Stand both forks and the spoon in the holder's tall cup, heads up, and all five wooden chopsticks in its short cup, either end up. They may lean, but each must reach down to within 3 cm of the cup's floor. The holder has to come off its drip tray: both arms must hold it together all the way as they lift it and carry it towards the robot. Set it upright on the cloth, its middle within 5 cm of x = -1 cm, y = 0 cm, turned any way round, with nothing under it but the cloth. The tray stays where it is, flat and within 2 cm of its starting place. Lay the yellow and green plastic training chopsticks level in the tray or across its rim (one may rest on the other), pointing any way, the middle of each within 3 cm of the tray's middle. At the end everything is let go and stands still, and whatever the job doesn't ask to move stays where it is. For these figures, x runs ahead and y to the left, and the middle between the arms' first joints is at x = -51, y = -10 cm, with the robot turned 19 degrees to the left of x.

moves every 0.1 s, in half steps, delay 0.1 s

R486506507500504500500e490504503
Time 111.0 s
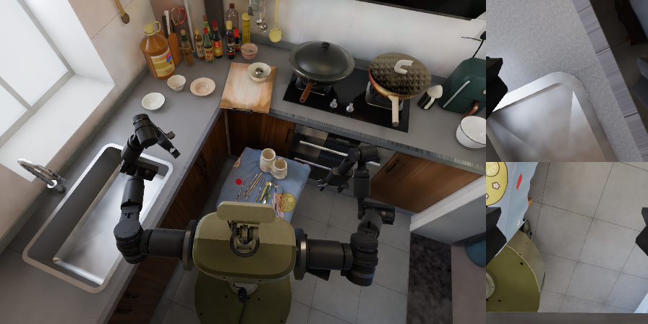C559 R615811390499600499600501492078e636774347 L418757420505596529569518429079e382735384

R450524532504512500500e461510513
R406544555506520498500e425518521
R367556571510524495500e396518527
R341554579517524491500e378514527
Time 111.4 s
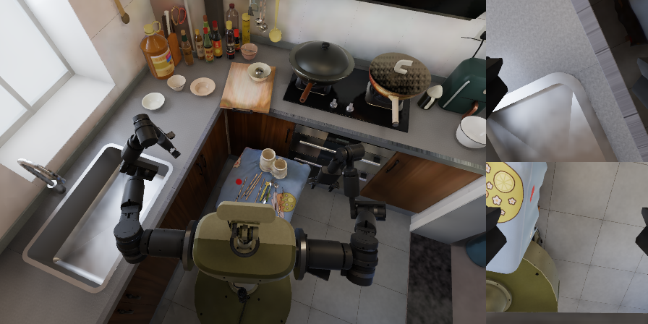C559 R599820399502600502597498477078e623776350 L418757420505596529568518429079e382735384

R327544578525522488500e367508521
R327526574531518490500e369500513
R342506565534514494500e384494506
R371490551530508496500e408490502
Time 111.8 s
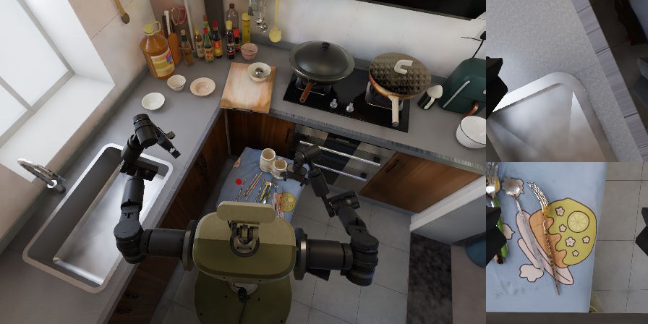C559 R565827413511597521593498462078e601778353 L418757420505596529569518429079e382735384

R418488532520502497500e442490502
R465492514510500499500e476494502
R490496505
R496496504
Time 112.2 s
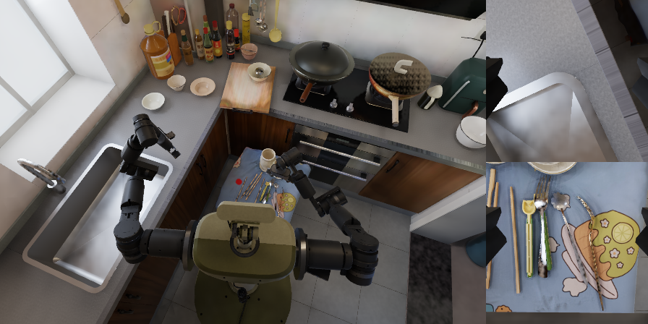C559 R555826417513595529592499462078e591776353 L418757420505596529569518429079e382735384

R496496504
R496496504
R498496502
R498500500
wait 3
R500504504498500500500e498498502
R501520510494496498500e496496504
R501540518488490499500e494494504
R502558522484486501500e492492505
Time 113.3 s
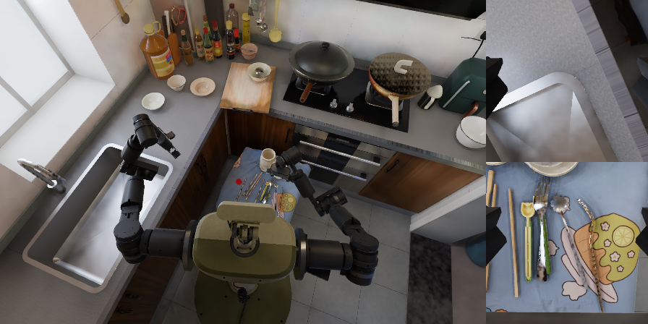C559 R555830419513596525593497465078e591776354 L418757420505596529569518429079e382735384

R501572520480482503500e490490507
R501584514478480504500e488490507
R500588506478482506500e486488507
R498588496478482508500e488488507
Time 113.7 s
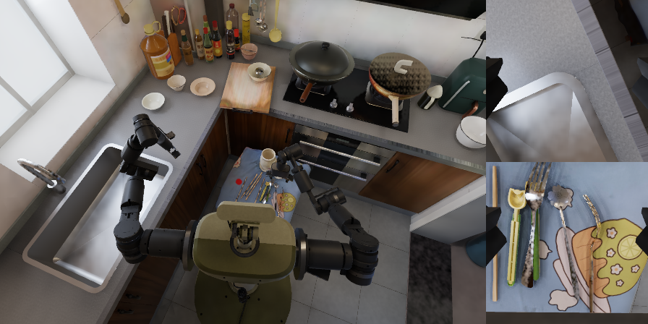C559 R556847422507599511598495479078e588774355 L418757420505596529569518429079e382735384

R497584488480482507500e490490507
R495572482485484509500e492492505
R495554482488490507500e496496502
R497532488494494504500e498498502
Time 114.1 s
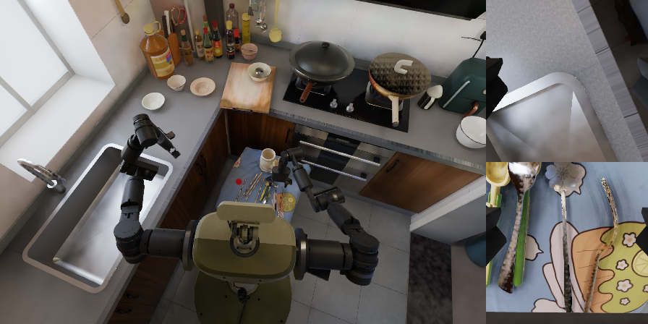C559 R555863419501600500600499491078e586772357 L418757420505596529569518429079e382735384

R498510494e500502500
hold
hold
hold
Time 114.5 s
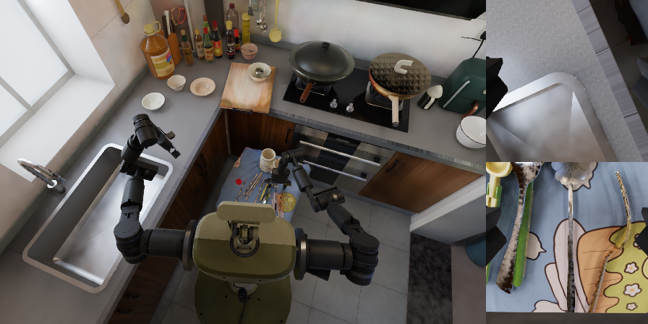C559 R554863419499600500600501492078e586771357 L418757420505596529569518429079e382735384

hold
R500500500500500500460
R500500500500500500460
R500500500500500500460
R500500500500500500474
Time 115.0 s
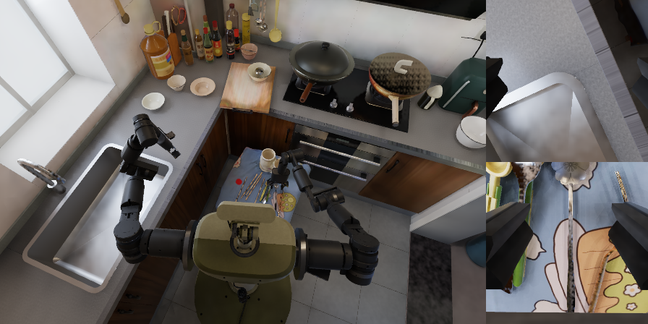C559 R554863419499600500600501492031e586771357 L418757420505596529569518429079e382735384

R500500500500500500493
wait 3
R500502500
R500504498
R500504498
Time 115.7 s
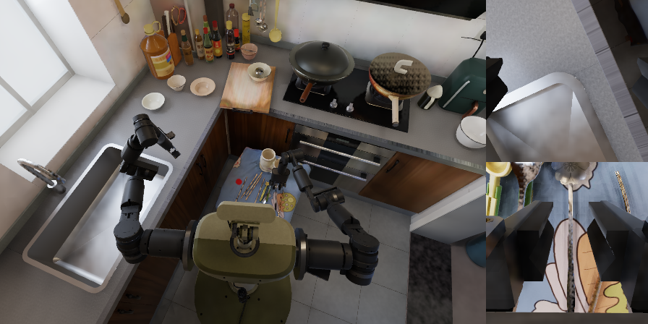C559 R554864418499600499600501492023e586772356 L418757420505596529569518429079e382735384

R500506498
R500506498
R502504498
R502504498
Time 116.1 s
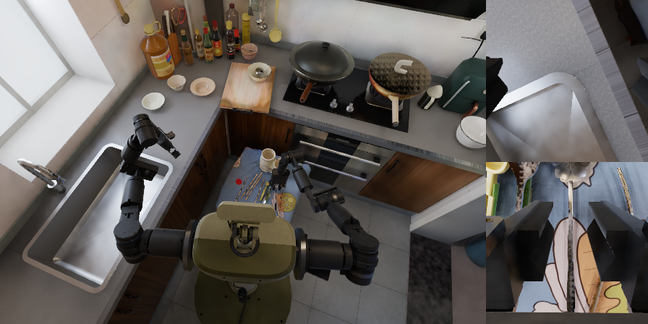C559 R554864418499600499600501492023e586772356 L418757420505596529569518429079e382735384

R500504498
R500504498
R500504498
R500504498
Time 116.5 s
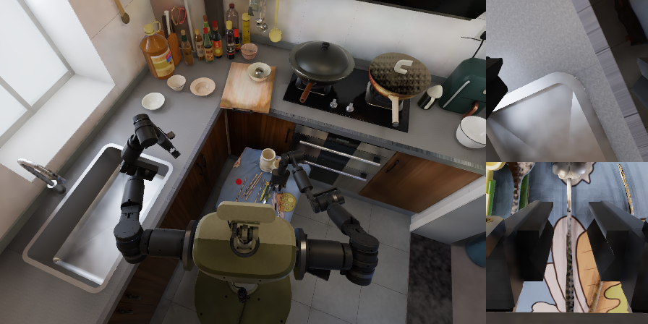C559 R554865417499600499600501492023e586773356 L418757420505596529569518429079e382735384

R500504498
R500506498
R500504498e506496504
R500504498e508494505
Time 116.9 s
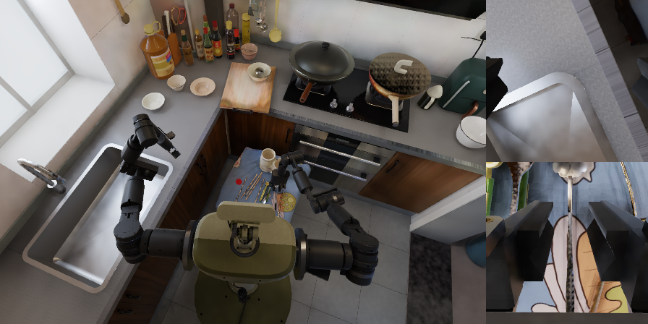C559 R554866417499600499600500492023e587773356 L418757420505596529569518429079e382735384

R502504498500498500500
R500504500
R500504498
R500504498
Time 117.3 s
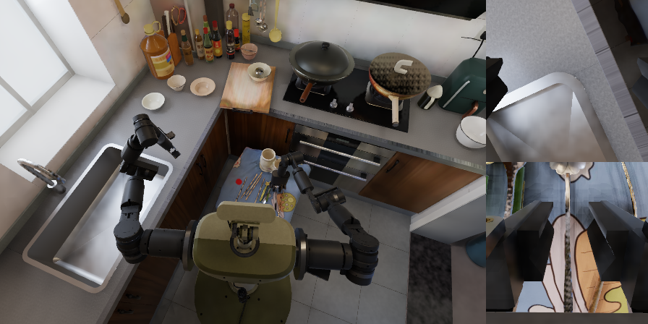C559 R554867417500600499600500493023e588773356 L418757420505596529569518429079e382735384

R500504498
R500504498
R500504498
R500506500
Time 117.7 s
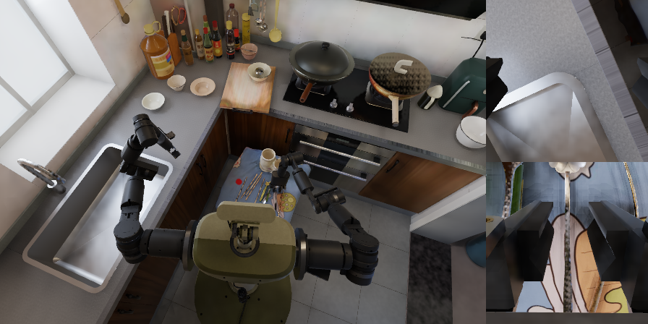C559 R554868416500600499600500493023e588773356 L418757420505596529569518429079e382735384

R500504500
R500504500
R500504500
hold
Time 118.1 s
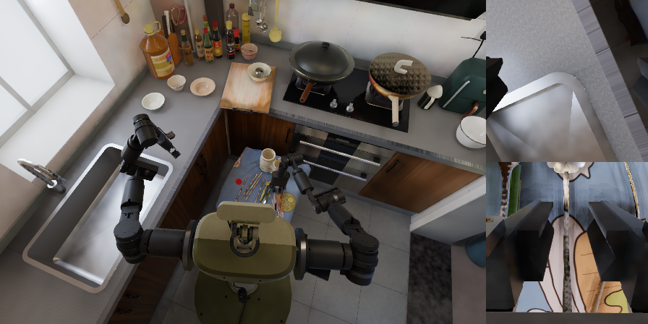C559 R555869416500600499600500493023e588773355 L418757420505596529569518429079e382735384

R500504500
R500506500
hold
R500502500
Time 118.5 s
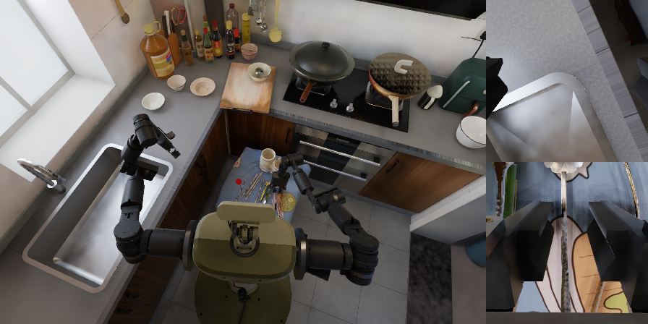C559 R555869416500600499600500493023e588773355 L418757420505596529569518429079e382735384

R500504500
R500504500
R500504500
R500504500
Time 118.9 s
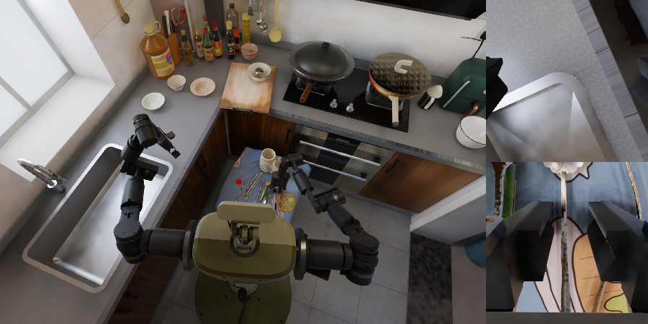C559 R555870416500600500600500493023e588773356 L418757420505596529569518429079e382735384

Re502492506
R500504500e502490506
R500504502
hold
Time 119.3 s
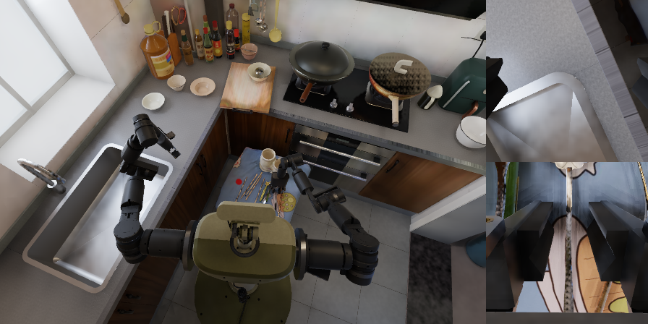C559 R554871416499600499600501493023e588773356 L418757420505596529569518429079e382735384

hold
hold
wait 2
R500500500500500500495
R500498500500500500495
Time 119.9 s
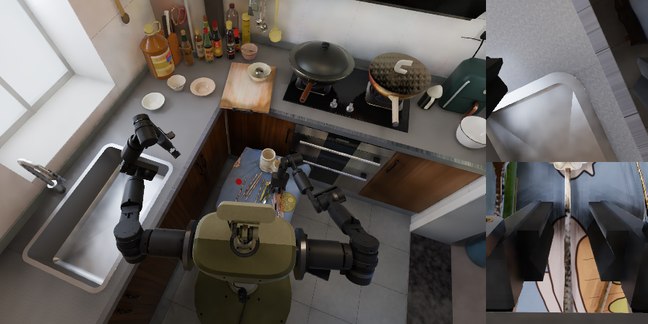C559 R554871416499600499600501493023e588772356 L418757420505596529569518429079e382735384

R500498500500500500491
R500500500500500500494
hold
hold
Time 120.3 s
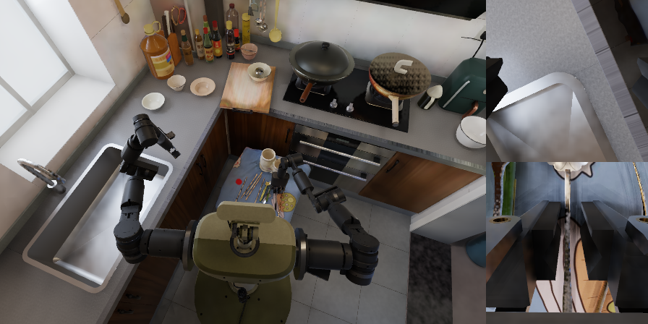C559 R555871416500600499600500493013e588772356 L418757420505596529569518429079e382735384

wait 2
R500500500500500500495
R500502500500500500495
R500500500500500500495
R500500500500500500495
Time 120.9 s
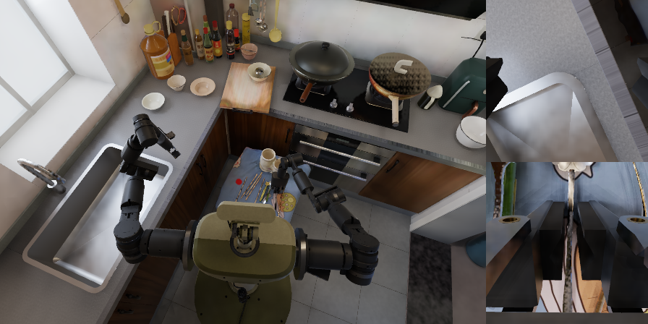C559 R555871416500600499600500493008e588772356 L418757420505596529569518429079e382735384

R500500500500500500495
R500500500500500500495
R500500500500500500506
R500502500
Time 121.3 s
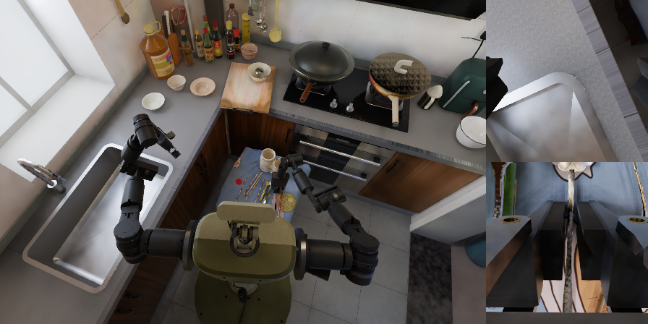C559 R555871416500600499600500493008e588772356 L418757420505596529569518429079e382735384

R500504500
hold
R500500500
hold
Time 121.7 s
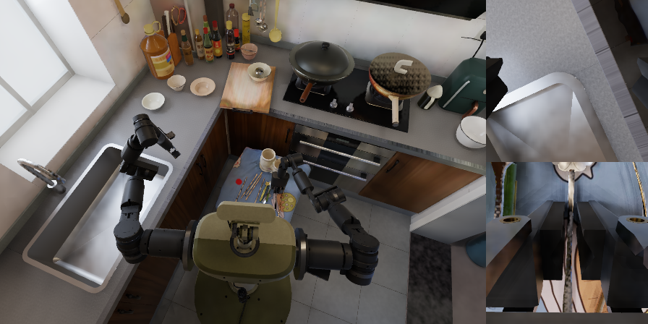C559 R554871416499600499600501493008e589773356 L418757420505596529569518429079e382735384

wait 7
R500498500
hold
hold
hold
hold
hold
hold
R500468502514504499500
R500436502530508498500
R504428496534506498500
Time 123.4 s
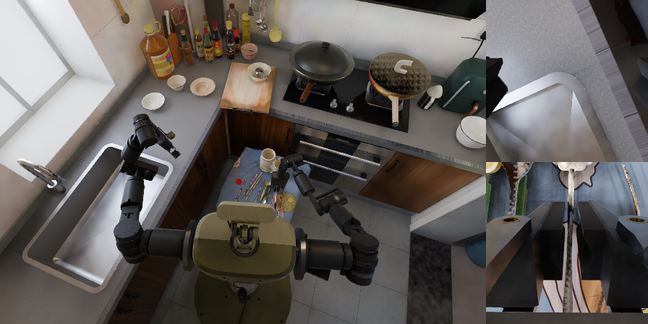C559 R554864418500599511599501490008e593778352 L418757420505596529569518429079e382735384

R504428496534506496500
R504426502534508496500
R502426504534508498500
R501426514534508498500
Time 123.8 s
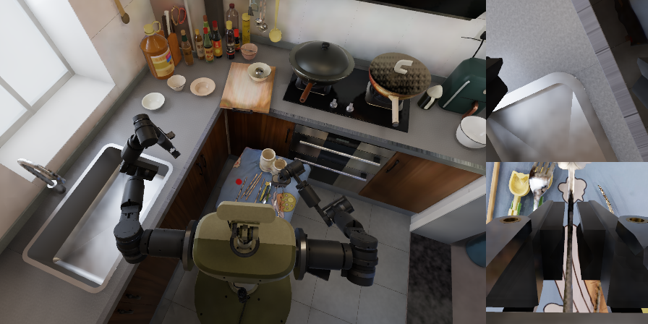C559 R554848418504593535599502484008e601786344 L418757420505596529569518429079e382735384

R499430520534508496500
R497430538534508496500
R494432551534508498500
R492434565534508498500
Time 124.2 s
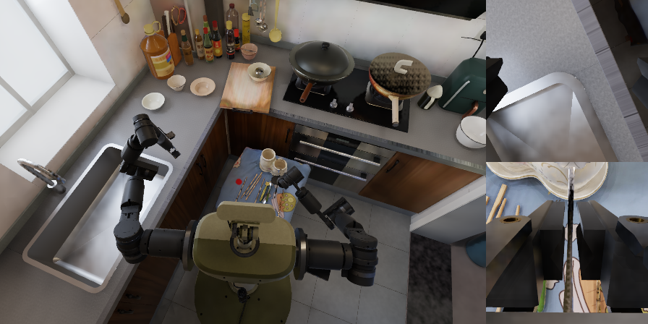C559 R555834425509582556597504478007e602787343 L418757420505596529569518429079e382735384

R489434575536508497500
R489434579536508497500
R487434579534508496500
R488434581534508498500
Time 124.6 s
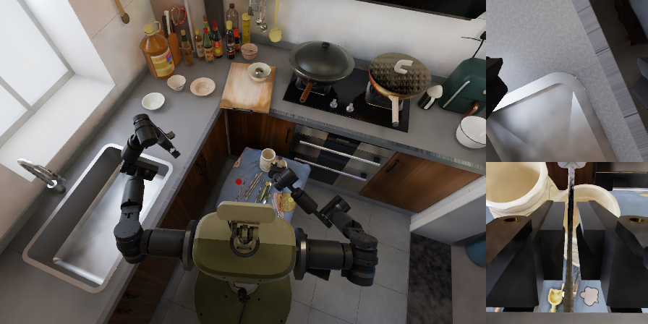C559 R553820442515565575596508473007e598786344 L418757420505596529569518429079e382735384

R488432581536508497500
R488432581536508495500
R485432579536508497500
R487432579534508498500
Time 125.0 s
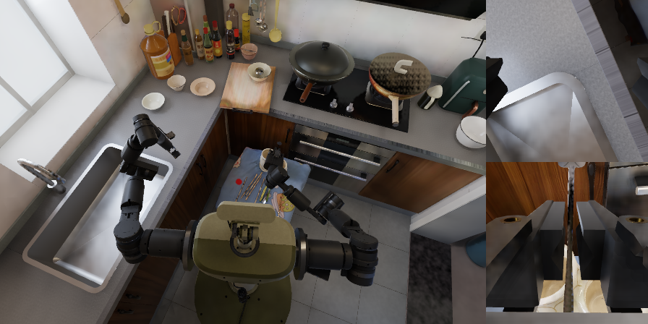C559 R551807459522543588594514469007e591782347 L418757420505596529569518429079e382735384

R487432579534508496500
R489458545522504496500
R495486512506500498500
hold
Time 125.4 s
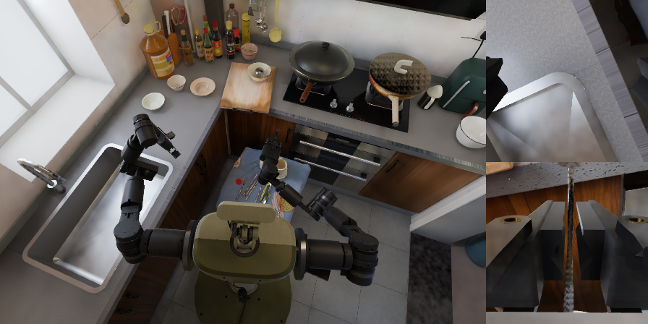C559 R548797469525528593593518469007e584778349 L418757420505596529569518429079e382735384

hold
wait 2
R500512498
R498524496
R498528498
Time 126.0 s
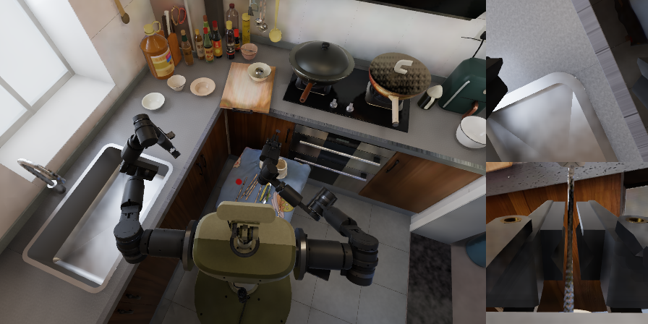C559 R549800469526528592593517469007e584779349 L418757420505596529569518429079e382735384

R496528498
R496528496
R496528496
R496524498
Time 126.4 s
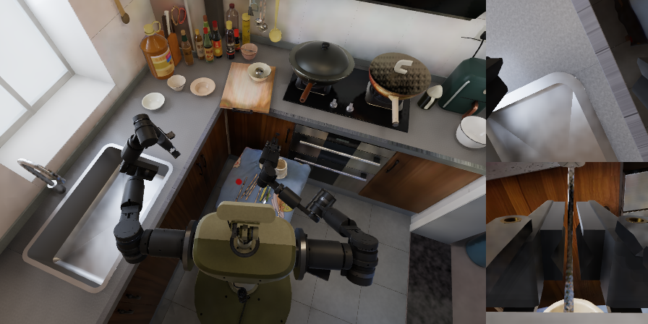C559 R549805468526528592593517468007e583780348 L418757420505596529569518429079e382735384

R496524498
R496526496e500498502
R496528496e500498502
R498526498
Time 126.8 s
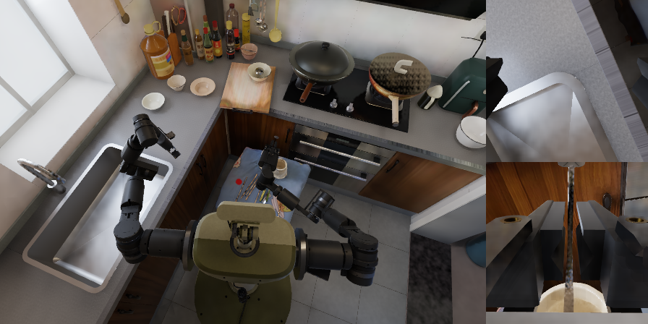C559 R548812467526529592593517468007e582780347 L418757420505596529569518429079e382735384

R498528498
R496528498
R496524496
R496524496
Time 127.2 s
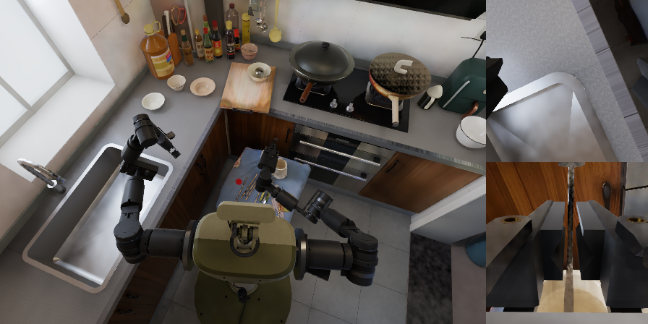C559 R547817467526528592593517468007e580780346 L418757420505596529569518429079e382735384

R498526498
R496528498
R496528496
R496526496
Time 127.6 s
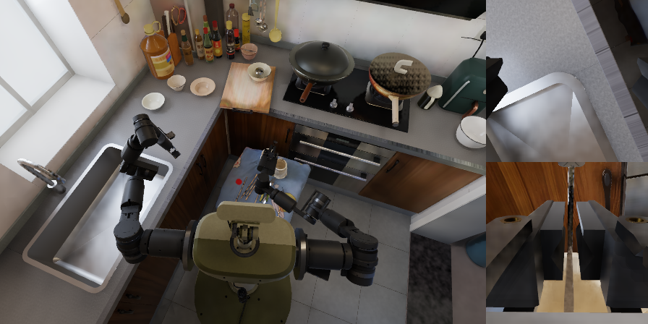C559 R547823467526528592593517468007e578780345 L418757420505596529569518429079e382735384

R496526498
R496524498
R496516498
R498510498
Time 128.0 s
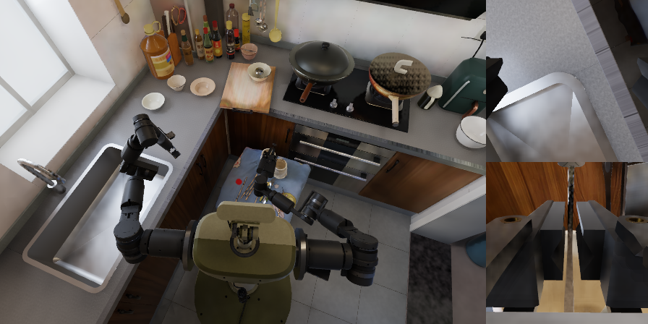C559 R546828466526528592593517468007e575780345 L418757420505596529569518429079e382735384

R498508500
R498510500
R498504500500500502514
R498502500500500502510
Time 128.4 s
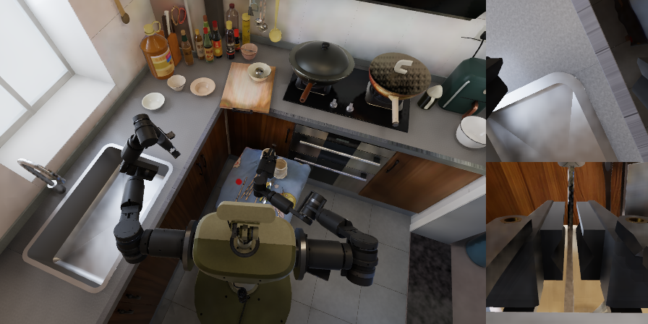C559 R546828466526527593593517469008e574779344 L418757420505596529569518429079e382735384

R498502500500500502507
R500502498
hold
hold
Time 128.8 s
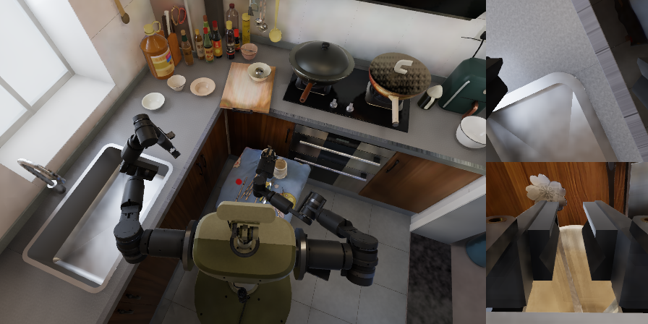C559 R545828466526527593593518469016e575780344 L418757420505596529569518429079e382735384

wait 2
R492478470496500500500
R486456439
R491460430484500505500
R494466436472500508500
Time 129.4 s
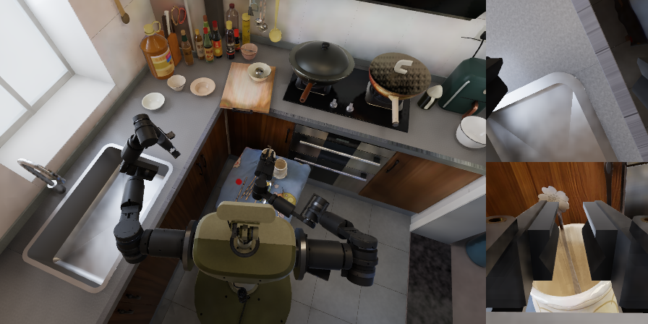C559 R542823456525534591594516469016e580784342 L418757420505596529569518429079e382735384

R496468446471500510518e525494516
R495472452471500510518e514484525
R497472454468502508514
R495474454468502508500
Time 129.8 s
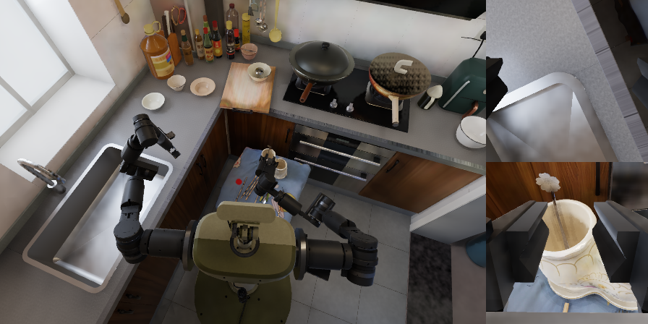C559 R542817445523555580593514465032e584783345 L418757420505596529569518429079e382735384

R493472454470500508500
R493472454470500508500
R496484474482500505500
R500494494e505490512
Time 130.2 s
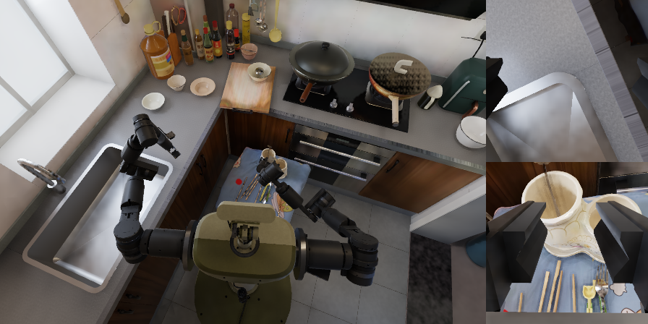C559 R540811437519570569592512462032e582779348 L418757420505596529569518429079e382735384

Re507494508
hold
hold
hold
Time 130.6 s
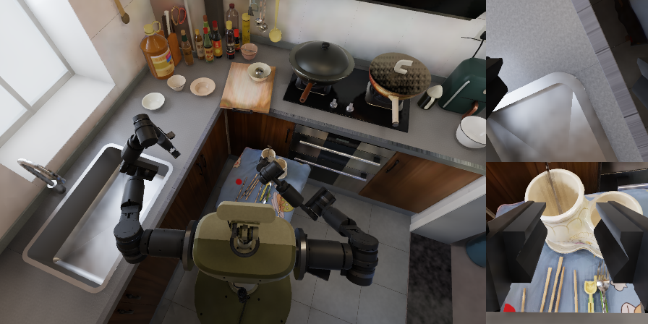C559 R540811437519570569592512463032e582778349 L418757420505596529569518429079e382735384

R502506502e500500500
R506524506492500499500e498496502
R515546511484502497500e494490506
R523566512476502498500e495488508
R527580510472502498500e495486512
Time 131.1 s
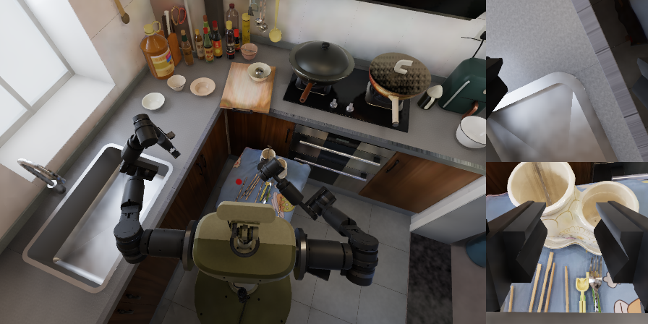C559 R544821439521577560592505461032e581776351 L418757420505596529569518429079e382735384

R526592502466502500500e495484514
R524600492462500505500e495482514
R519602481463502509500e497482514
R512600467463502513500e495482514
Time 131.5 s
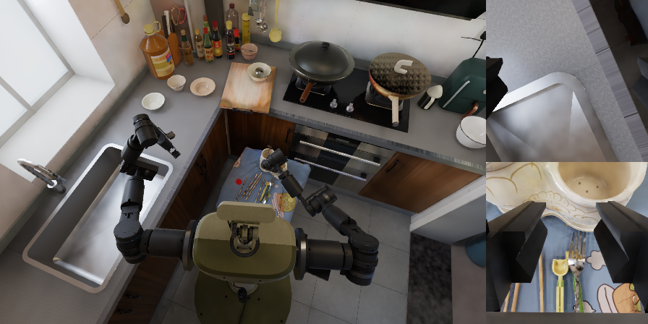C559 R549839437520589541592498460032e580773353 L418757420505596529569518429079e382735384

R503592458463502515500e495482514
R493582454467502516500e495480514
R487568453471502518500e497484512
R485552457477504516500e499488508
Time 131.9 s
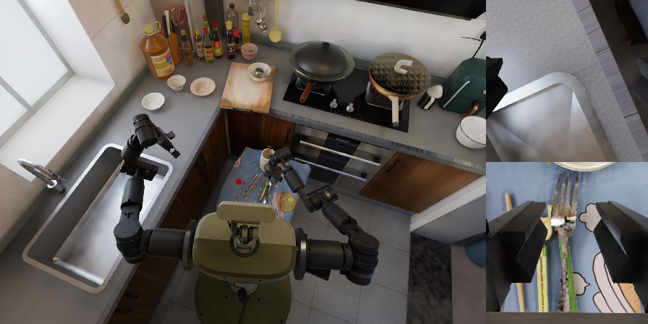C559 R548859427508599513592498460032e579769356 L418757420505596529569518429079e382735384

R486536465483504511500e496490506
R490520479490502507500e498494504
R496506494e502498502
hold
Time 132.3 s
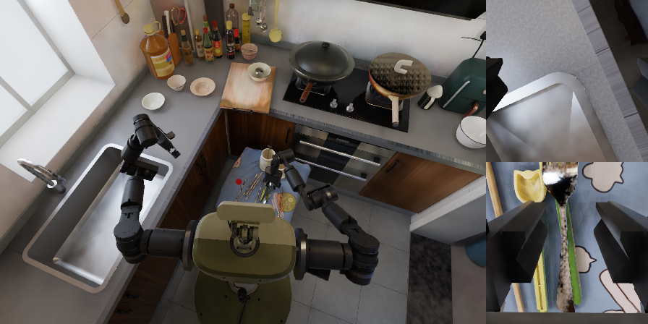C559 R546864422503600505591500458032e578767357 L418757420505596529569518429079e382735384

hold
hold
hold
R498502500500498500489
R498504500500498500489
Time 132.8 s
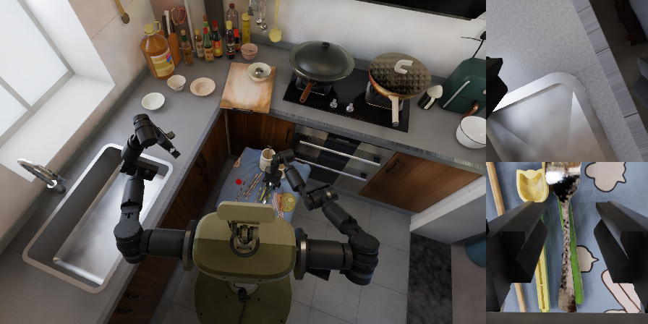C559 R546864422503600505591500458030e578767357 L418757420505596529569518429079e382735384

R498504498500500500491
R498504500
R498506500
hold
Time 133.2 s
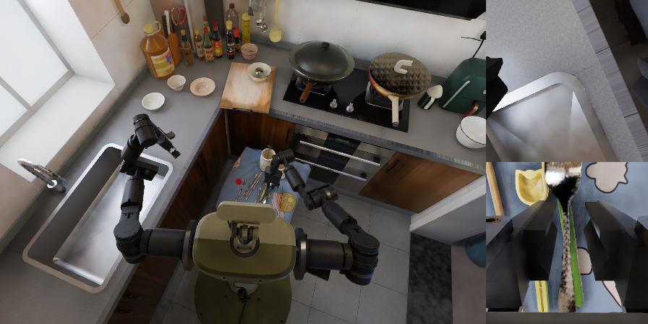C559 R546866422503600505591500459019e578767357 L418757420505596529569518429079e382735384

R498502500
R500504500
R498504500
R498504498500498500500
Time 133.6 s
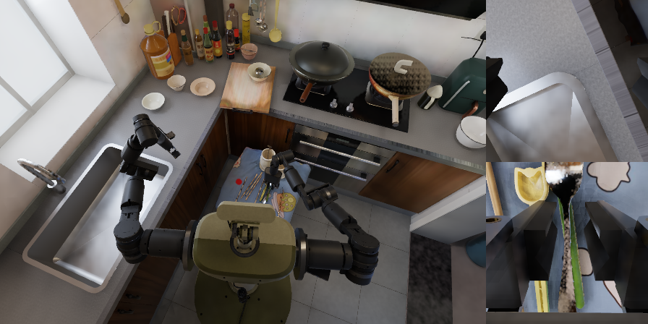C559 R546866422503600505591499459019e578767357 L418757420505596529569518429079e382735384

R498504498
R500504500
R500504500e506492506
R500504500e506492506
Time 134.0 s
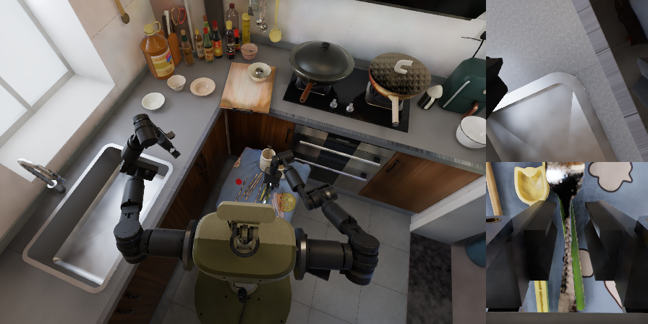C559 R545867421503600505591500459019e578766357 L418757420505596529569518429079e382735384

R500502502
R500504500
R500506500
R500504500
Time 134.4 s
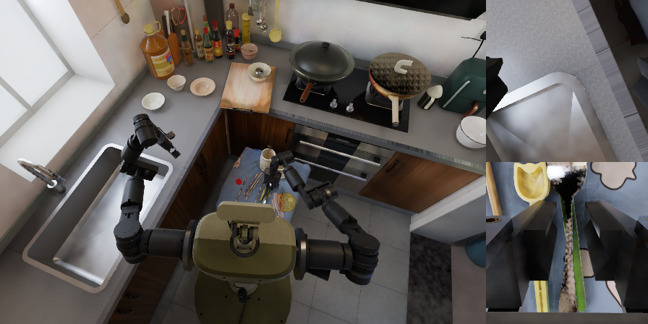C559 R545868421503600505591500459019e578766358 L418757420505596529569518429079e382735384

R500504500
R500504500
hold
R500504502
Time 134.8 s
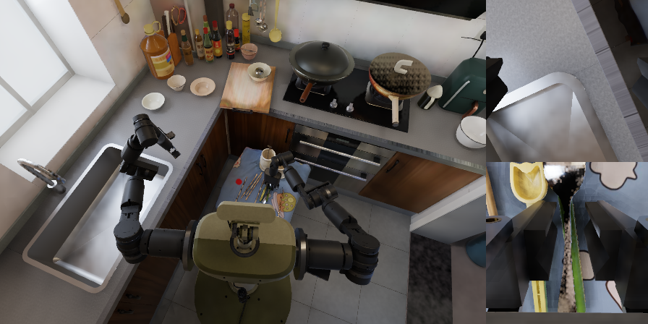C559 R545868421503600505591500459019e578765358 L418757420505596529569518429079e382735384

R500506502
hold
R500500500500498500481
R500500500500498500481
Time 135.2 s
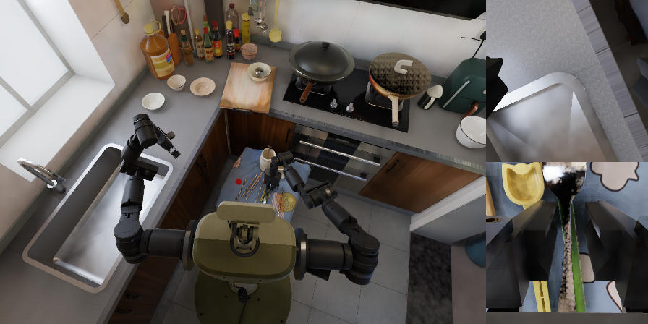C559 R545869422503600505591500459011e577765358 L418757420505596529569518429079e382735384

R500502500500500500489
R500500500500500500492
R500500500500500500492
R500500498500500500492
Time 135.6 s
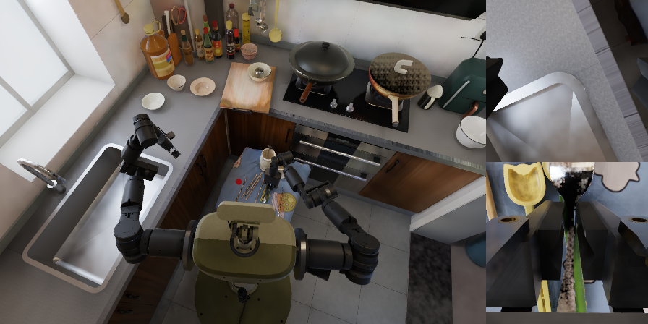C559 R545869422503600506591500459009e577765358 L418757420505596529569518429079e382735384

hold
hold
hold
hold
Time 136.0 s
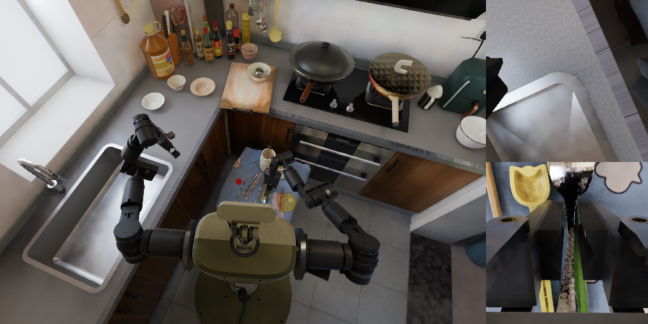C559 R545869422502600506592500460009e578767357 L418757420505596529569518429079e382735384

hold
R495472490506498498492
R493444480514498495492
R497428482524494492492
R500416494531494490492
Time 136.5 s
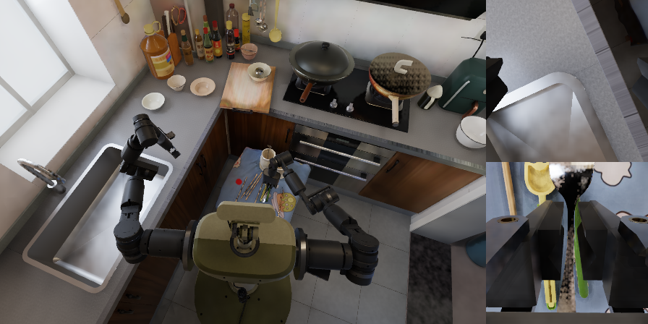C559 R543858420505599516592502461009e583774353 L418757420505596529569518429079e382735384

R502414500533494488492
R502414506533492488492
R504416524533494488492
R503418538535494488492
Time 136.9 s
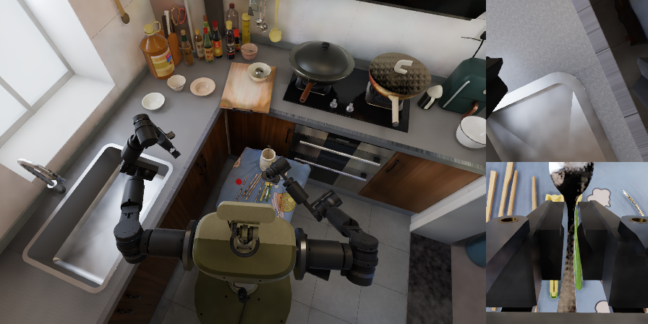C559 R544840422512591540594502466009e588779350 L418757420505596529569518429079e382735384

R500424560533494488492e509480519
R499430576531494490492e506472526
R500432588531494490492
R500436590531494490492
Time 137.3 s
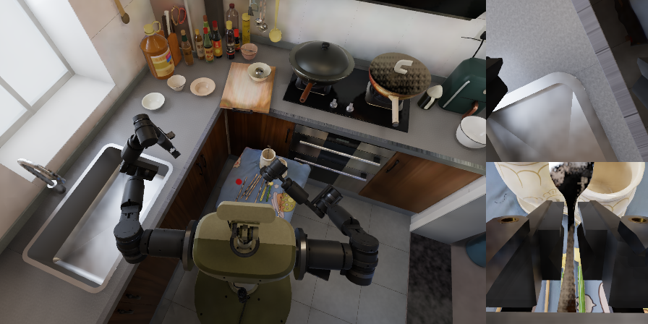C559 R545826437518578561595502470009e589776353 L418757420505596529569518429079e382735384

R500438592529494490492
R500438590529496490492
R500436590529496490492
R498436590529494490492
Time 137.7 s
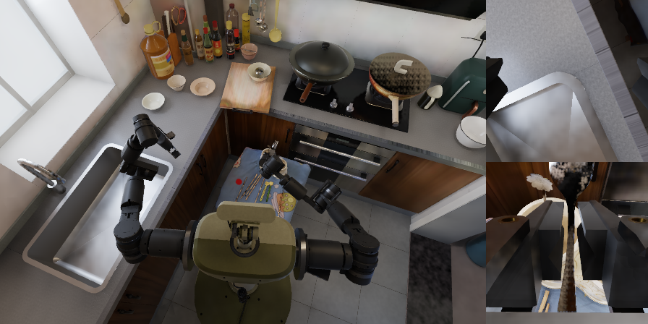C559 R545814454520563575596501473009e588771356 L418757420505596529569518429079e382735384

R498436590531494490492
R498438590531494490492
R498464552518496495492
R497488514
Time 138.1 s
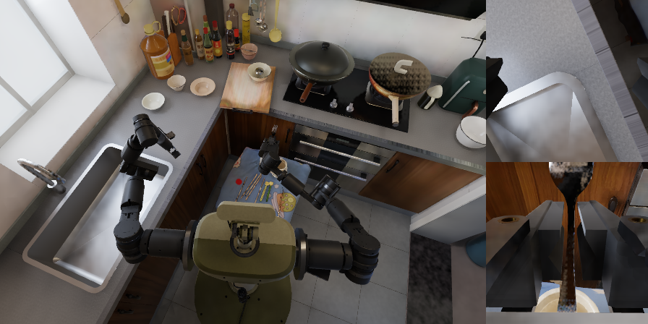C559 R545801473521544587597499477009e586767358 L418757420505596529569518429079e382735384

hold
hold
R500512496
R500524496
R500530496
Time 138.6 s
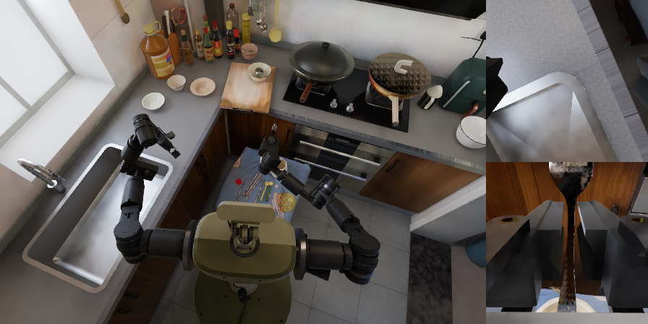C559 R545804473521544587597500477009e586767358 L418757420505596529569518429079e382735384

R498528496
R498528494
R498528494
R500522496
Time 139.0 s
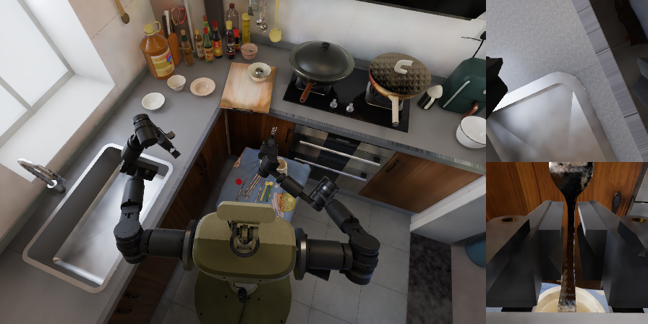C559 R545810472521544587597500477009e585769357 L418757420505596529569518429079e382735384

R498522498
R500526498
R500528496
R498528494
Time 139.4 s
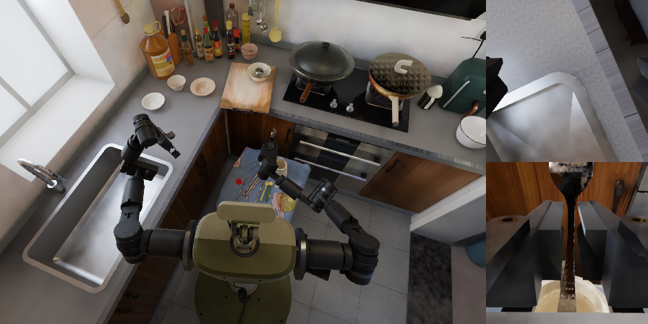C559 R545815471521544587597500477009e584771355 L418757420505596529569518429079e382735384

R498528494
R498528496
R498522498
R498520496
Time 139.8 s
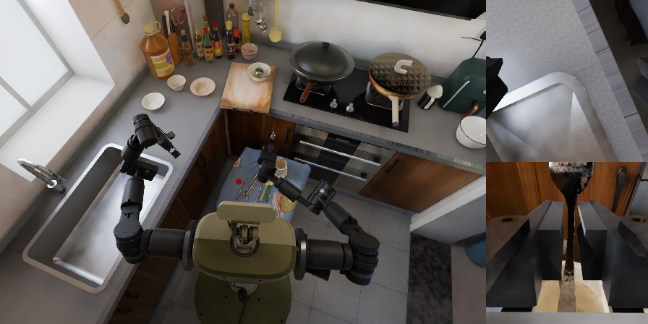C559 R544819471521543588597500477009e583772354 L418757420505596529569518429079e382735384

R500528494
R500532494
R500534494
R499538492
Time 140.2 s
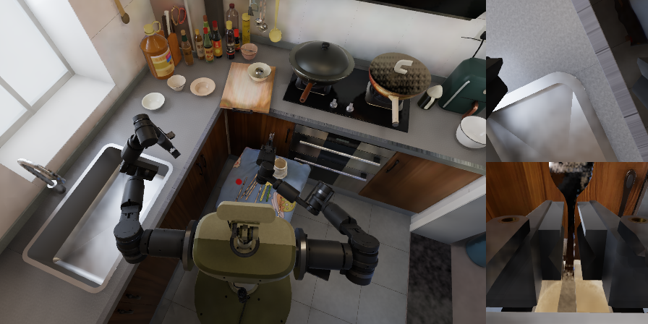C559 R542819472519539590598502478009e581773353 L418757420505596529569518429079e382735384

R499540490
R500500500500500500492
R500500500
R502500496
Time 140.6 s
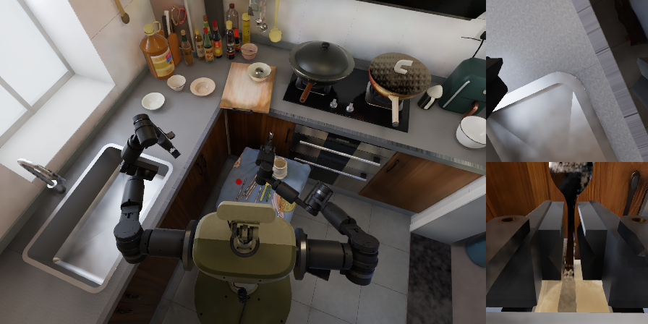C559 R541820472519539590598503479009e581773353 L418757420505596529569518429079e382735384

R504492496
R504488496
R504498496
R502496500
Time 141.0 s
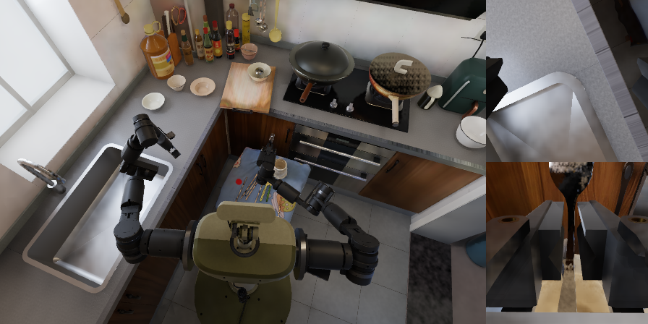C559 R543821470520542588597501477009e582773353 L418757420505596529569518429079e382735384

hold
hold
hold
hold
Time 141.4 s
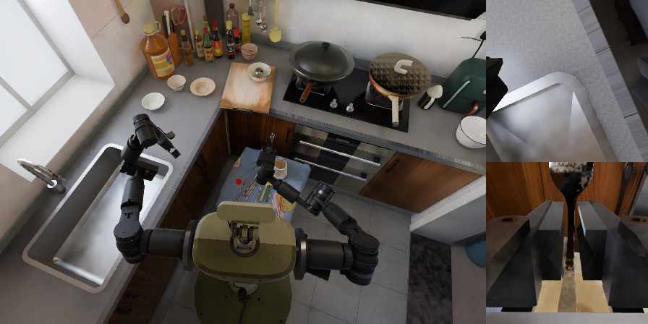C559 R543821470520542588597501477009e583774353 L418757420505596529569518429079e382735384

R499498488504500506526
R498498476509500511526
R501502482507500508523
R501504490504500504507
R499504492504500504500
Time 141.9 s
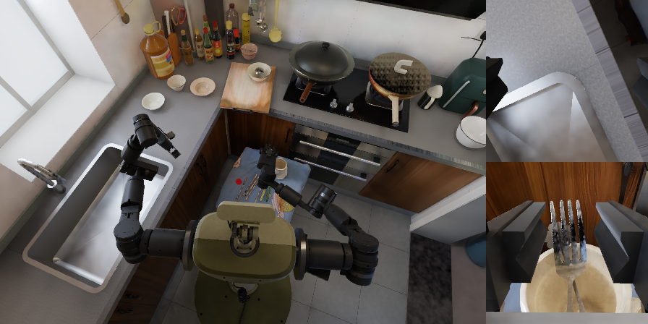C559 R543821467518539590597508478032e586777351 L418757420505596529569518429079e382735384

R499506492
R500508494502500502500
R500514496
R500520496
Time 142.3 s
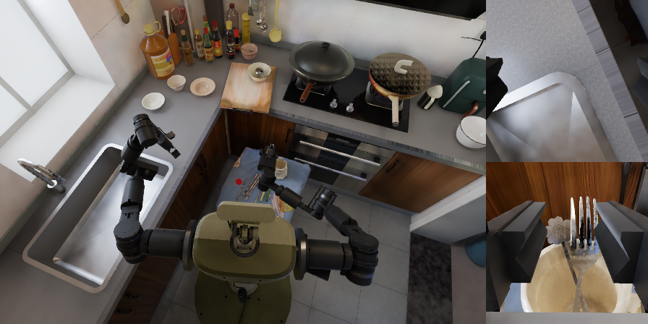C559 R543823466517538591597510477032e586778350 L418757420505596529569518429079e382735384

R500524496
R500528498
R498526498
R498518500
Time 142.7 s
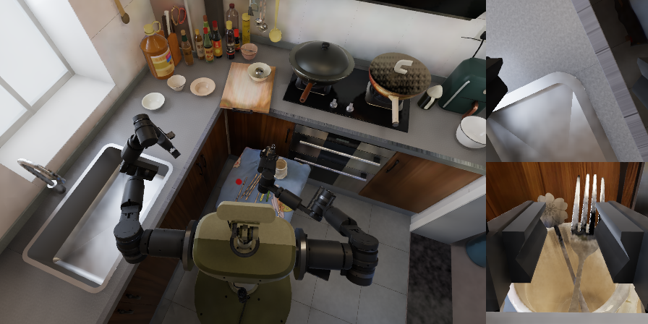C559 R543828465518538591597510477032e585779349 L418757420505596529569518429079e382735384

R498512500
R500510500
R500510500
R498506498500502502485
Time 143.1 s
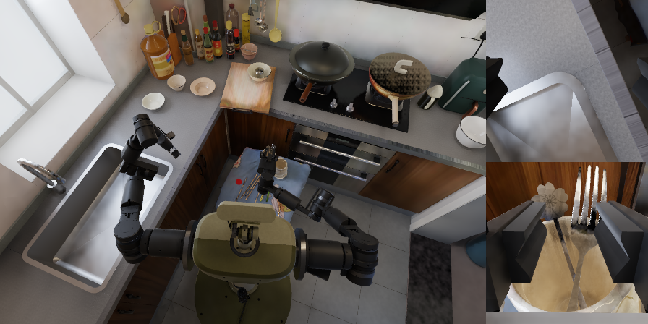C559 R544829466518536591597508478032e584779348 L418757420505596529569518429079e382735384

R498504498500502502485
R498504498500500502489
R496504498
R498506498
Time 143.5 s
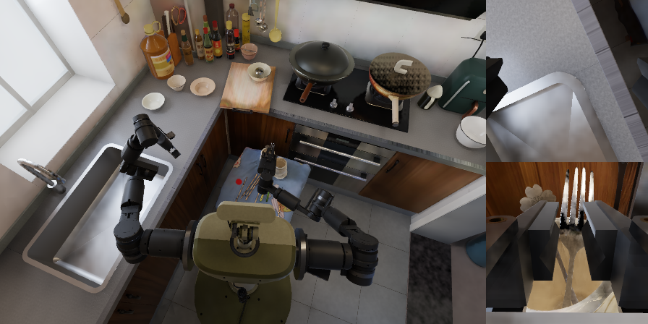C559 R544828466519535592597508477017e584779348 L418757420505596529569518429079e382735384

R498504498
R496504498
R496504498
R498506498
R498506498
R493478460496500504500
R491450424494500504500
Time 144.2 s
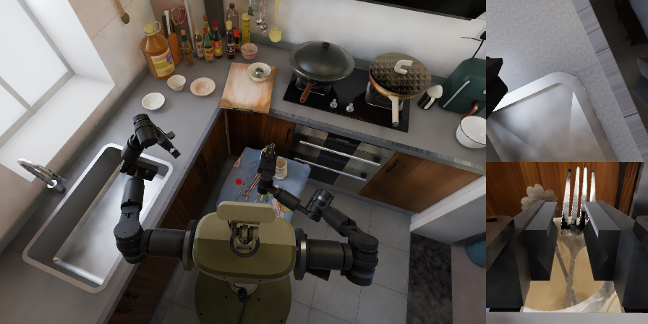C559 R543828464518537591597508477017e585780348 L418757420505596529569518429079e382735384

R510444413482500503516
R528446414472500504516
R536446415468500506513
R538446415468500506500
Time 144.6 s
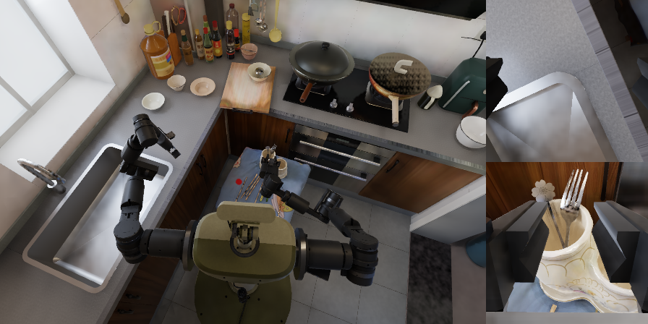C559 R545816443515554583597508477032e596782348 L418757420505596529569518429079e382735384

R523468452482502503500
R507492489
hold
hold
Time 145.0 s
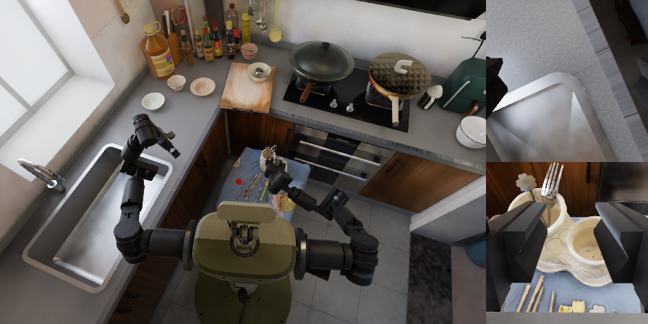C559 R549812438516560579597507475032e599780350 L418757420505596529569518429079e382735384

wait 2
R510516499494500498500e502500500
R536558495476504494500e498502498
R563610484453508489500e492504499
R577650459433510493500e490504499
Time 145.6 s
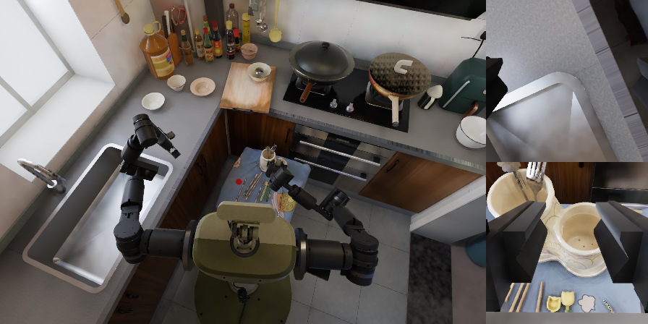C559 R556824437520572566596498473032e599780350 L418757420505596529569518429079e382735384

R571666425422508501500e492504499
R545660395417504514500e492504499
R513636377420500528500e494504498
R486600381432498535500e496504498
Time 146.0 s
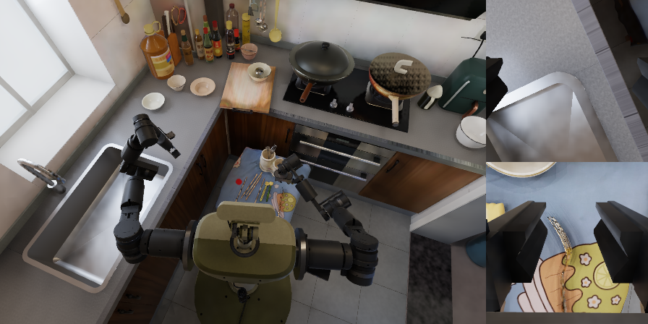C559 R565853420516596521596489476032e597781350 L418757420505596529569518429079e382735384

R473562402450500532500e496504498
R478532439471502522500e498502500
R488512477489500509500e500500500
R498502496
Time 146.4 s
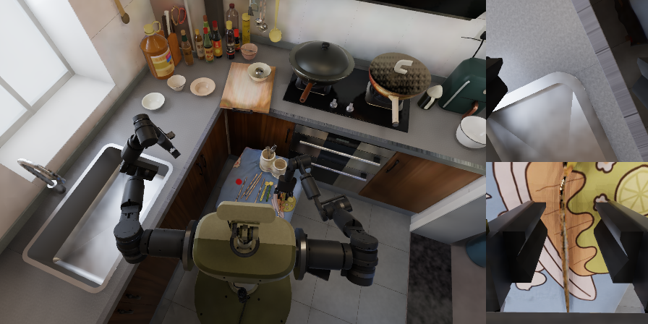C559 R562866402497599489598500478032e597782350 L418757420505596529569518429079e382735384

hold
hold
hold
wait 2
R498502500500500500489
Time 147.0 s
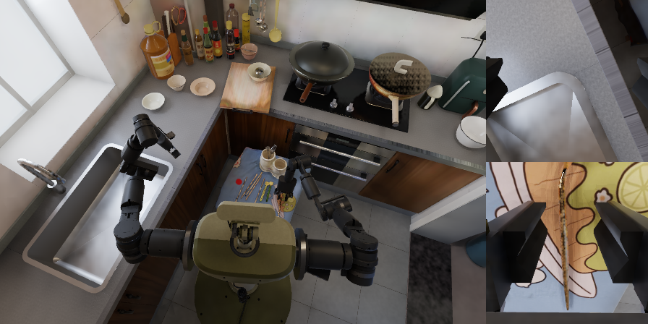C559 R562866402498599489598500478032e597781350 L418757420505596529569518429079e382735384

R498504500500500500489
R498504498500498500491
R496504498
R496502500
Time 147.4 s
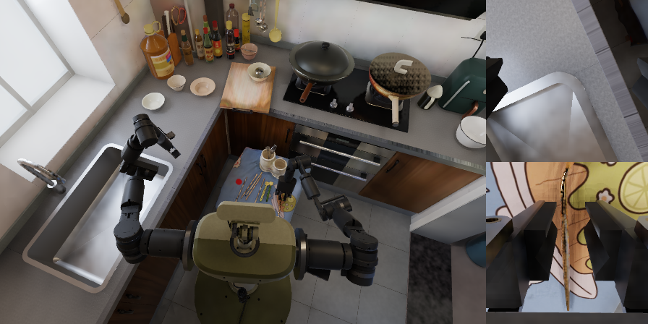C559 R561866402498599489598500479018e596781350 L418757420505596529569518429079e382735384

R498502500
R498504498500498500500
R498504498
R496504500500498500500
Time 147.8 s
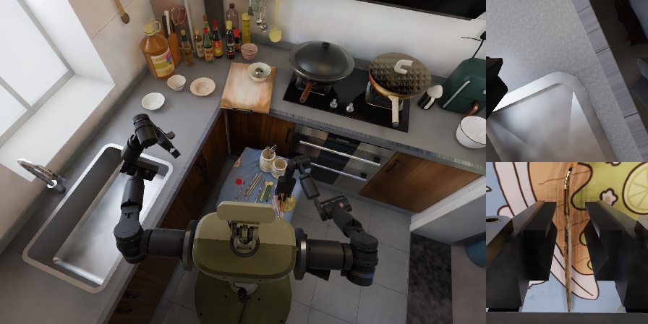C559 R561866402498599489598500480018e596781350 L418757420505596529569518429079e382735384

R498504500
R498504500
R500504500
R500504500
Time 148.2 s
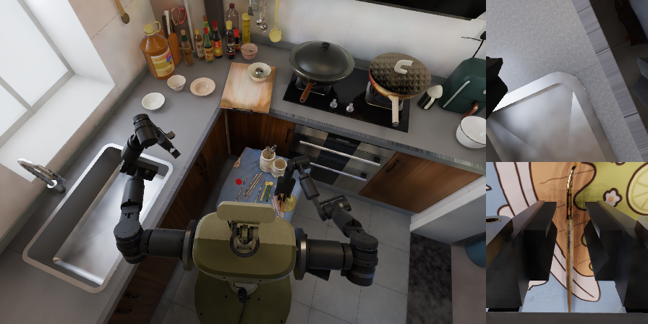C559 R560867402498599489598500480018e596781350 L418757420505596529569518429079e382735384

R500504500
R500504500
R500504500
R500504500
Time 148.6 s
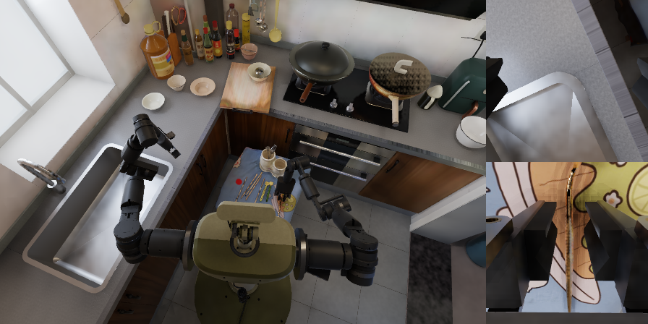C559 R561868402498599489598500480018e595781350 L418757420505596529569518429079e382735384

R500504500
R500504500
R500504500
R500506500
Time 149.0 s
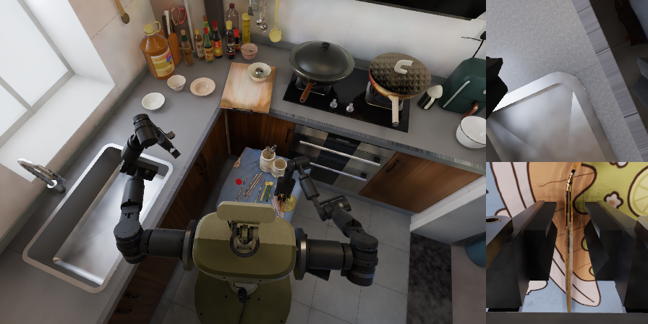C559 R561868402498599489598500480018e595781350 L418757420505596529569518429079e382735384

R500504500
R500504500
R498504500
R498504500
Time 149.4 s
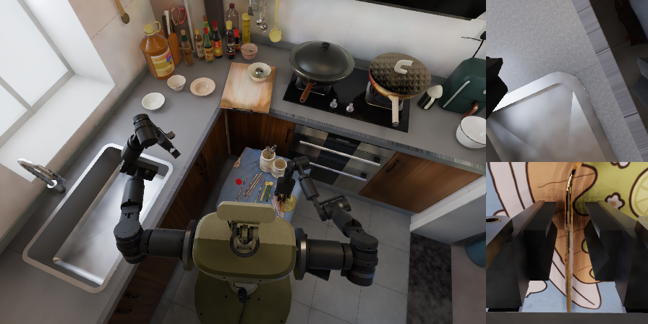C559 R561869402498599489598500480018e595781350 L418757420505596529569518429079e382735384

R500504500
R500504500
R500504500
R500504500
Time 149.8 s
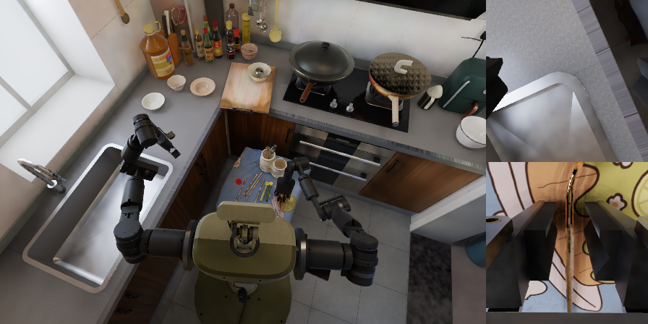C559 R561870402498599489598500480018e595781350 L418757420505596529569518429079e382735384

R500504500
R500504500
R500504500
R500500500
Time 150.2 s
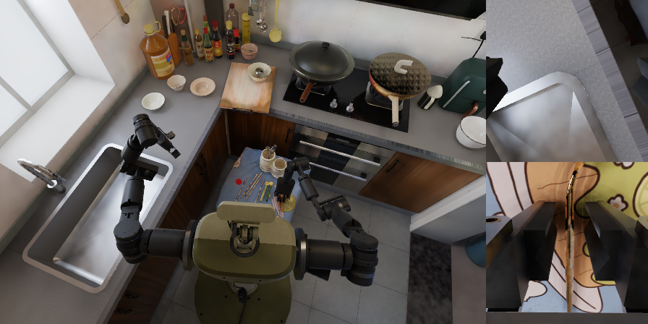C559 R560870402498599489598500480019e595782349 L418757420505596529569518429079e382735384

R500500500
hold
R500500500
R500498500
hold
R500498498500500500496
R500496500
R500496500500500500491
R500498500500500500493
R500500500500500500487
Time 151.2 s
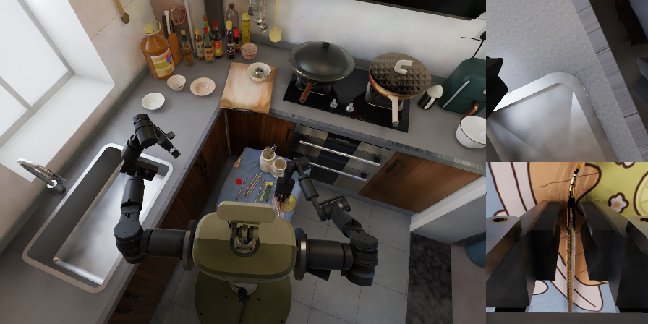C559 R560870402498599489598500481011e595782349 L418757420505596529569518429079e382735384

R500500498500500500491
R500500500500500500495
R500500500500500500495
R500500500500500500495
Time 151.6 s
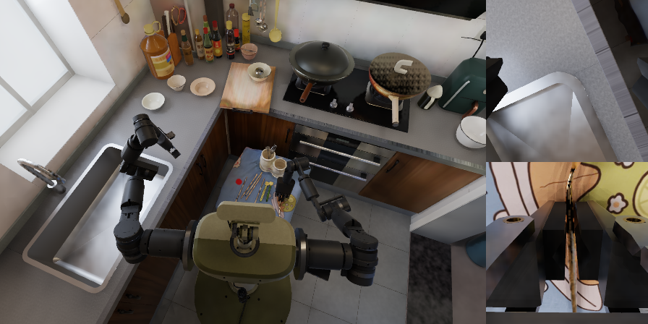C559 R560870402498599489598500481006e597783348 L418757420505596529569518429079e382735384

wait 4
R500466500516504497495
R500430502532508494495
R502422498536506494495
R502422500536506494495
R502422502536508494495
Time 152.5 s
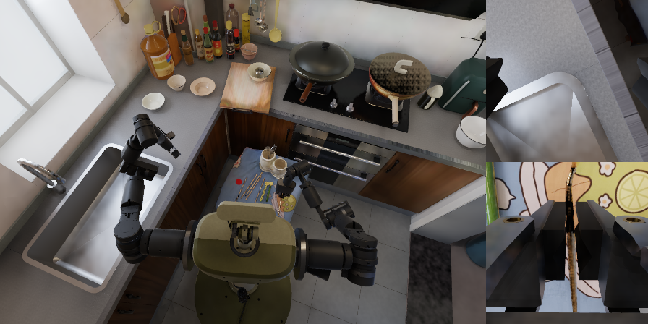C559 R560854403502599514597501475006e602789341 L418757420505596529569518429079e382735384

R500420506536508494495
R498420522536508494495
R495422536538508493495
R492426561536508494495
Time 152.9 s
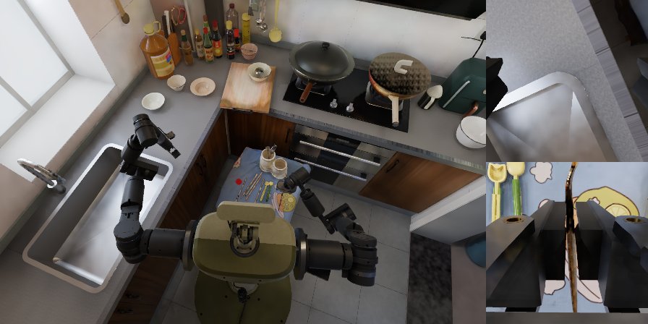C559 R560837407509591540595504469006e603790339 L418757420505596529569518429079e382735384

R485430579536508494495
R482432591534508494495
R478436594534506494495e476472532
R479434596534506494495e476470532
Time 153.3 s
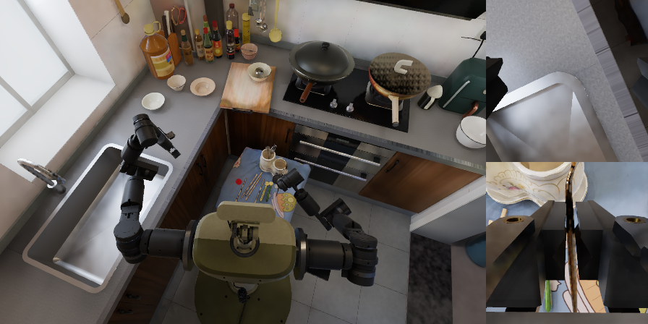C559 R557824425516578560593508464006e598787343 L418757420505596529569518429079e382735384

R481434596532506494495
R481434596532508494495
R480434594534508494495
R478434594534506494495
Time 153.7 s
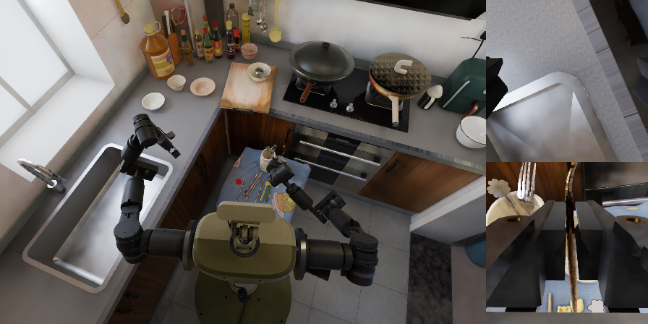C559 R553811445524561576591512461006e591781349 L418757420505596529569518429079e382735384

R480436594532506494495
R478434594532506494495
R480434594534506494495
R488460553520504497495
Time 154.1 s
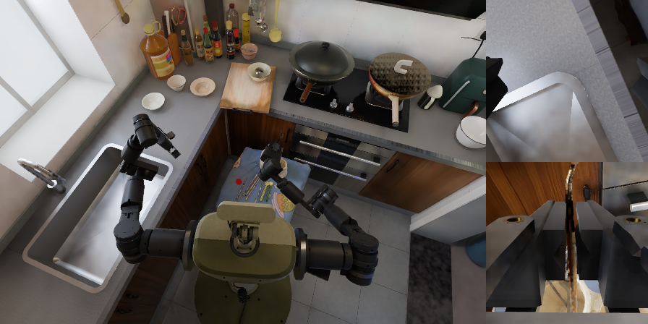C559 R550799463529543585590517460006e584776352 L418757420505596529569518429079e382735384

R495488512
R498498500
hold
hold
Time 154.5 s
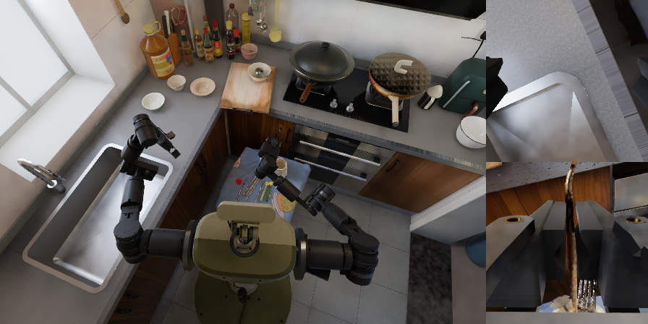C559 R549796467530538587590519461006e580773353 L418757420505596529569518429079e382735384

R494510496504500502495
R489520491508500503495
R487522489510500505495
R489516493508502503495
R494518496
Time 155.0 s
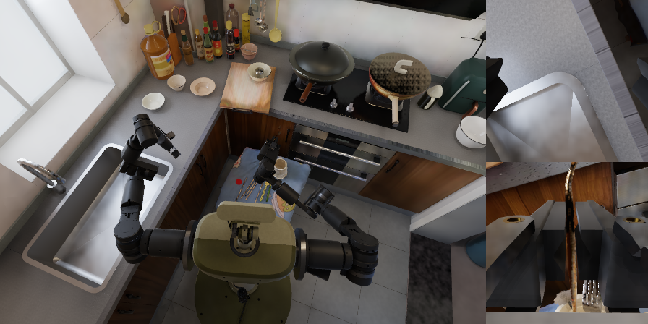C559 R547799466530534589589524461006e580776351 L418757420505596529569518429079e382735384

R494524498e500498502
R494528498e502498502
R496528498
R494526498
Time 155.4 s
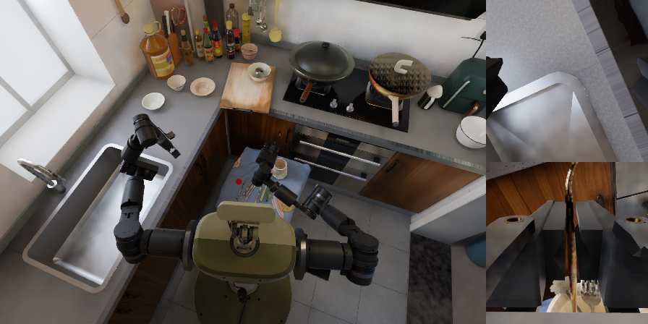C559 R546805465531533589589524461006e579776350 L418757420505596529569518429079e382735384

R496526498
R496526498
R496528498
R494528498
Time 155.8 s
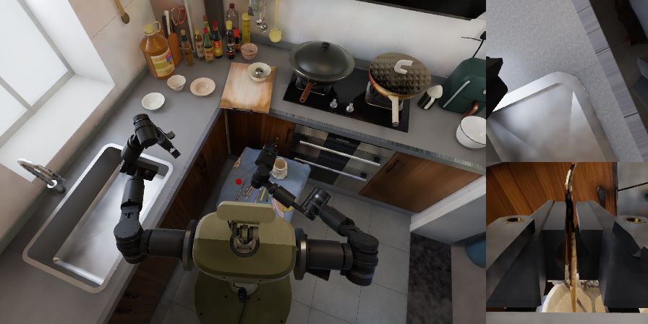C559 R546811465531533589589524461006e577776349 L418757420505596529569518429079e382735384

R494528498
R494526498
R496526498
R496526498
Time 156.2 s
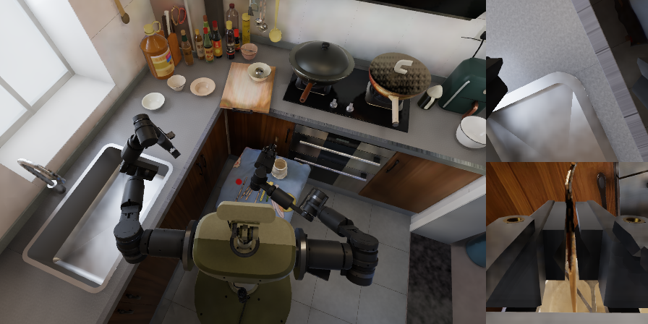C559 R545816464531533589589524461006e575777347 L418757420505596529569518429079e382735384

R496526498
R494526498
R494528498
R494528498
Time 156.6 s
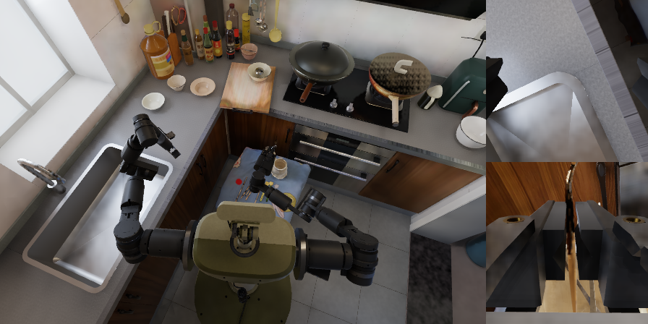C559 R544822464531533589589524460006e572776346 L418757420505596529569518429079e382735384

R496528500
R496526500
R496516498
R496510498
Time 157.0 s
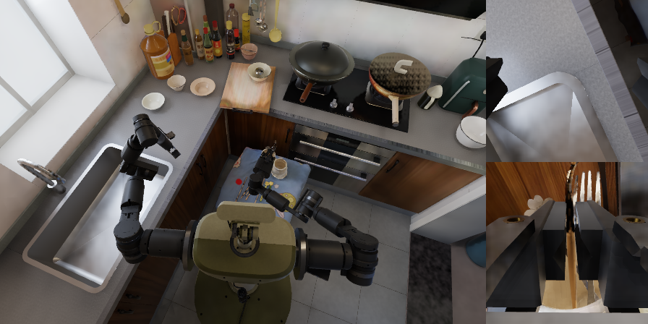C559 R544828463531533589589523461006e569775346 L418757420505596529569518429079e382735384

R498508500
R498510500
R498504500500500502514
R498500500500500502510
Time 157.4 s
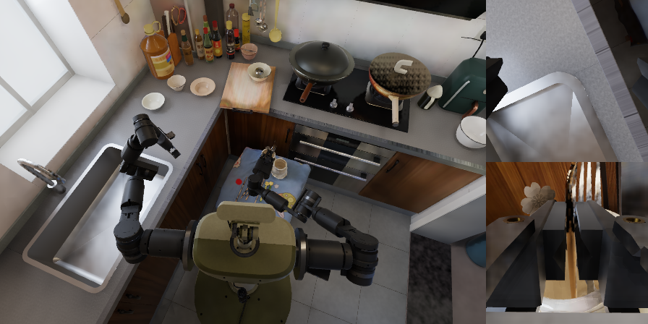C559 R543830463530533589589524461006e567774345 L418757420505596529569518429079e382735384

R500498500502500500509
R500500500
hold
hold
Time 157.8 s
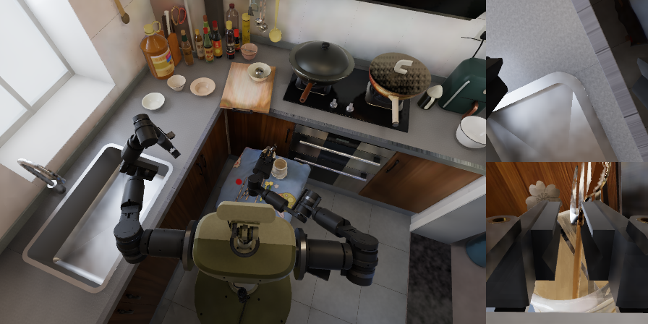C559 R543829463531532589589525461014e568775345 L418757420505596529569518429079e382735384

hold
hold
R490474465496500500500
R481446429
R492444412484498501540
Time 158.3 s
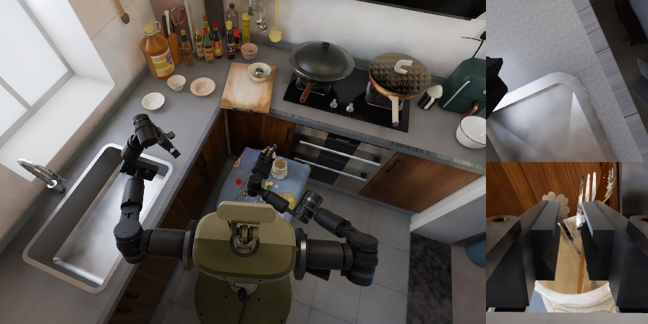C559 R539822457530533590589524461014e572778344 L418757420505596529569518429079e382735384

R506452409472498500540
R504470450482500501535
R503494486496500502515e511494511
R500502500500500500505e507494510
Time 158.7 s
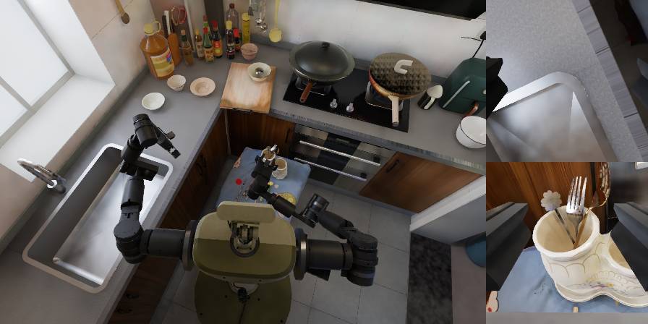C559 R540817445529544585590519460056e578783343 L418757420505596529569518429079e382735384

R502500502
hold
hold
hold
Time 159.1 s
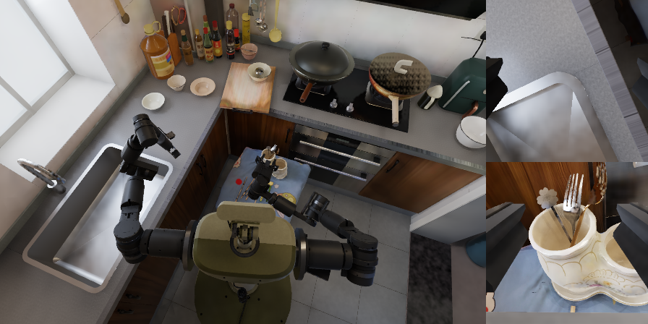C559 R540817445529544585590519460056e580784342 L418757420505596529569518429079e382735384

R504570478480496497500e503512488
R512716413436488496500e511538459
R511808343408484502500e516554439
R506690389444492506500e511534459
R499604426468494506500e508520473
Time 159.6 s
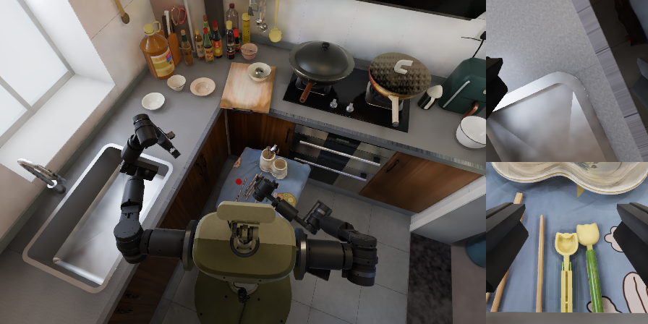C559 R543861423523578558593500463056e581789336 L418757420505596529569518429079e382735384

R495552462482496503500e503510488
R499522482494500502500
hold
hold
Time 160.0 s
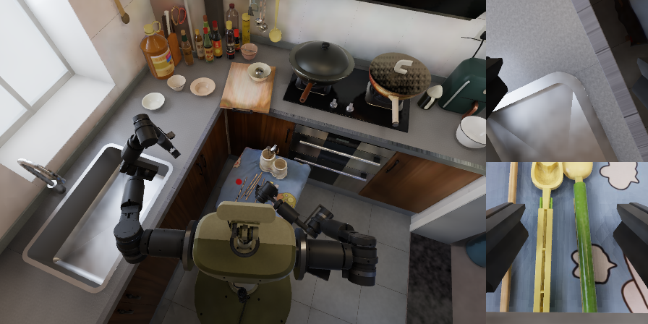C559 R541867419520582553594500465056e582791333 L418757420505596529569518429079e382735384

hold
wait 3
R500502500500498498492
R500504498500498498492
R500504498500496500493
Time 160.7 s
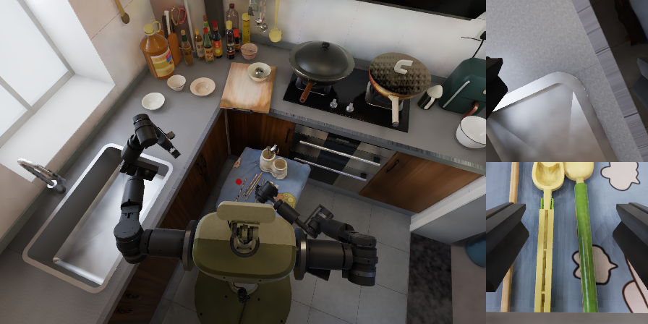C559 R542867419520582553594499465048e582792333 L418757420505596529569518429079e382735384

hold
R500504500
R500504500
R500504500
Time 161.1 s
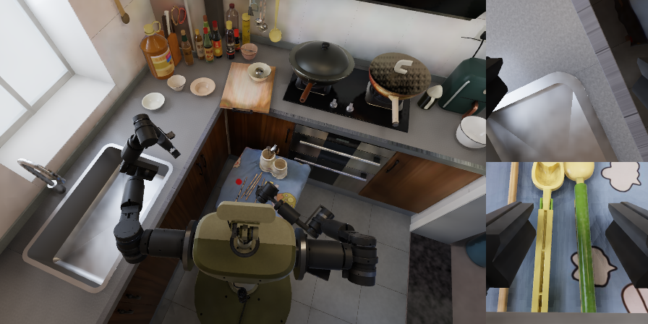C559 R542867419519582554594500467047e583792333 L418757420505596529569518429079e382735384

R500504500e505494512
R500504500e505492512
hold
R500504500
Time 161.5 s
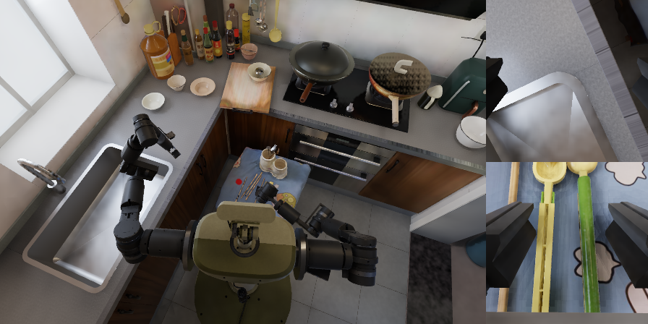C559 R541868418519582554594500467047e584791334 L418757420505596529569518429079e382735384

R500506500
R500504500
R500504500
R500504500
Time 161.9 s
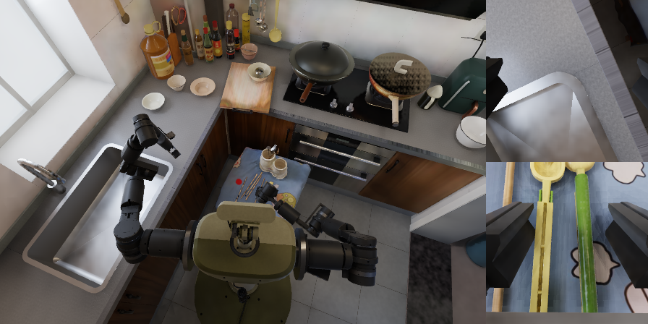C559 R542870418519582553594499467047e584791334 L418757420505596529569518429079e382735384

R500504500
R502504500
R502504500
R500504500e503494510
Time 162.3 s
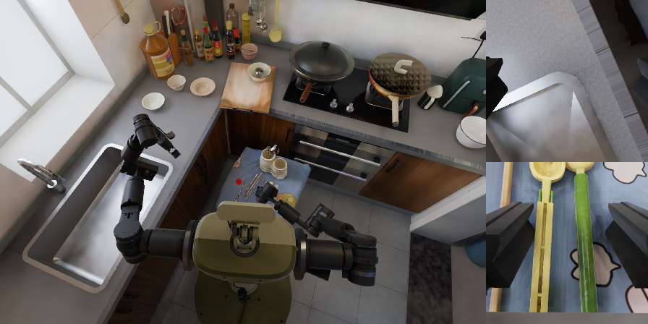C559 R542870419519582554594500467047e584791334 L418757420505596529569518429079e382735384

R500504500e503492512
R500504502
hold
R500500500
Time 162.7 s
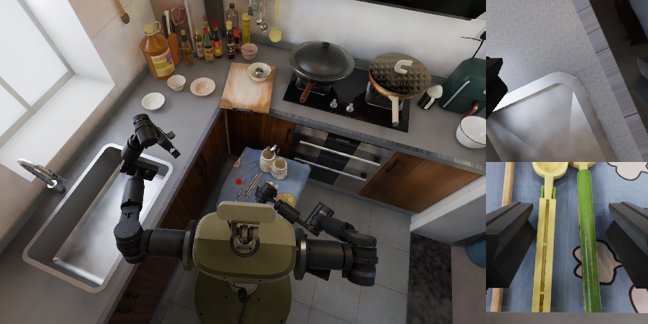C559 R541870418519582554594500467048e584790335 L418757420505596529569518429079e382735384

hold
R500500500
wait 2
R500498498500500500494
R502496498500500500494
R502496498500500500490
R500498498500500500495
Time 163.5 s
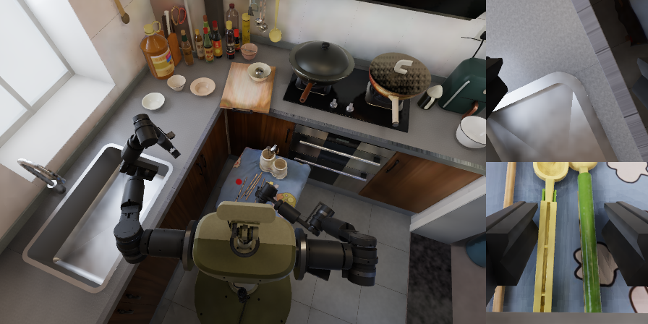C559 R541870419519582554594500467041e584790335 L418757420505596529569518429079e382735384

R500498498500500500491
R500496498500500500494
hold
hold
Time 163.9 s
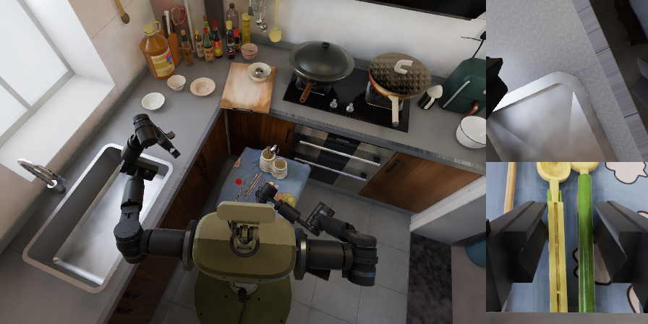C559 R541869418519582554594500467031e584791335 L418757420505596529569518429079e382735384

hold
hold
R498500500500500500495
R500500500500500500495
R500500500500500500494
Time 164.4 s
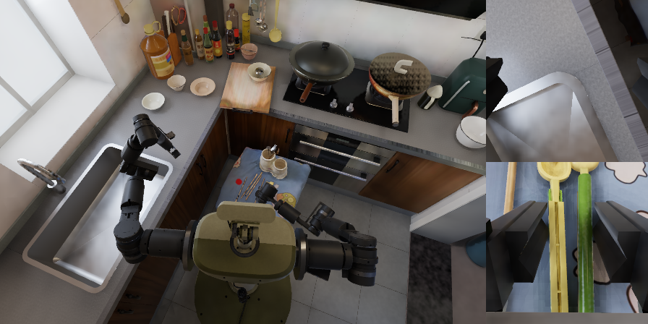C559 R541869418519582554594500467026e584791335 L418757420505596529569518429079e382735384

R500500500500500500494
R500500500500500500495
R500500500500500500494
R500500500500500500507
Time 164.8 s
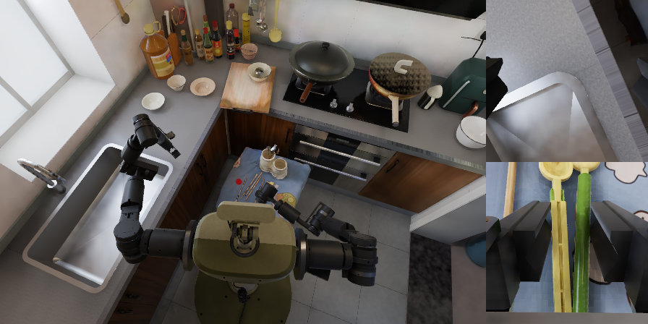C559 R541869418519582554594500467026e584791335 L418757420505596529569518429079e382735384

hold
hold
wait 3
R500488500
R500476500
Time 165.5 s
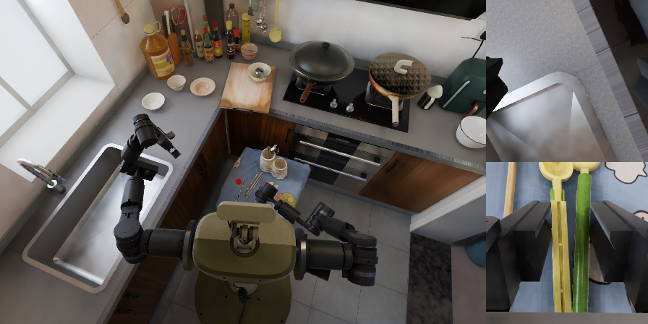C559 R541869418519582554594500467025e585791335 L418757420505596529569518429079e382735384

R500484500
R500496500
hold
hold
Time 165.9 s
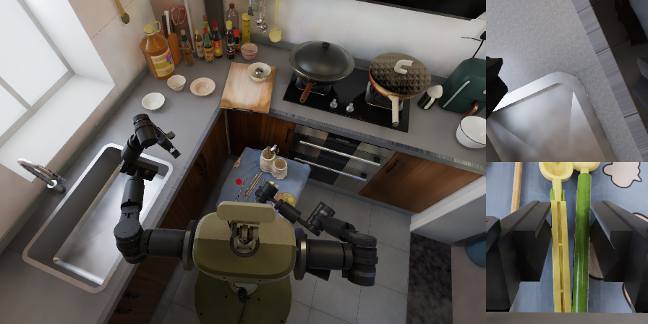C559 R541867418519582554594500467025e588791335 L418757420505596529569518429079e382735384

R528482494500494500500
R555466488500488498500
R555478490500492498500
R538490493500494500500
R530494494
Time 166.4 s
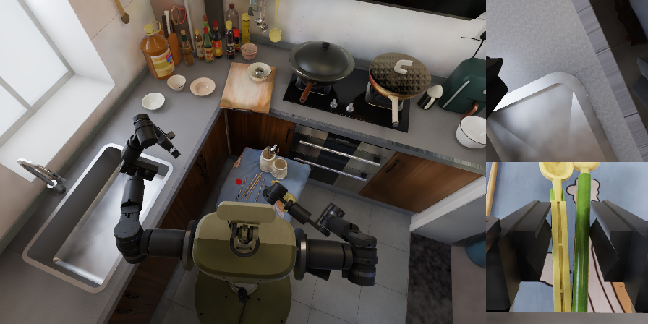C559 R550861416515582555596500473025e598793335 L418757420505596529569518429079e382735384

R526492494500496500500
R524496494498496500500
R524502494498494500500
R526508494
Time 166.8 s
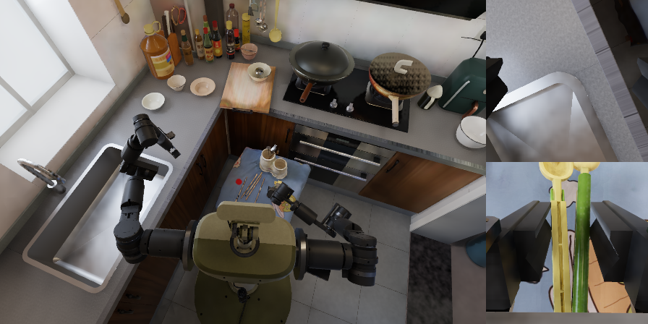C559 R555861415514582555597499477025e605793334 L418757420505596529569518429079e382735384

R528510494500496500500
R526508494500494500500
R526508494
R524510494500496500500
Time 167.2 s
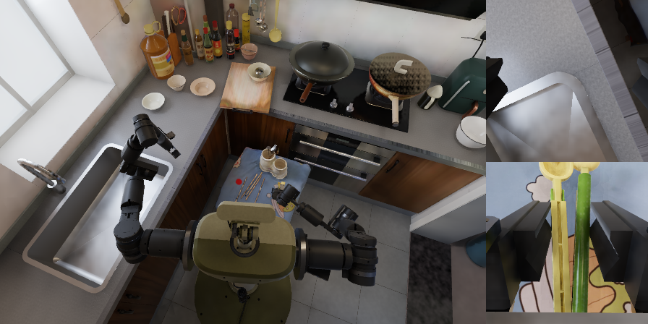C559 R561862414512582555598499480025e612793333 L418757420505596529569518429079e382735384

R524512494500494500500
R526514496500494500500
R526514496
R526514494500496500500
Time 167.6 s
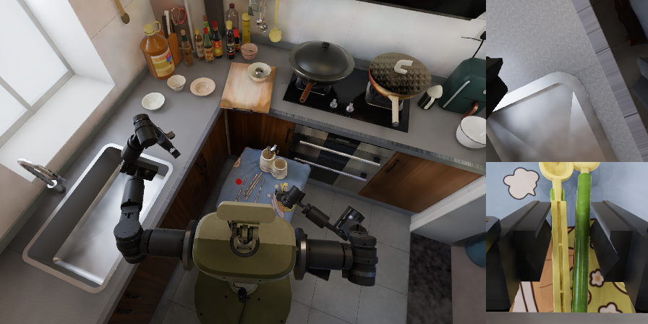C559 R566865413510582556599499483025e619793331 L418757420505596529569518429079e382735384

R522512494500494500500
R514510497
R504510500
R500510500
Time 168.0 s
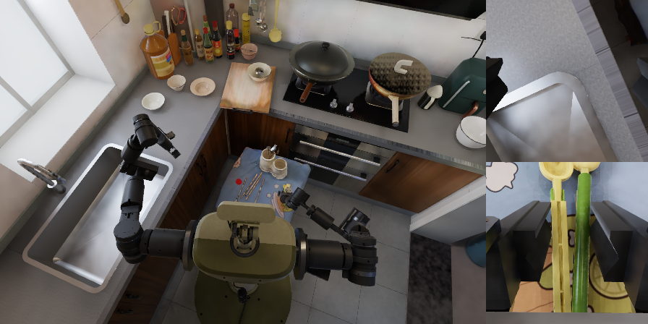C559 R569867412508582556599499486025e623793329 L418757420505596529569518429079e382735384

R500508500
R500504500500500500514
R498502500500500500512
R500500500500500500510
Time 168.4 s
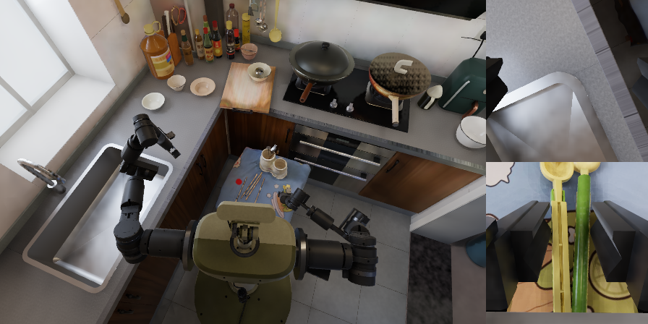C559 R569868412509583556599499486034e623793329 L418757420505596529569518429079e382735384

hold
hold
hold
hold
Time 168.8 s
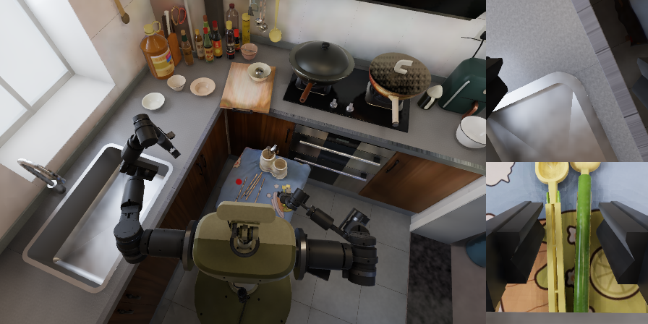C559 R569868412509583556599499486035e624792329 L418757420505596529569518429079e382735384

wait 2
R502470500
R506438502
R527426508500494500500
R545426513498490500500
R557428516496490500500
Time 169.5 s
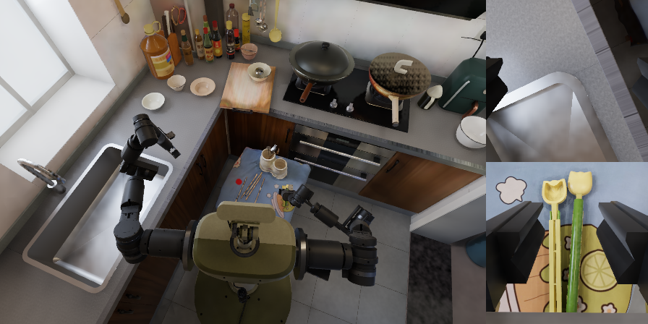C559 R573855413506583555600499490035e630788332 L418757420505596529569518429079e382735384

R557428516496490500500
R561426516498490500500
R559424516498490500500
R559426516496490500500e569424517
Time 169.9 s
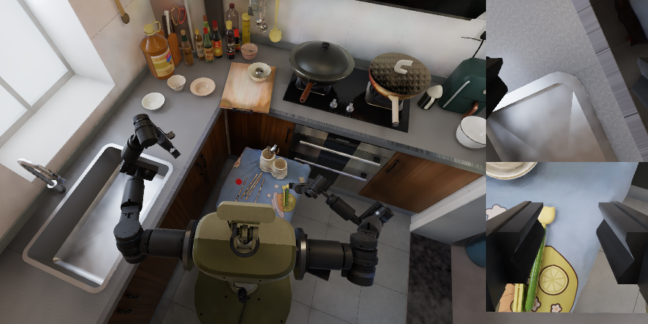C559 R583841416501584554600500498035e643779335 L418757420505596529569518429079e382735384

R559426514496490500500e569420513
R537454509500494498500
R512486505
hold
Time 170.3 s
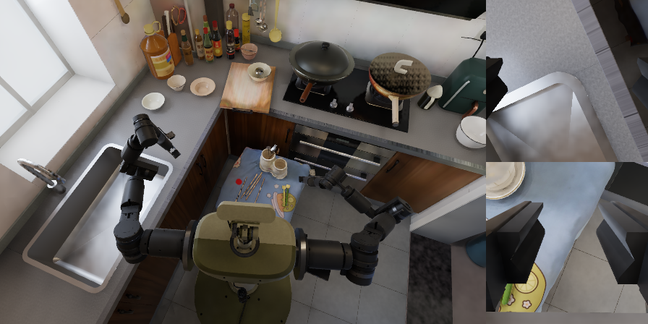C559 R593829418499585553600499503035e653767337 L418757420505596529569518429079e382735384

hold
hold
L512510505500498498500e506506502
L545534517498492496500e524520504
L590568530493484492500e551538508
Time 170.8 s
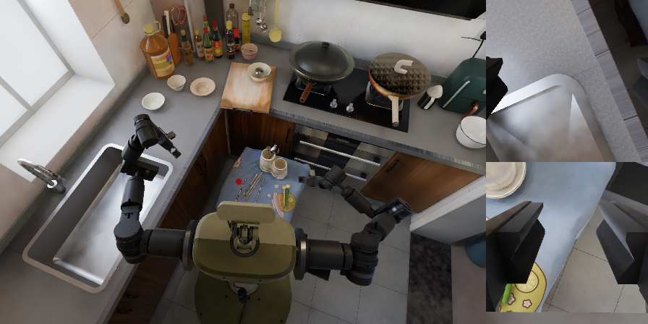C559 R593829418499585553600499503035e653767337 L422760422505596529571517431079e386738384

L631602539493478490500e575558507
L661626541497476488500e592572502
L685640533501478488500e604580491
L700644518507480487500e613582478
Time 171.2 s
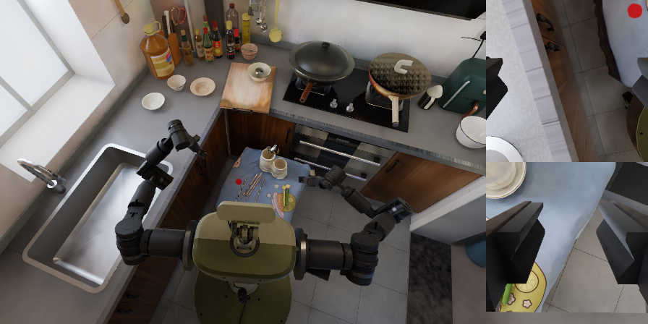C559 R593829418499585553600499503035e653767337 L454785430509596528583508445079e402750383

L707634502511484487500e614578468
L705612486515492485500e609568458
L695584474519496483500e599558453
L672558464517500481500e583546454
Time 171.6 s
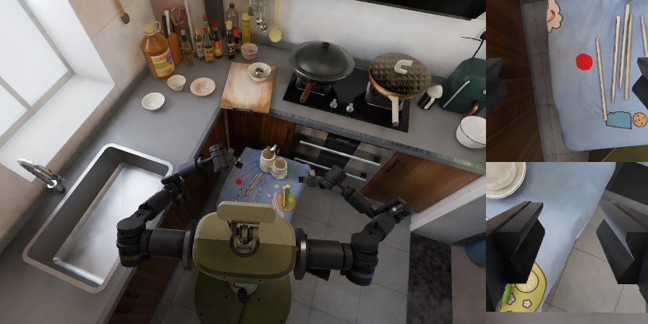C559 R593829418499585553600499503035e653767337 L496809428516591539588504453079e423764377

L634532467513502483500e561532462
L581514476507502489500e537516477
L531504490e515506491
L506502498
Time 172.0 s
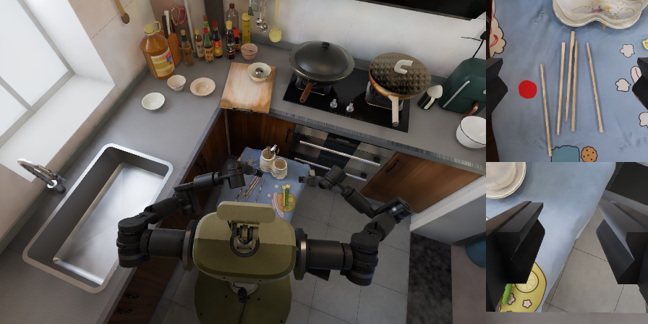C559 R593829418499585553600499503035e653767337 L516813423524587544588499452079e433769371

hold
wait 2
L504506502e500508494
L512526505502502494500e500530478
L523554506501502488500e495560456
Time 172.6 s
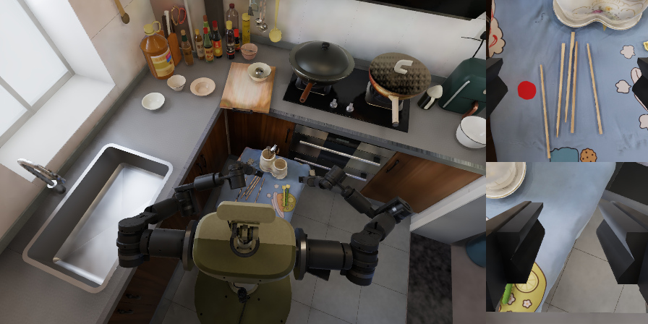C559 R593829418499585553600499503035e653767337 L517815424526586544588498452079e433773367

L522580504501500484500e495578432
L510600503505500486500e492590410
L500616494507500489500e492592392
L483628483508500495500e494584380
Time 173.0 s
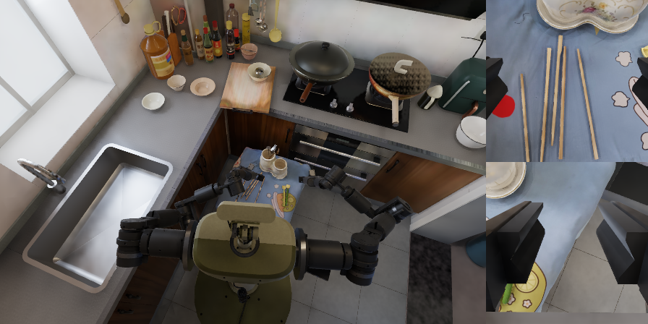C559 R593829418499585553600499503035e653767337 L519834425535581548587491451079e432789351

L470630470508502499500e493572374
L463624458508504503500e493558376
L461608453507504508500e494540390
L469582454505504508500e496524416
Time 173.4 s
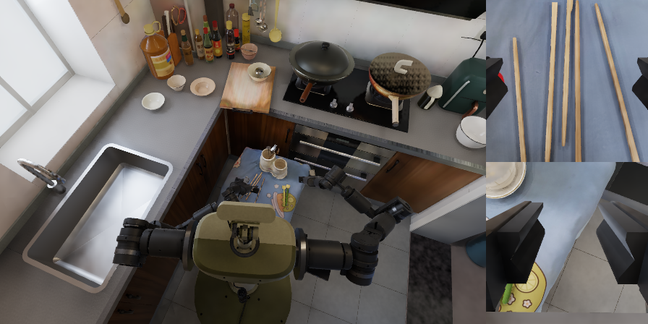C559 R593829418499585553600499503035e653767337 L513857420535579551586496449079e431801331

L482550469502502506500e498514448
L493520486e498504478
L498504498
hold
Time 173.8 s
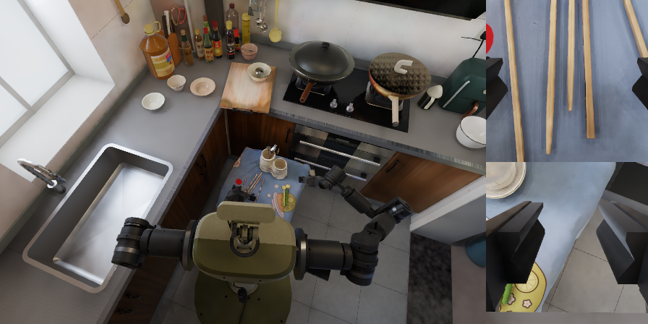C559 R593829418499585553600499503035e653767337 L510866414532579552585500448079e431803321

hold
hold
L502500500500500500469
L502502498500500500469
L500506498500500500477e472504524
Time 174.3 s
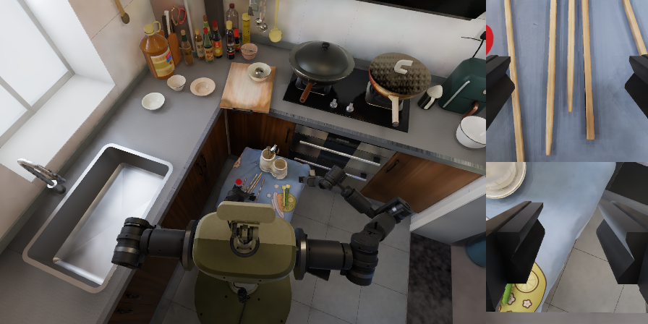C559 R593829418499585553600499503035e653767337 L510866415532579552585500448052e430804322

L500506500e466502532
L496506502502502500507
L498504500
L500504500
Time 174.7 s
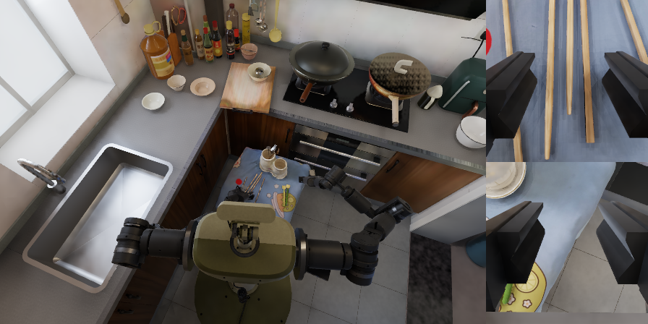C559 R593829418499585553600499503035e653767337 L510866415533578553585500447046e426804325

L500506500e489498517
Le485498519
L500502500
L500504500
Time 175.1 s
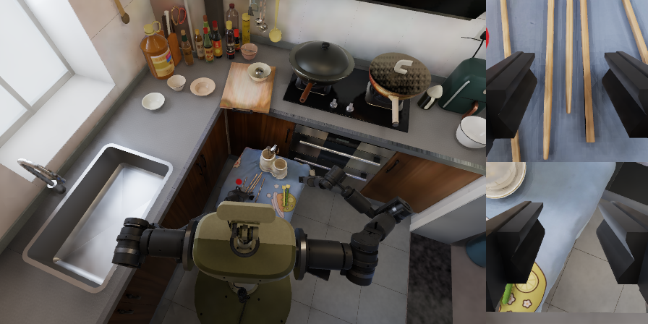C559 R593829418499585553600499503035e653767337 L510867414534578553585499447046e425804327

hold
L500504500
L502504500
hold
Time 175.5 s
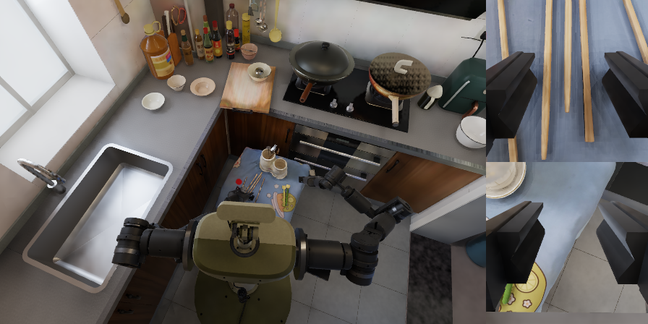C559 R593829418499585553600499503035e653767337 L510868414534578552585499447046e424804327

L500504500
L500504500e495498510
Le495498510
L500504500
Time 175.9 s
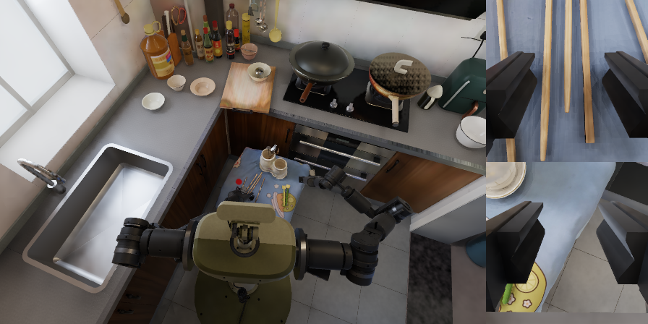C559 R593829418499585553600499503035e653767337 L510868414534578553585499447046e424804327

L500506500
hold
L500502500
L500504500
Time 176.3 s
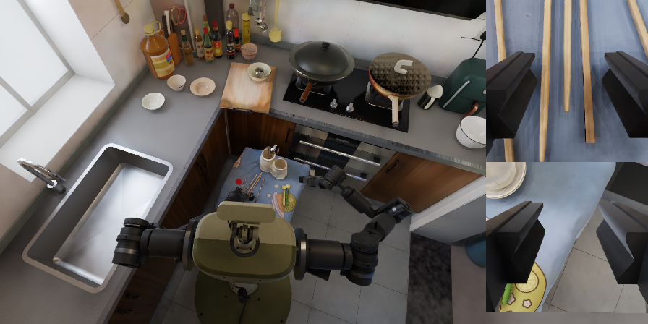C559 R593829418499585553600499503035e653767337 L510869414534578552585499447046e424804328

L500504500
L500504500
L500506500
hold
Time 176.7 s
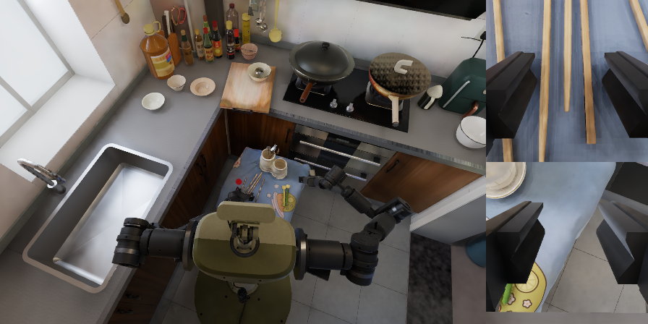C559 R593829418499585553600499503035e653767337 L510870414534578553585499447046e424804328

L500500500
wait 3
L500500500500500500495
L500498500500500500495
L500498498500500500489
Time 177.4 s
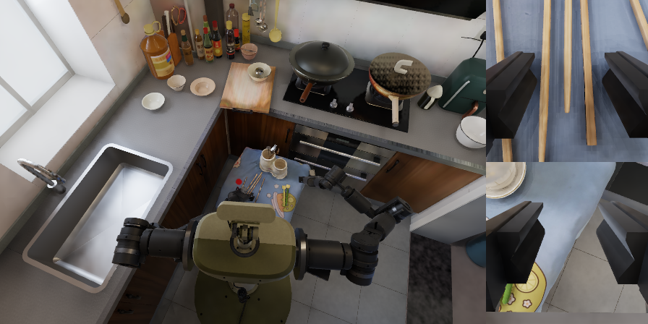C559 R593829418499585553600499503035e653767337 L510870415533578553585499447042e424804328

L500498498500500500493
L498498498500500500490
L500498498500500500494
L500498498500500500489
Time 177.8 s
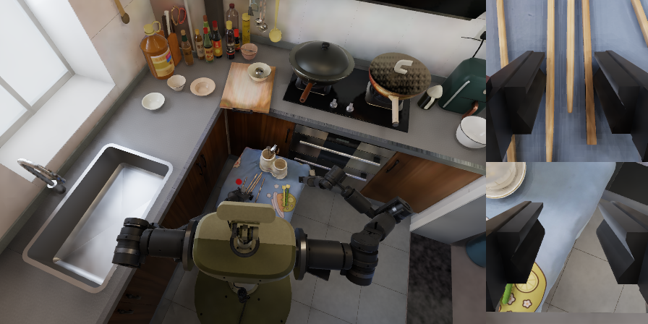C559 R593829418499585553600499503035e653767337 L510870415533578553585499447031e423804328

L500498498500500500494
hold
hold
hold
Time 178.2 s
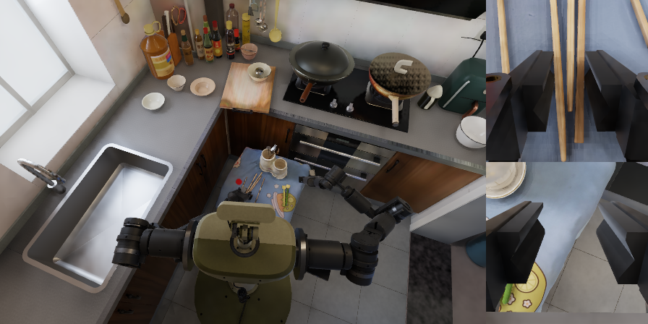C559 R593829418499585553600499503035e653767337 L510870414533578553585500447021e423804328

hold
L500500500500500500495
L500500500500500500495
L500500500500500500494
L500500500500500500494
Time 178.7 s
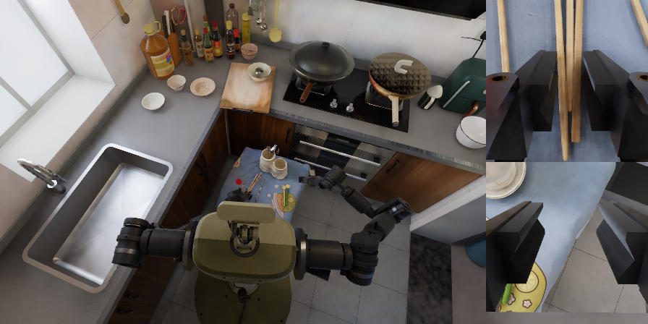C559 R593829418499585553600499503035e653767337 L510870414533578553585500447016e423804328

L500500500500500500495
L500500500500500500495
L500500500500500500495
L500500500500500500495
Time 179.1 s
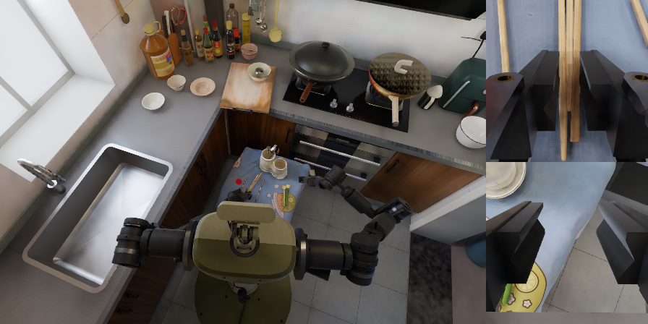C559 R593829418499585553600499503035e653767337 L510869414533578553585500447013e423804328

L500500500500500500507
hold
hold
L500502502
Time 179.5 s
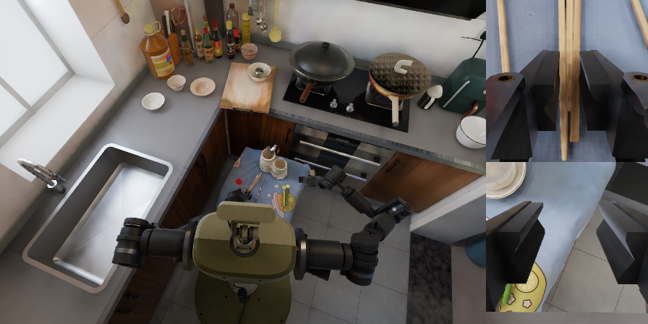C559 R593829418499585553600499503035e653767337 L510869414533578553585499447013e423804328

L500500500
L500500500
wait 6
L502480500507512508500
L504462498511526517500
L506456498513530519500
L506454500513528519500
L506454500513528519500e504498506
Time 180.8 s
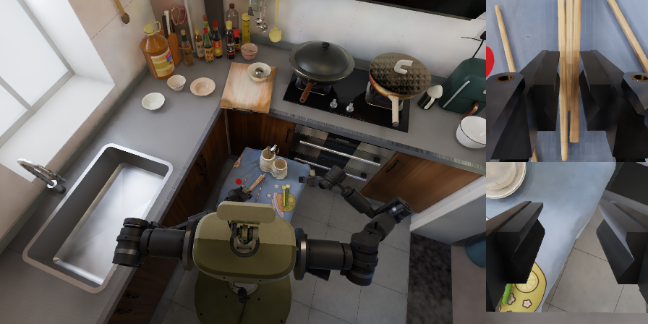C559 R593829418499585553600499503035e653767337 L511862413533578553572516432013e421803332

L506452500513530517500e508500497
L508454495513528517500
L508456497513528519500
L508456501513528519500
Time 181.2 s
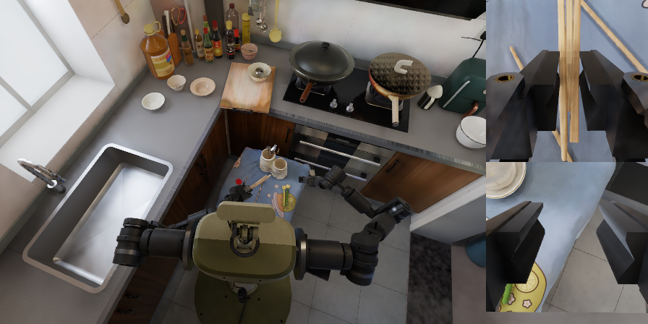C559 R593829418499585553600499503035e653767337 L512852413534577554552532421013e422802334

L510454505515528519500e514496503
L512456505515528519500e522498494
L516458503515528517500
L517458507515528517500
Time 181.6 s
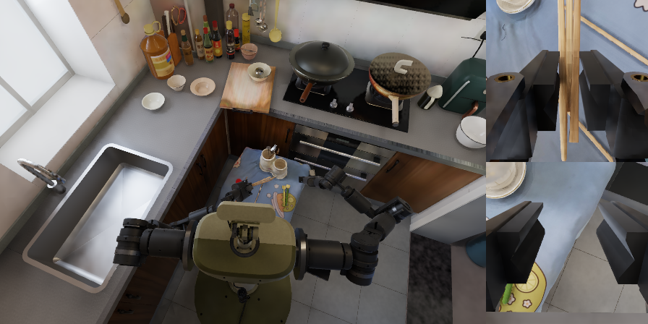C559 R593829418499585553600499503035e653767337 L515843413535576555528547417013e424800337

L519458509515528517500e517492511
L519460513517528519500e524494502
L523462510517526517500
L523460512517526517500
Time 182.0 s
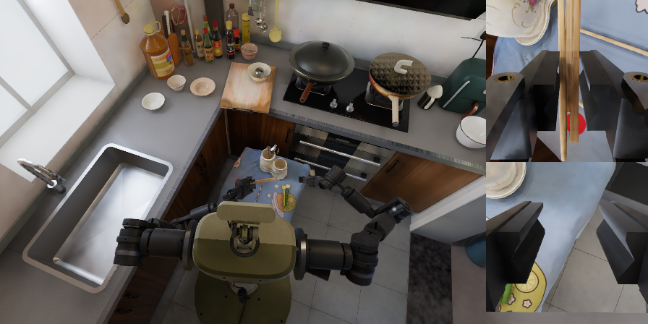C559 R593829418499585553600499503035e653767337 L519835416537574557504560420013e427798341

L523462514517528519500
L525462516519528519500e521490509
L525460516519528517500e524494498
L525462512517526515500
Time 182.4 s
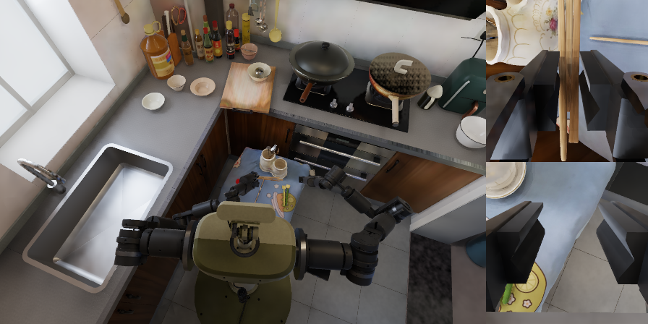C559 R593829418499585553600499503035e653767337 L523828418538571559481568429013e429795346

L525462514517526517500
L525462514519528519500
L525460516519528517500e517486511
L525462514517526517500e522490502
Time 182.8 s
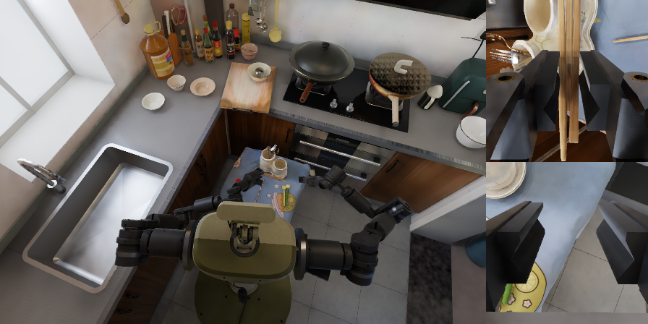C559 R593829418499585553600499503035e653767337 L528820421542568560459573445013e431791351

L525464512517524517500
L523464516519526517500
L521468517521526519500
L519470517521526519500e513490507
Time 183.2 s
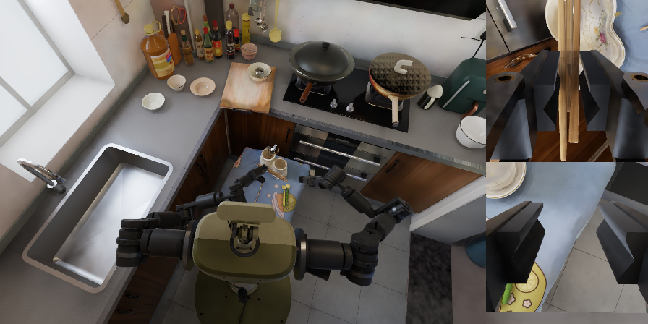C559 R593829418499585553600499503035e653767337 L533812424545565561441573465013e434787355

L521470517521526517500e514494499
L519474517521522517500
L519474517523522518500
L517476517523524518500e502494506
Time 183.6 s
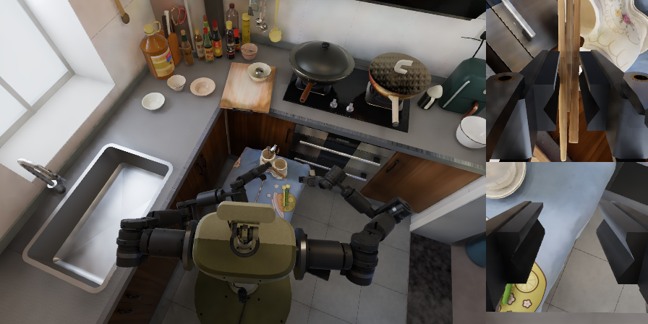C559 R593829418499585553600499503035e653767337 L537807427548561563427567489013e435784357

L515478519523524516500e504500498
L517480517523522514500
L517480517525522516500
L513480519525522518500e500498502
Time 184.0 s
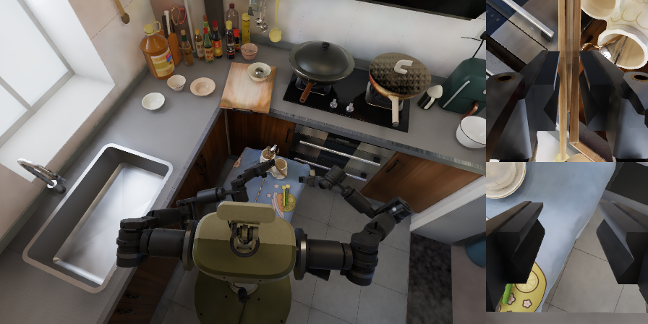C559 R593829418499585553600499503035e653767337 L541802431552555565419556517013e434783359

L513480519525522518500e504504494
L515484517525520514500
L515484517525520514500
L513482519525522518500
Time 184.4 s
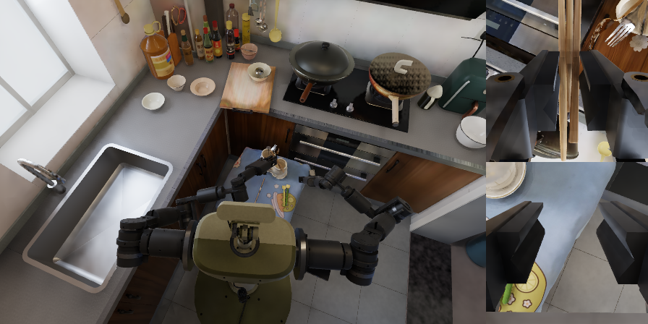C559 R593829418499585553600499503035e653767337 L544798435556549567417540540013e433782361

L513480519525522518500e500502498
L513482517525522516500e501508490
L515486515523520514500
L515482517525520514500
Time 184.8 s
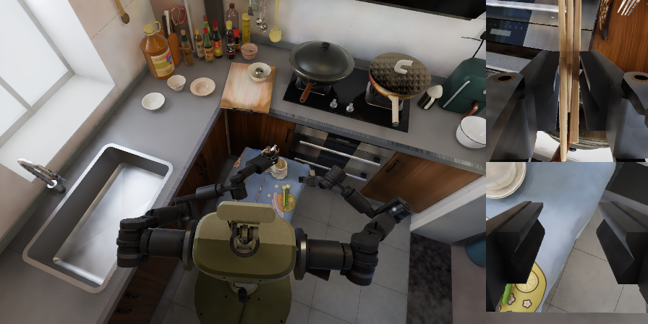C559 R593829418499585553600499503035e653767337 L548794439561544566422520559013e432781362

L513482519527522516500e493494509
L509490511515514511500e502502498
L500498504
hold
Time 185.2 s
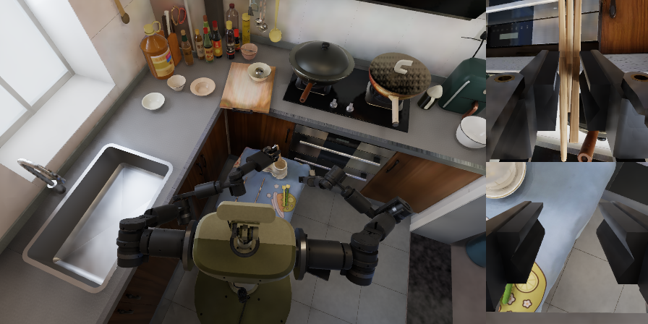C559 R593829418499585553600499503035e653767337 L549793441564542565427507568013e430780364

hold
hold
L502512500500500500509
L502524502
L502528502e514526469
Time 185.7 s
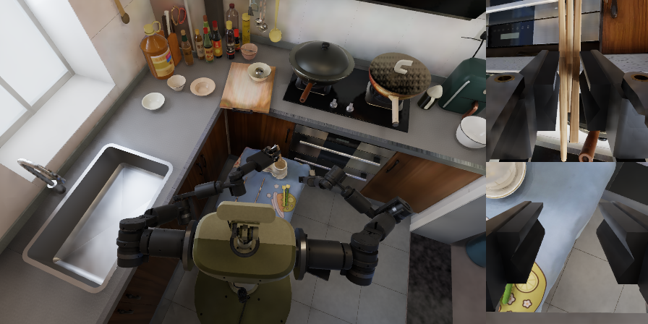C559 R593829418499585553600499503035e653767337 L549795442564542565427506568014e431781363

L504528502e517528463
L506530500
L504528500
L502520500
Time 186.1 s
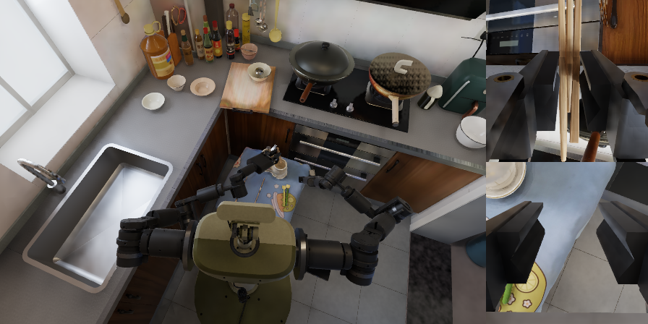C559 R593829418499585553600499503035e653767337 L550800442564542565427506568014e433784358

L502522502
L504526502e508514477
L504528502e510516475
L504528500
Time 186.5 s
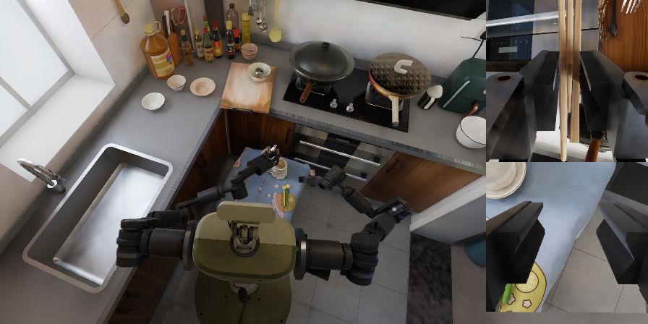C559 R593829418499585553600499503035e653767337 L550806443564542565427507568014e434786355

L502528500
L502528502
L502520502
L502520500
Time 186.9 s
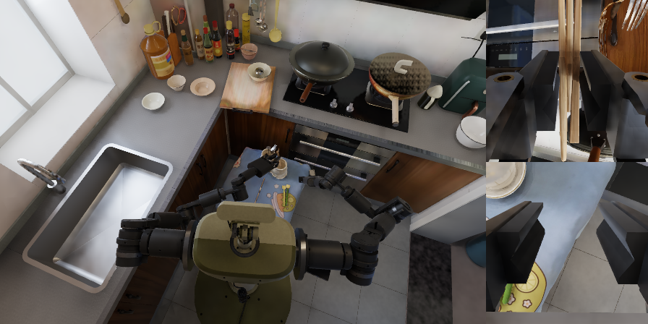C559 R593829418499585553600499503035e653767337 L551811443564542565427506568014e435788353

L504524500
L504530502
L504528502
L504526502
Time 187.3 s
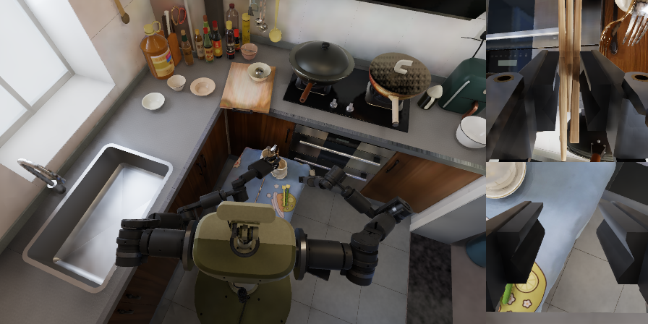C559 R593829418499585553600499503035e653767337 L551817443564542565427506568014e436788351

L504528502
L502520502
L502512500
L502510500
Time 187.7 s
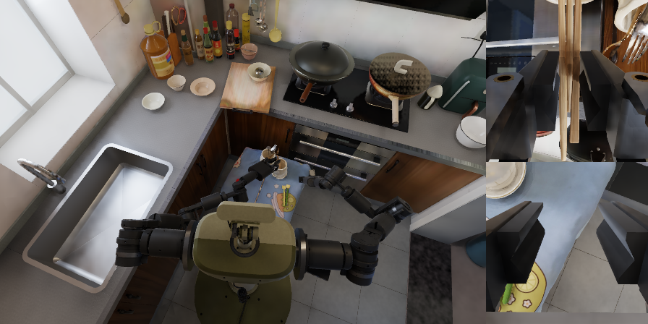C559 R593829418499585553600499503035e653767337 L552821444564541565427506568014e437789350

L502510500
L500510500
L500508500
L502508500
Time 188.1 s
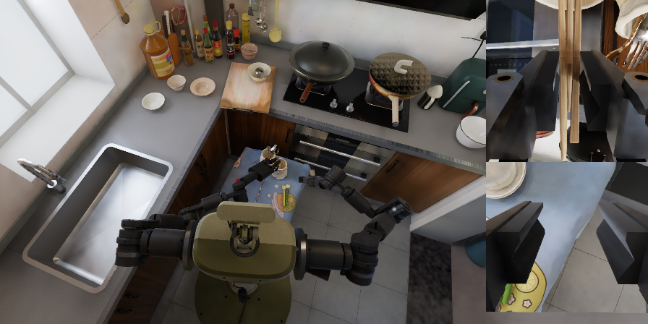C559 R593829418499585553600499503035e653767337 L552823444564542565427506568014e437789349

L502504500502500498515
L500502500502500498515e494498506
L500502500500500500512e493496511
hold
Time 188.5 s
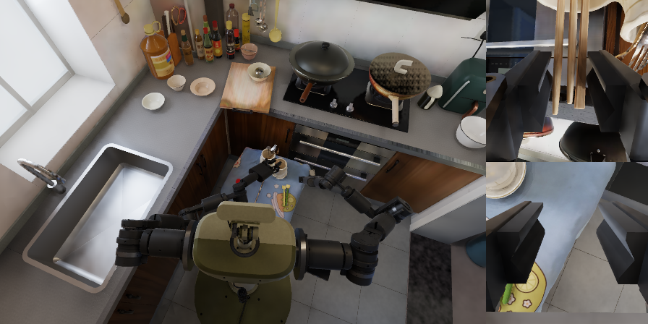C559 R593829418499585553600499503035e653767337 L553823443564540565427507568026e437789349

hold
hold
hold
hold
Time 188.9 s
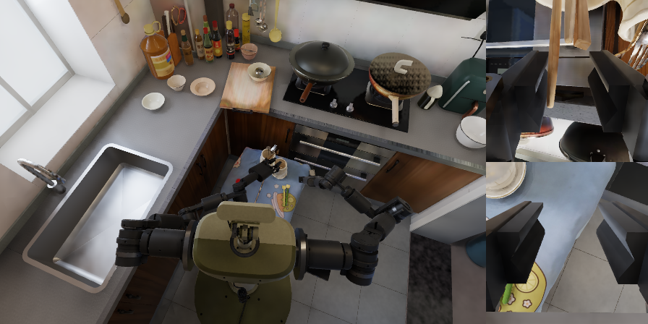C559 R593829418499585553600499503035e653767337 L553823443564541565427507568027e437789350

hold
L496462494496496496500
L491424489492492495500
L489436485485486487500
L489464483479480479500
L489480481475478480500
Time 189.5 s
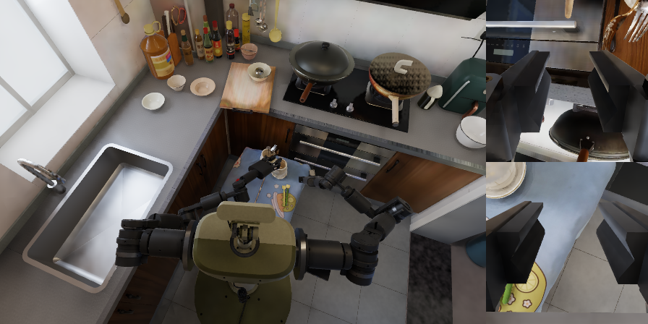C559 R593829418499585553600499503035e653767337 L550813441561542567421520558027e437789349

L491482481475480480500e511506483
L491484481476480478500e507504489
L489488483477478480500
L489488483477478482500
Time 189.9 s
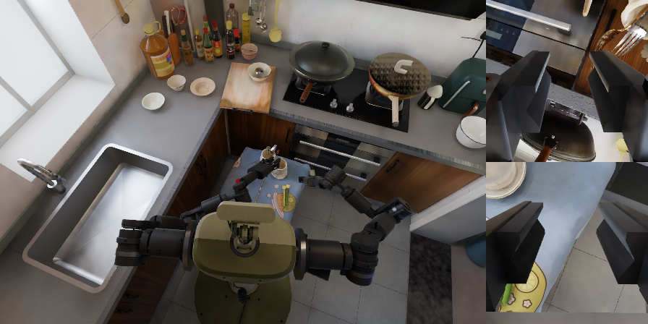C559 R593829418499585553600499503035e653767337 L547809437557546568418542540027e439791345

L491486483477480480500
L489488483477480480500
L489488483477478480500
L491488481477480480500
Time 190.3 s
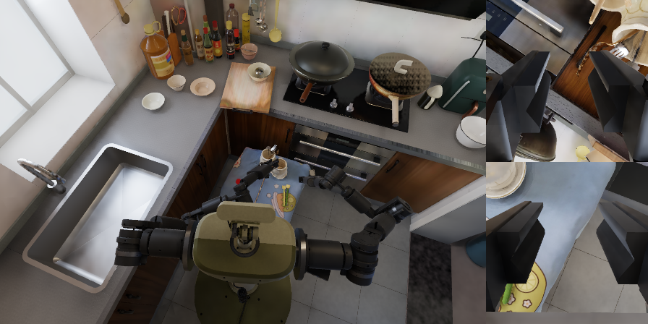C559 R593829418499585553600499503035e653767337 L545807433553550569422560517027e441791344

L491486483477480480500
L489486483477480480500
L489486483477480482500
L491488483477478480500
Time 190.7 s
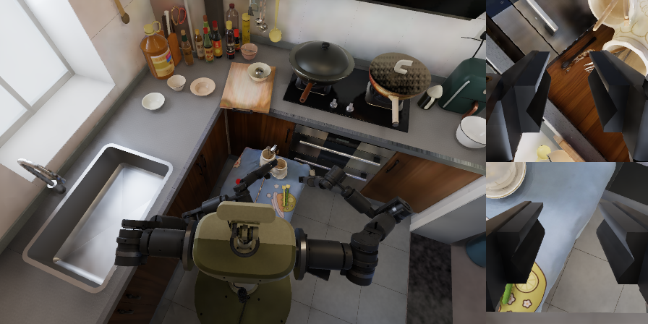C559 R593829418499585553600499503035e653767337 L543804429551554567431572493027e441789346

L491486483477478480500
L489488483477480482500
L491486483477480480500
L495492488487488489500
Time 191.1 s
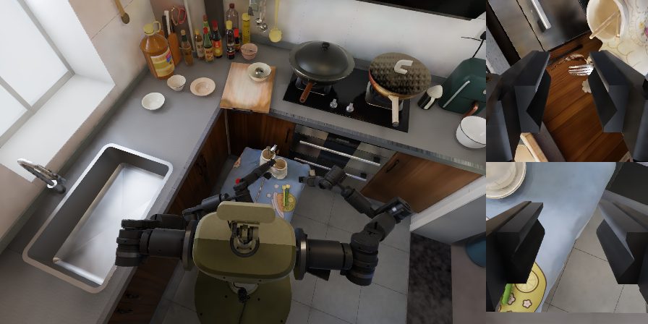C559 R593829418499585553600499503035e653767337 L541802426549558566444578472027e442787349

L498498496
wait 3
Le498500500
L500506500498498496500e498502500
L498512500494494494500e498504496
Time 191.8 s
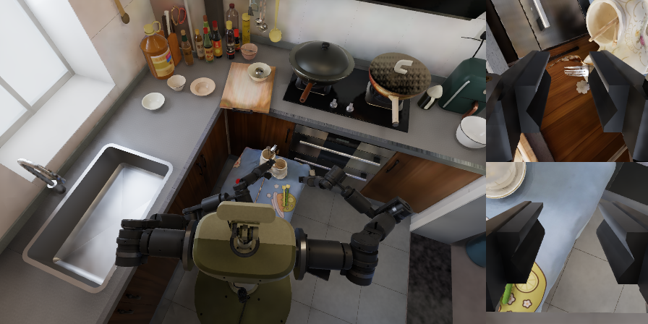C559 R593829418499585553600499503035e653767337 L541801425549558565449579467027e442787349

L494518498491490493500e502504494
L494522496489486489500e499506492
L492530497485482487500e499508490
L490536497483480485500e499508488
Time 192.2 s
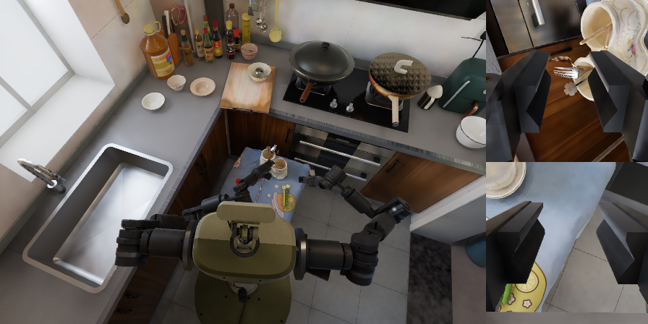C559 R593829418499585553600499503035e653767337 L540805425547560565459580456027e442788348

L490540495483478485500e499510486
L489542493483474483500e499512484
L487546491481472481500e497512482
L485548489481472479500e497514480
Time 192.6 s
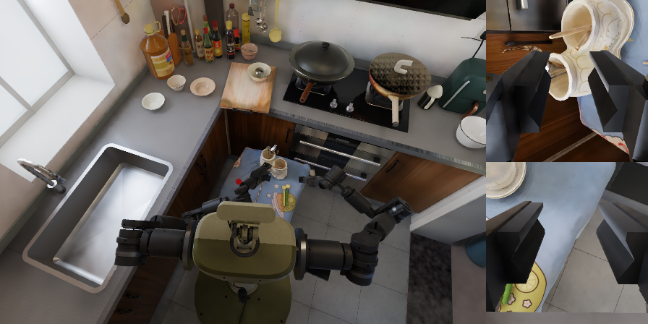C559 R593829418499585553600499503035e653767337 L537814423543563565480576438027e441790345

L485550487478470477500e496514478
L485554485478468477500e496514478
L485556483478466477500e496512478
L483556481478466477500e498512478
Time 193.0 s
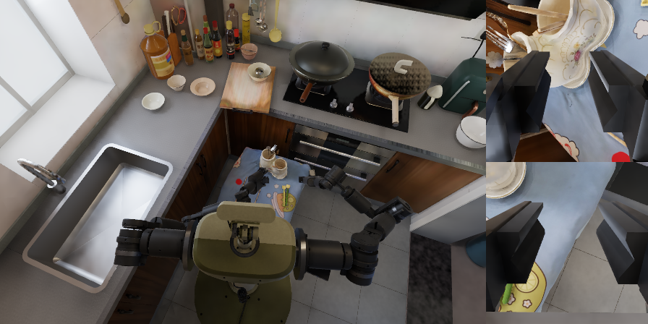C559 R593829418499585553600499503035e653767337 L534825420538567564510566425027e440793340

L483556479478464477500e498512476
L482556477480464477500e498512476
L482556477480464477500e496512474
L482556475480464477500e498512474
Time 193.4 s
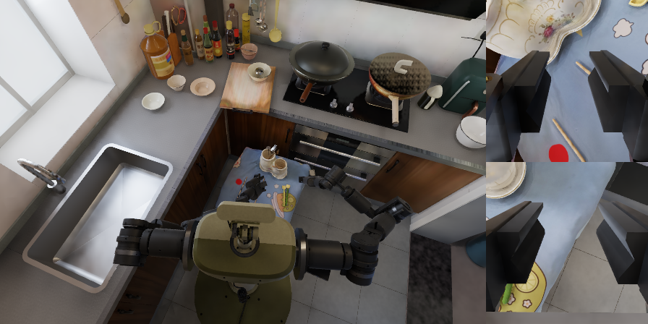C559 R593829418499585553600499503035e653767337 L531837416533571563541549423027e440796335

L484554473481464479500e496512476
L484552473483466479500e496510476
L484550473485466479500e494512474
L486546471485468481500e496510476
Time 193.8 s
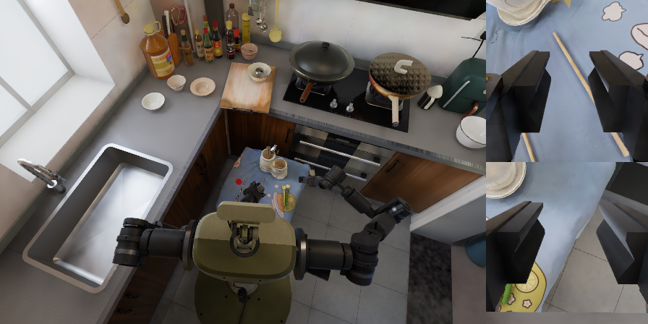C559 R593829418499585553600499503035e653767337 L527848411529574561568529433027e439798330

L486544471487470483500e496508478
L486542473487470483500e496508478
L488540475489472483500e497508480
L490534477489476485500e497506482
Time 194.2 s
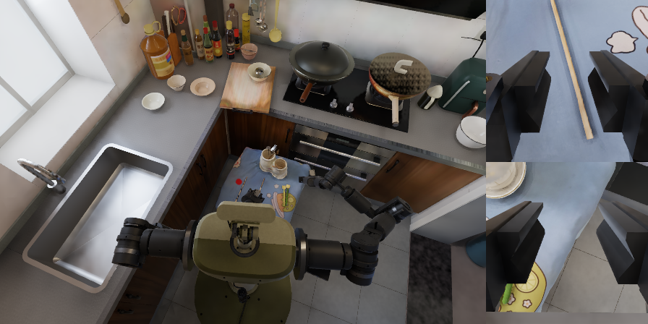C559 R593829418499585553600499503035e653767337 L524857405525576559585512448027e439800326

L490530477491478489500e497506484
L491526481493480488500e499504486
L493522482493484490500e497504486
L495518486493488492500e499502490
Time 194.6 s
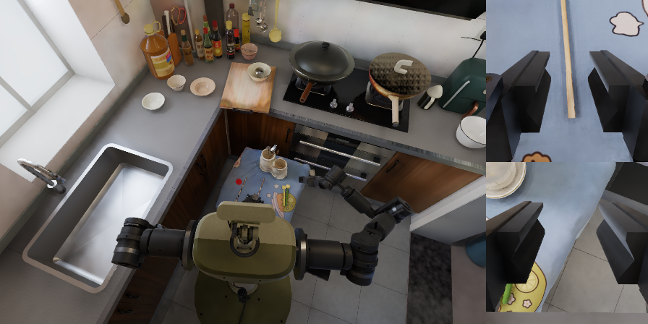C559 R593829418499585553600499503035e653767337 L522862401523578558592502461027e438801323

L495512490496492494500e500502494
L498506494498494498500e500502496
Le502500498
hold
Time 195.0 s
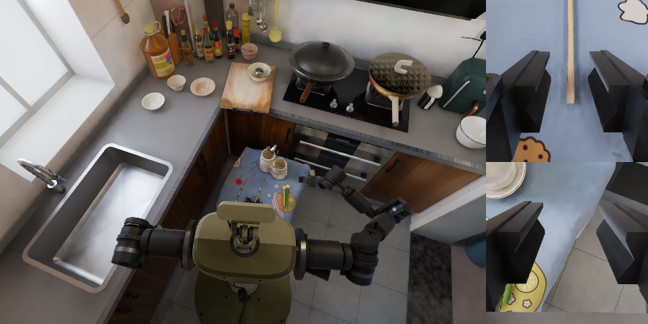C559 R593829418499585553600499503035e653767337 L521865399522579557594500465027e438801322

hold
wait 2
L500502500500500500492
L500504500500500500492
L502504500500500498494
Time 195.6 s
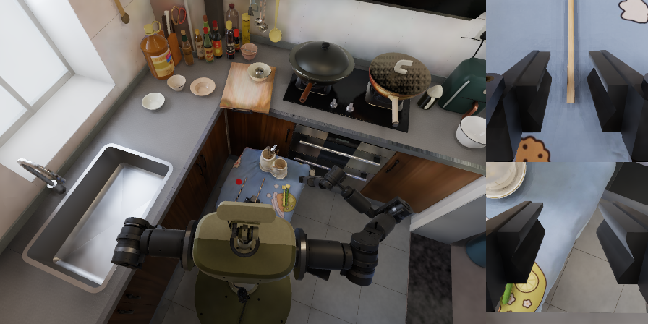C559 R593829418499585553600499503035e653767337 L521865399522579557594500465018e438801321

L502506500e507502479
L502506500e510500475
L502506496
hold
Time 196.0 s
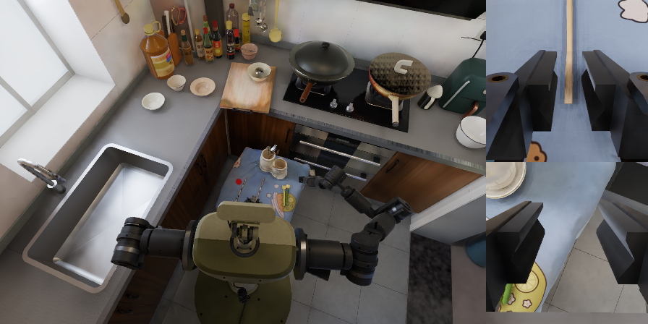C559 R593829418499585553600499503035e653767337 L522866399522579558594499465017e439801319

L500504500
L500504500
hold
L500504500
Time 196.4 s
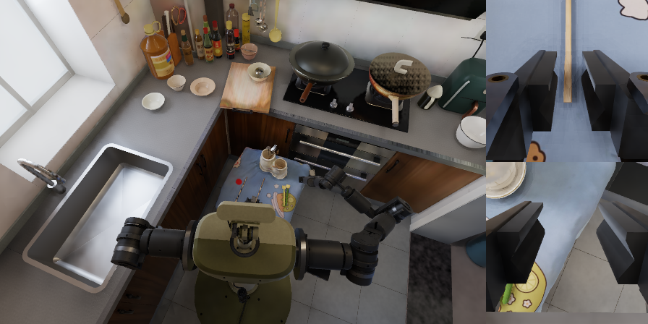C559 R593829418499585553600499503035e653767337 L522866399522579557594499465017e439801318

L500506500
hold
L500504500
L500504500
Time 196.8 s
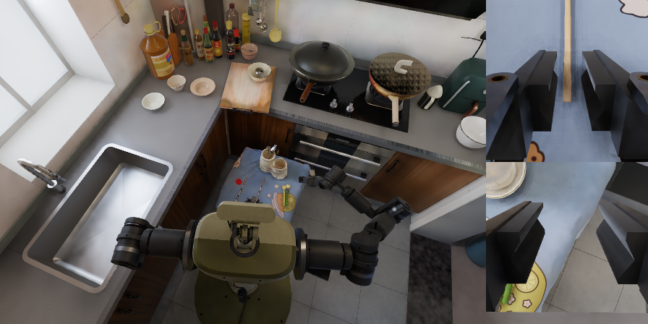C559 R593829418499585553600499503035e653767337 L522867399522579557594499465017e439801318

hold
L500504500
L500506500
hold
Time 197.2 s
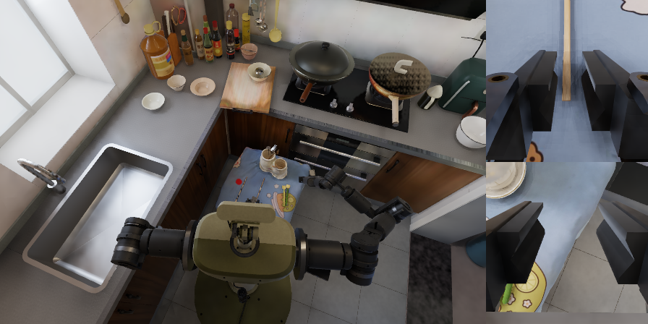C559 R593829418499585553600499503035e653767337 L522868399523579557594499465017e439801318

L500502500
L500504500
hold
L500504502
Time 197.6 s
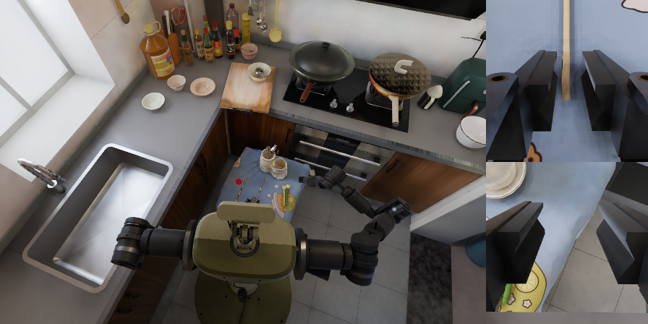C559 R593829418499585553600499503035e653767337 L522869399523579557594499465017e439801318

L500504502
L500504500
hold
L500504500
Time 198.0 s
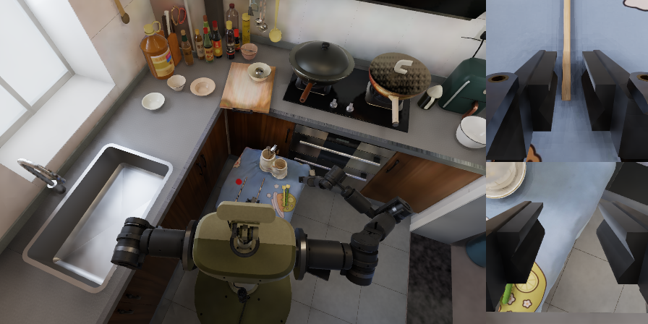C559 R593829418499585553600499503036e653767337 L522869399523579557594499465017e439801319

L500504500
L500500500
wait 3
L500500500500500500496
hold
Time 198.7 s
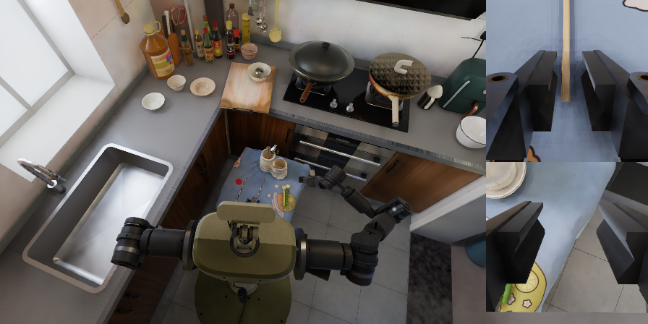C559 R593829418499585553600499503036e653767337 L522869399523579558594499465017e439801319

L500500500500500500493
hold
hold
hold
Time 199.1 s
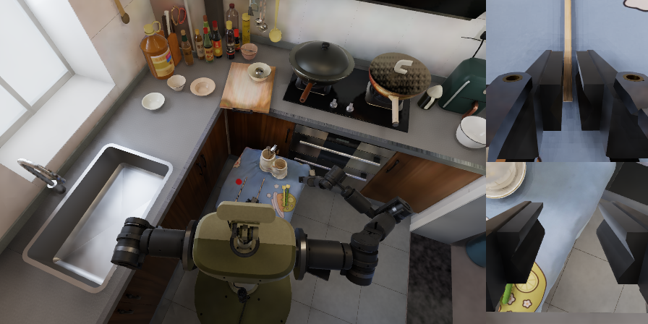C559 R593829418499585553600499503035e653767337 L522869399523579558594499465009e439801319

hold
hold
L500500500500500500495
L500500500500500500495
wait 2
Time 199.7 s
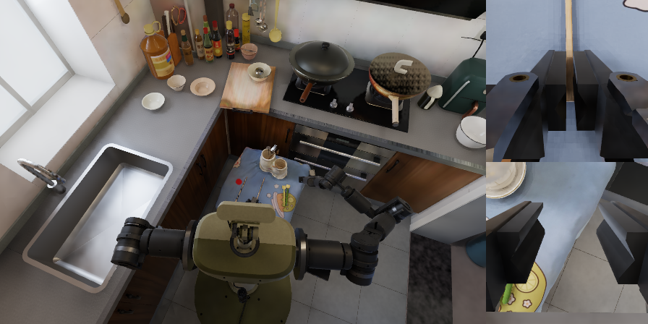C559 R593829418499585553600499503036e653767337 L522869399523579558594499465005e439801319

hold
L500500498500500500507
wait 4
L504480504505514510500
L509458507507526518500
L513450509509530519500
L513452507509530519500
L511452507509530519500e511494509
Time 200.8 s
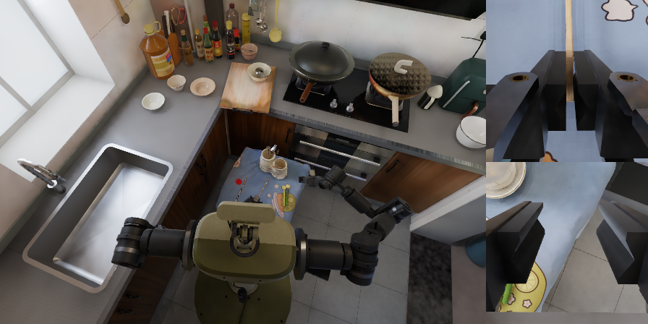C559 R593829418499585553600499503036e653767337 L524862400523578558585513449005e439800322

L511452509510530521500e513492509
L513452507509530519500
L513450509509530519500
L511452509509530519500
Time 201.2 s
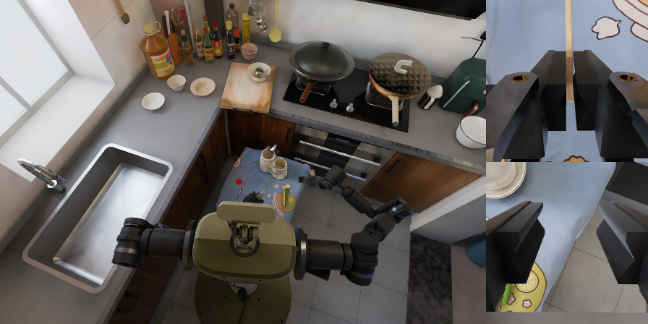C559 R593829418499585553600499503036e653767337 L526852402525578558568529432005e441799326

L511454511511530519500
L511454513511530519500
L509456513512528521500
L511458515514528521500
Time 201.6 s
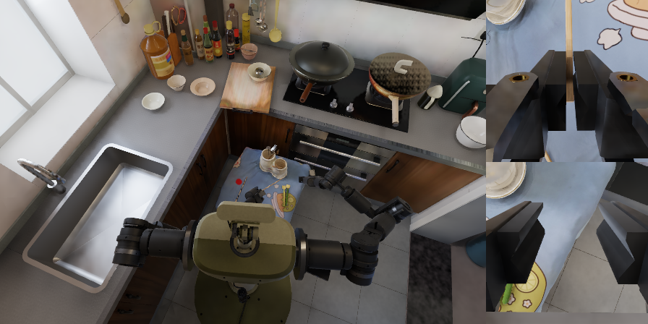C559 R593829418499585553600499503036e653767337 L528841405527576558541545421005e441797331

L511460517514528521500
L511460519514526521500
L511458519514526521500
L512460521515526521500
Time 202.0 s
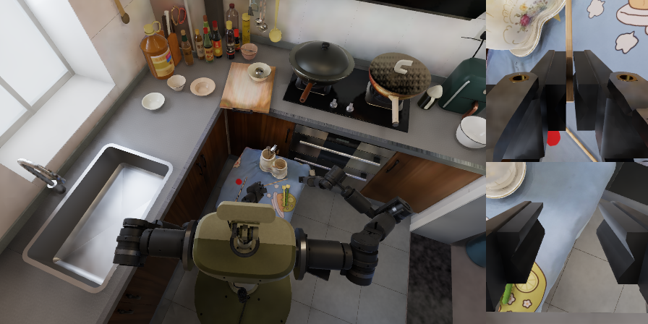C559 R593829418499585553600499503036e653767337 L530834408530574560519556420005e442795335

L510462523515526521500
L510464523515528521500
L510464523515528519500
L510464525515528517500
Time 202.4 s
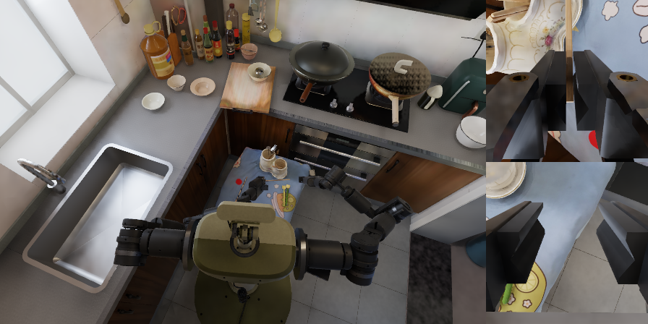C559 R593829418499585553600499503036e653767337 L532826413533572561490567427005e442792341

L508464526515530517500
L508464526515530517500
L508464526515530517500e496486524
L508464526517530517500e496486522
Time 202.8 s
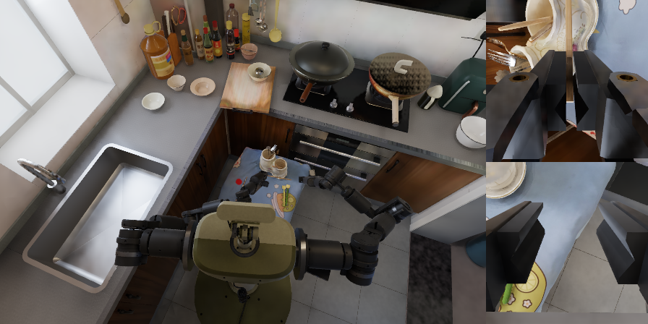C559 R593829418499585553600499503036e653767337 L534818419538569562465572440005e440788348

L508466526515528517500
L508466526515530517500
L508466526517530517500
L508468524517528517500e494484523
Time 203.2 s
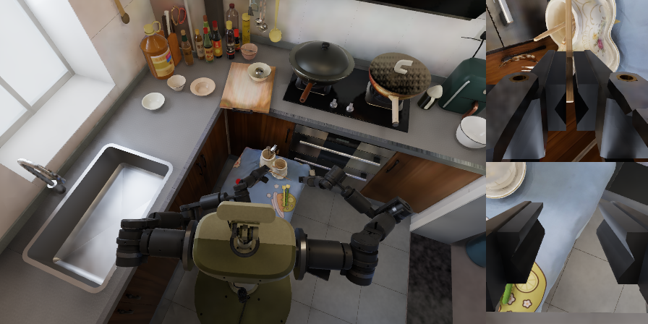C559 R593829418499585553600499503036e653767337 L535811424543567561444572459005e438785355

L510470521519528517500e497488516
L509474519519528517500
L511472519521528517500
L508476522521526515500e489492513
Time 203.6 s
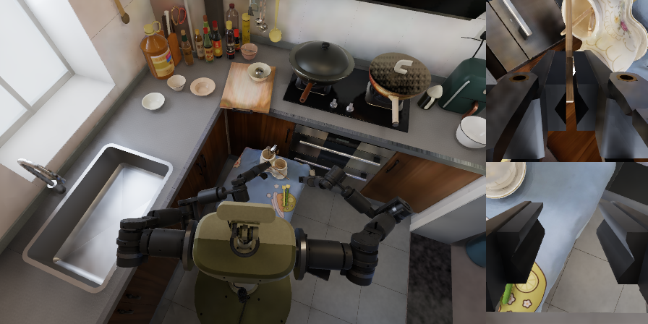C559 R593829418499585553600499503036e653767337 L538805428547564561429569483005e436782360

L509478519521528515500e490500505
L511482515521526515500
L511482515523526514500
L511482515525526514500
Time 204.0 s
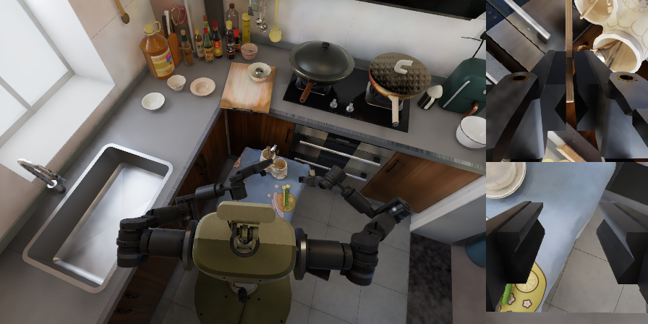C559 R593829418499585553600499503036e653767337 L540801432553559561421561510005e433780362

L509484515525526514500e490506499
L511486515525526512500e493514488
L511488513523524510500
L515486511525526512500
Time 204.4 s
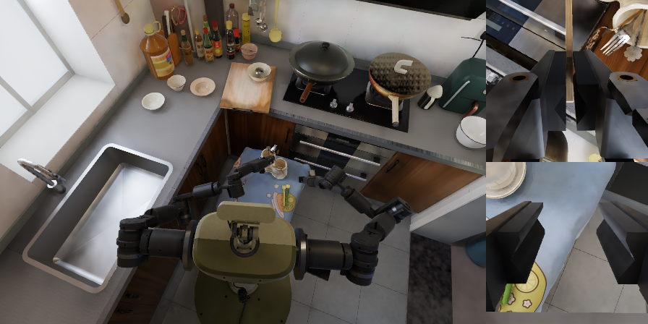C559 R593829418499585553600499503036e653767337 L542797435559553561420549536005e429780364

L509488513525526512500e486502503
L511488513525526512500e490510495
L511490511525524510500
L513488511527524512500
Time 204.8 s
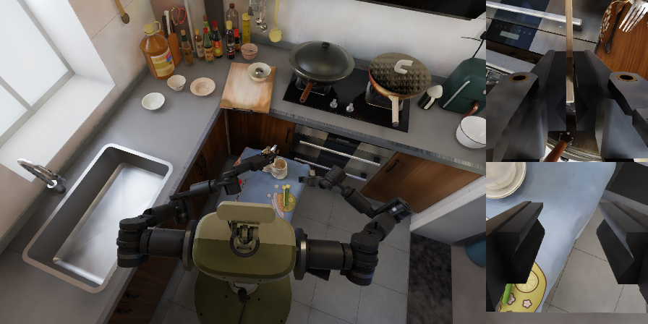C559 R593829418499585553600499503036e653767337 L545794437567546558426532559005e425779366

L511490513527524512500
L511488513525526512500e488496507
L509488513525526512500e492498505
L511488511523524510500
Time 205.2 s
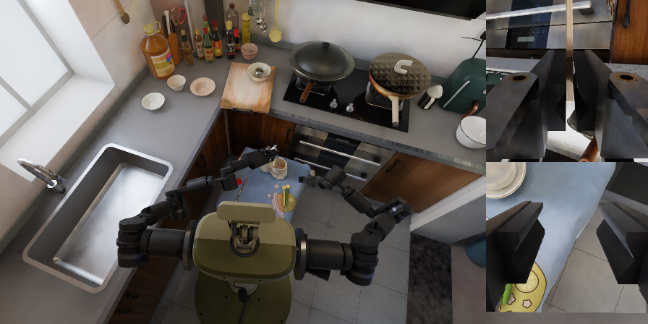C559 R593829418499585553600499503036e653767337 L547792440573542554437512577005e421776370

L513488511525524512500
L507492508515514507500e493488511
L500496502e502506496
hold
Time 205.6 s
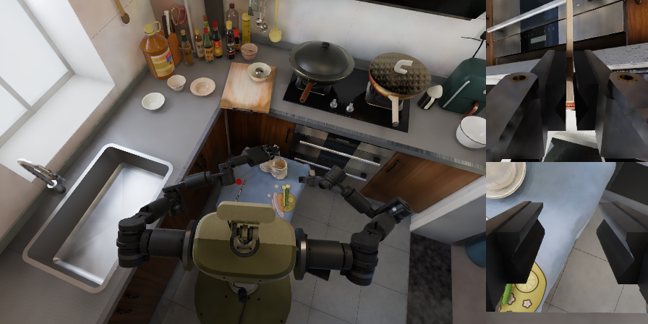C559 R593829418499585553600499503036e653767337 L548791442576541551445499583005e419774372

hold
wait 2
L504512502502498502500
L508524501502496502500
L508528501500494502500
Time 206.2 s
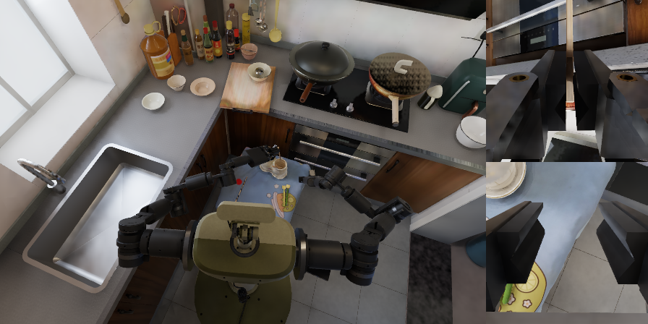C559 R593829418499585553600499503036e653767337 L549793442575541552444498583005e421776370

L508528501500494502500e530528470
L508526501502494502500e530526468
L510528499500494502500
L508528501500494504500
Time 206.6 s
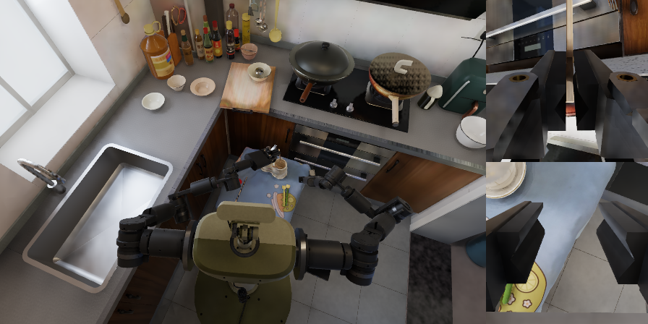C559 R593829418499585553600499503036e653767337 L551799442572541556440496580005e426780365

L508524501
L508524499502496502500
L508526501502494502500e524516474
L508528501502494502500
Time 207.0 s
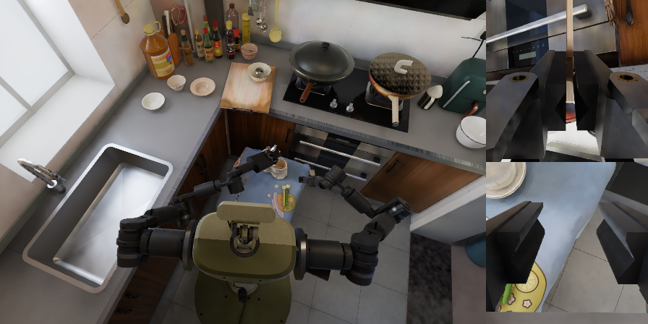C559 R593829418499585553600499503036e653767337 L552804443569542559437494578005e430782361

L508528501502494502500
L508528501500496502500
L508526499500496502500
L508526501502494504500
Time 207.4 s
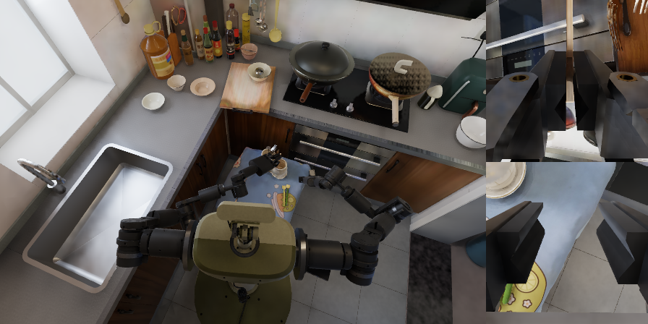C559 R593829418499585553600499503036e653767337 L553809443566543561435493575005e434784357

L508524501502494504500
L506516500
L504512500
L502510502
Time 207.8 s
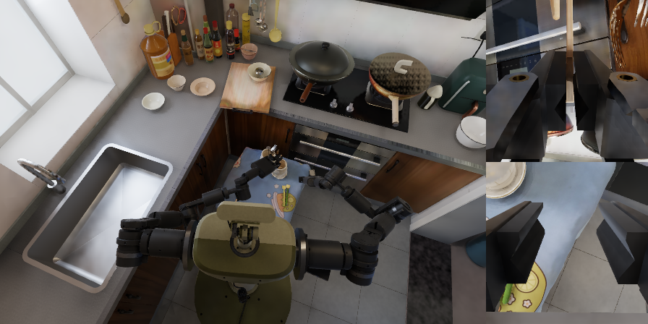C559 R593829418499585553600499503036e653767337 L555814443564543564433491573005e438785354

L502508500
L502504500500500498516
L500502500500500498516
L500500500500500500513
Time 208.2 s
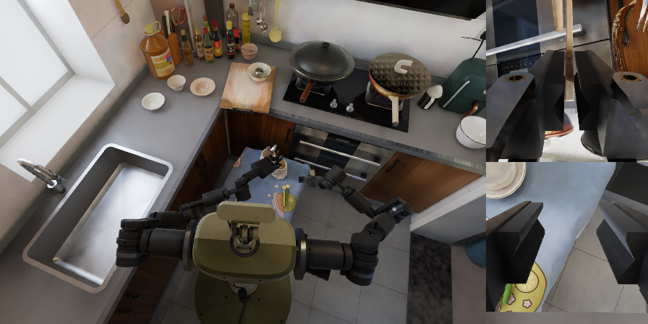C559 R593829418499585553600499503036e653767337 L555815443564543564433492573016e438785354

hold
hold
hold
hold
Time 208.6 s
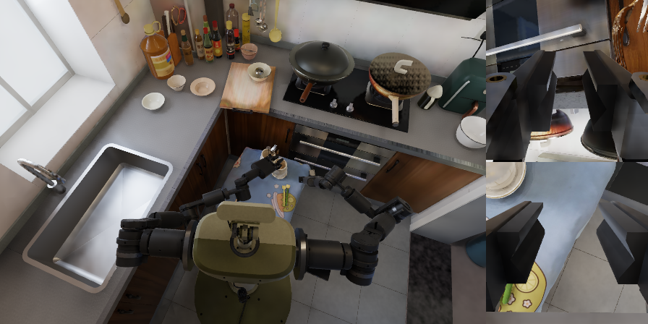C559 R593829418499585553600499503036e653767337 L555815443564543564433492573018e438785354

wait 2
L496464496496498498500
L491430493494496496500
L487436491487490489500
L483462489479482483500
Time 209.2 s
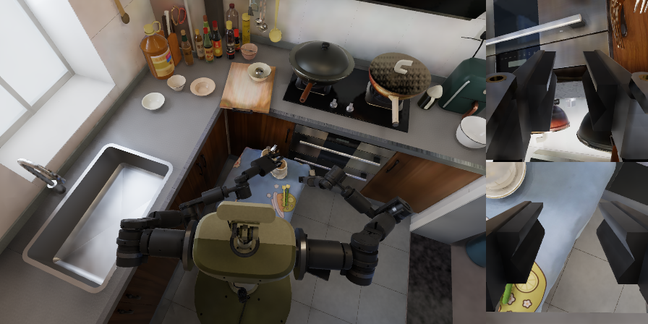C559 R593829418499585553600499503036e653767337 L554804442564543564430498571018e439785354

L485478487477480482500
L485484487477482482500
L485486489475482482512e500498502
L485488489475480482512e497496508
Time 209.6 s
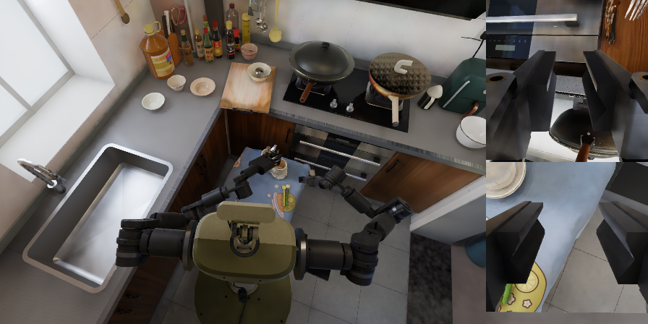C559 R593829418499585553600499503036e653767337 L551801439560547564422522558021e440786352

L485486491479482483509
L485490491477482482500
L485490489477480482500
L485490489477482482500
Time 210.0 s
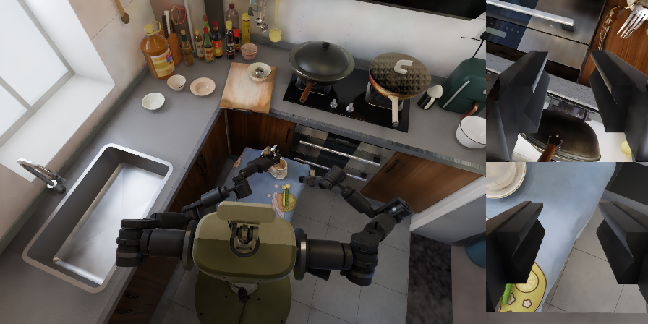C559 R593829418499585553600499503036e653767337 L547799438557551564418541541028e441785352

L492492495487490491500
Le495494510
hold
hold
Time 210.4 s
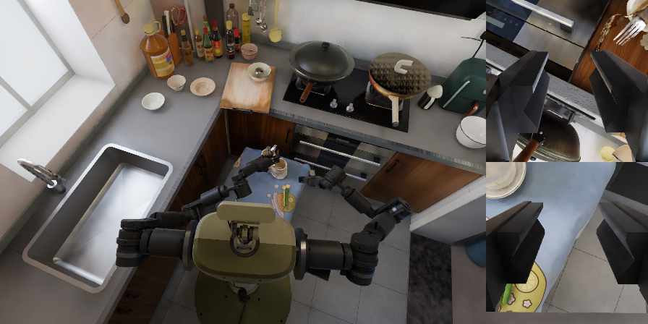C559 R593829418499585553600499503036e653767337 L546797437557551564419547535028e441785353

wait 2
L500502500e498502500
L498506498498498496500e498504498
L496510498493494492500e498506494
L492514499489490493500e497506492
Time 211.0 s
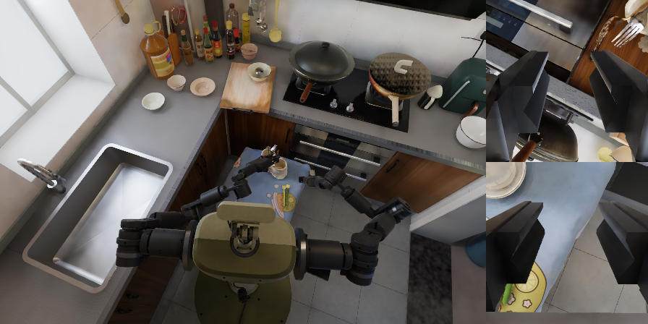C559 R593829418499585553600499503036e653767337 L546799437557552564419549532028e440785352

L490518497487488491500e497508490
L486522495485486487500e493514486
L484526495483484483500e491516485
L481530493481482483500e491516483
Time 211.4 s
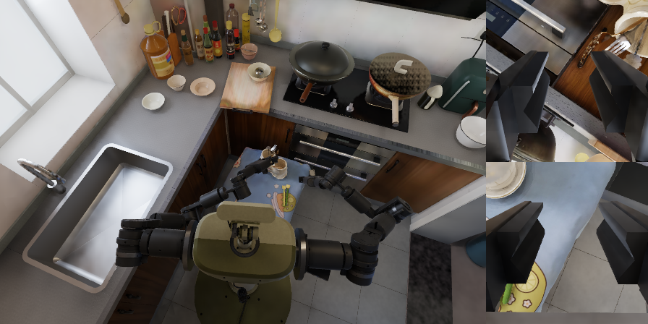C559 R593829418499585553600499503036e653767337 L544802436556553564421558520028e440787350

L479534491479478481500e493518480
L477536492479476479500e492518478
L475540490477474480500e490520477
L473542488474472478500e490520475
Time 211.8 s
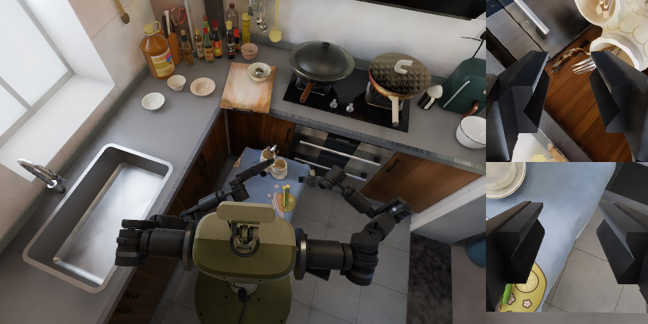C559 R593829418499585553600499503036e653767337 L539809434553556564430571496028e438791346

L471544488474470476500e488522471
L469548486474470474500e488522469
L467548482472468474500e488522467
L465548480472466474500e488520469
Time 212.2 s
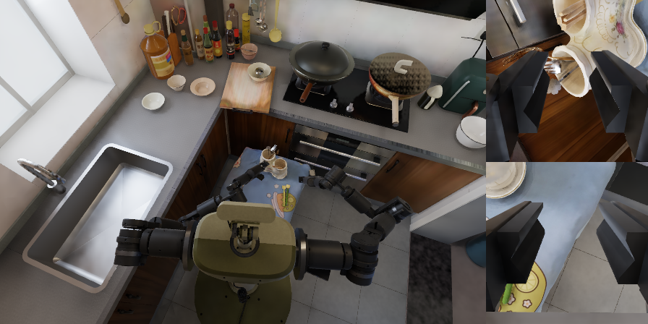C559 R593829418499585553600499503036e653767337 L532820431549560564452579463028e436795340

L465548480472464472500e488520467
L464552478472464472500e488520465
L464552476472462472500e489518463
L462550475472462472500e489516463
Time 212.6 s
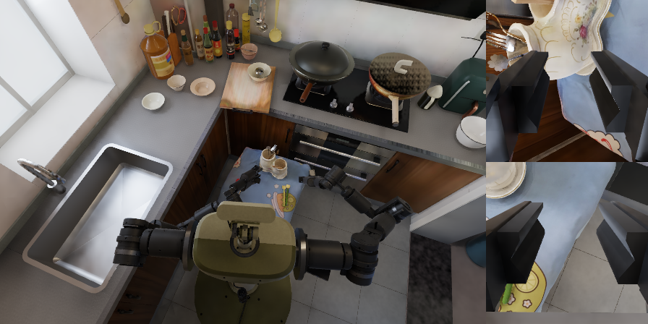C559 R593829418499585553600499503036e653767337 L525830427544563564484575436028e433799332

L460550473472462474500e489516463
L460550473472460474500e489514463
L462548471474460474500e487514463
L462546469476460474500e487514461
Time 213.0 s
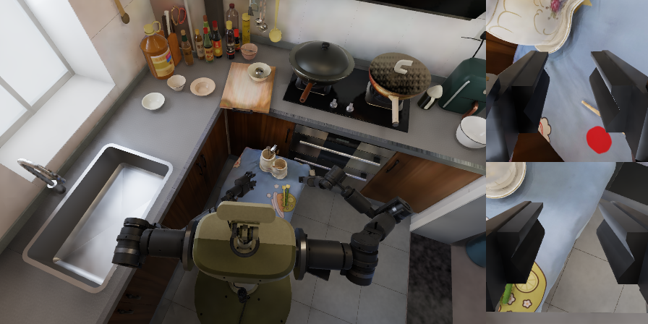C559 R593829418499585553600499503036e653767337 L517840421539568562520560422028e431803324

L462546469476462476500e487512461
L462544469478462477500e487510463
L462542469478462477500e487510463
L462540469480462477500e487508463
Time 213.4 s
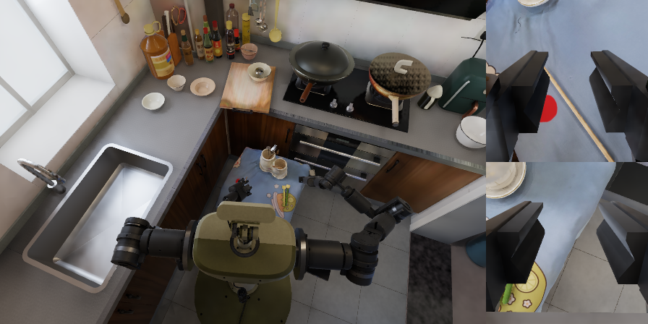C559 R593829418499585553600499503036e653767337 L509849415534572561552539424028e428805317

L464538470483464479500e490506465
L466536468483466481500e490506467
L468532470483468481500e492504470
L470530472485470483500e492504470
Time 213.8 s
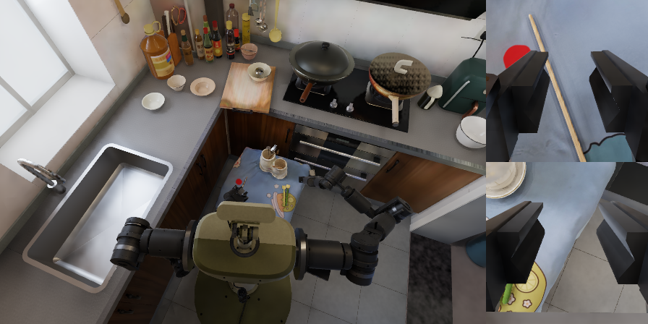C559 R593829418499585553600499503036e653767337 L502857409530575559575520437028e426806310

L472528474487472485500e492502472
L476524476489474487500e492502476
L478520477491478489500e492502478
L481516481491480491500e495502480
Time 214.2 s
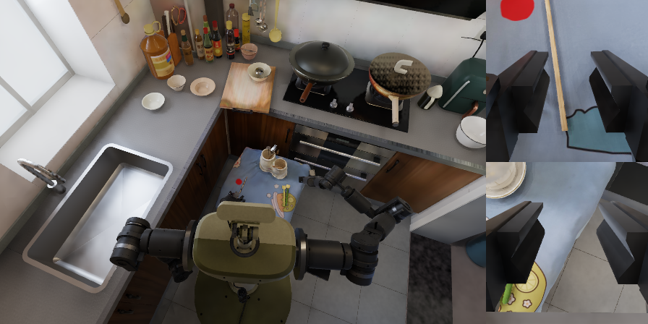C559 R593829418499585553600499503036e653767337 L496862404526577558588506452028e424807305

L483514483493484492500e495500484
L487512487496488494500e495500488
L491510491496490496500e497500492
L496504496498494496500e500500496
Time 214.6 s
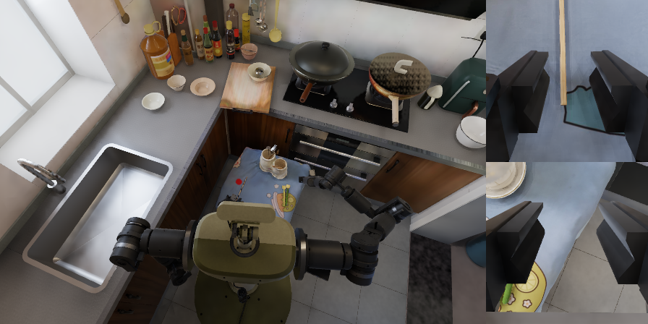C559 R593829418499585553600499503036e653767337 L493864401524578557592500462028e424807302

Le498500496
hold
hold
hold
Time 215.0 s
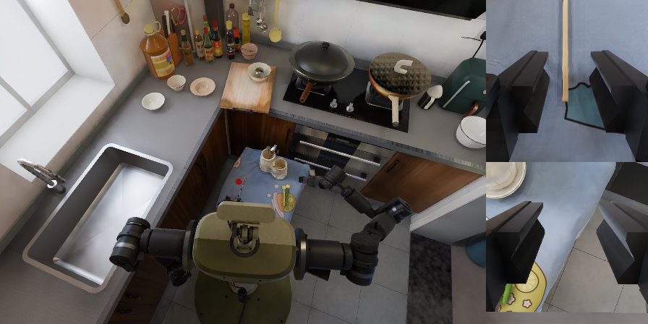C559 R593829418499585553600499503036e653767337 L493865401524579557593499463028e423807301

hold
L500502500500500500490
L498504500500500500490
L498504500500500500492e479504519
L498504500e476506526
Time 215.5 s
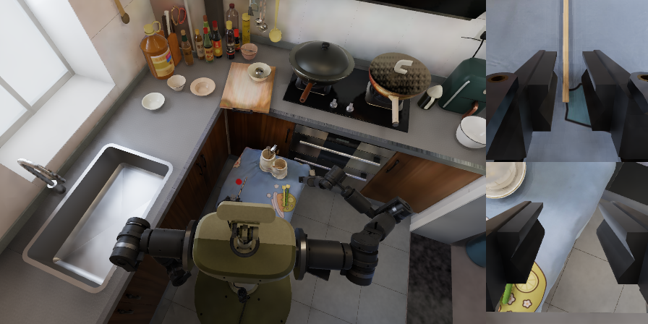C559 R593829418499585553600499503036e653767337 L493865401524578557593498463016e422807302

L496504502
L496504502
L498504500
L500504500
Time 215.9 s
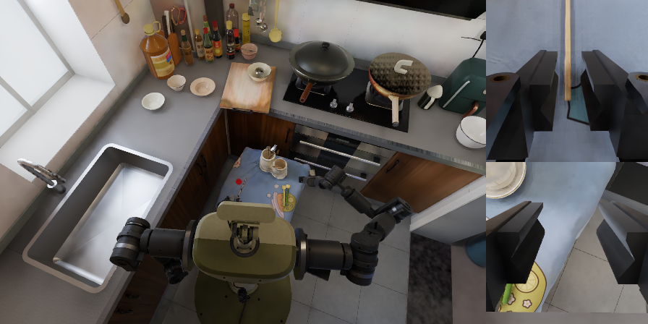C559 R593829418499585553600499503036e653767337 L492865401524578557593499463016e420808305

L500506500e489502513
Le489502515
L498502500
L500504500
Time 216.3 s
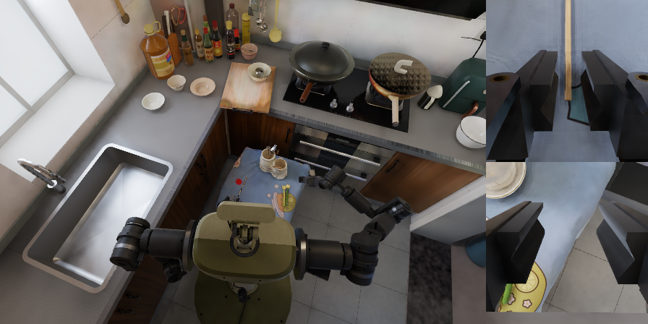C559 R593829418499585553600499503036e653767337 L492866401524578557593499463016e418808306

L500504500
L500504500
L500504500
L500504500
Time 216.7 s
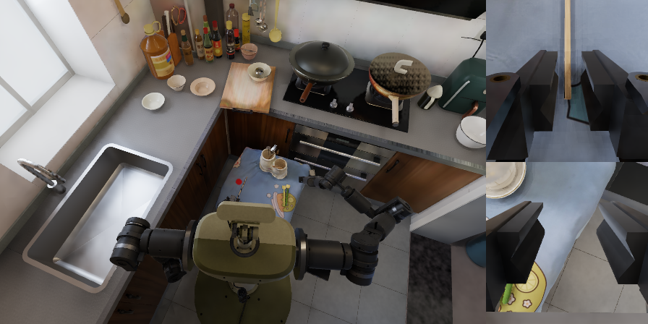C559 R593829418499585553600499503036e653767337 L492867401524578557593499463016e418808306

L500504500
L500504500
L500504500
L500504500
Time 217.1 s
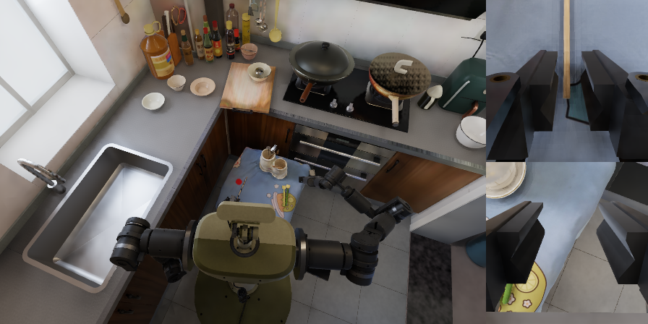C559 R593829418499585553600499503036e653767337 L493868401524579557593499463016e418808306

L498504500
L498504500
L500504500
L500504500
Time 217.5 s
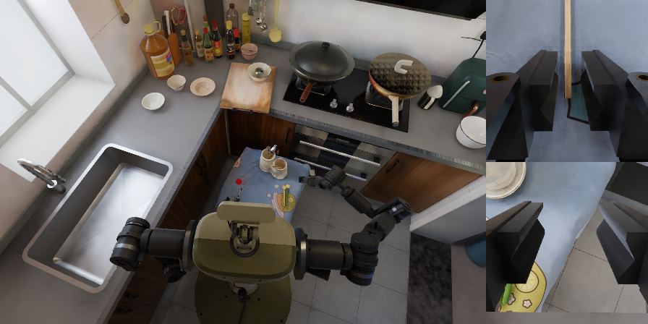C559 R593829418499585553600499503036e653767337 L492869401524579557593499463016e418808306

L500504500e495500508
L500504500e495500508
L500504502
L500504500
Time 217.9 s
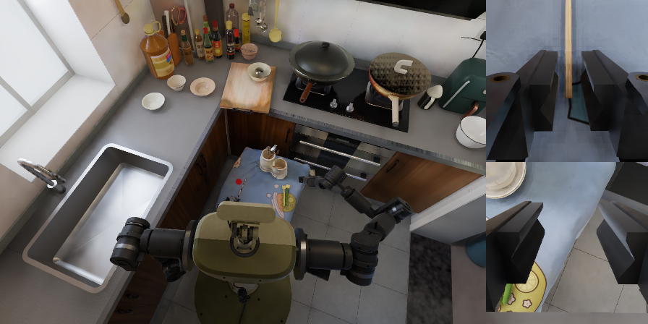C559 R593829418499585553600499503036e653767337 L492869401524578557593499463016e417808307

L500504500
L500500500
L500500500
hold
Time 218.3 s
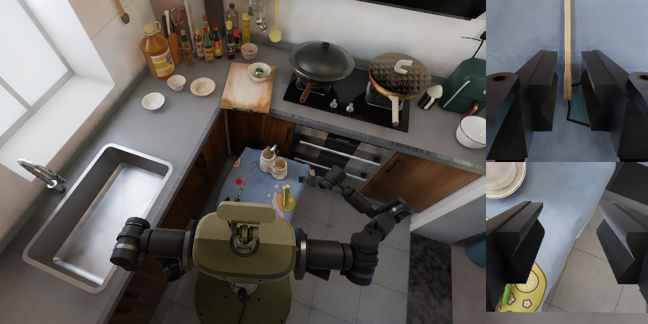C559 R593829418499585553600499503036e653767337 L493869401524578557593499463016e417808307

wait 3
L500500500500500500493
L500500498500500500493
L498500498500500500495
hold
hold
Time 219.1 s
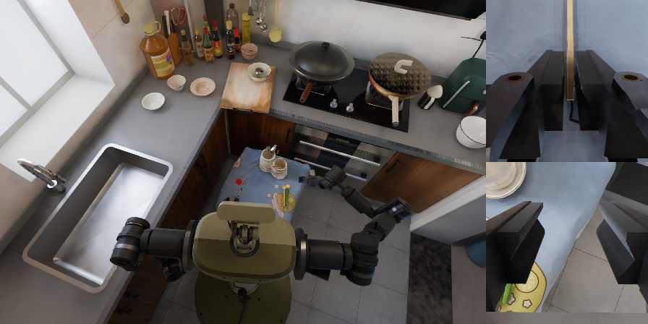C559 R593829418499585553600499503036e653767337 L492869401524578558593499463007e417808307

hold
L500500500500500500495
L500500500500500500495
hold
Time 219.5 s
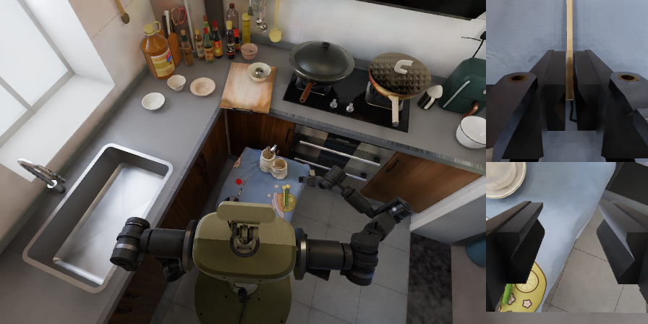C559 R593829418499585553600499503036e653767337 L492869401524578558593499463004e417808307

hold
hold
hold
L500500500500500500507
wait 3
L515482507505512510500
L529466512507526518500
L533456518509530519500
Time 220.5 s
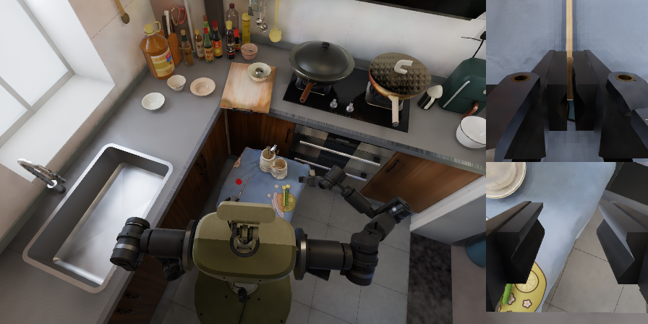C559 R593829418499585553600499503036e653767337 L495867402524579557589506454004e418808310

L533456518511530519500
L533456516512530521500e526492530
L533456516510528521500e532490526
L535456516509528519500
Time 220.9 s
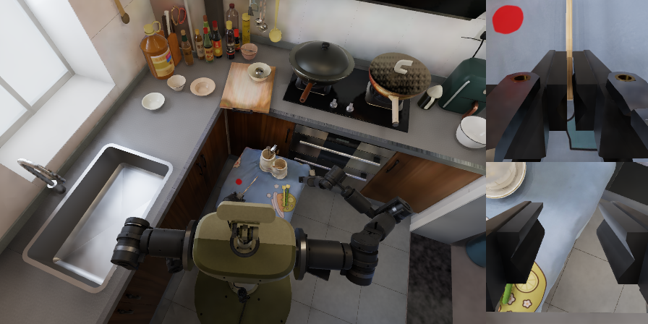C559 R593829418499585553600499503036e653767337 L502857405525578558574523437004e422806319

L533456518511530519500
L533456518512530521500
L533458516510530521500e534486524
L531458516511528519500e533486518
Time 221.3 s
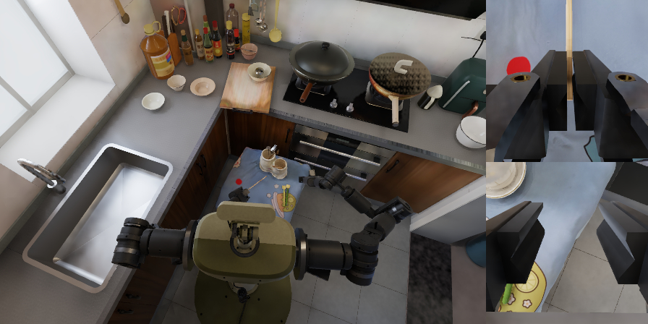C559 R593829418499585553600499503036e653767337 L509849408526577558553539425004e426803327

L531458516511526517500
L529460516514530521500
L529460516514530521500
L529462514513528519500e525486516
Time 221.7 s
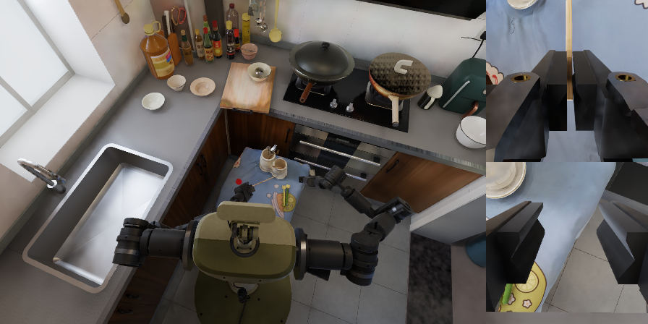C559 R593829418499585553600499503036e653767337 L515841411527576560529553420004e431800333

L529460514513528519500e527488508
L527462512513528519500
L527462514515528519500
L527464512515528519500
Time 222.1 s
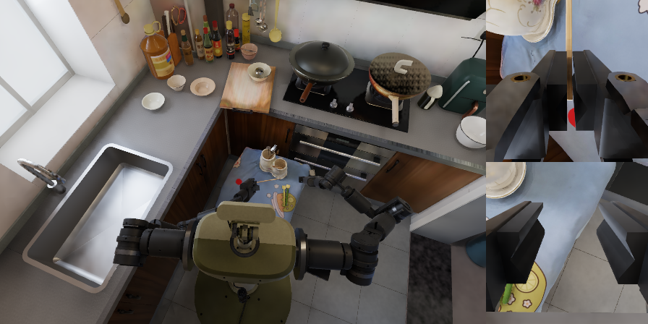C559 R593829418499585553600499503036e653767337 L521833413529573562504563423004e435797337

L527464512515528519500e517488511
L525464514515528519500e518490505
L527464512515528517500
L527464512515528519500
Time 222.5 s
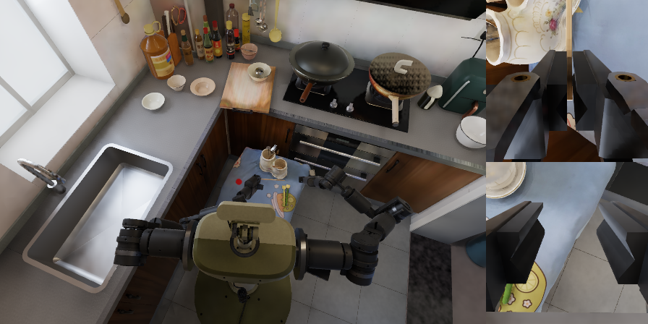C559 R593829418499585553600499503036e653767337 L525827415532571563481570431004e438794341

L527464512515528519500
L527464512513528519500
L525464512513528519500
L525464514515528519500
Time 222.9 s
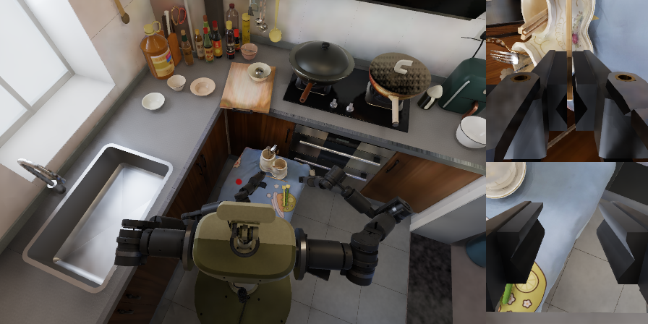C559 R593829418499585553600499503036e653767337 L532818418535569564454572448004e440790346

L525466514515528519500
L525466512517528517500
L525466512517526517500
L523470514517526519500
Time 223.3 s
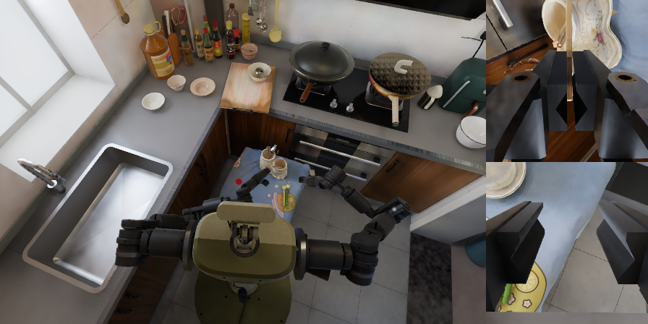C559 R593829418499585553600499503036e653767337 L536813421539566564438570465004e442787350

L521472515519526519500
L519474515519526519500
L519474517521524519500
L517476517521524519500
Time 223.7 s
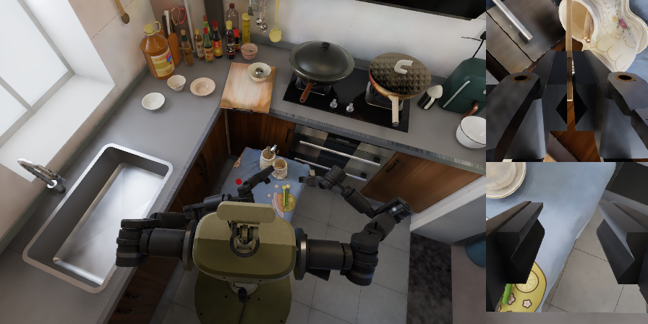C559 R593829418499585553600499503036e653767337 L541806424543562566422562492004e443784353

L517478515521524519500
L517478517521524517500
L515480517521524517500
L513480517523524518500
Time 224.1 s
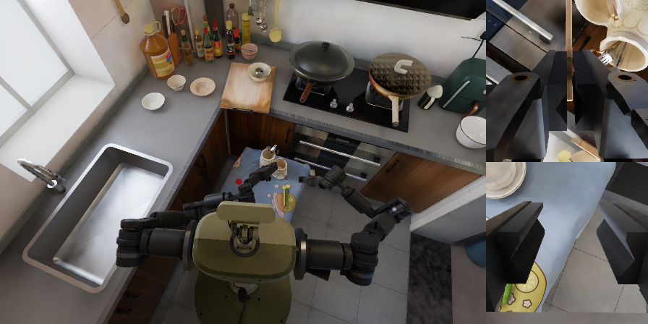C559 R593829418499585553600499503036e653767337 L545801427547557567415551516004e442782355

L513482517523524518500
L513484517523522516500
L513484517523522516500e492500505
L513484517523524518500
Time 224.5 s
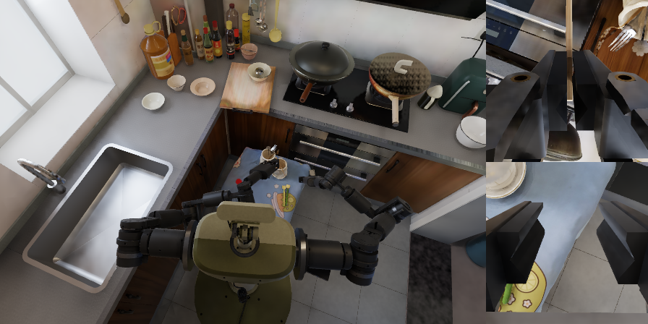C559 R593829418499585553600499503036e653767337 L548798430552552568414534539004e440781357

L513482517523524516500
L511482517523524516500e488500507
L511484517523522516500e492500503
L513484517523522516500
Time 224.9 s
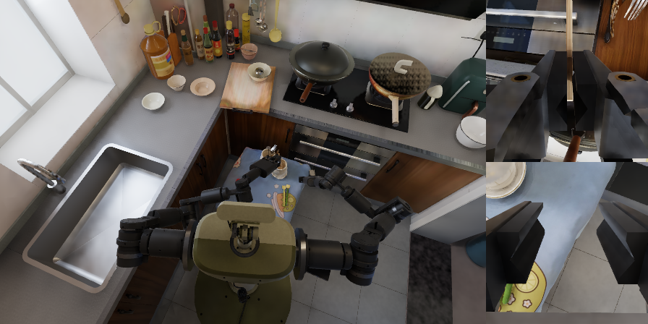C559 R593829418499585553600499503036e653767337 L551794434557547567420515558004e437780360

L513484517525524518500
L511484517525524518500e491494511
L511484517523524516500e494500502
L509492509511512507500
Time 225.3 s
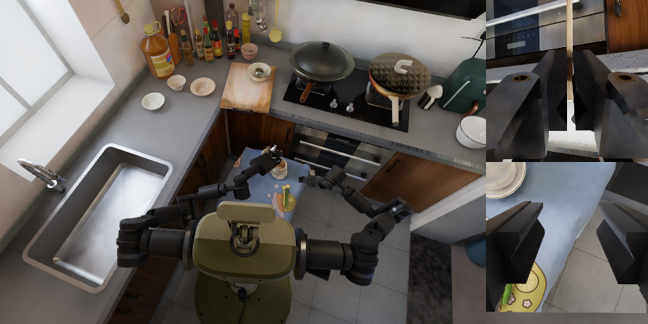C559 R593829418499585553600499503036e653767337 L553792437563543564431492572004e435779363

L502496502
hold
hold
hold
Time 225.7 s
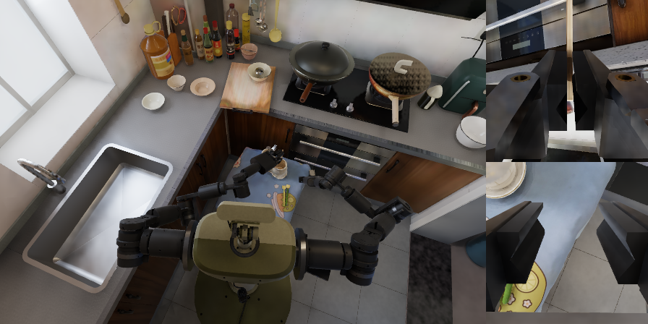C559 R593829418499585553600499503036e653767337 L554791438564543564432491573004e435779362

hold
L500512504
L500524504
L500530504e508522473
L502528504e512524469
L502528502
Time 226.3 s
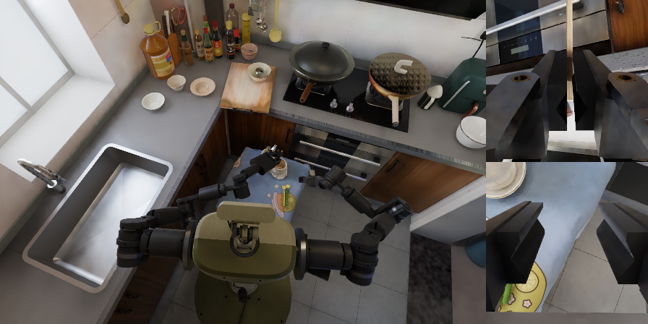C559 R593829418499585553600499503036e653767337 L553797439563543564432491573004e435782360

L502522502
L500522504
L500526506
L500528504e509514479
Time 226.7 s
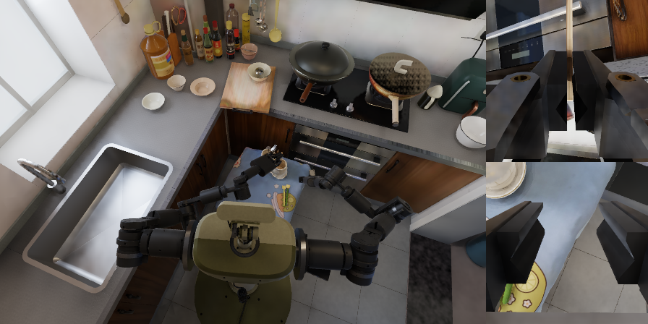C559 R593829418499585553600499503036e653767337 L554801440564542564432491573004e436784357

L502528504e510514477
L502528502
L502522502
L500522504
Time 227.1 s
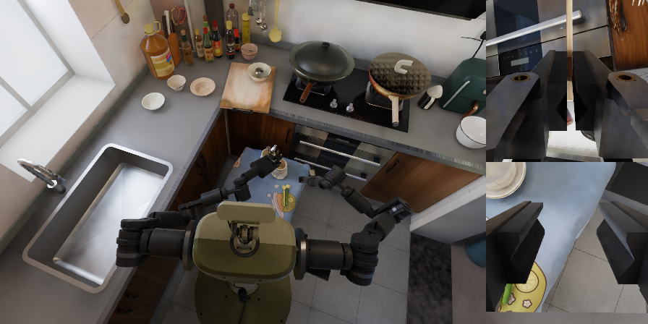C559 R593829418499585553600499503036e653767337 L554807440563543565432491573004e437786354

L500526504
L502528504
L502528504
L502526504
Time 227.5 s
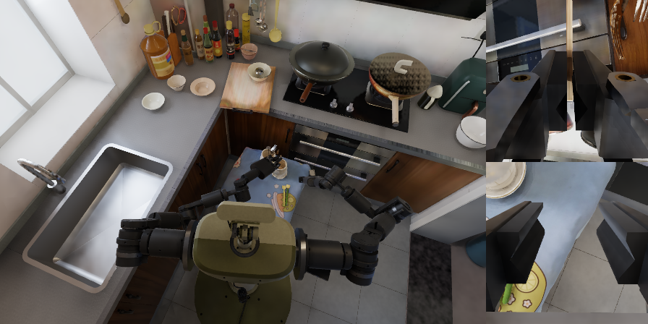C559 R593829418499585553600499503036e653767337 L554813441563542565432491573004e437787353

L500522504
L500514502
L500510502
L500508502
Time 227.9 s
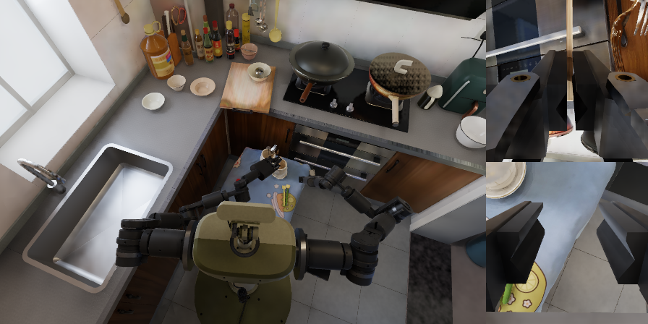C559 R593829418499585553600499503036e653767337 L554816442564542565432491573004e438787352

L502508502
L502504500502500500516
L500502500502500500516
L500500500500500500513
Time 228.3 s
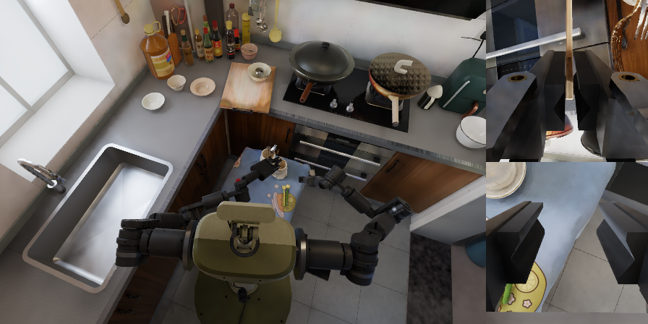C559 R593829418499585553600499503036e653767337 L554817442563542565432490573015e438787351

hold
hold
hold
hold
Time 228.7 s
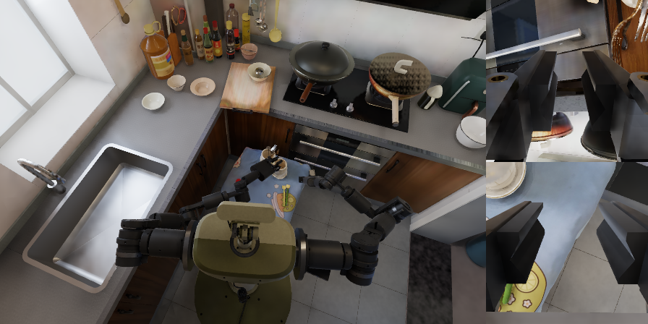C559 R593829418499585553600499503036e653767337 L554818442563542565432490573017e438787351

hold
hold
L498454496500500500523
L493410492500500500523
L498436494500500500517
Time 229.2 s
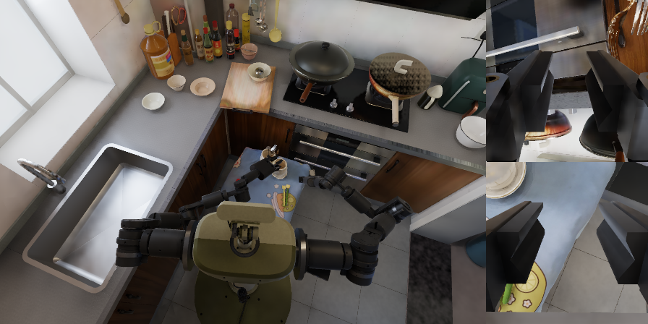C559 R593829418499585553600499503036e653767337 L554808441564542565432491573036e437787353

L498486498500500500505
L498504500
hold
hold
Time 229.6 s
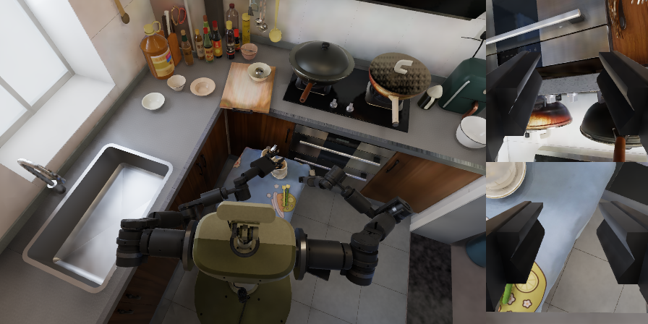C559 R593829418499585553600499503036e653767337 L554806441564542565432491573039e437785355

hold
L449534548486484505500e497492510
L352592619463458511500e492478529
L332600618459452509500e488476531
L414548554478476504500e493486517
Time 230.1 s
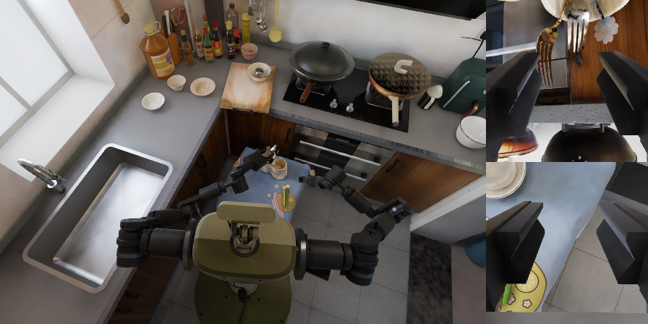C559 R593829418499585553600499503036e653767337 L535818456549556567420498560039e436783357

L485508509
hold
hold
hold
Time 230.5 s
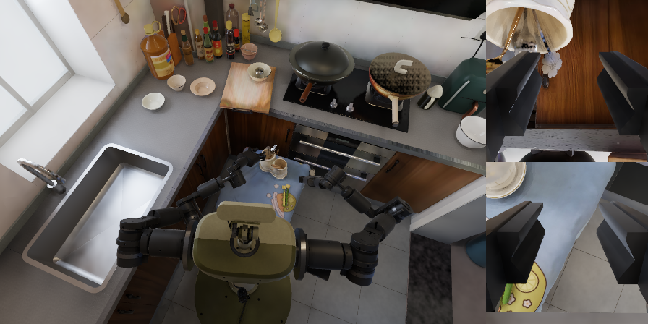C559 R593829418499585553600499503036e651768338 L528822460544560567416500555039e435782359

R495496514e490504507
R480488554504500500500e461520523
R460482593506502500500e423536541
R446484610504504502500e389542552
R433496599498504502500e367540551
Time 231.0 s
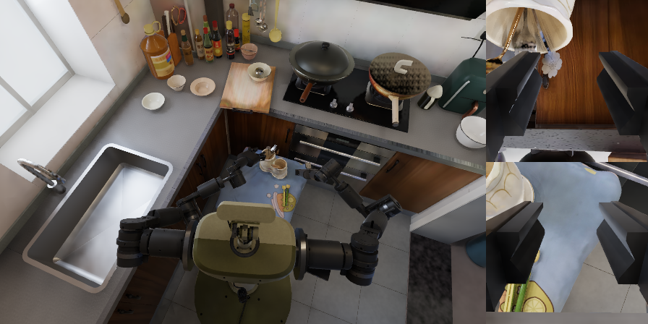C559 R586827435500583555600498503036e638773344 L528822460544560567416500555039e435782359

R423512572490502501500e359532544
R416524538484500503500e364520534
R423528513482498503500e389510522
R450522501488498503500e431502511
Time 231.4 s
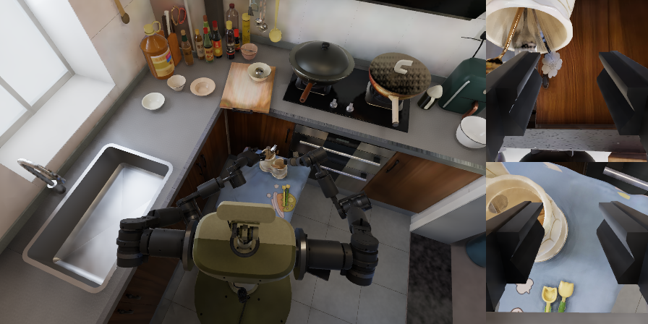C559 R573830445500588548600499502036e616778351 L528822460544560567416500555039e435782359

R476508498e474502502
R496502498
hold
hold
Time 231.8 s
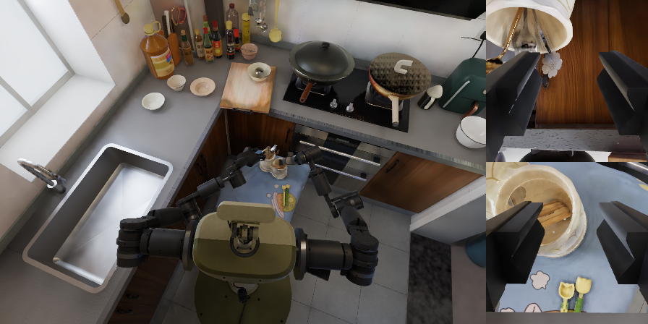C559 R568832445498589545600501503036e608778352 L528822460544560567416500555039e436782359

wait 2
R500510504500502500496 L502512504500496500494
R503518508500506500500 L506522506500492500494
R502522506500506500500 L506524506500492500495
R502520506500506500500 L506520506502494500500e503486514
R502518506500506500500 L506520506502494502500e501482518
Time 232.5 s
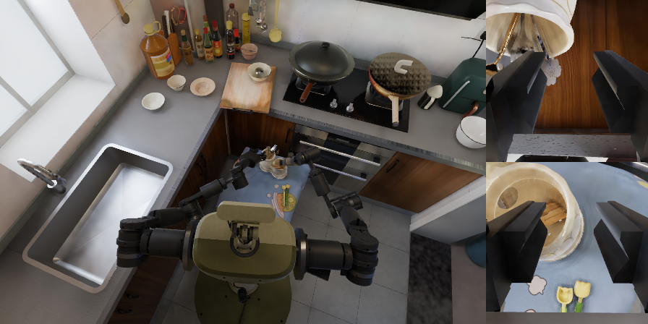C559 R569836446500589545600500500032e607779352 L530825461541560569414501551032e438781358

R500516506500504500500 L503518508502494502500
R500514504500504498500 L504514506500494500500
R500508502 L502506504
R498506504 L502506506
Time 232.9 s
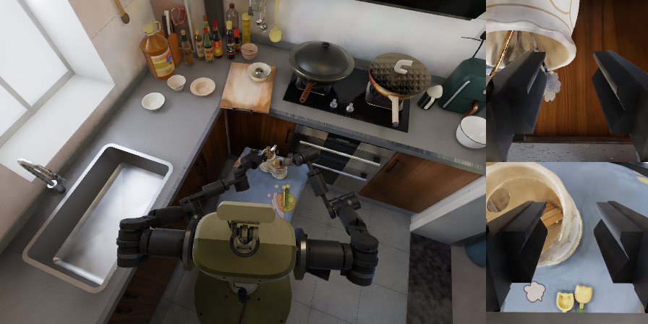C559 R569839447502589545600499496032e605779352 L530829462538560571412500547032e440778360

R500510506 L505508508
R500510506 L505508508e503484512
R500510504 L505506508e503484512
R500508504 L505504508
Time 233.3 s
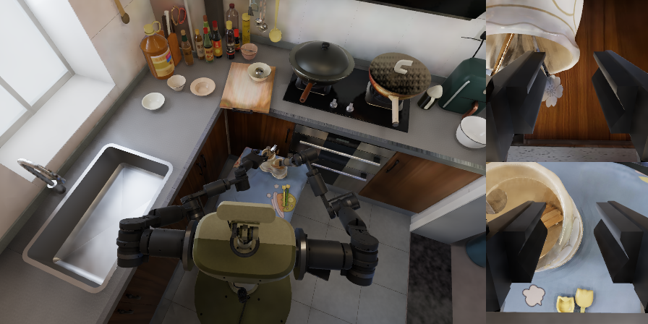C559 R569841448502589545600500496032e605779352 L532831463538560571412500547032e441776361

R500508504 L503506508
R500508504 L504504506
R500506504 L502504506
R498504502500502502500 L502504506
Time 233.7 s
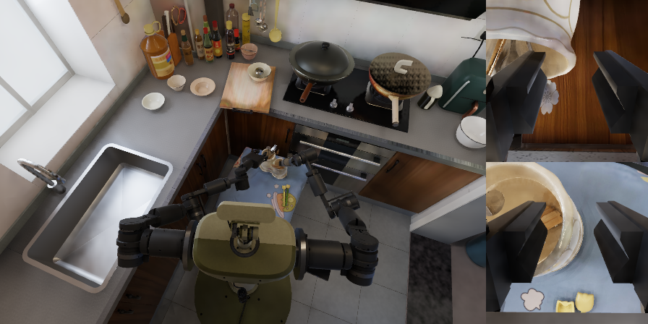C559 R569843449502589545600499496032e605779352 L532832465538560571412500547032e442774363

R500504502 L502502504
R500504502 L502502504
R500506502 L502502504
R500504502 L500502504500498500500
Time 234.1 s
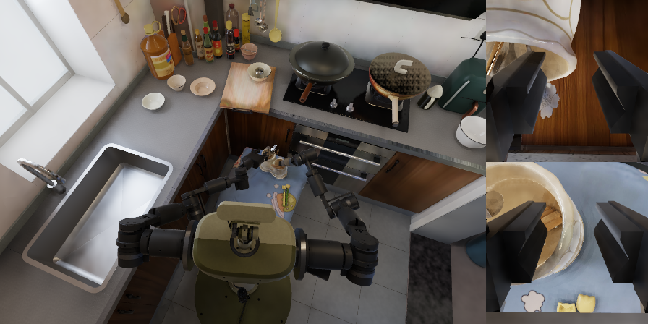C559 R569843449502589545600500495032e604779352 L532833466538560571412500547032e442772364

R500504502 L500502504
R500504504 L502504504
R500504504 L502504504
R500504502 L500502504
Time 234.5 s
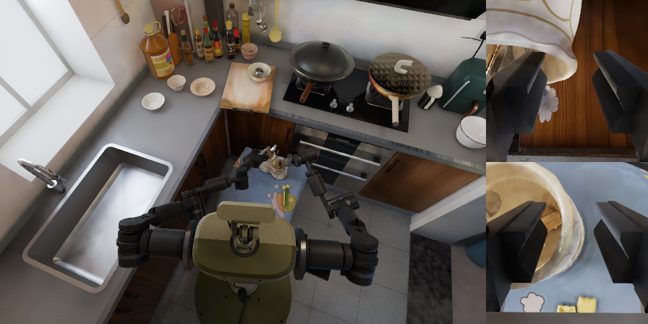C559 R569845450502589545600500495032e604779352 L533834466537560571411500546032e443770366

R500504502 L502502504
R500504502 L502502504
R500504502 L502502504
hold
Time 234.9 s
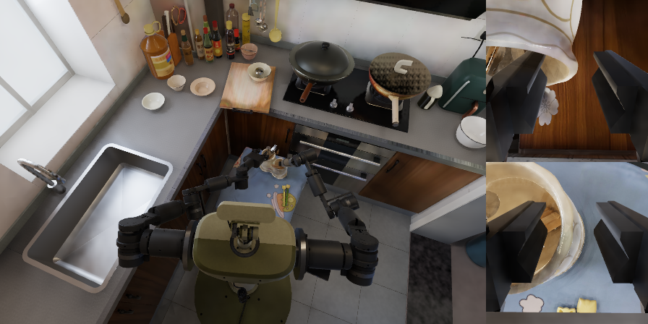C559 R569845450502589545600500495032e604779352 L533835467537560571411500546032e443768367

R500502500500500500468 L500500502500500502468
R500500500500500498468 L500500500500500500468
R500500500500500498479 L500500500500500500479
R500500500500500500491 L498500500502500502492
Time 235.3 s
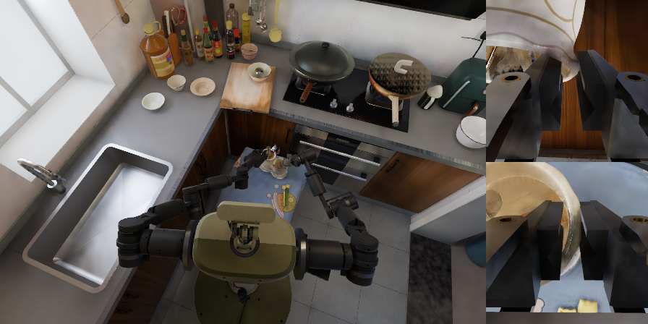C559 R569845450503589545600499496010e603779352 L534834467537560571411502545009e444767368

R500500500500500502491 L500500500502500502492
R500500500500500500491 L498502500500500502492
hold
hold
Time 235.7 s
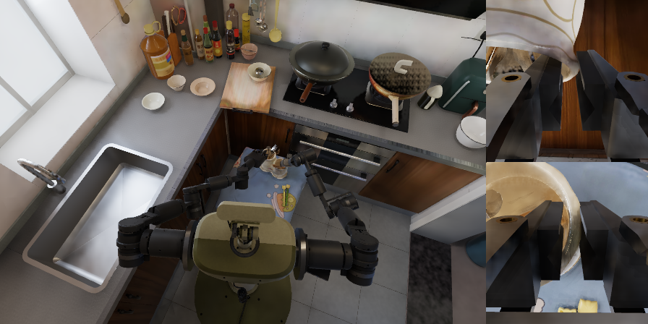C559 R569845450502589545600500496010e603779352 L534834467537560571411501545009e444767368

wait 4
R500480500 L500478500
R498458500 L500458498
R496458494 L493460492
R493468490 L489468487e485532485
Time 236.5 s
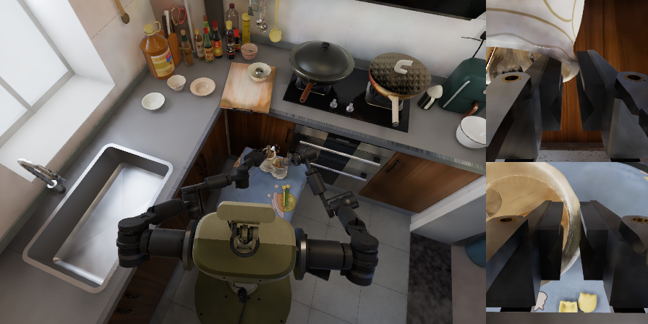C559 R568840449502590544600500495009e604778353 L533828466536560571411500545009e441769368

R485470479500496500491 L482472473500496498492e484550471
R480470469500492500491 L475474462500492498492
R484478473 L480480465500494500492
R489484481500496500491 L484486475
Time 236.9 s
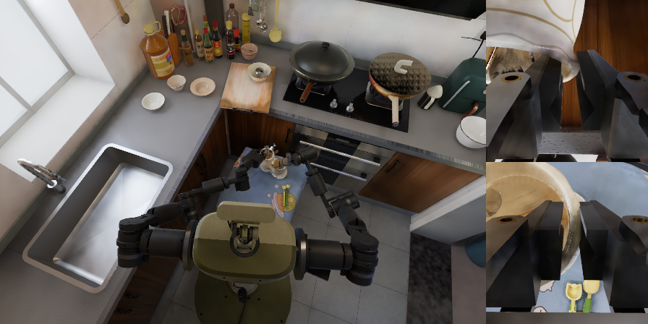C559 R565835444501590544600500499009e604778352 L530823460535560572410501543009e438775364

R489484485 L486486479500496500492e502528474
R489484485500496500491 L485486481e506530470
R491490489 L489494485498496500492
R491494489 L491496483
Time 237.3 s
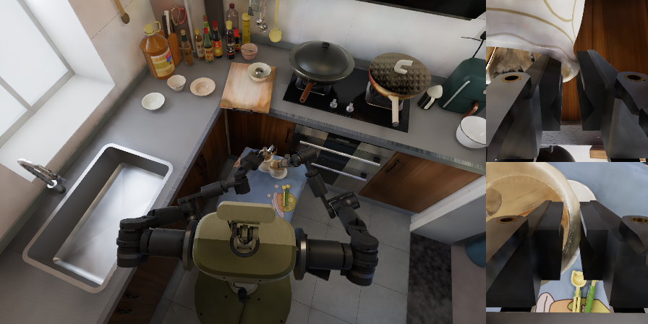C559 R563832440499590544600500501009e605779352 L527820456533560573409500541009e436781360

R491494485500496500491 L486494479500496500492
R491494485 L487496481
R491500485500496500491 L487502481500496498492
R489506485 L485508479e500524472
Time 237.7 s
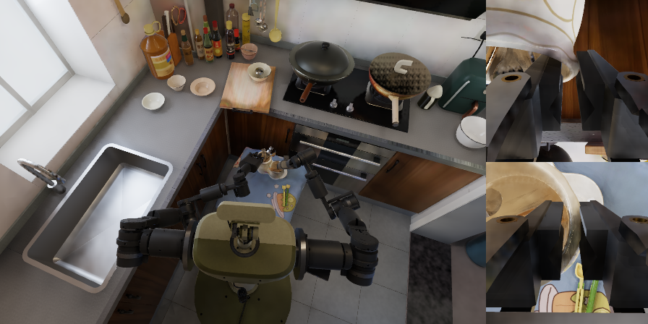C559 R560831437498590544600500503009e605780351 L524819452531560574408501539009e436783357

R487510483500496500491 L484512477500496500492e504526468
R491508487 L491508483
R493508488502496498491 L491508485500496500492
R491508487 L487512481
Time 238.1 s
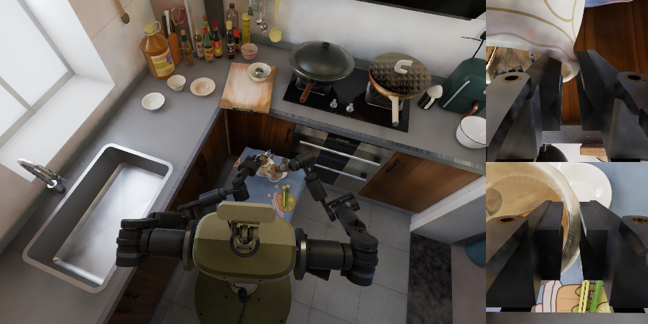C559 R558833434497590544600500505009e605782349 L522821448530560575407500537009e435788353

R489512485500496500492 L486514479500496500492
R489512483 L486514479500494500492
R489510487500496500492 L487510481e502518472
R489510487 L487510481500496500492e502520470
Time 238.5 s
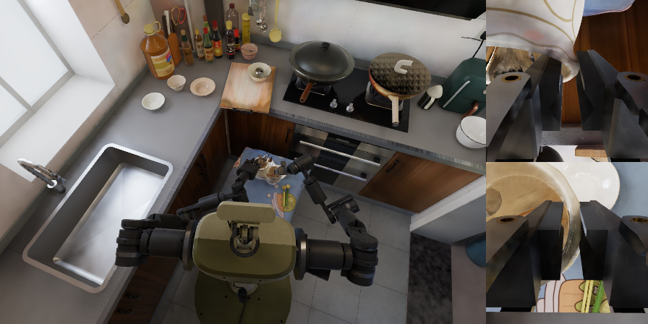C559 R556836430496590544600500508009e606784347 L519824443528560575406500534009e434791349

R489512485500496500492 L486512479
R489512483 L486514477498496500492
R489512483500496500492 L486514477498496498492
R491510485 L489512481500496498492
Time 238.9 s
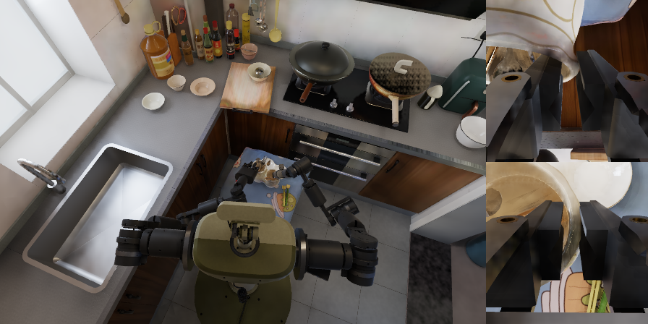C559 R554838427495590543599500511009e606786345 L517826439526560576405500532009e434794344

R489508487502496500492 L489512483e502516470
R489510487 L487510483500496500492e504516468
R491510487500496500492 L487510481
R491508489 L489510483500496500492
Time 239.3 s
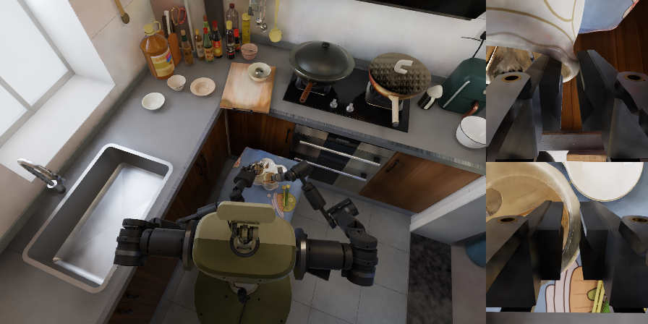C559 R552840424494590543599500513009e606787343 L514828435524560576405501530009e433797339

R491506491500496500492 L491510487
R493506490 L493508488500496500492
R493506492 L493506488e504508478
R493506492 L493506490e502508476
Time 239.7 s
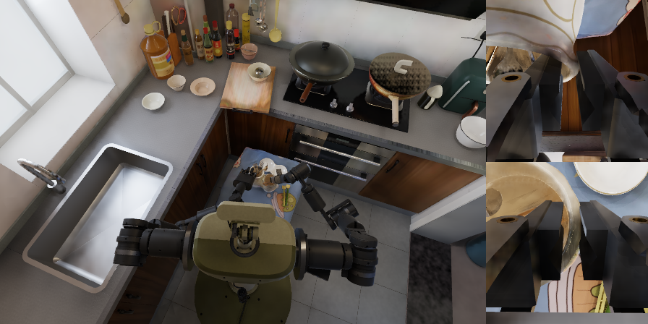C559 R551842422494590543599500514009e606788342 L513830432523560577404500528009e433798336

R496506494 L493508492
R496504494500498500492 L493506492
R496504494 L493506492
R496504494 L496506494
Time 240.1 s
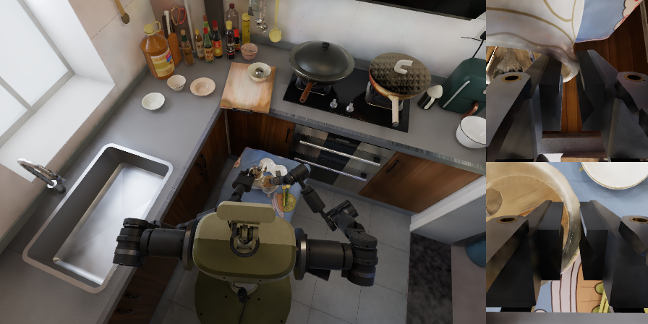C559 R549843420493590543599500515009e606789341 L512831430523560577404501528009e433800333

R496504496 L496504494
R498504496 L496504494500498498492e505504484
R498502496 L496504496e507504483
R498502498 L496504496
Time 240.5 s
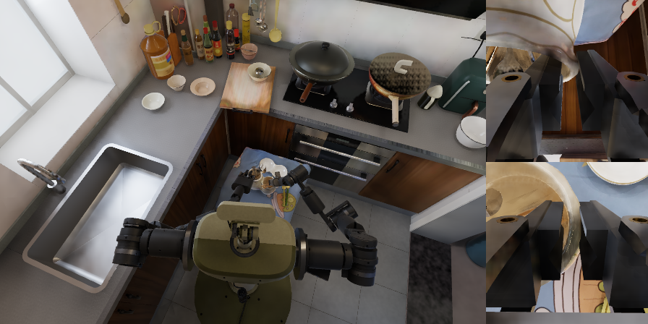C559 R549844419493590543599500515009e606790340 L511832429523560577404501528009e432800331

R498502498 L496504496
R498502498 L498502498
R498502498 L498502496
R498502498 L496502496
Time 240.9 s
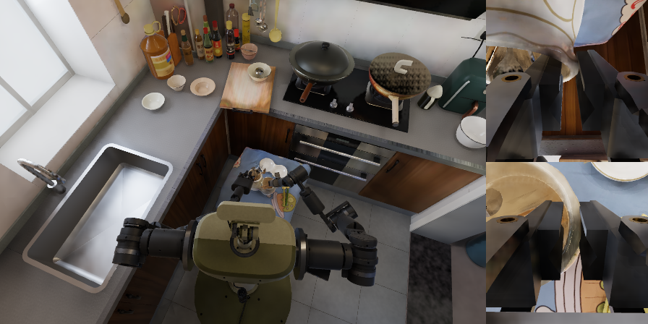C559 R548844419493590543599500515009e606790340 L511833429523560577404501528009e432801330

R498502498 L496502498
R498502498 L498502498
R498502498 L498504496e507502489
R498502498 L498504496e507502487
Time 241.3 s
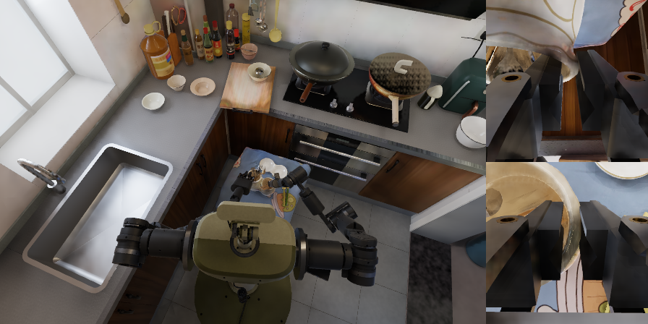C559 R548845418493590543599500515009e605790339 L510833428523560577404501527009e432801329

R498500498 L498502496
R498500498502498500492 L498502498
L498502498
hold
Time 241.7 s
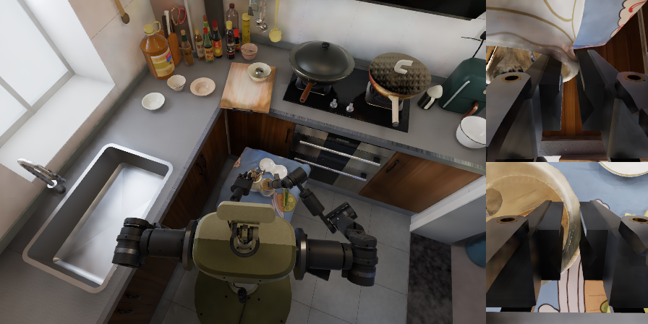C559 R548845417493590543599500515009e605791339 L510834427523560577404501528009e432802327

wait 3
R500502500 L498502500
R500504500 L500504500
L500504500
R500504500 L500504500
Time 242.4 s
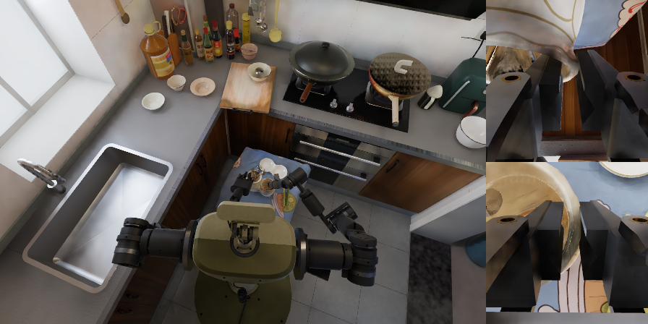C559 R547846417493590544599500516009e606791338 L510834427523560577404501528009e432802327

R500506500 L500504500
R500504500
R500504500 L500504500
R500506500 L500504500
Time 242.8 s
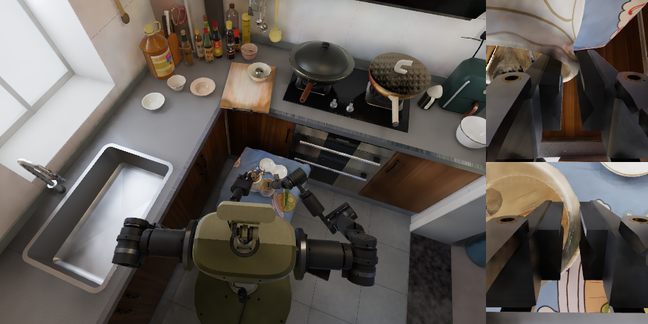C559 R547846418493590544599500516009e606791338 L510835427522560577404501527009e431802327

R500504500
R502504500 L500504500
R500504500 L500506500
R500504498
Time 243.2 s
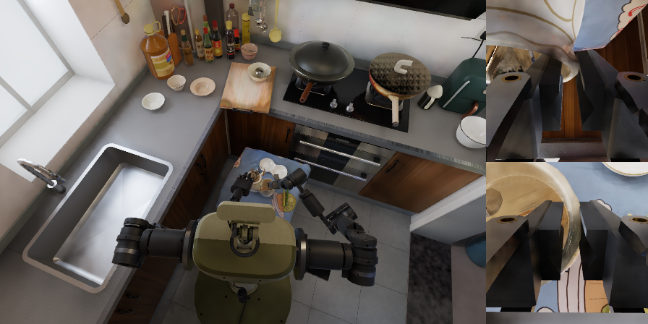C559 R548847418493590544599500516009e606791338 L510835427523560577404501527009e431802327

R500504500 L500502500
R500506500 L500504500
hold
R500504500 L500504500
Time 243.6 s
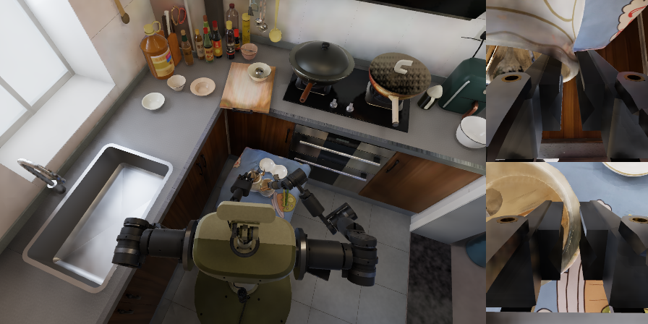C559 R547848418493590544599500516009e606791338 L510836427522559577404501527009e431802327

R500500500 L500500500
R500500500 L500500500
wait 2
R500500500500500500524 L500502500500500500524
R500500500500500500524 L500500500500500500524
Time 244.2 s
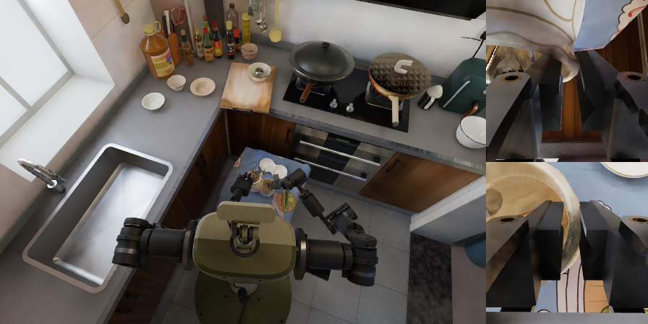C559 R547847418493589544599500516010e606791338 L510836427522559577404501527010e431802327

R500500500500500500521 L500500500500500500522
R500502500500500500506 L500500500500500500507
hold
hold
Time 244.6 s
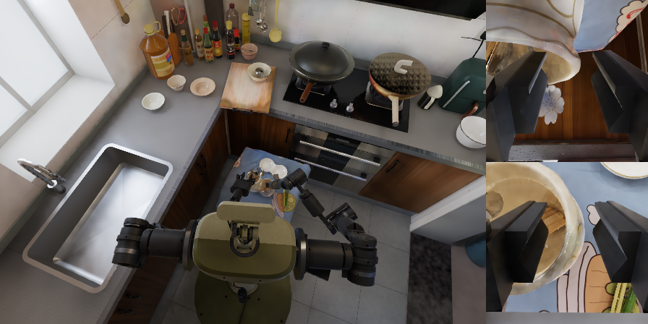C559 R547847418493589544599500516031e606791338 L509836428522560577404501527031e431802327

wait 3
R505468484 L495460488
R508436467 L490422475
R520436473 L482410471
R531448484500502500500 L476412474
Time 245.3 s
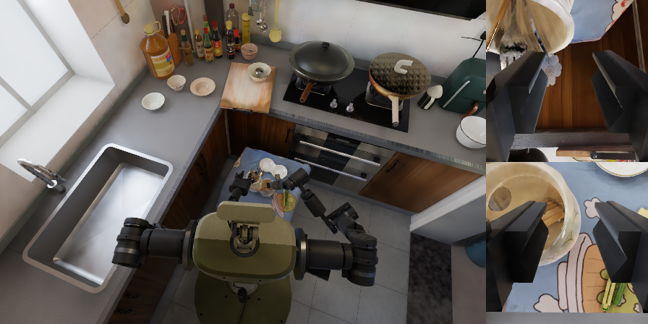C559 R549838414492589544599500517031e608790339 L507824424522560577404500527031e432802326

R551452490500506500514 L472412476500500500540
R566450495502506500514 L472410474500500498540
R550468499502504498511 L483448485500500498538
R526484500e531484512 L496486496500500500519
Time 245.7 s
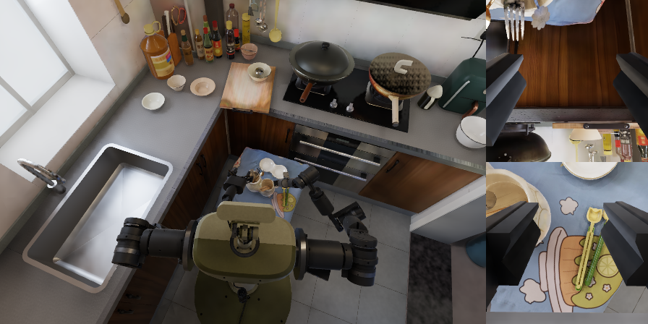C559 R561829413495589546599499513043e615788340 L502807419523559578404502527070e435801326

R516492499e527482512 L500502500500500500507
R516492501
R512492499500502500500
R510492499
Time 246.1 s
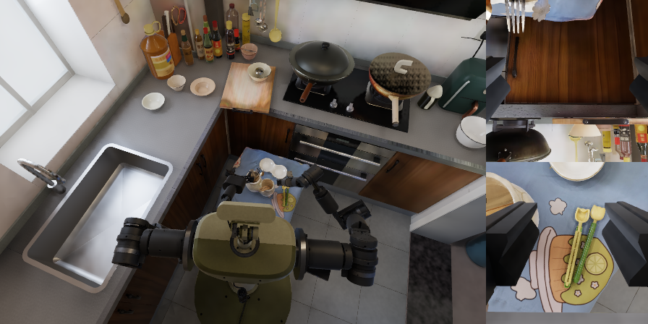C559 R563828412495589545599499513043e619786342 L502807419523559577404501527076e435801326

R510494499
R510494499e521486509
R508496499e523482510
R508496501
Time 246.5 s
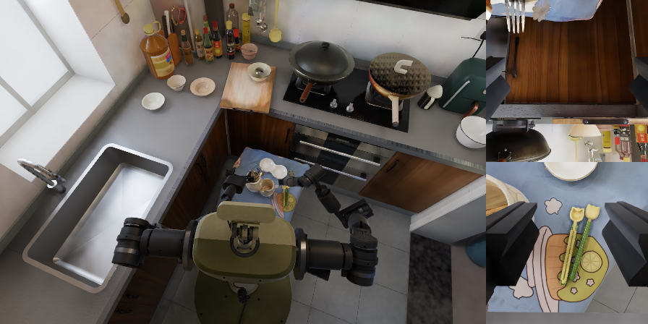C559 R565826412495589545599499512043e621784343 L502807419523559577404501527076e435801326

R506496502
R506496500
R506496500 Le497498510
R504496500500502500500e515484509 Le497498510
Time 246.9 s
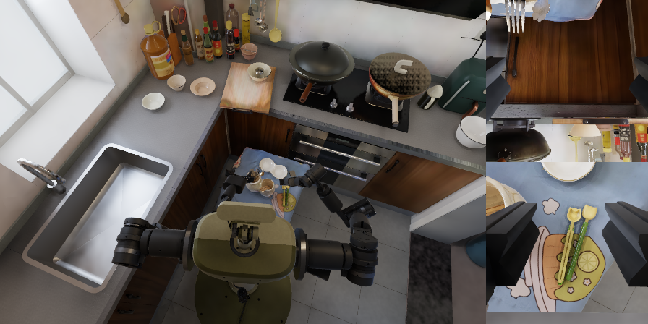C559 R566825412495589545599499512043e623783344 L502808419523559577404501527076e435801326

R504496500e517482511
R506498502
R504498502
R504498500
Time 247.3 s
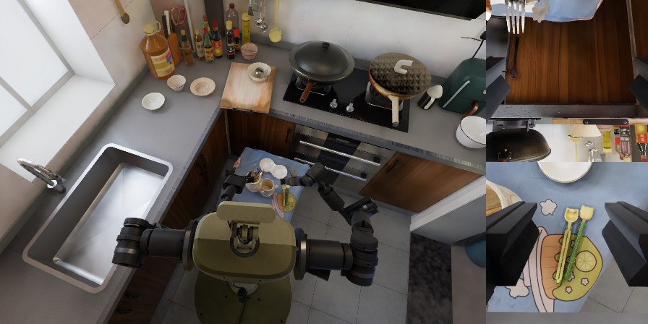C559 R567825412496589546599499511043e626781345 L502808419523559577404501527076e435801327

R504496500
R504498500e517484509
R504498500e519480511
R506496502
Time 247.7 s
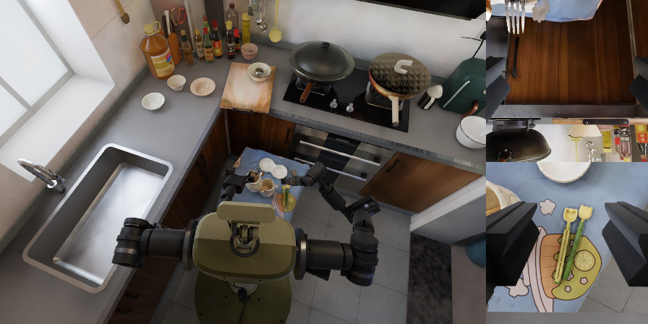C559 R568824412496589546599499511043e627779346 L502808419523559577404501527076e434801327

R504496500
hold
hold
Re508490505
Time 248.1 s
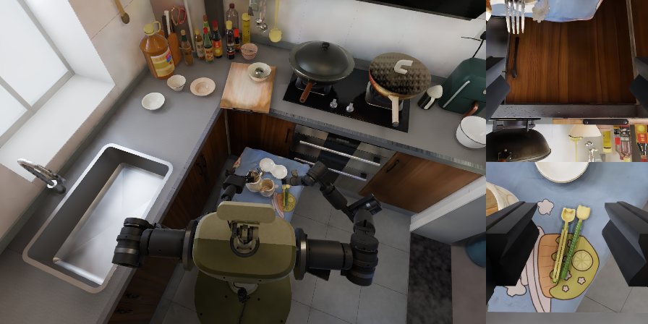C559 R568824412496589546599499511043e629778346 L502808419523559577404501527076e434801327

Re508490505
hold
hold
hold
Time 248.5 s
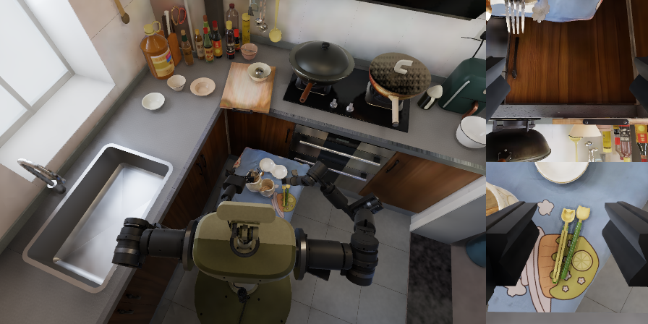C559 R568823412496589546599499511043e629778346 L502808419523559577404501527076e434801327

R500518504500506502500e500504496
R499566512500518502500e491522483
R499622514502528502500e482538467
R498656506504528502500e479548455
R501662492506522498500e479548451
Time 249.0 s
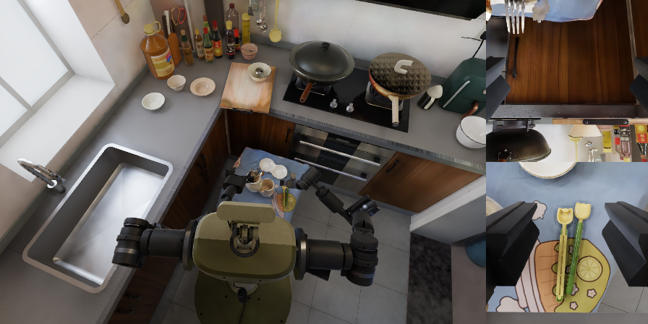C559 R569845415503588548600501493043e627783341 L502808419523559577404501527076e434801327

R499640480508514497500e479540455
R497590482506506498500e488526471
R499536492e493510488
R498506500
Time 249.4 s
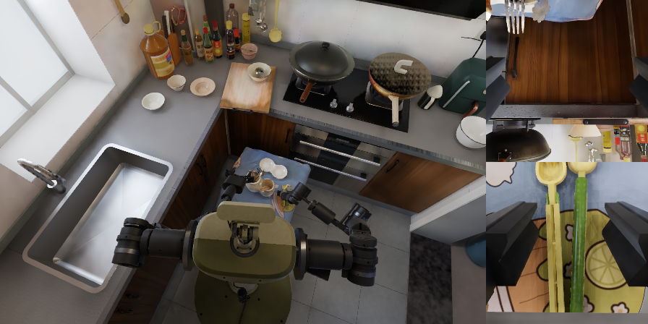C559 R569866412508586550599499486043e624789334 L502808419523559577404501527076e434801327

hold
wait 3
R500502500
R500502502
R500504502
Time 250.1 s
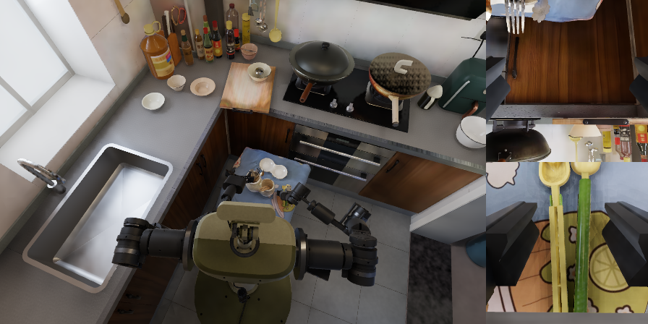C559 R569866412508586550599499486043e624790334 L502808419523559577404501527076e434801327

R502506502
R500506502
R500504502
R500504500
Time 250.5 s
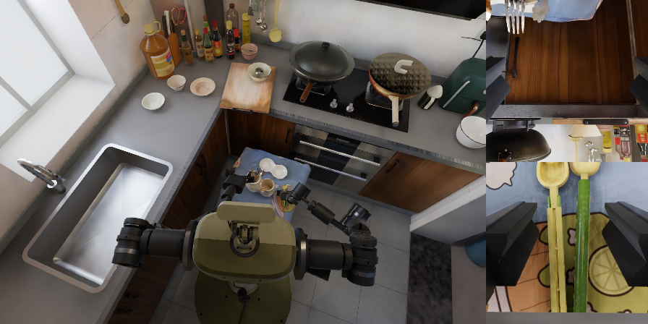C559 R569867413508586550599500486043e623790334 L502808419523559577404501527076e434801327

R500504500
R500504502
R500504500
R500504500
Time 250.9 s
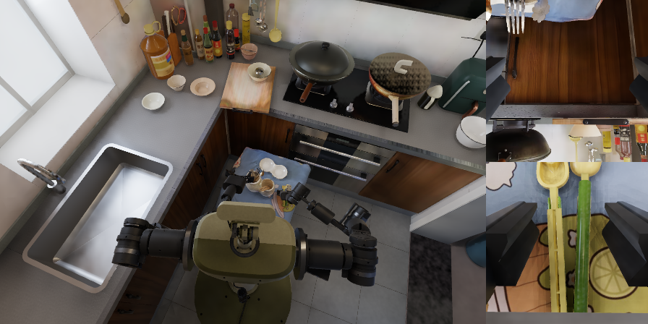C559 R569867413508586550599500486043e623790334 L502808419523559577404501527076e434801327

R500504500
R500506500
R500506500
hold
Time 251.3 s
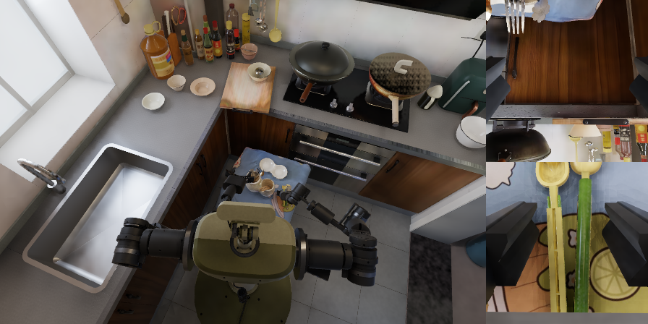C559 R569868413508586550599500486043e623790334 L502808419523559577404501527076e434801327

R500504500
R500504502
R500504500
R500504500
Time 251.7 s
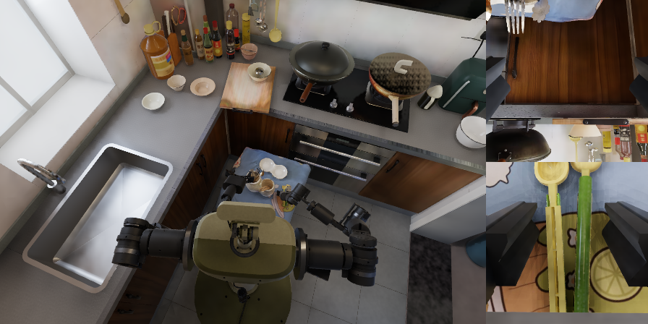C559 R569869413508586550599500486043e623790334 L502808419523559577404501527076e434801327

R500506500
R500504500
R500504500
R500504500
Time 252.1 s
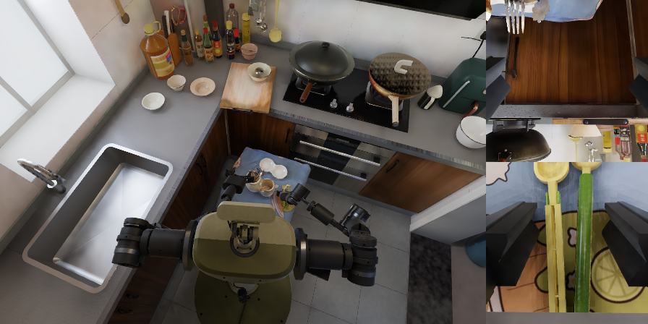C559 R569869413508586550599500486043e623790333 L502808419523559577404501527076e434801327

hold
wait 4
R500498500500500500495
R500494500500500500495
R500496498500500500495
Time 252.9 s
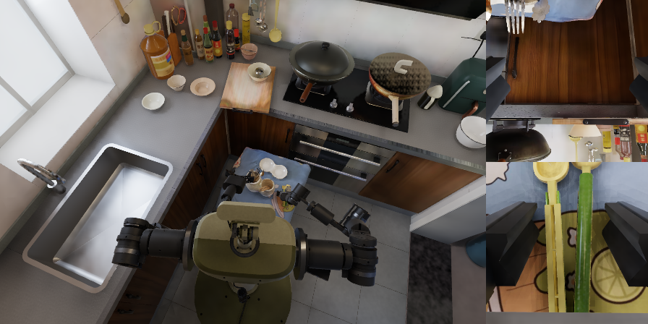C559 R569869413508586551599499486041e623790333 L502808419523559577404501527076e434801327

R500498498500500500494
R500500498500500500494
R500500500500500500494
R500500500500500500494
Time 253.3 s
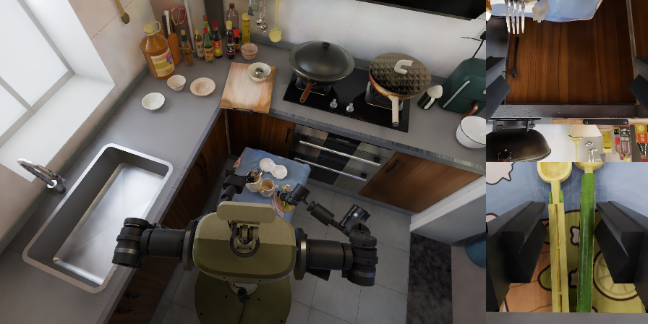C559 R569869413507586551599500486031e623790333 L502808419523559577404501527076e434801327

R500500500500500500494
R500502500500500500494
R500500500500500500494
R500500500500500500495
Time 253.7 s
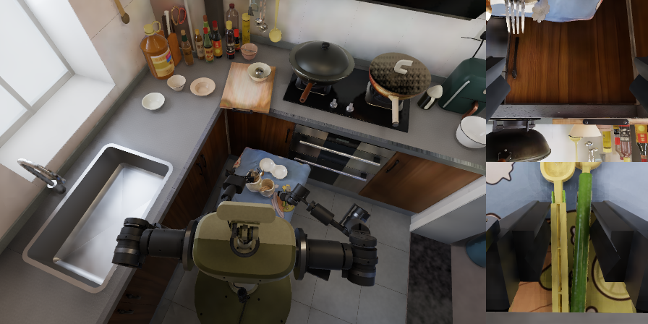C559 R568869413507586551599500486025e623790333 L502808419523559577404501527076e434801327

R500500500500500500494
R500500500500500500507
hold
hold
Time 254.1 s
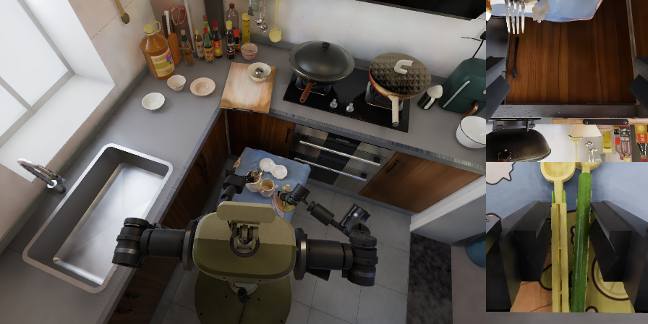C559 R568869413507586551599500486025e623790333 L502808419523559577404501527076e434801327

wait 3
R500488500
R502476500
R500484500
hold
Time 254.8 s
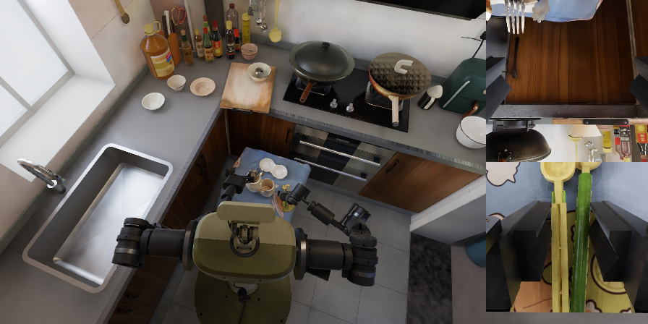C559 R568866412507586551599500486025e623790334 L502808419523559577404501527076e434801327

hold
hold
R500480532
R500460564500502500500
R499450578
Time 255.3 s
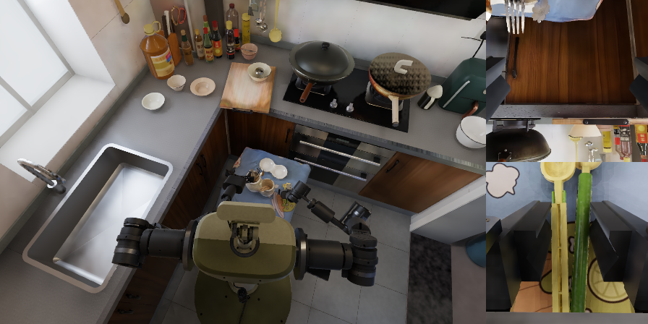C559 R569863419508586550599499486025e622788338 L502808419523559577404501527076e434801327

R495452575
R497454572500504500500
R497454570
R492470553
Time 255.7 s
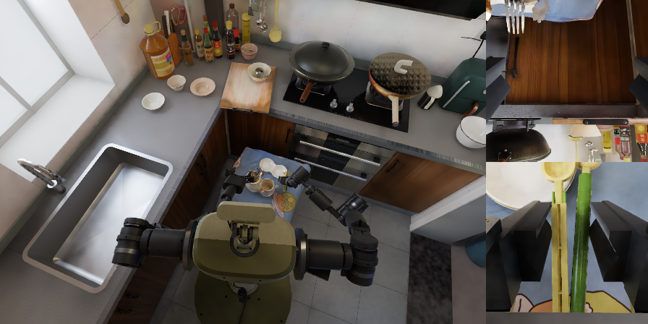C559 R569853434509586550599499484025e617782346 L502808419523559577404501527076e434801327

R492486535
R492492527
R492492525
R488496523
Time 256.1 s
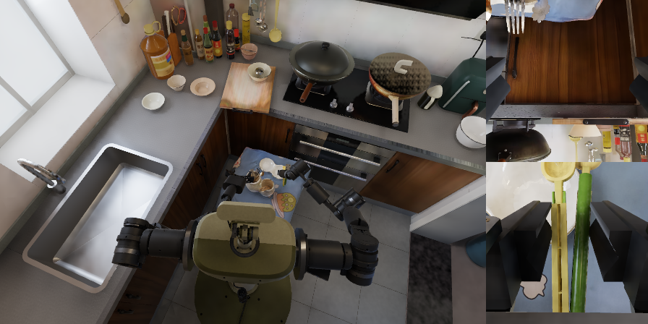C559 R568851439509586550599499484025e613779350 L502808419523559577404501527076e434801327

R484502523500502502500
R482506523
R481506521
R481508519
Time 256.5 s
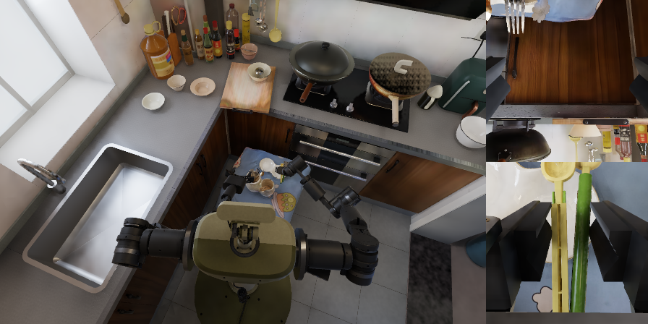C559 R564852444509586549598500483025e607777353 L502808419523559577404501527076e434801327

R479508519
R479510519
R479510519500502500500
R479510517
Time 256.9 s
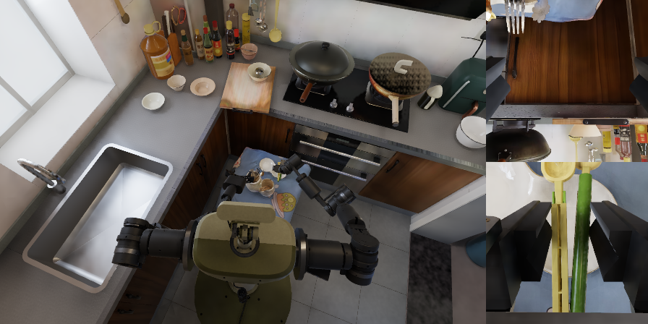C559 R561855448509587549598500482025e601776354 L502808419523559577404501527076e434801327

R477510518
R487506511
R487506511
R483510517
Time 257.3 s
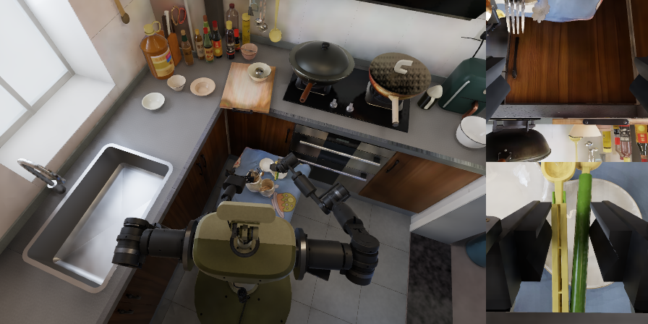C559 R558857451510587549598500481025e595773356 L502808419523559577404501527076e434801327

R477510520
R477508518
R479508517
R479510519500502500500
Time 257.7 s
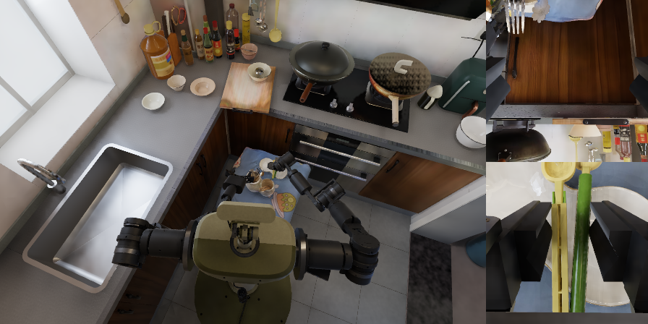C559 R553859455509587549598500481025e588769358 L502808419523559577404501527076e434801327

R487506511
R490502505
R498508500
R498510500
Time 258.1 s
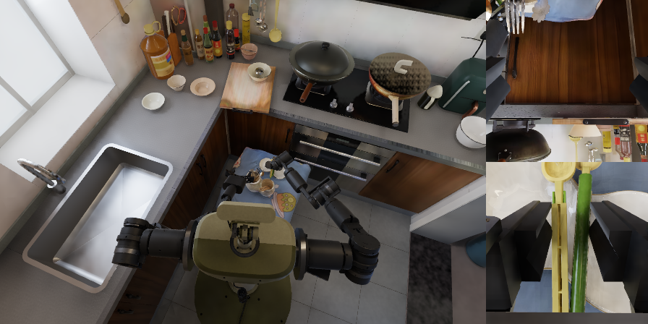C559 R552861456510587549598500480025e583766359 L502808419523559577404501527076e434801327

R500508500
R500508500
R500510502
R500506502500500500514
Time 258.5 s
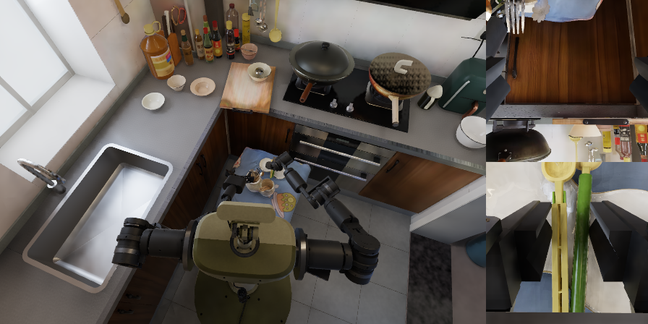C559 R552862457510586549598500480025e582766359 L502808419523559577404501527076e434801327

R498502500500500500512
R498500500502498500510
hold
hold
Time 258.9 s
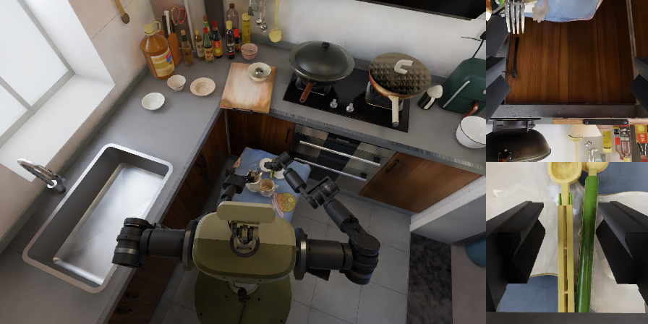C559 R551862457509586551598500482035e581765359 L502808419523559577404501527076e434801327

hold
hold
hold
hold
R506462498
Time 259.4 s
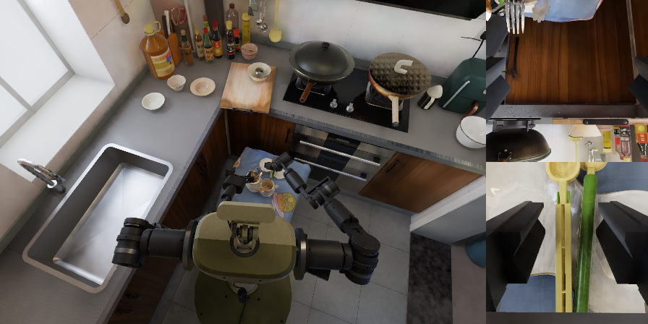C559 R551862457509586550598500482035e584766359 L502808419523559577404501527076e434801327

R512424497
R536412494
R557416488
R569418487498502498540
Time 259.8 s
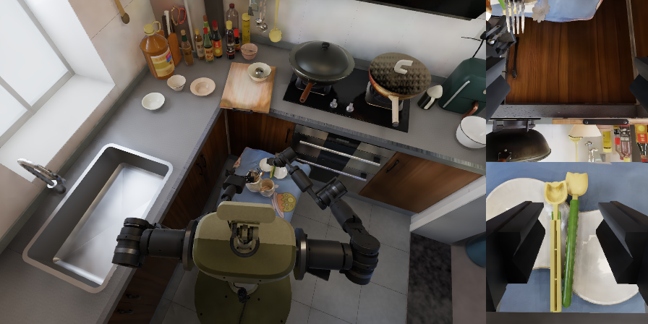C559 R555847456509586550598501481035e593768359 L502808419523559577404501527076e434801327

R571420487498502498540
R542452493500500500533
R514488499500500500514
hold
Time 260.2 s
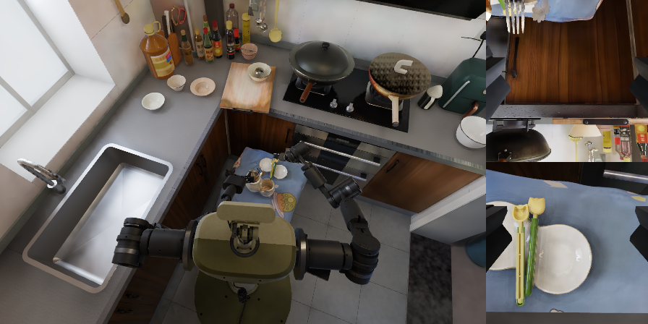C559 R566834454510586550598500480076e605767360 L502808419523559577404501527076e434801327

hold
hold
hold
hold
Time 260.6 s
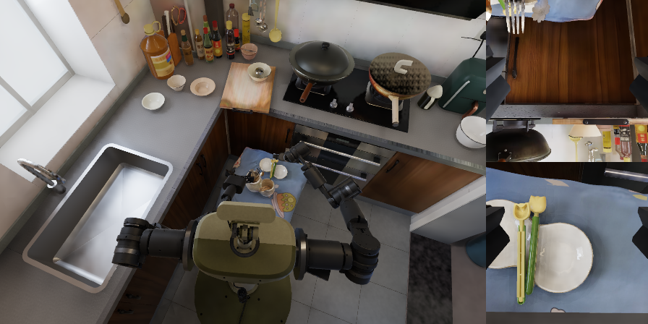C559 R566835454510586550598500481076e605768360 L502808419523559577404501527076e434801327

hold
hold
hold
hold
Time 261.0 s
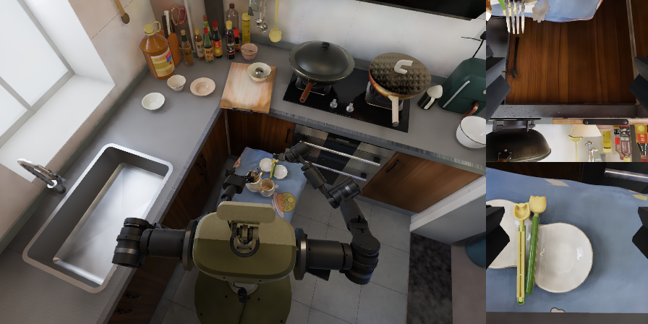C559 R566835454510586550598500481076e605768360 L502808419523559577404501527076e434801327

hold
hold
hold
hold
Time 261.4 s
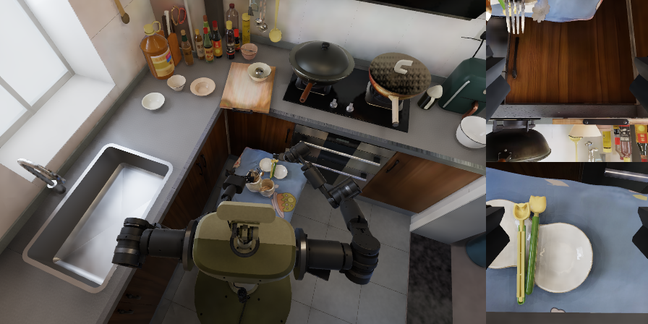C559 R566835454510586550598500481076e605768360 L502808419523559577404501527076e434801327

done
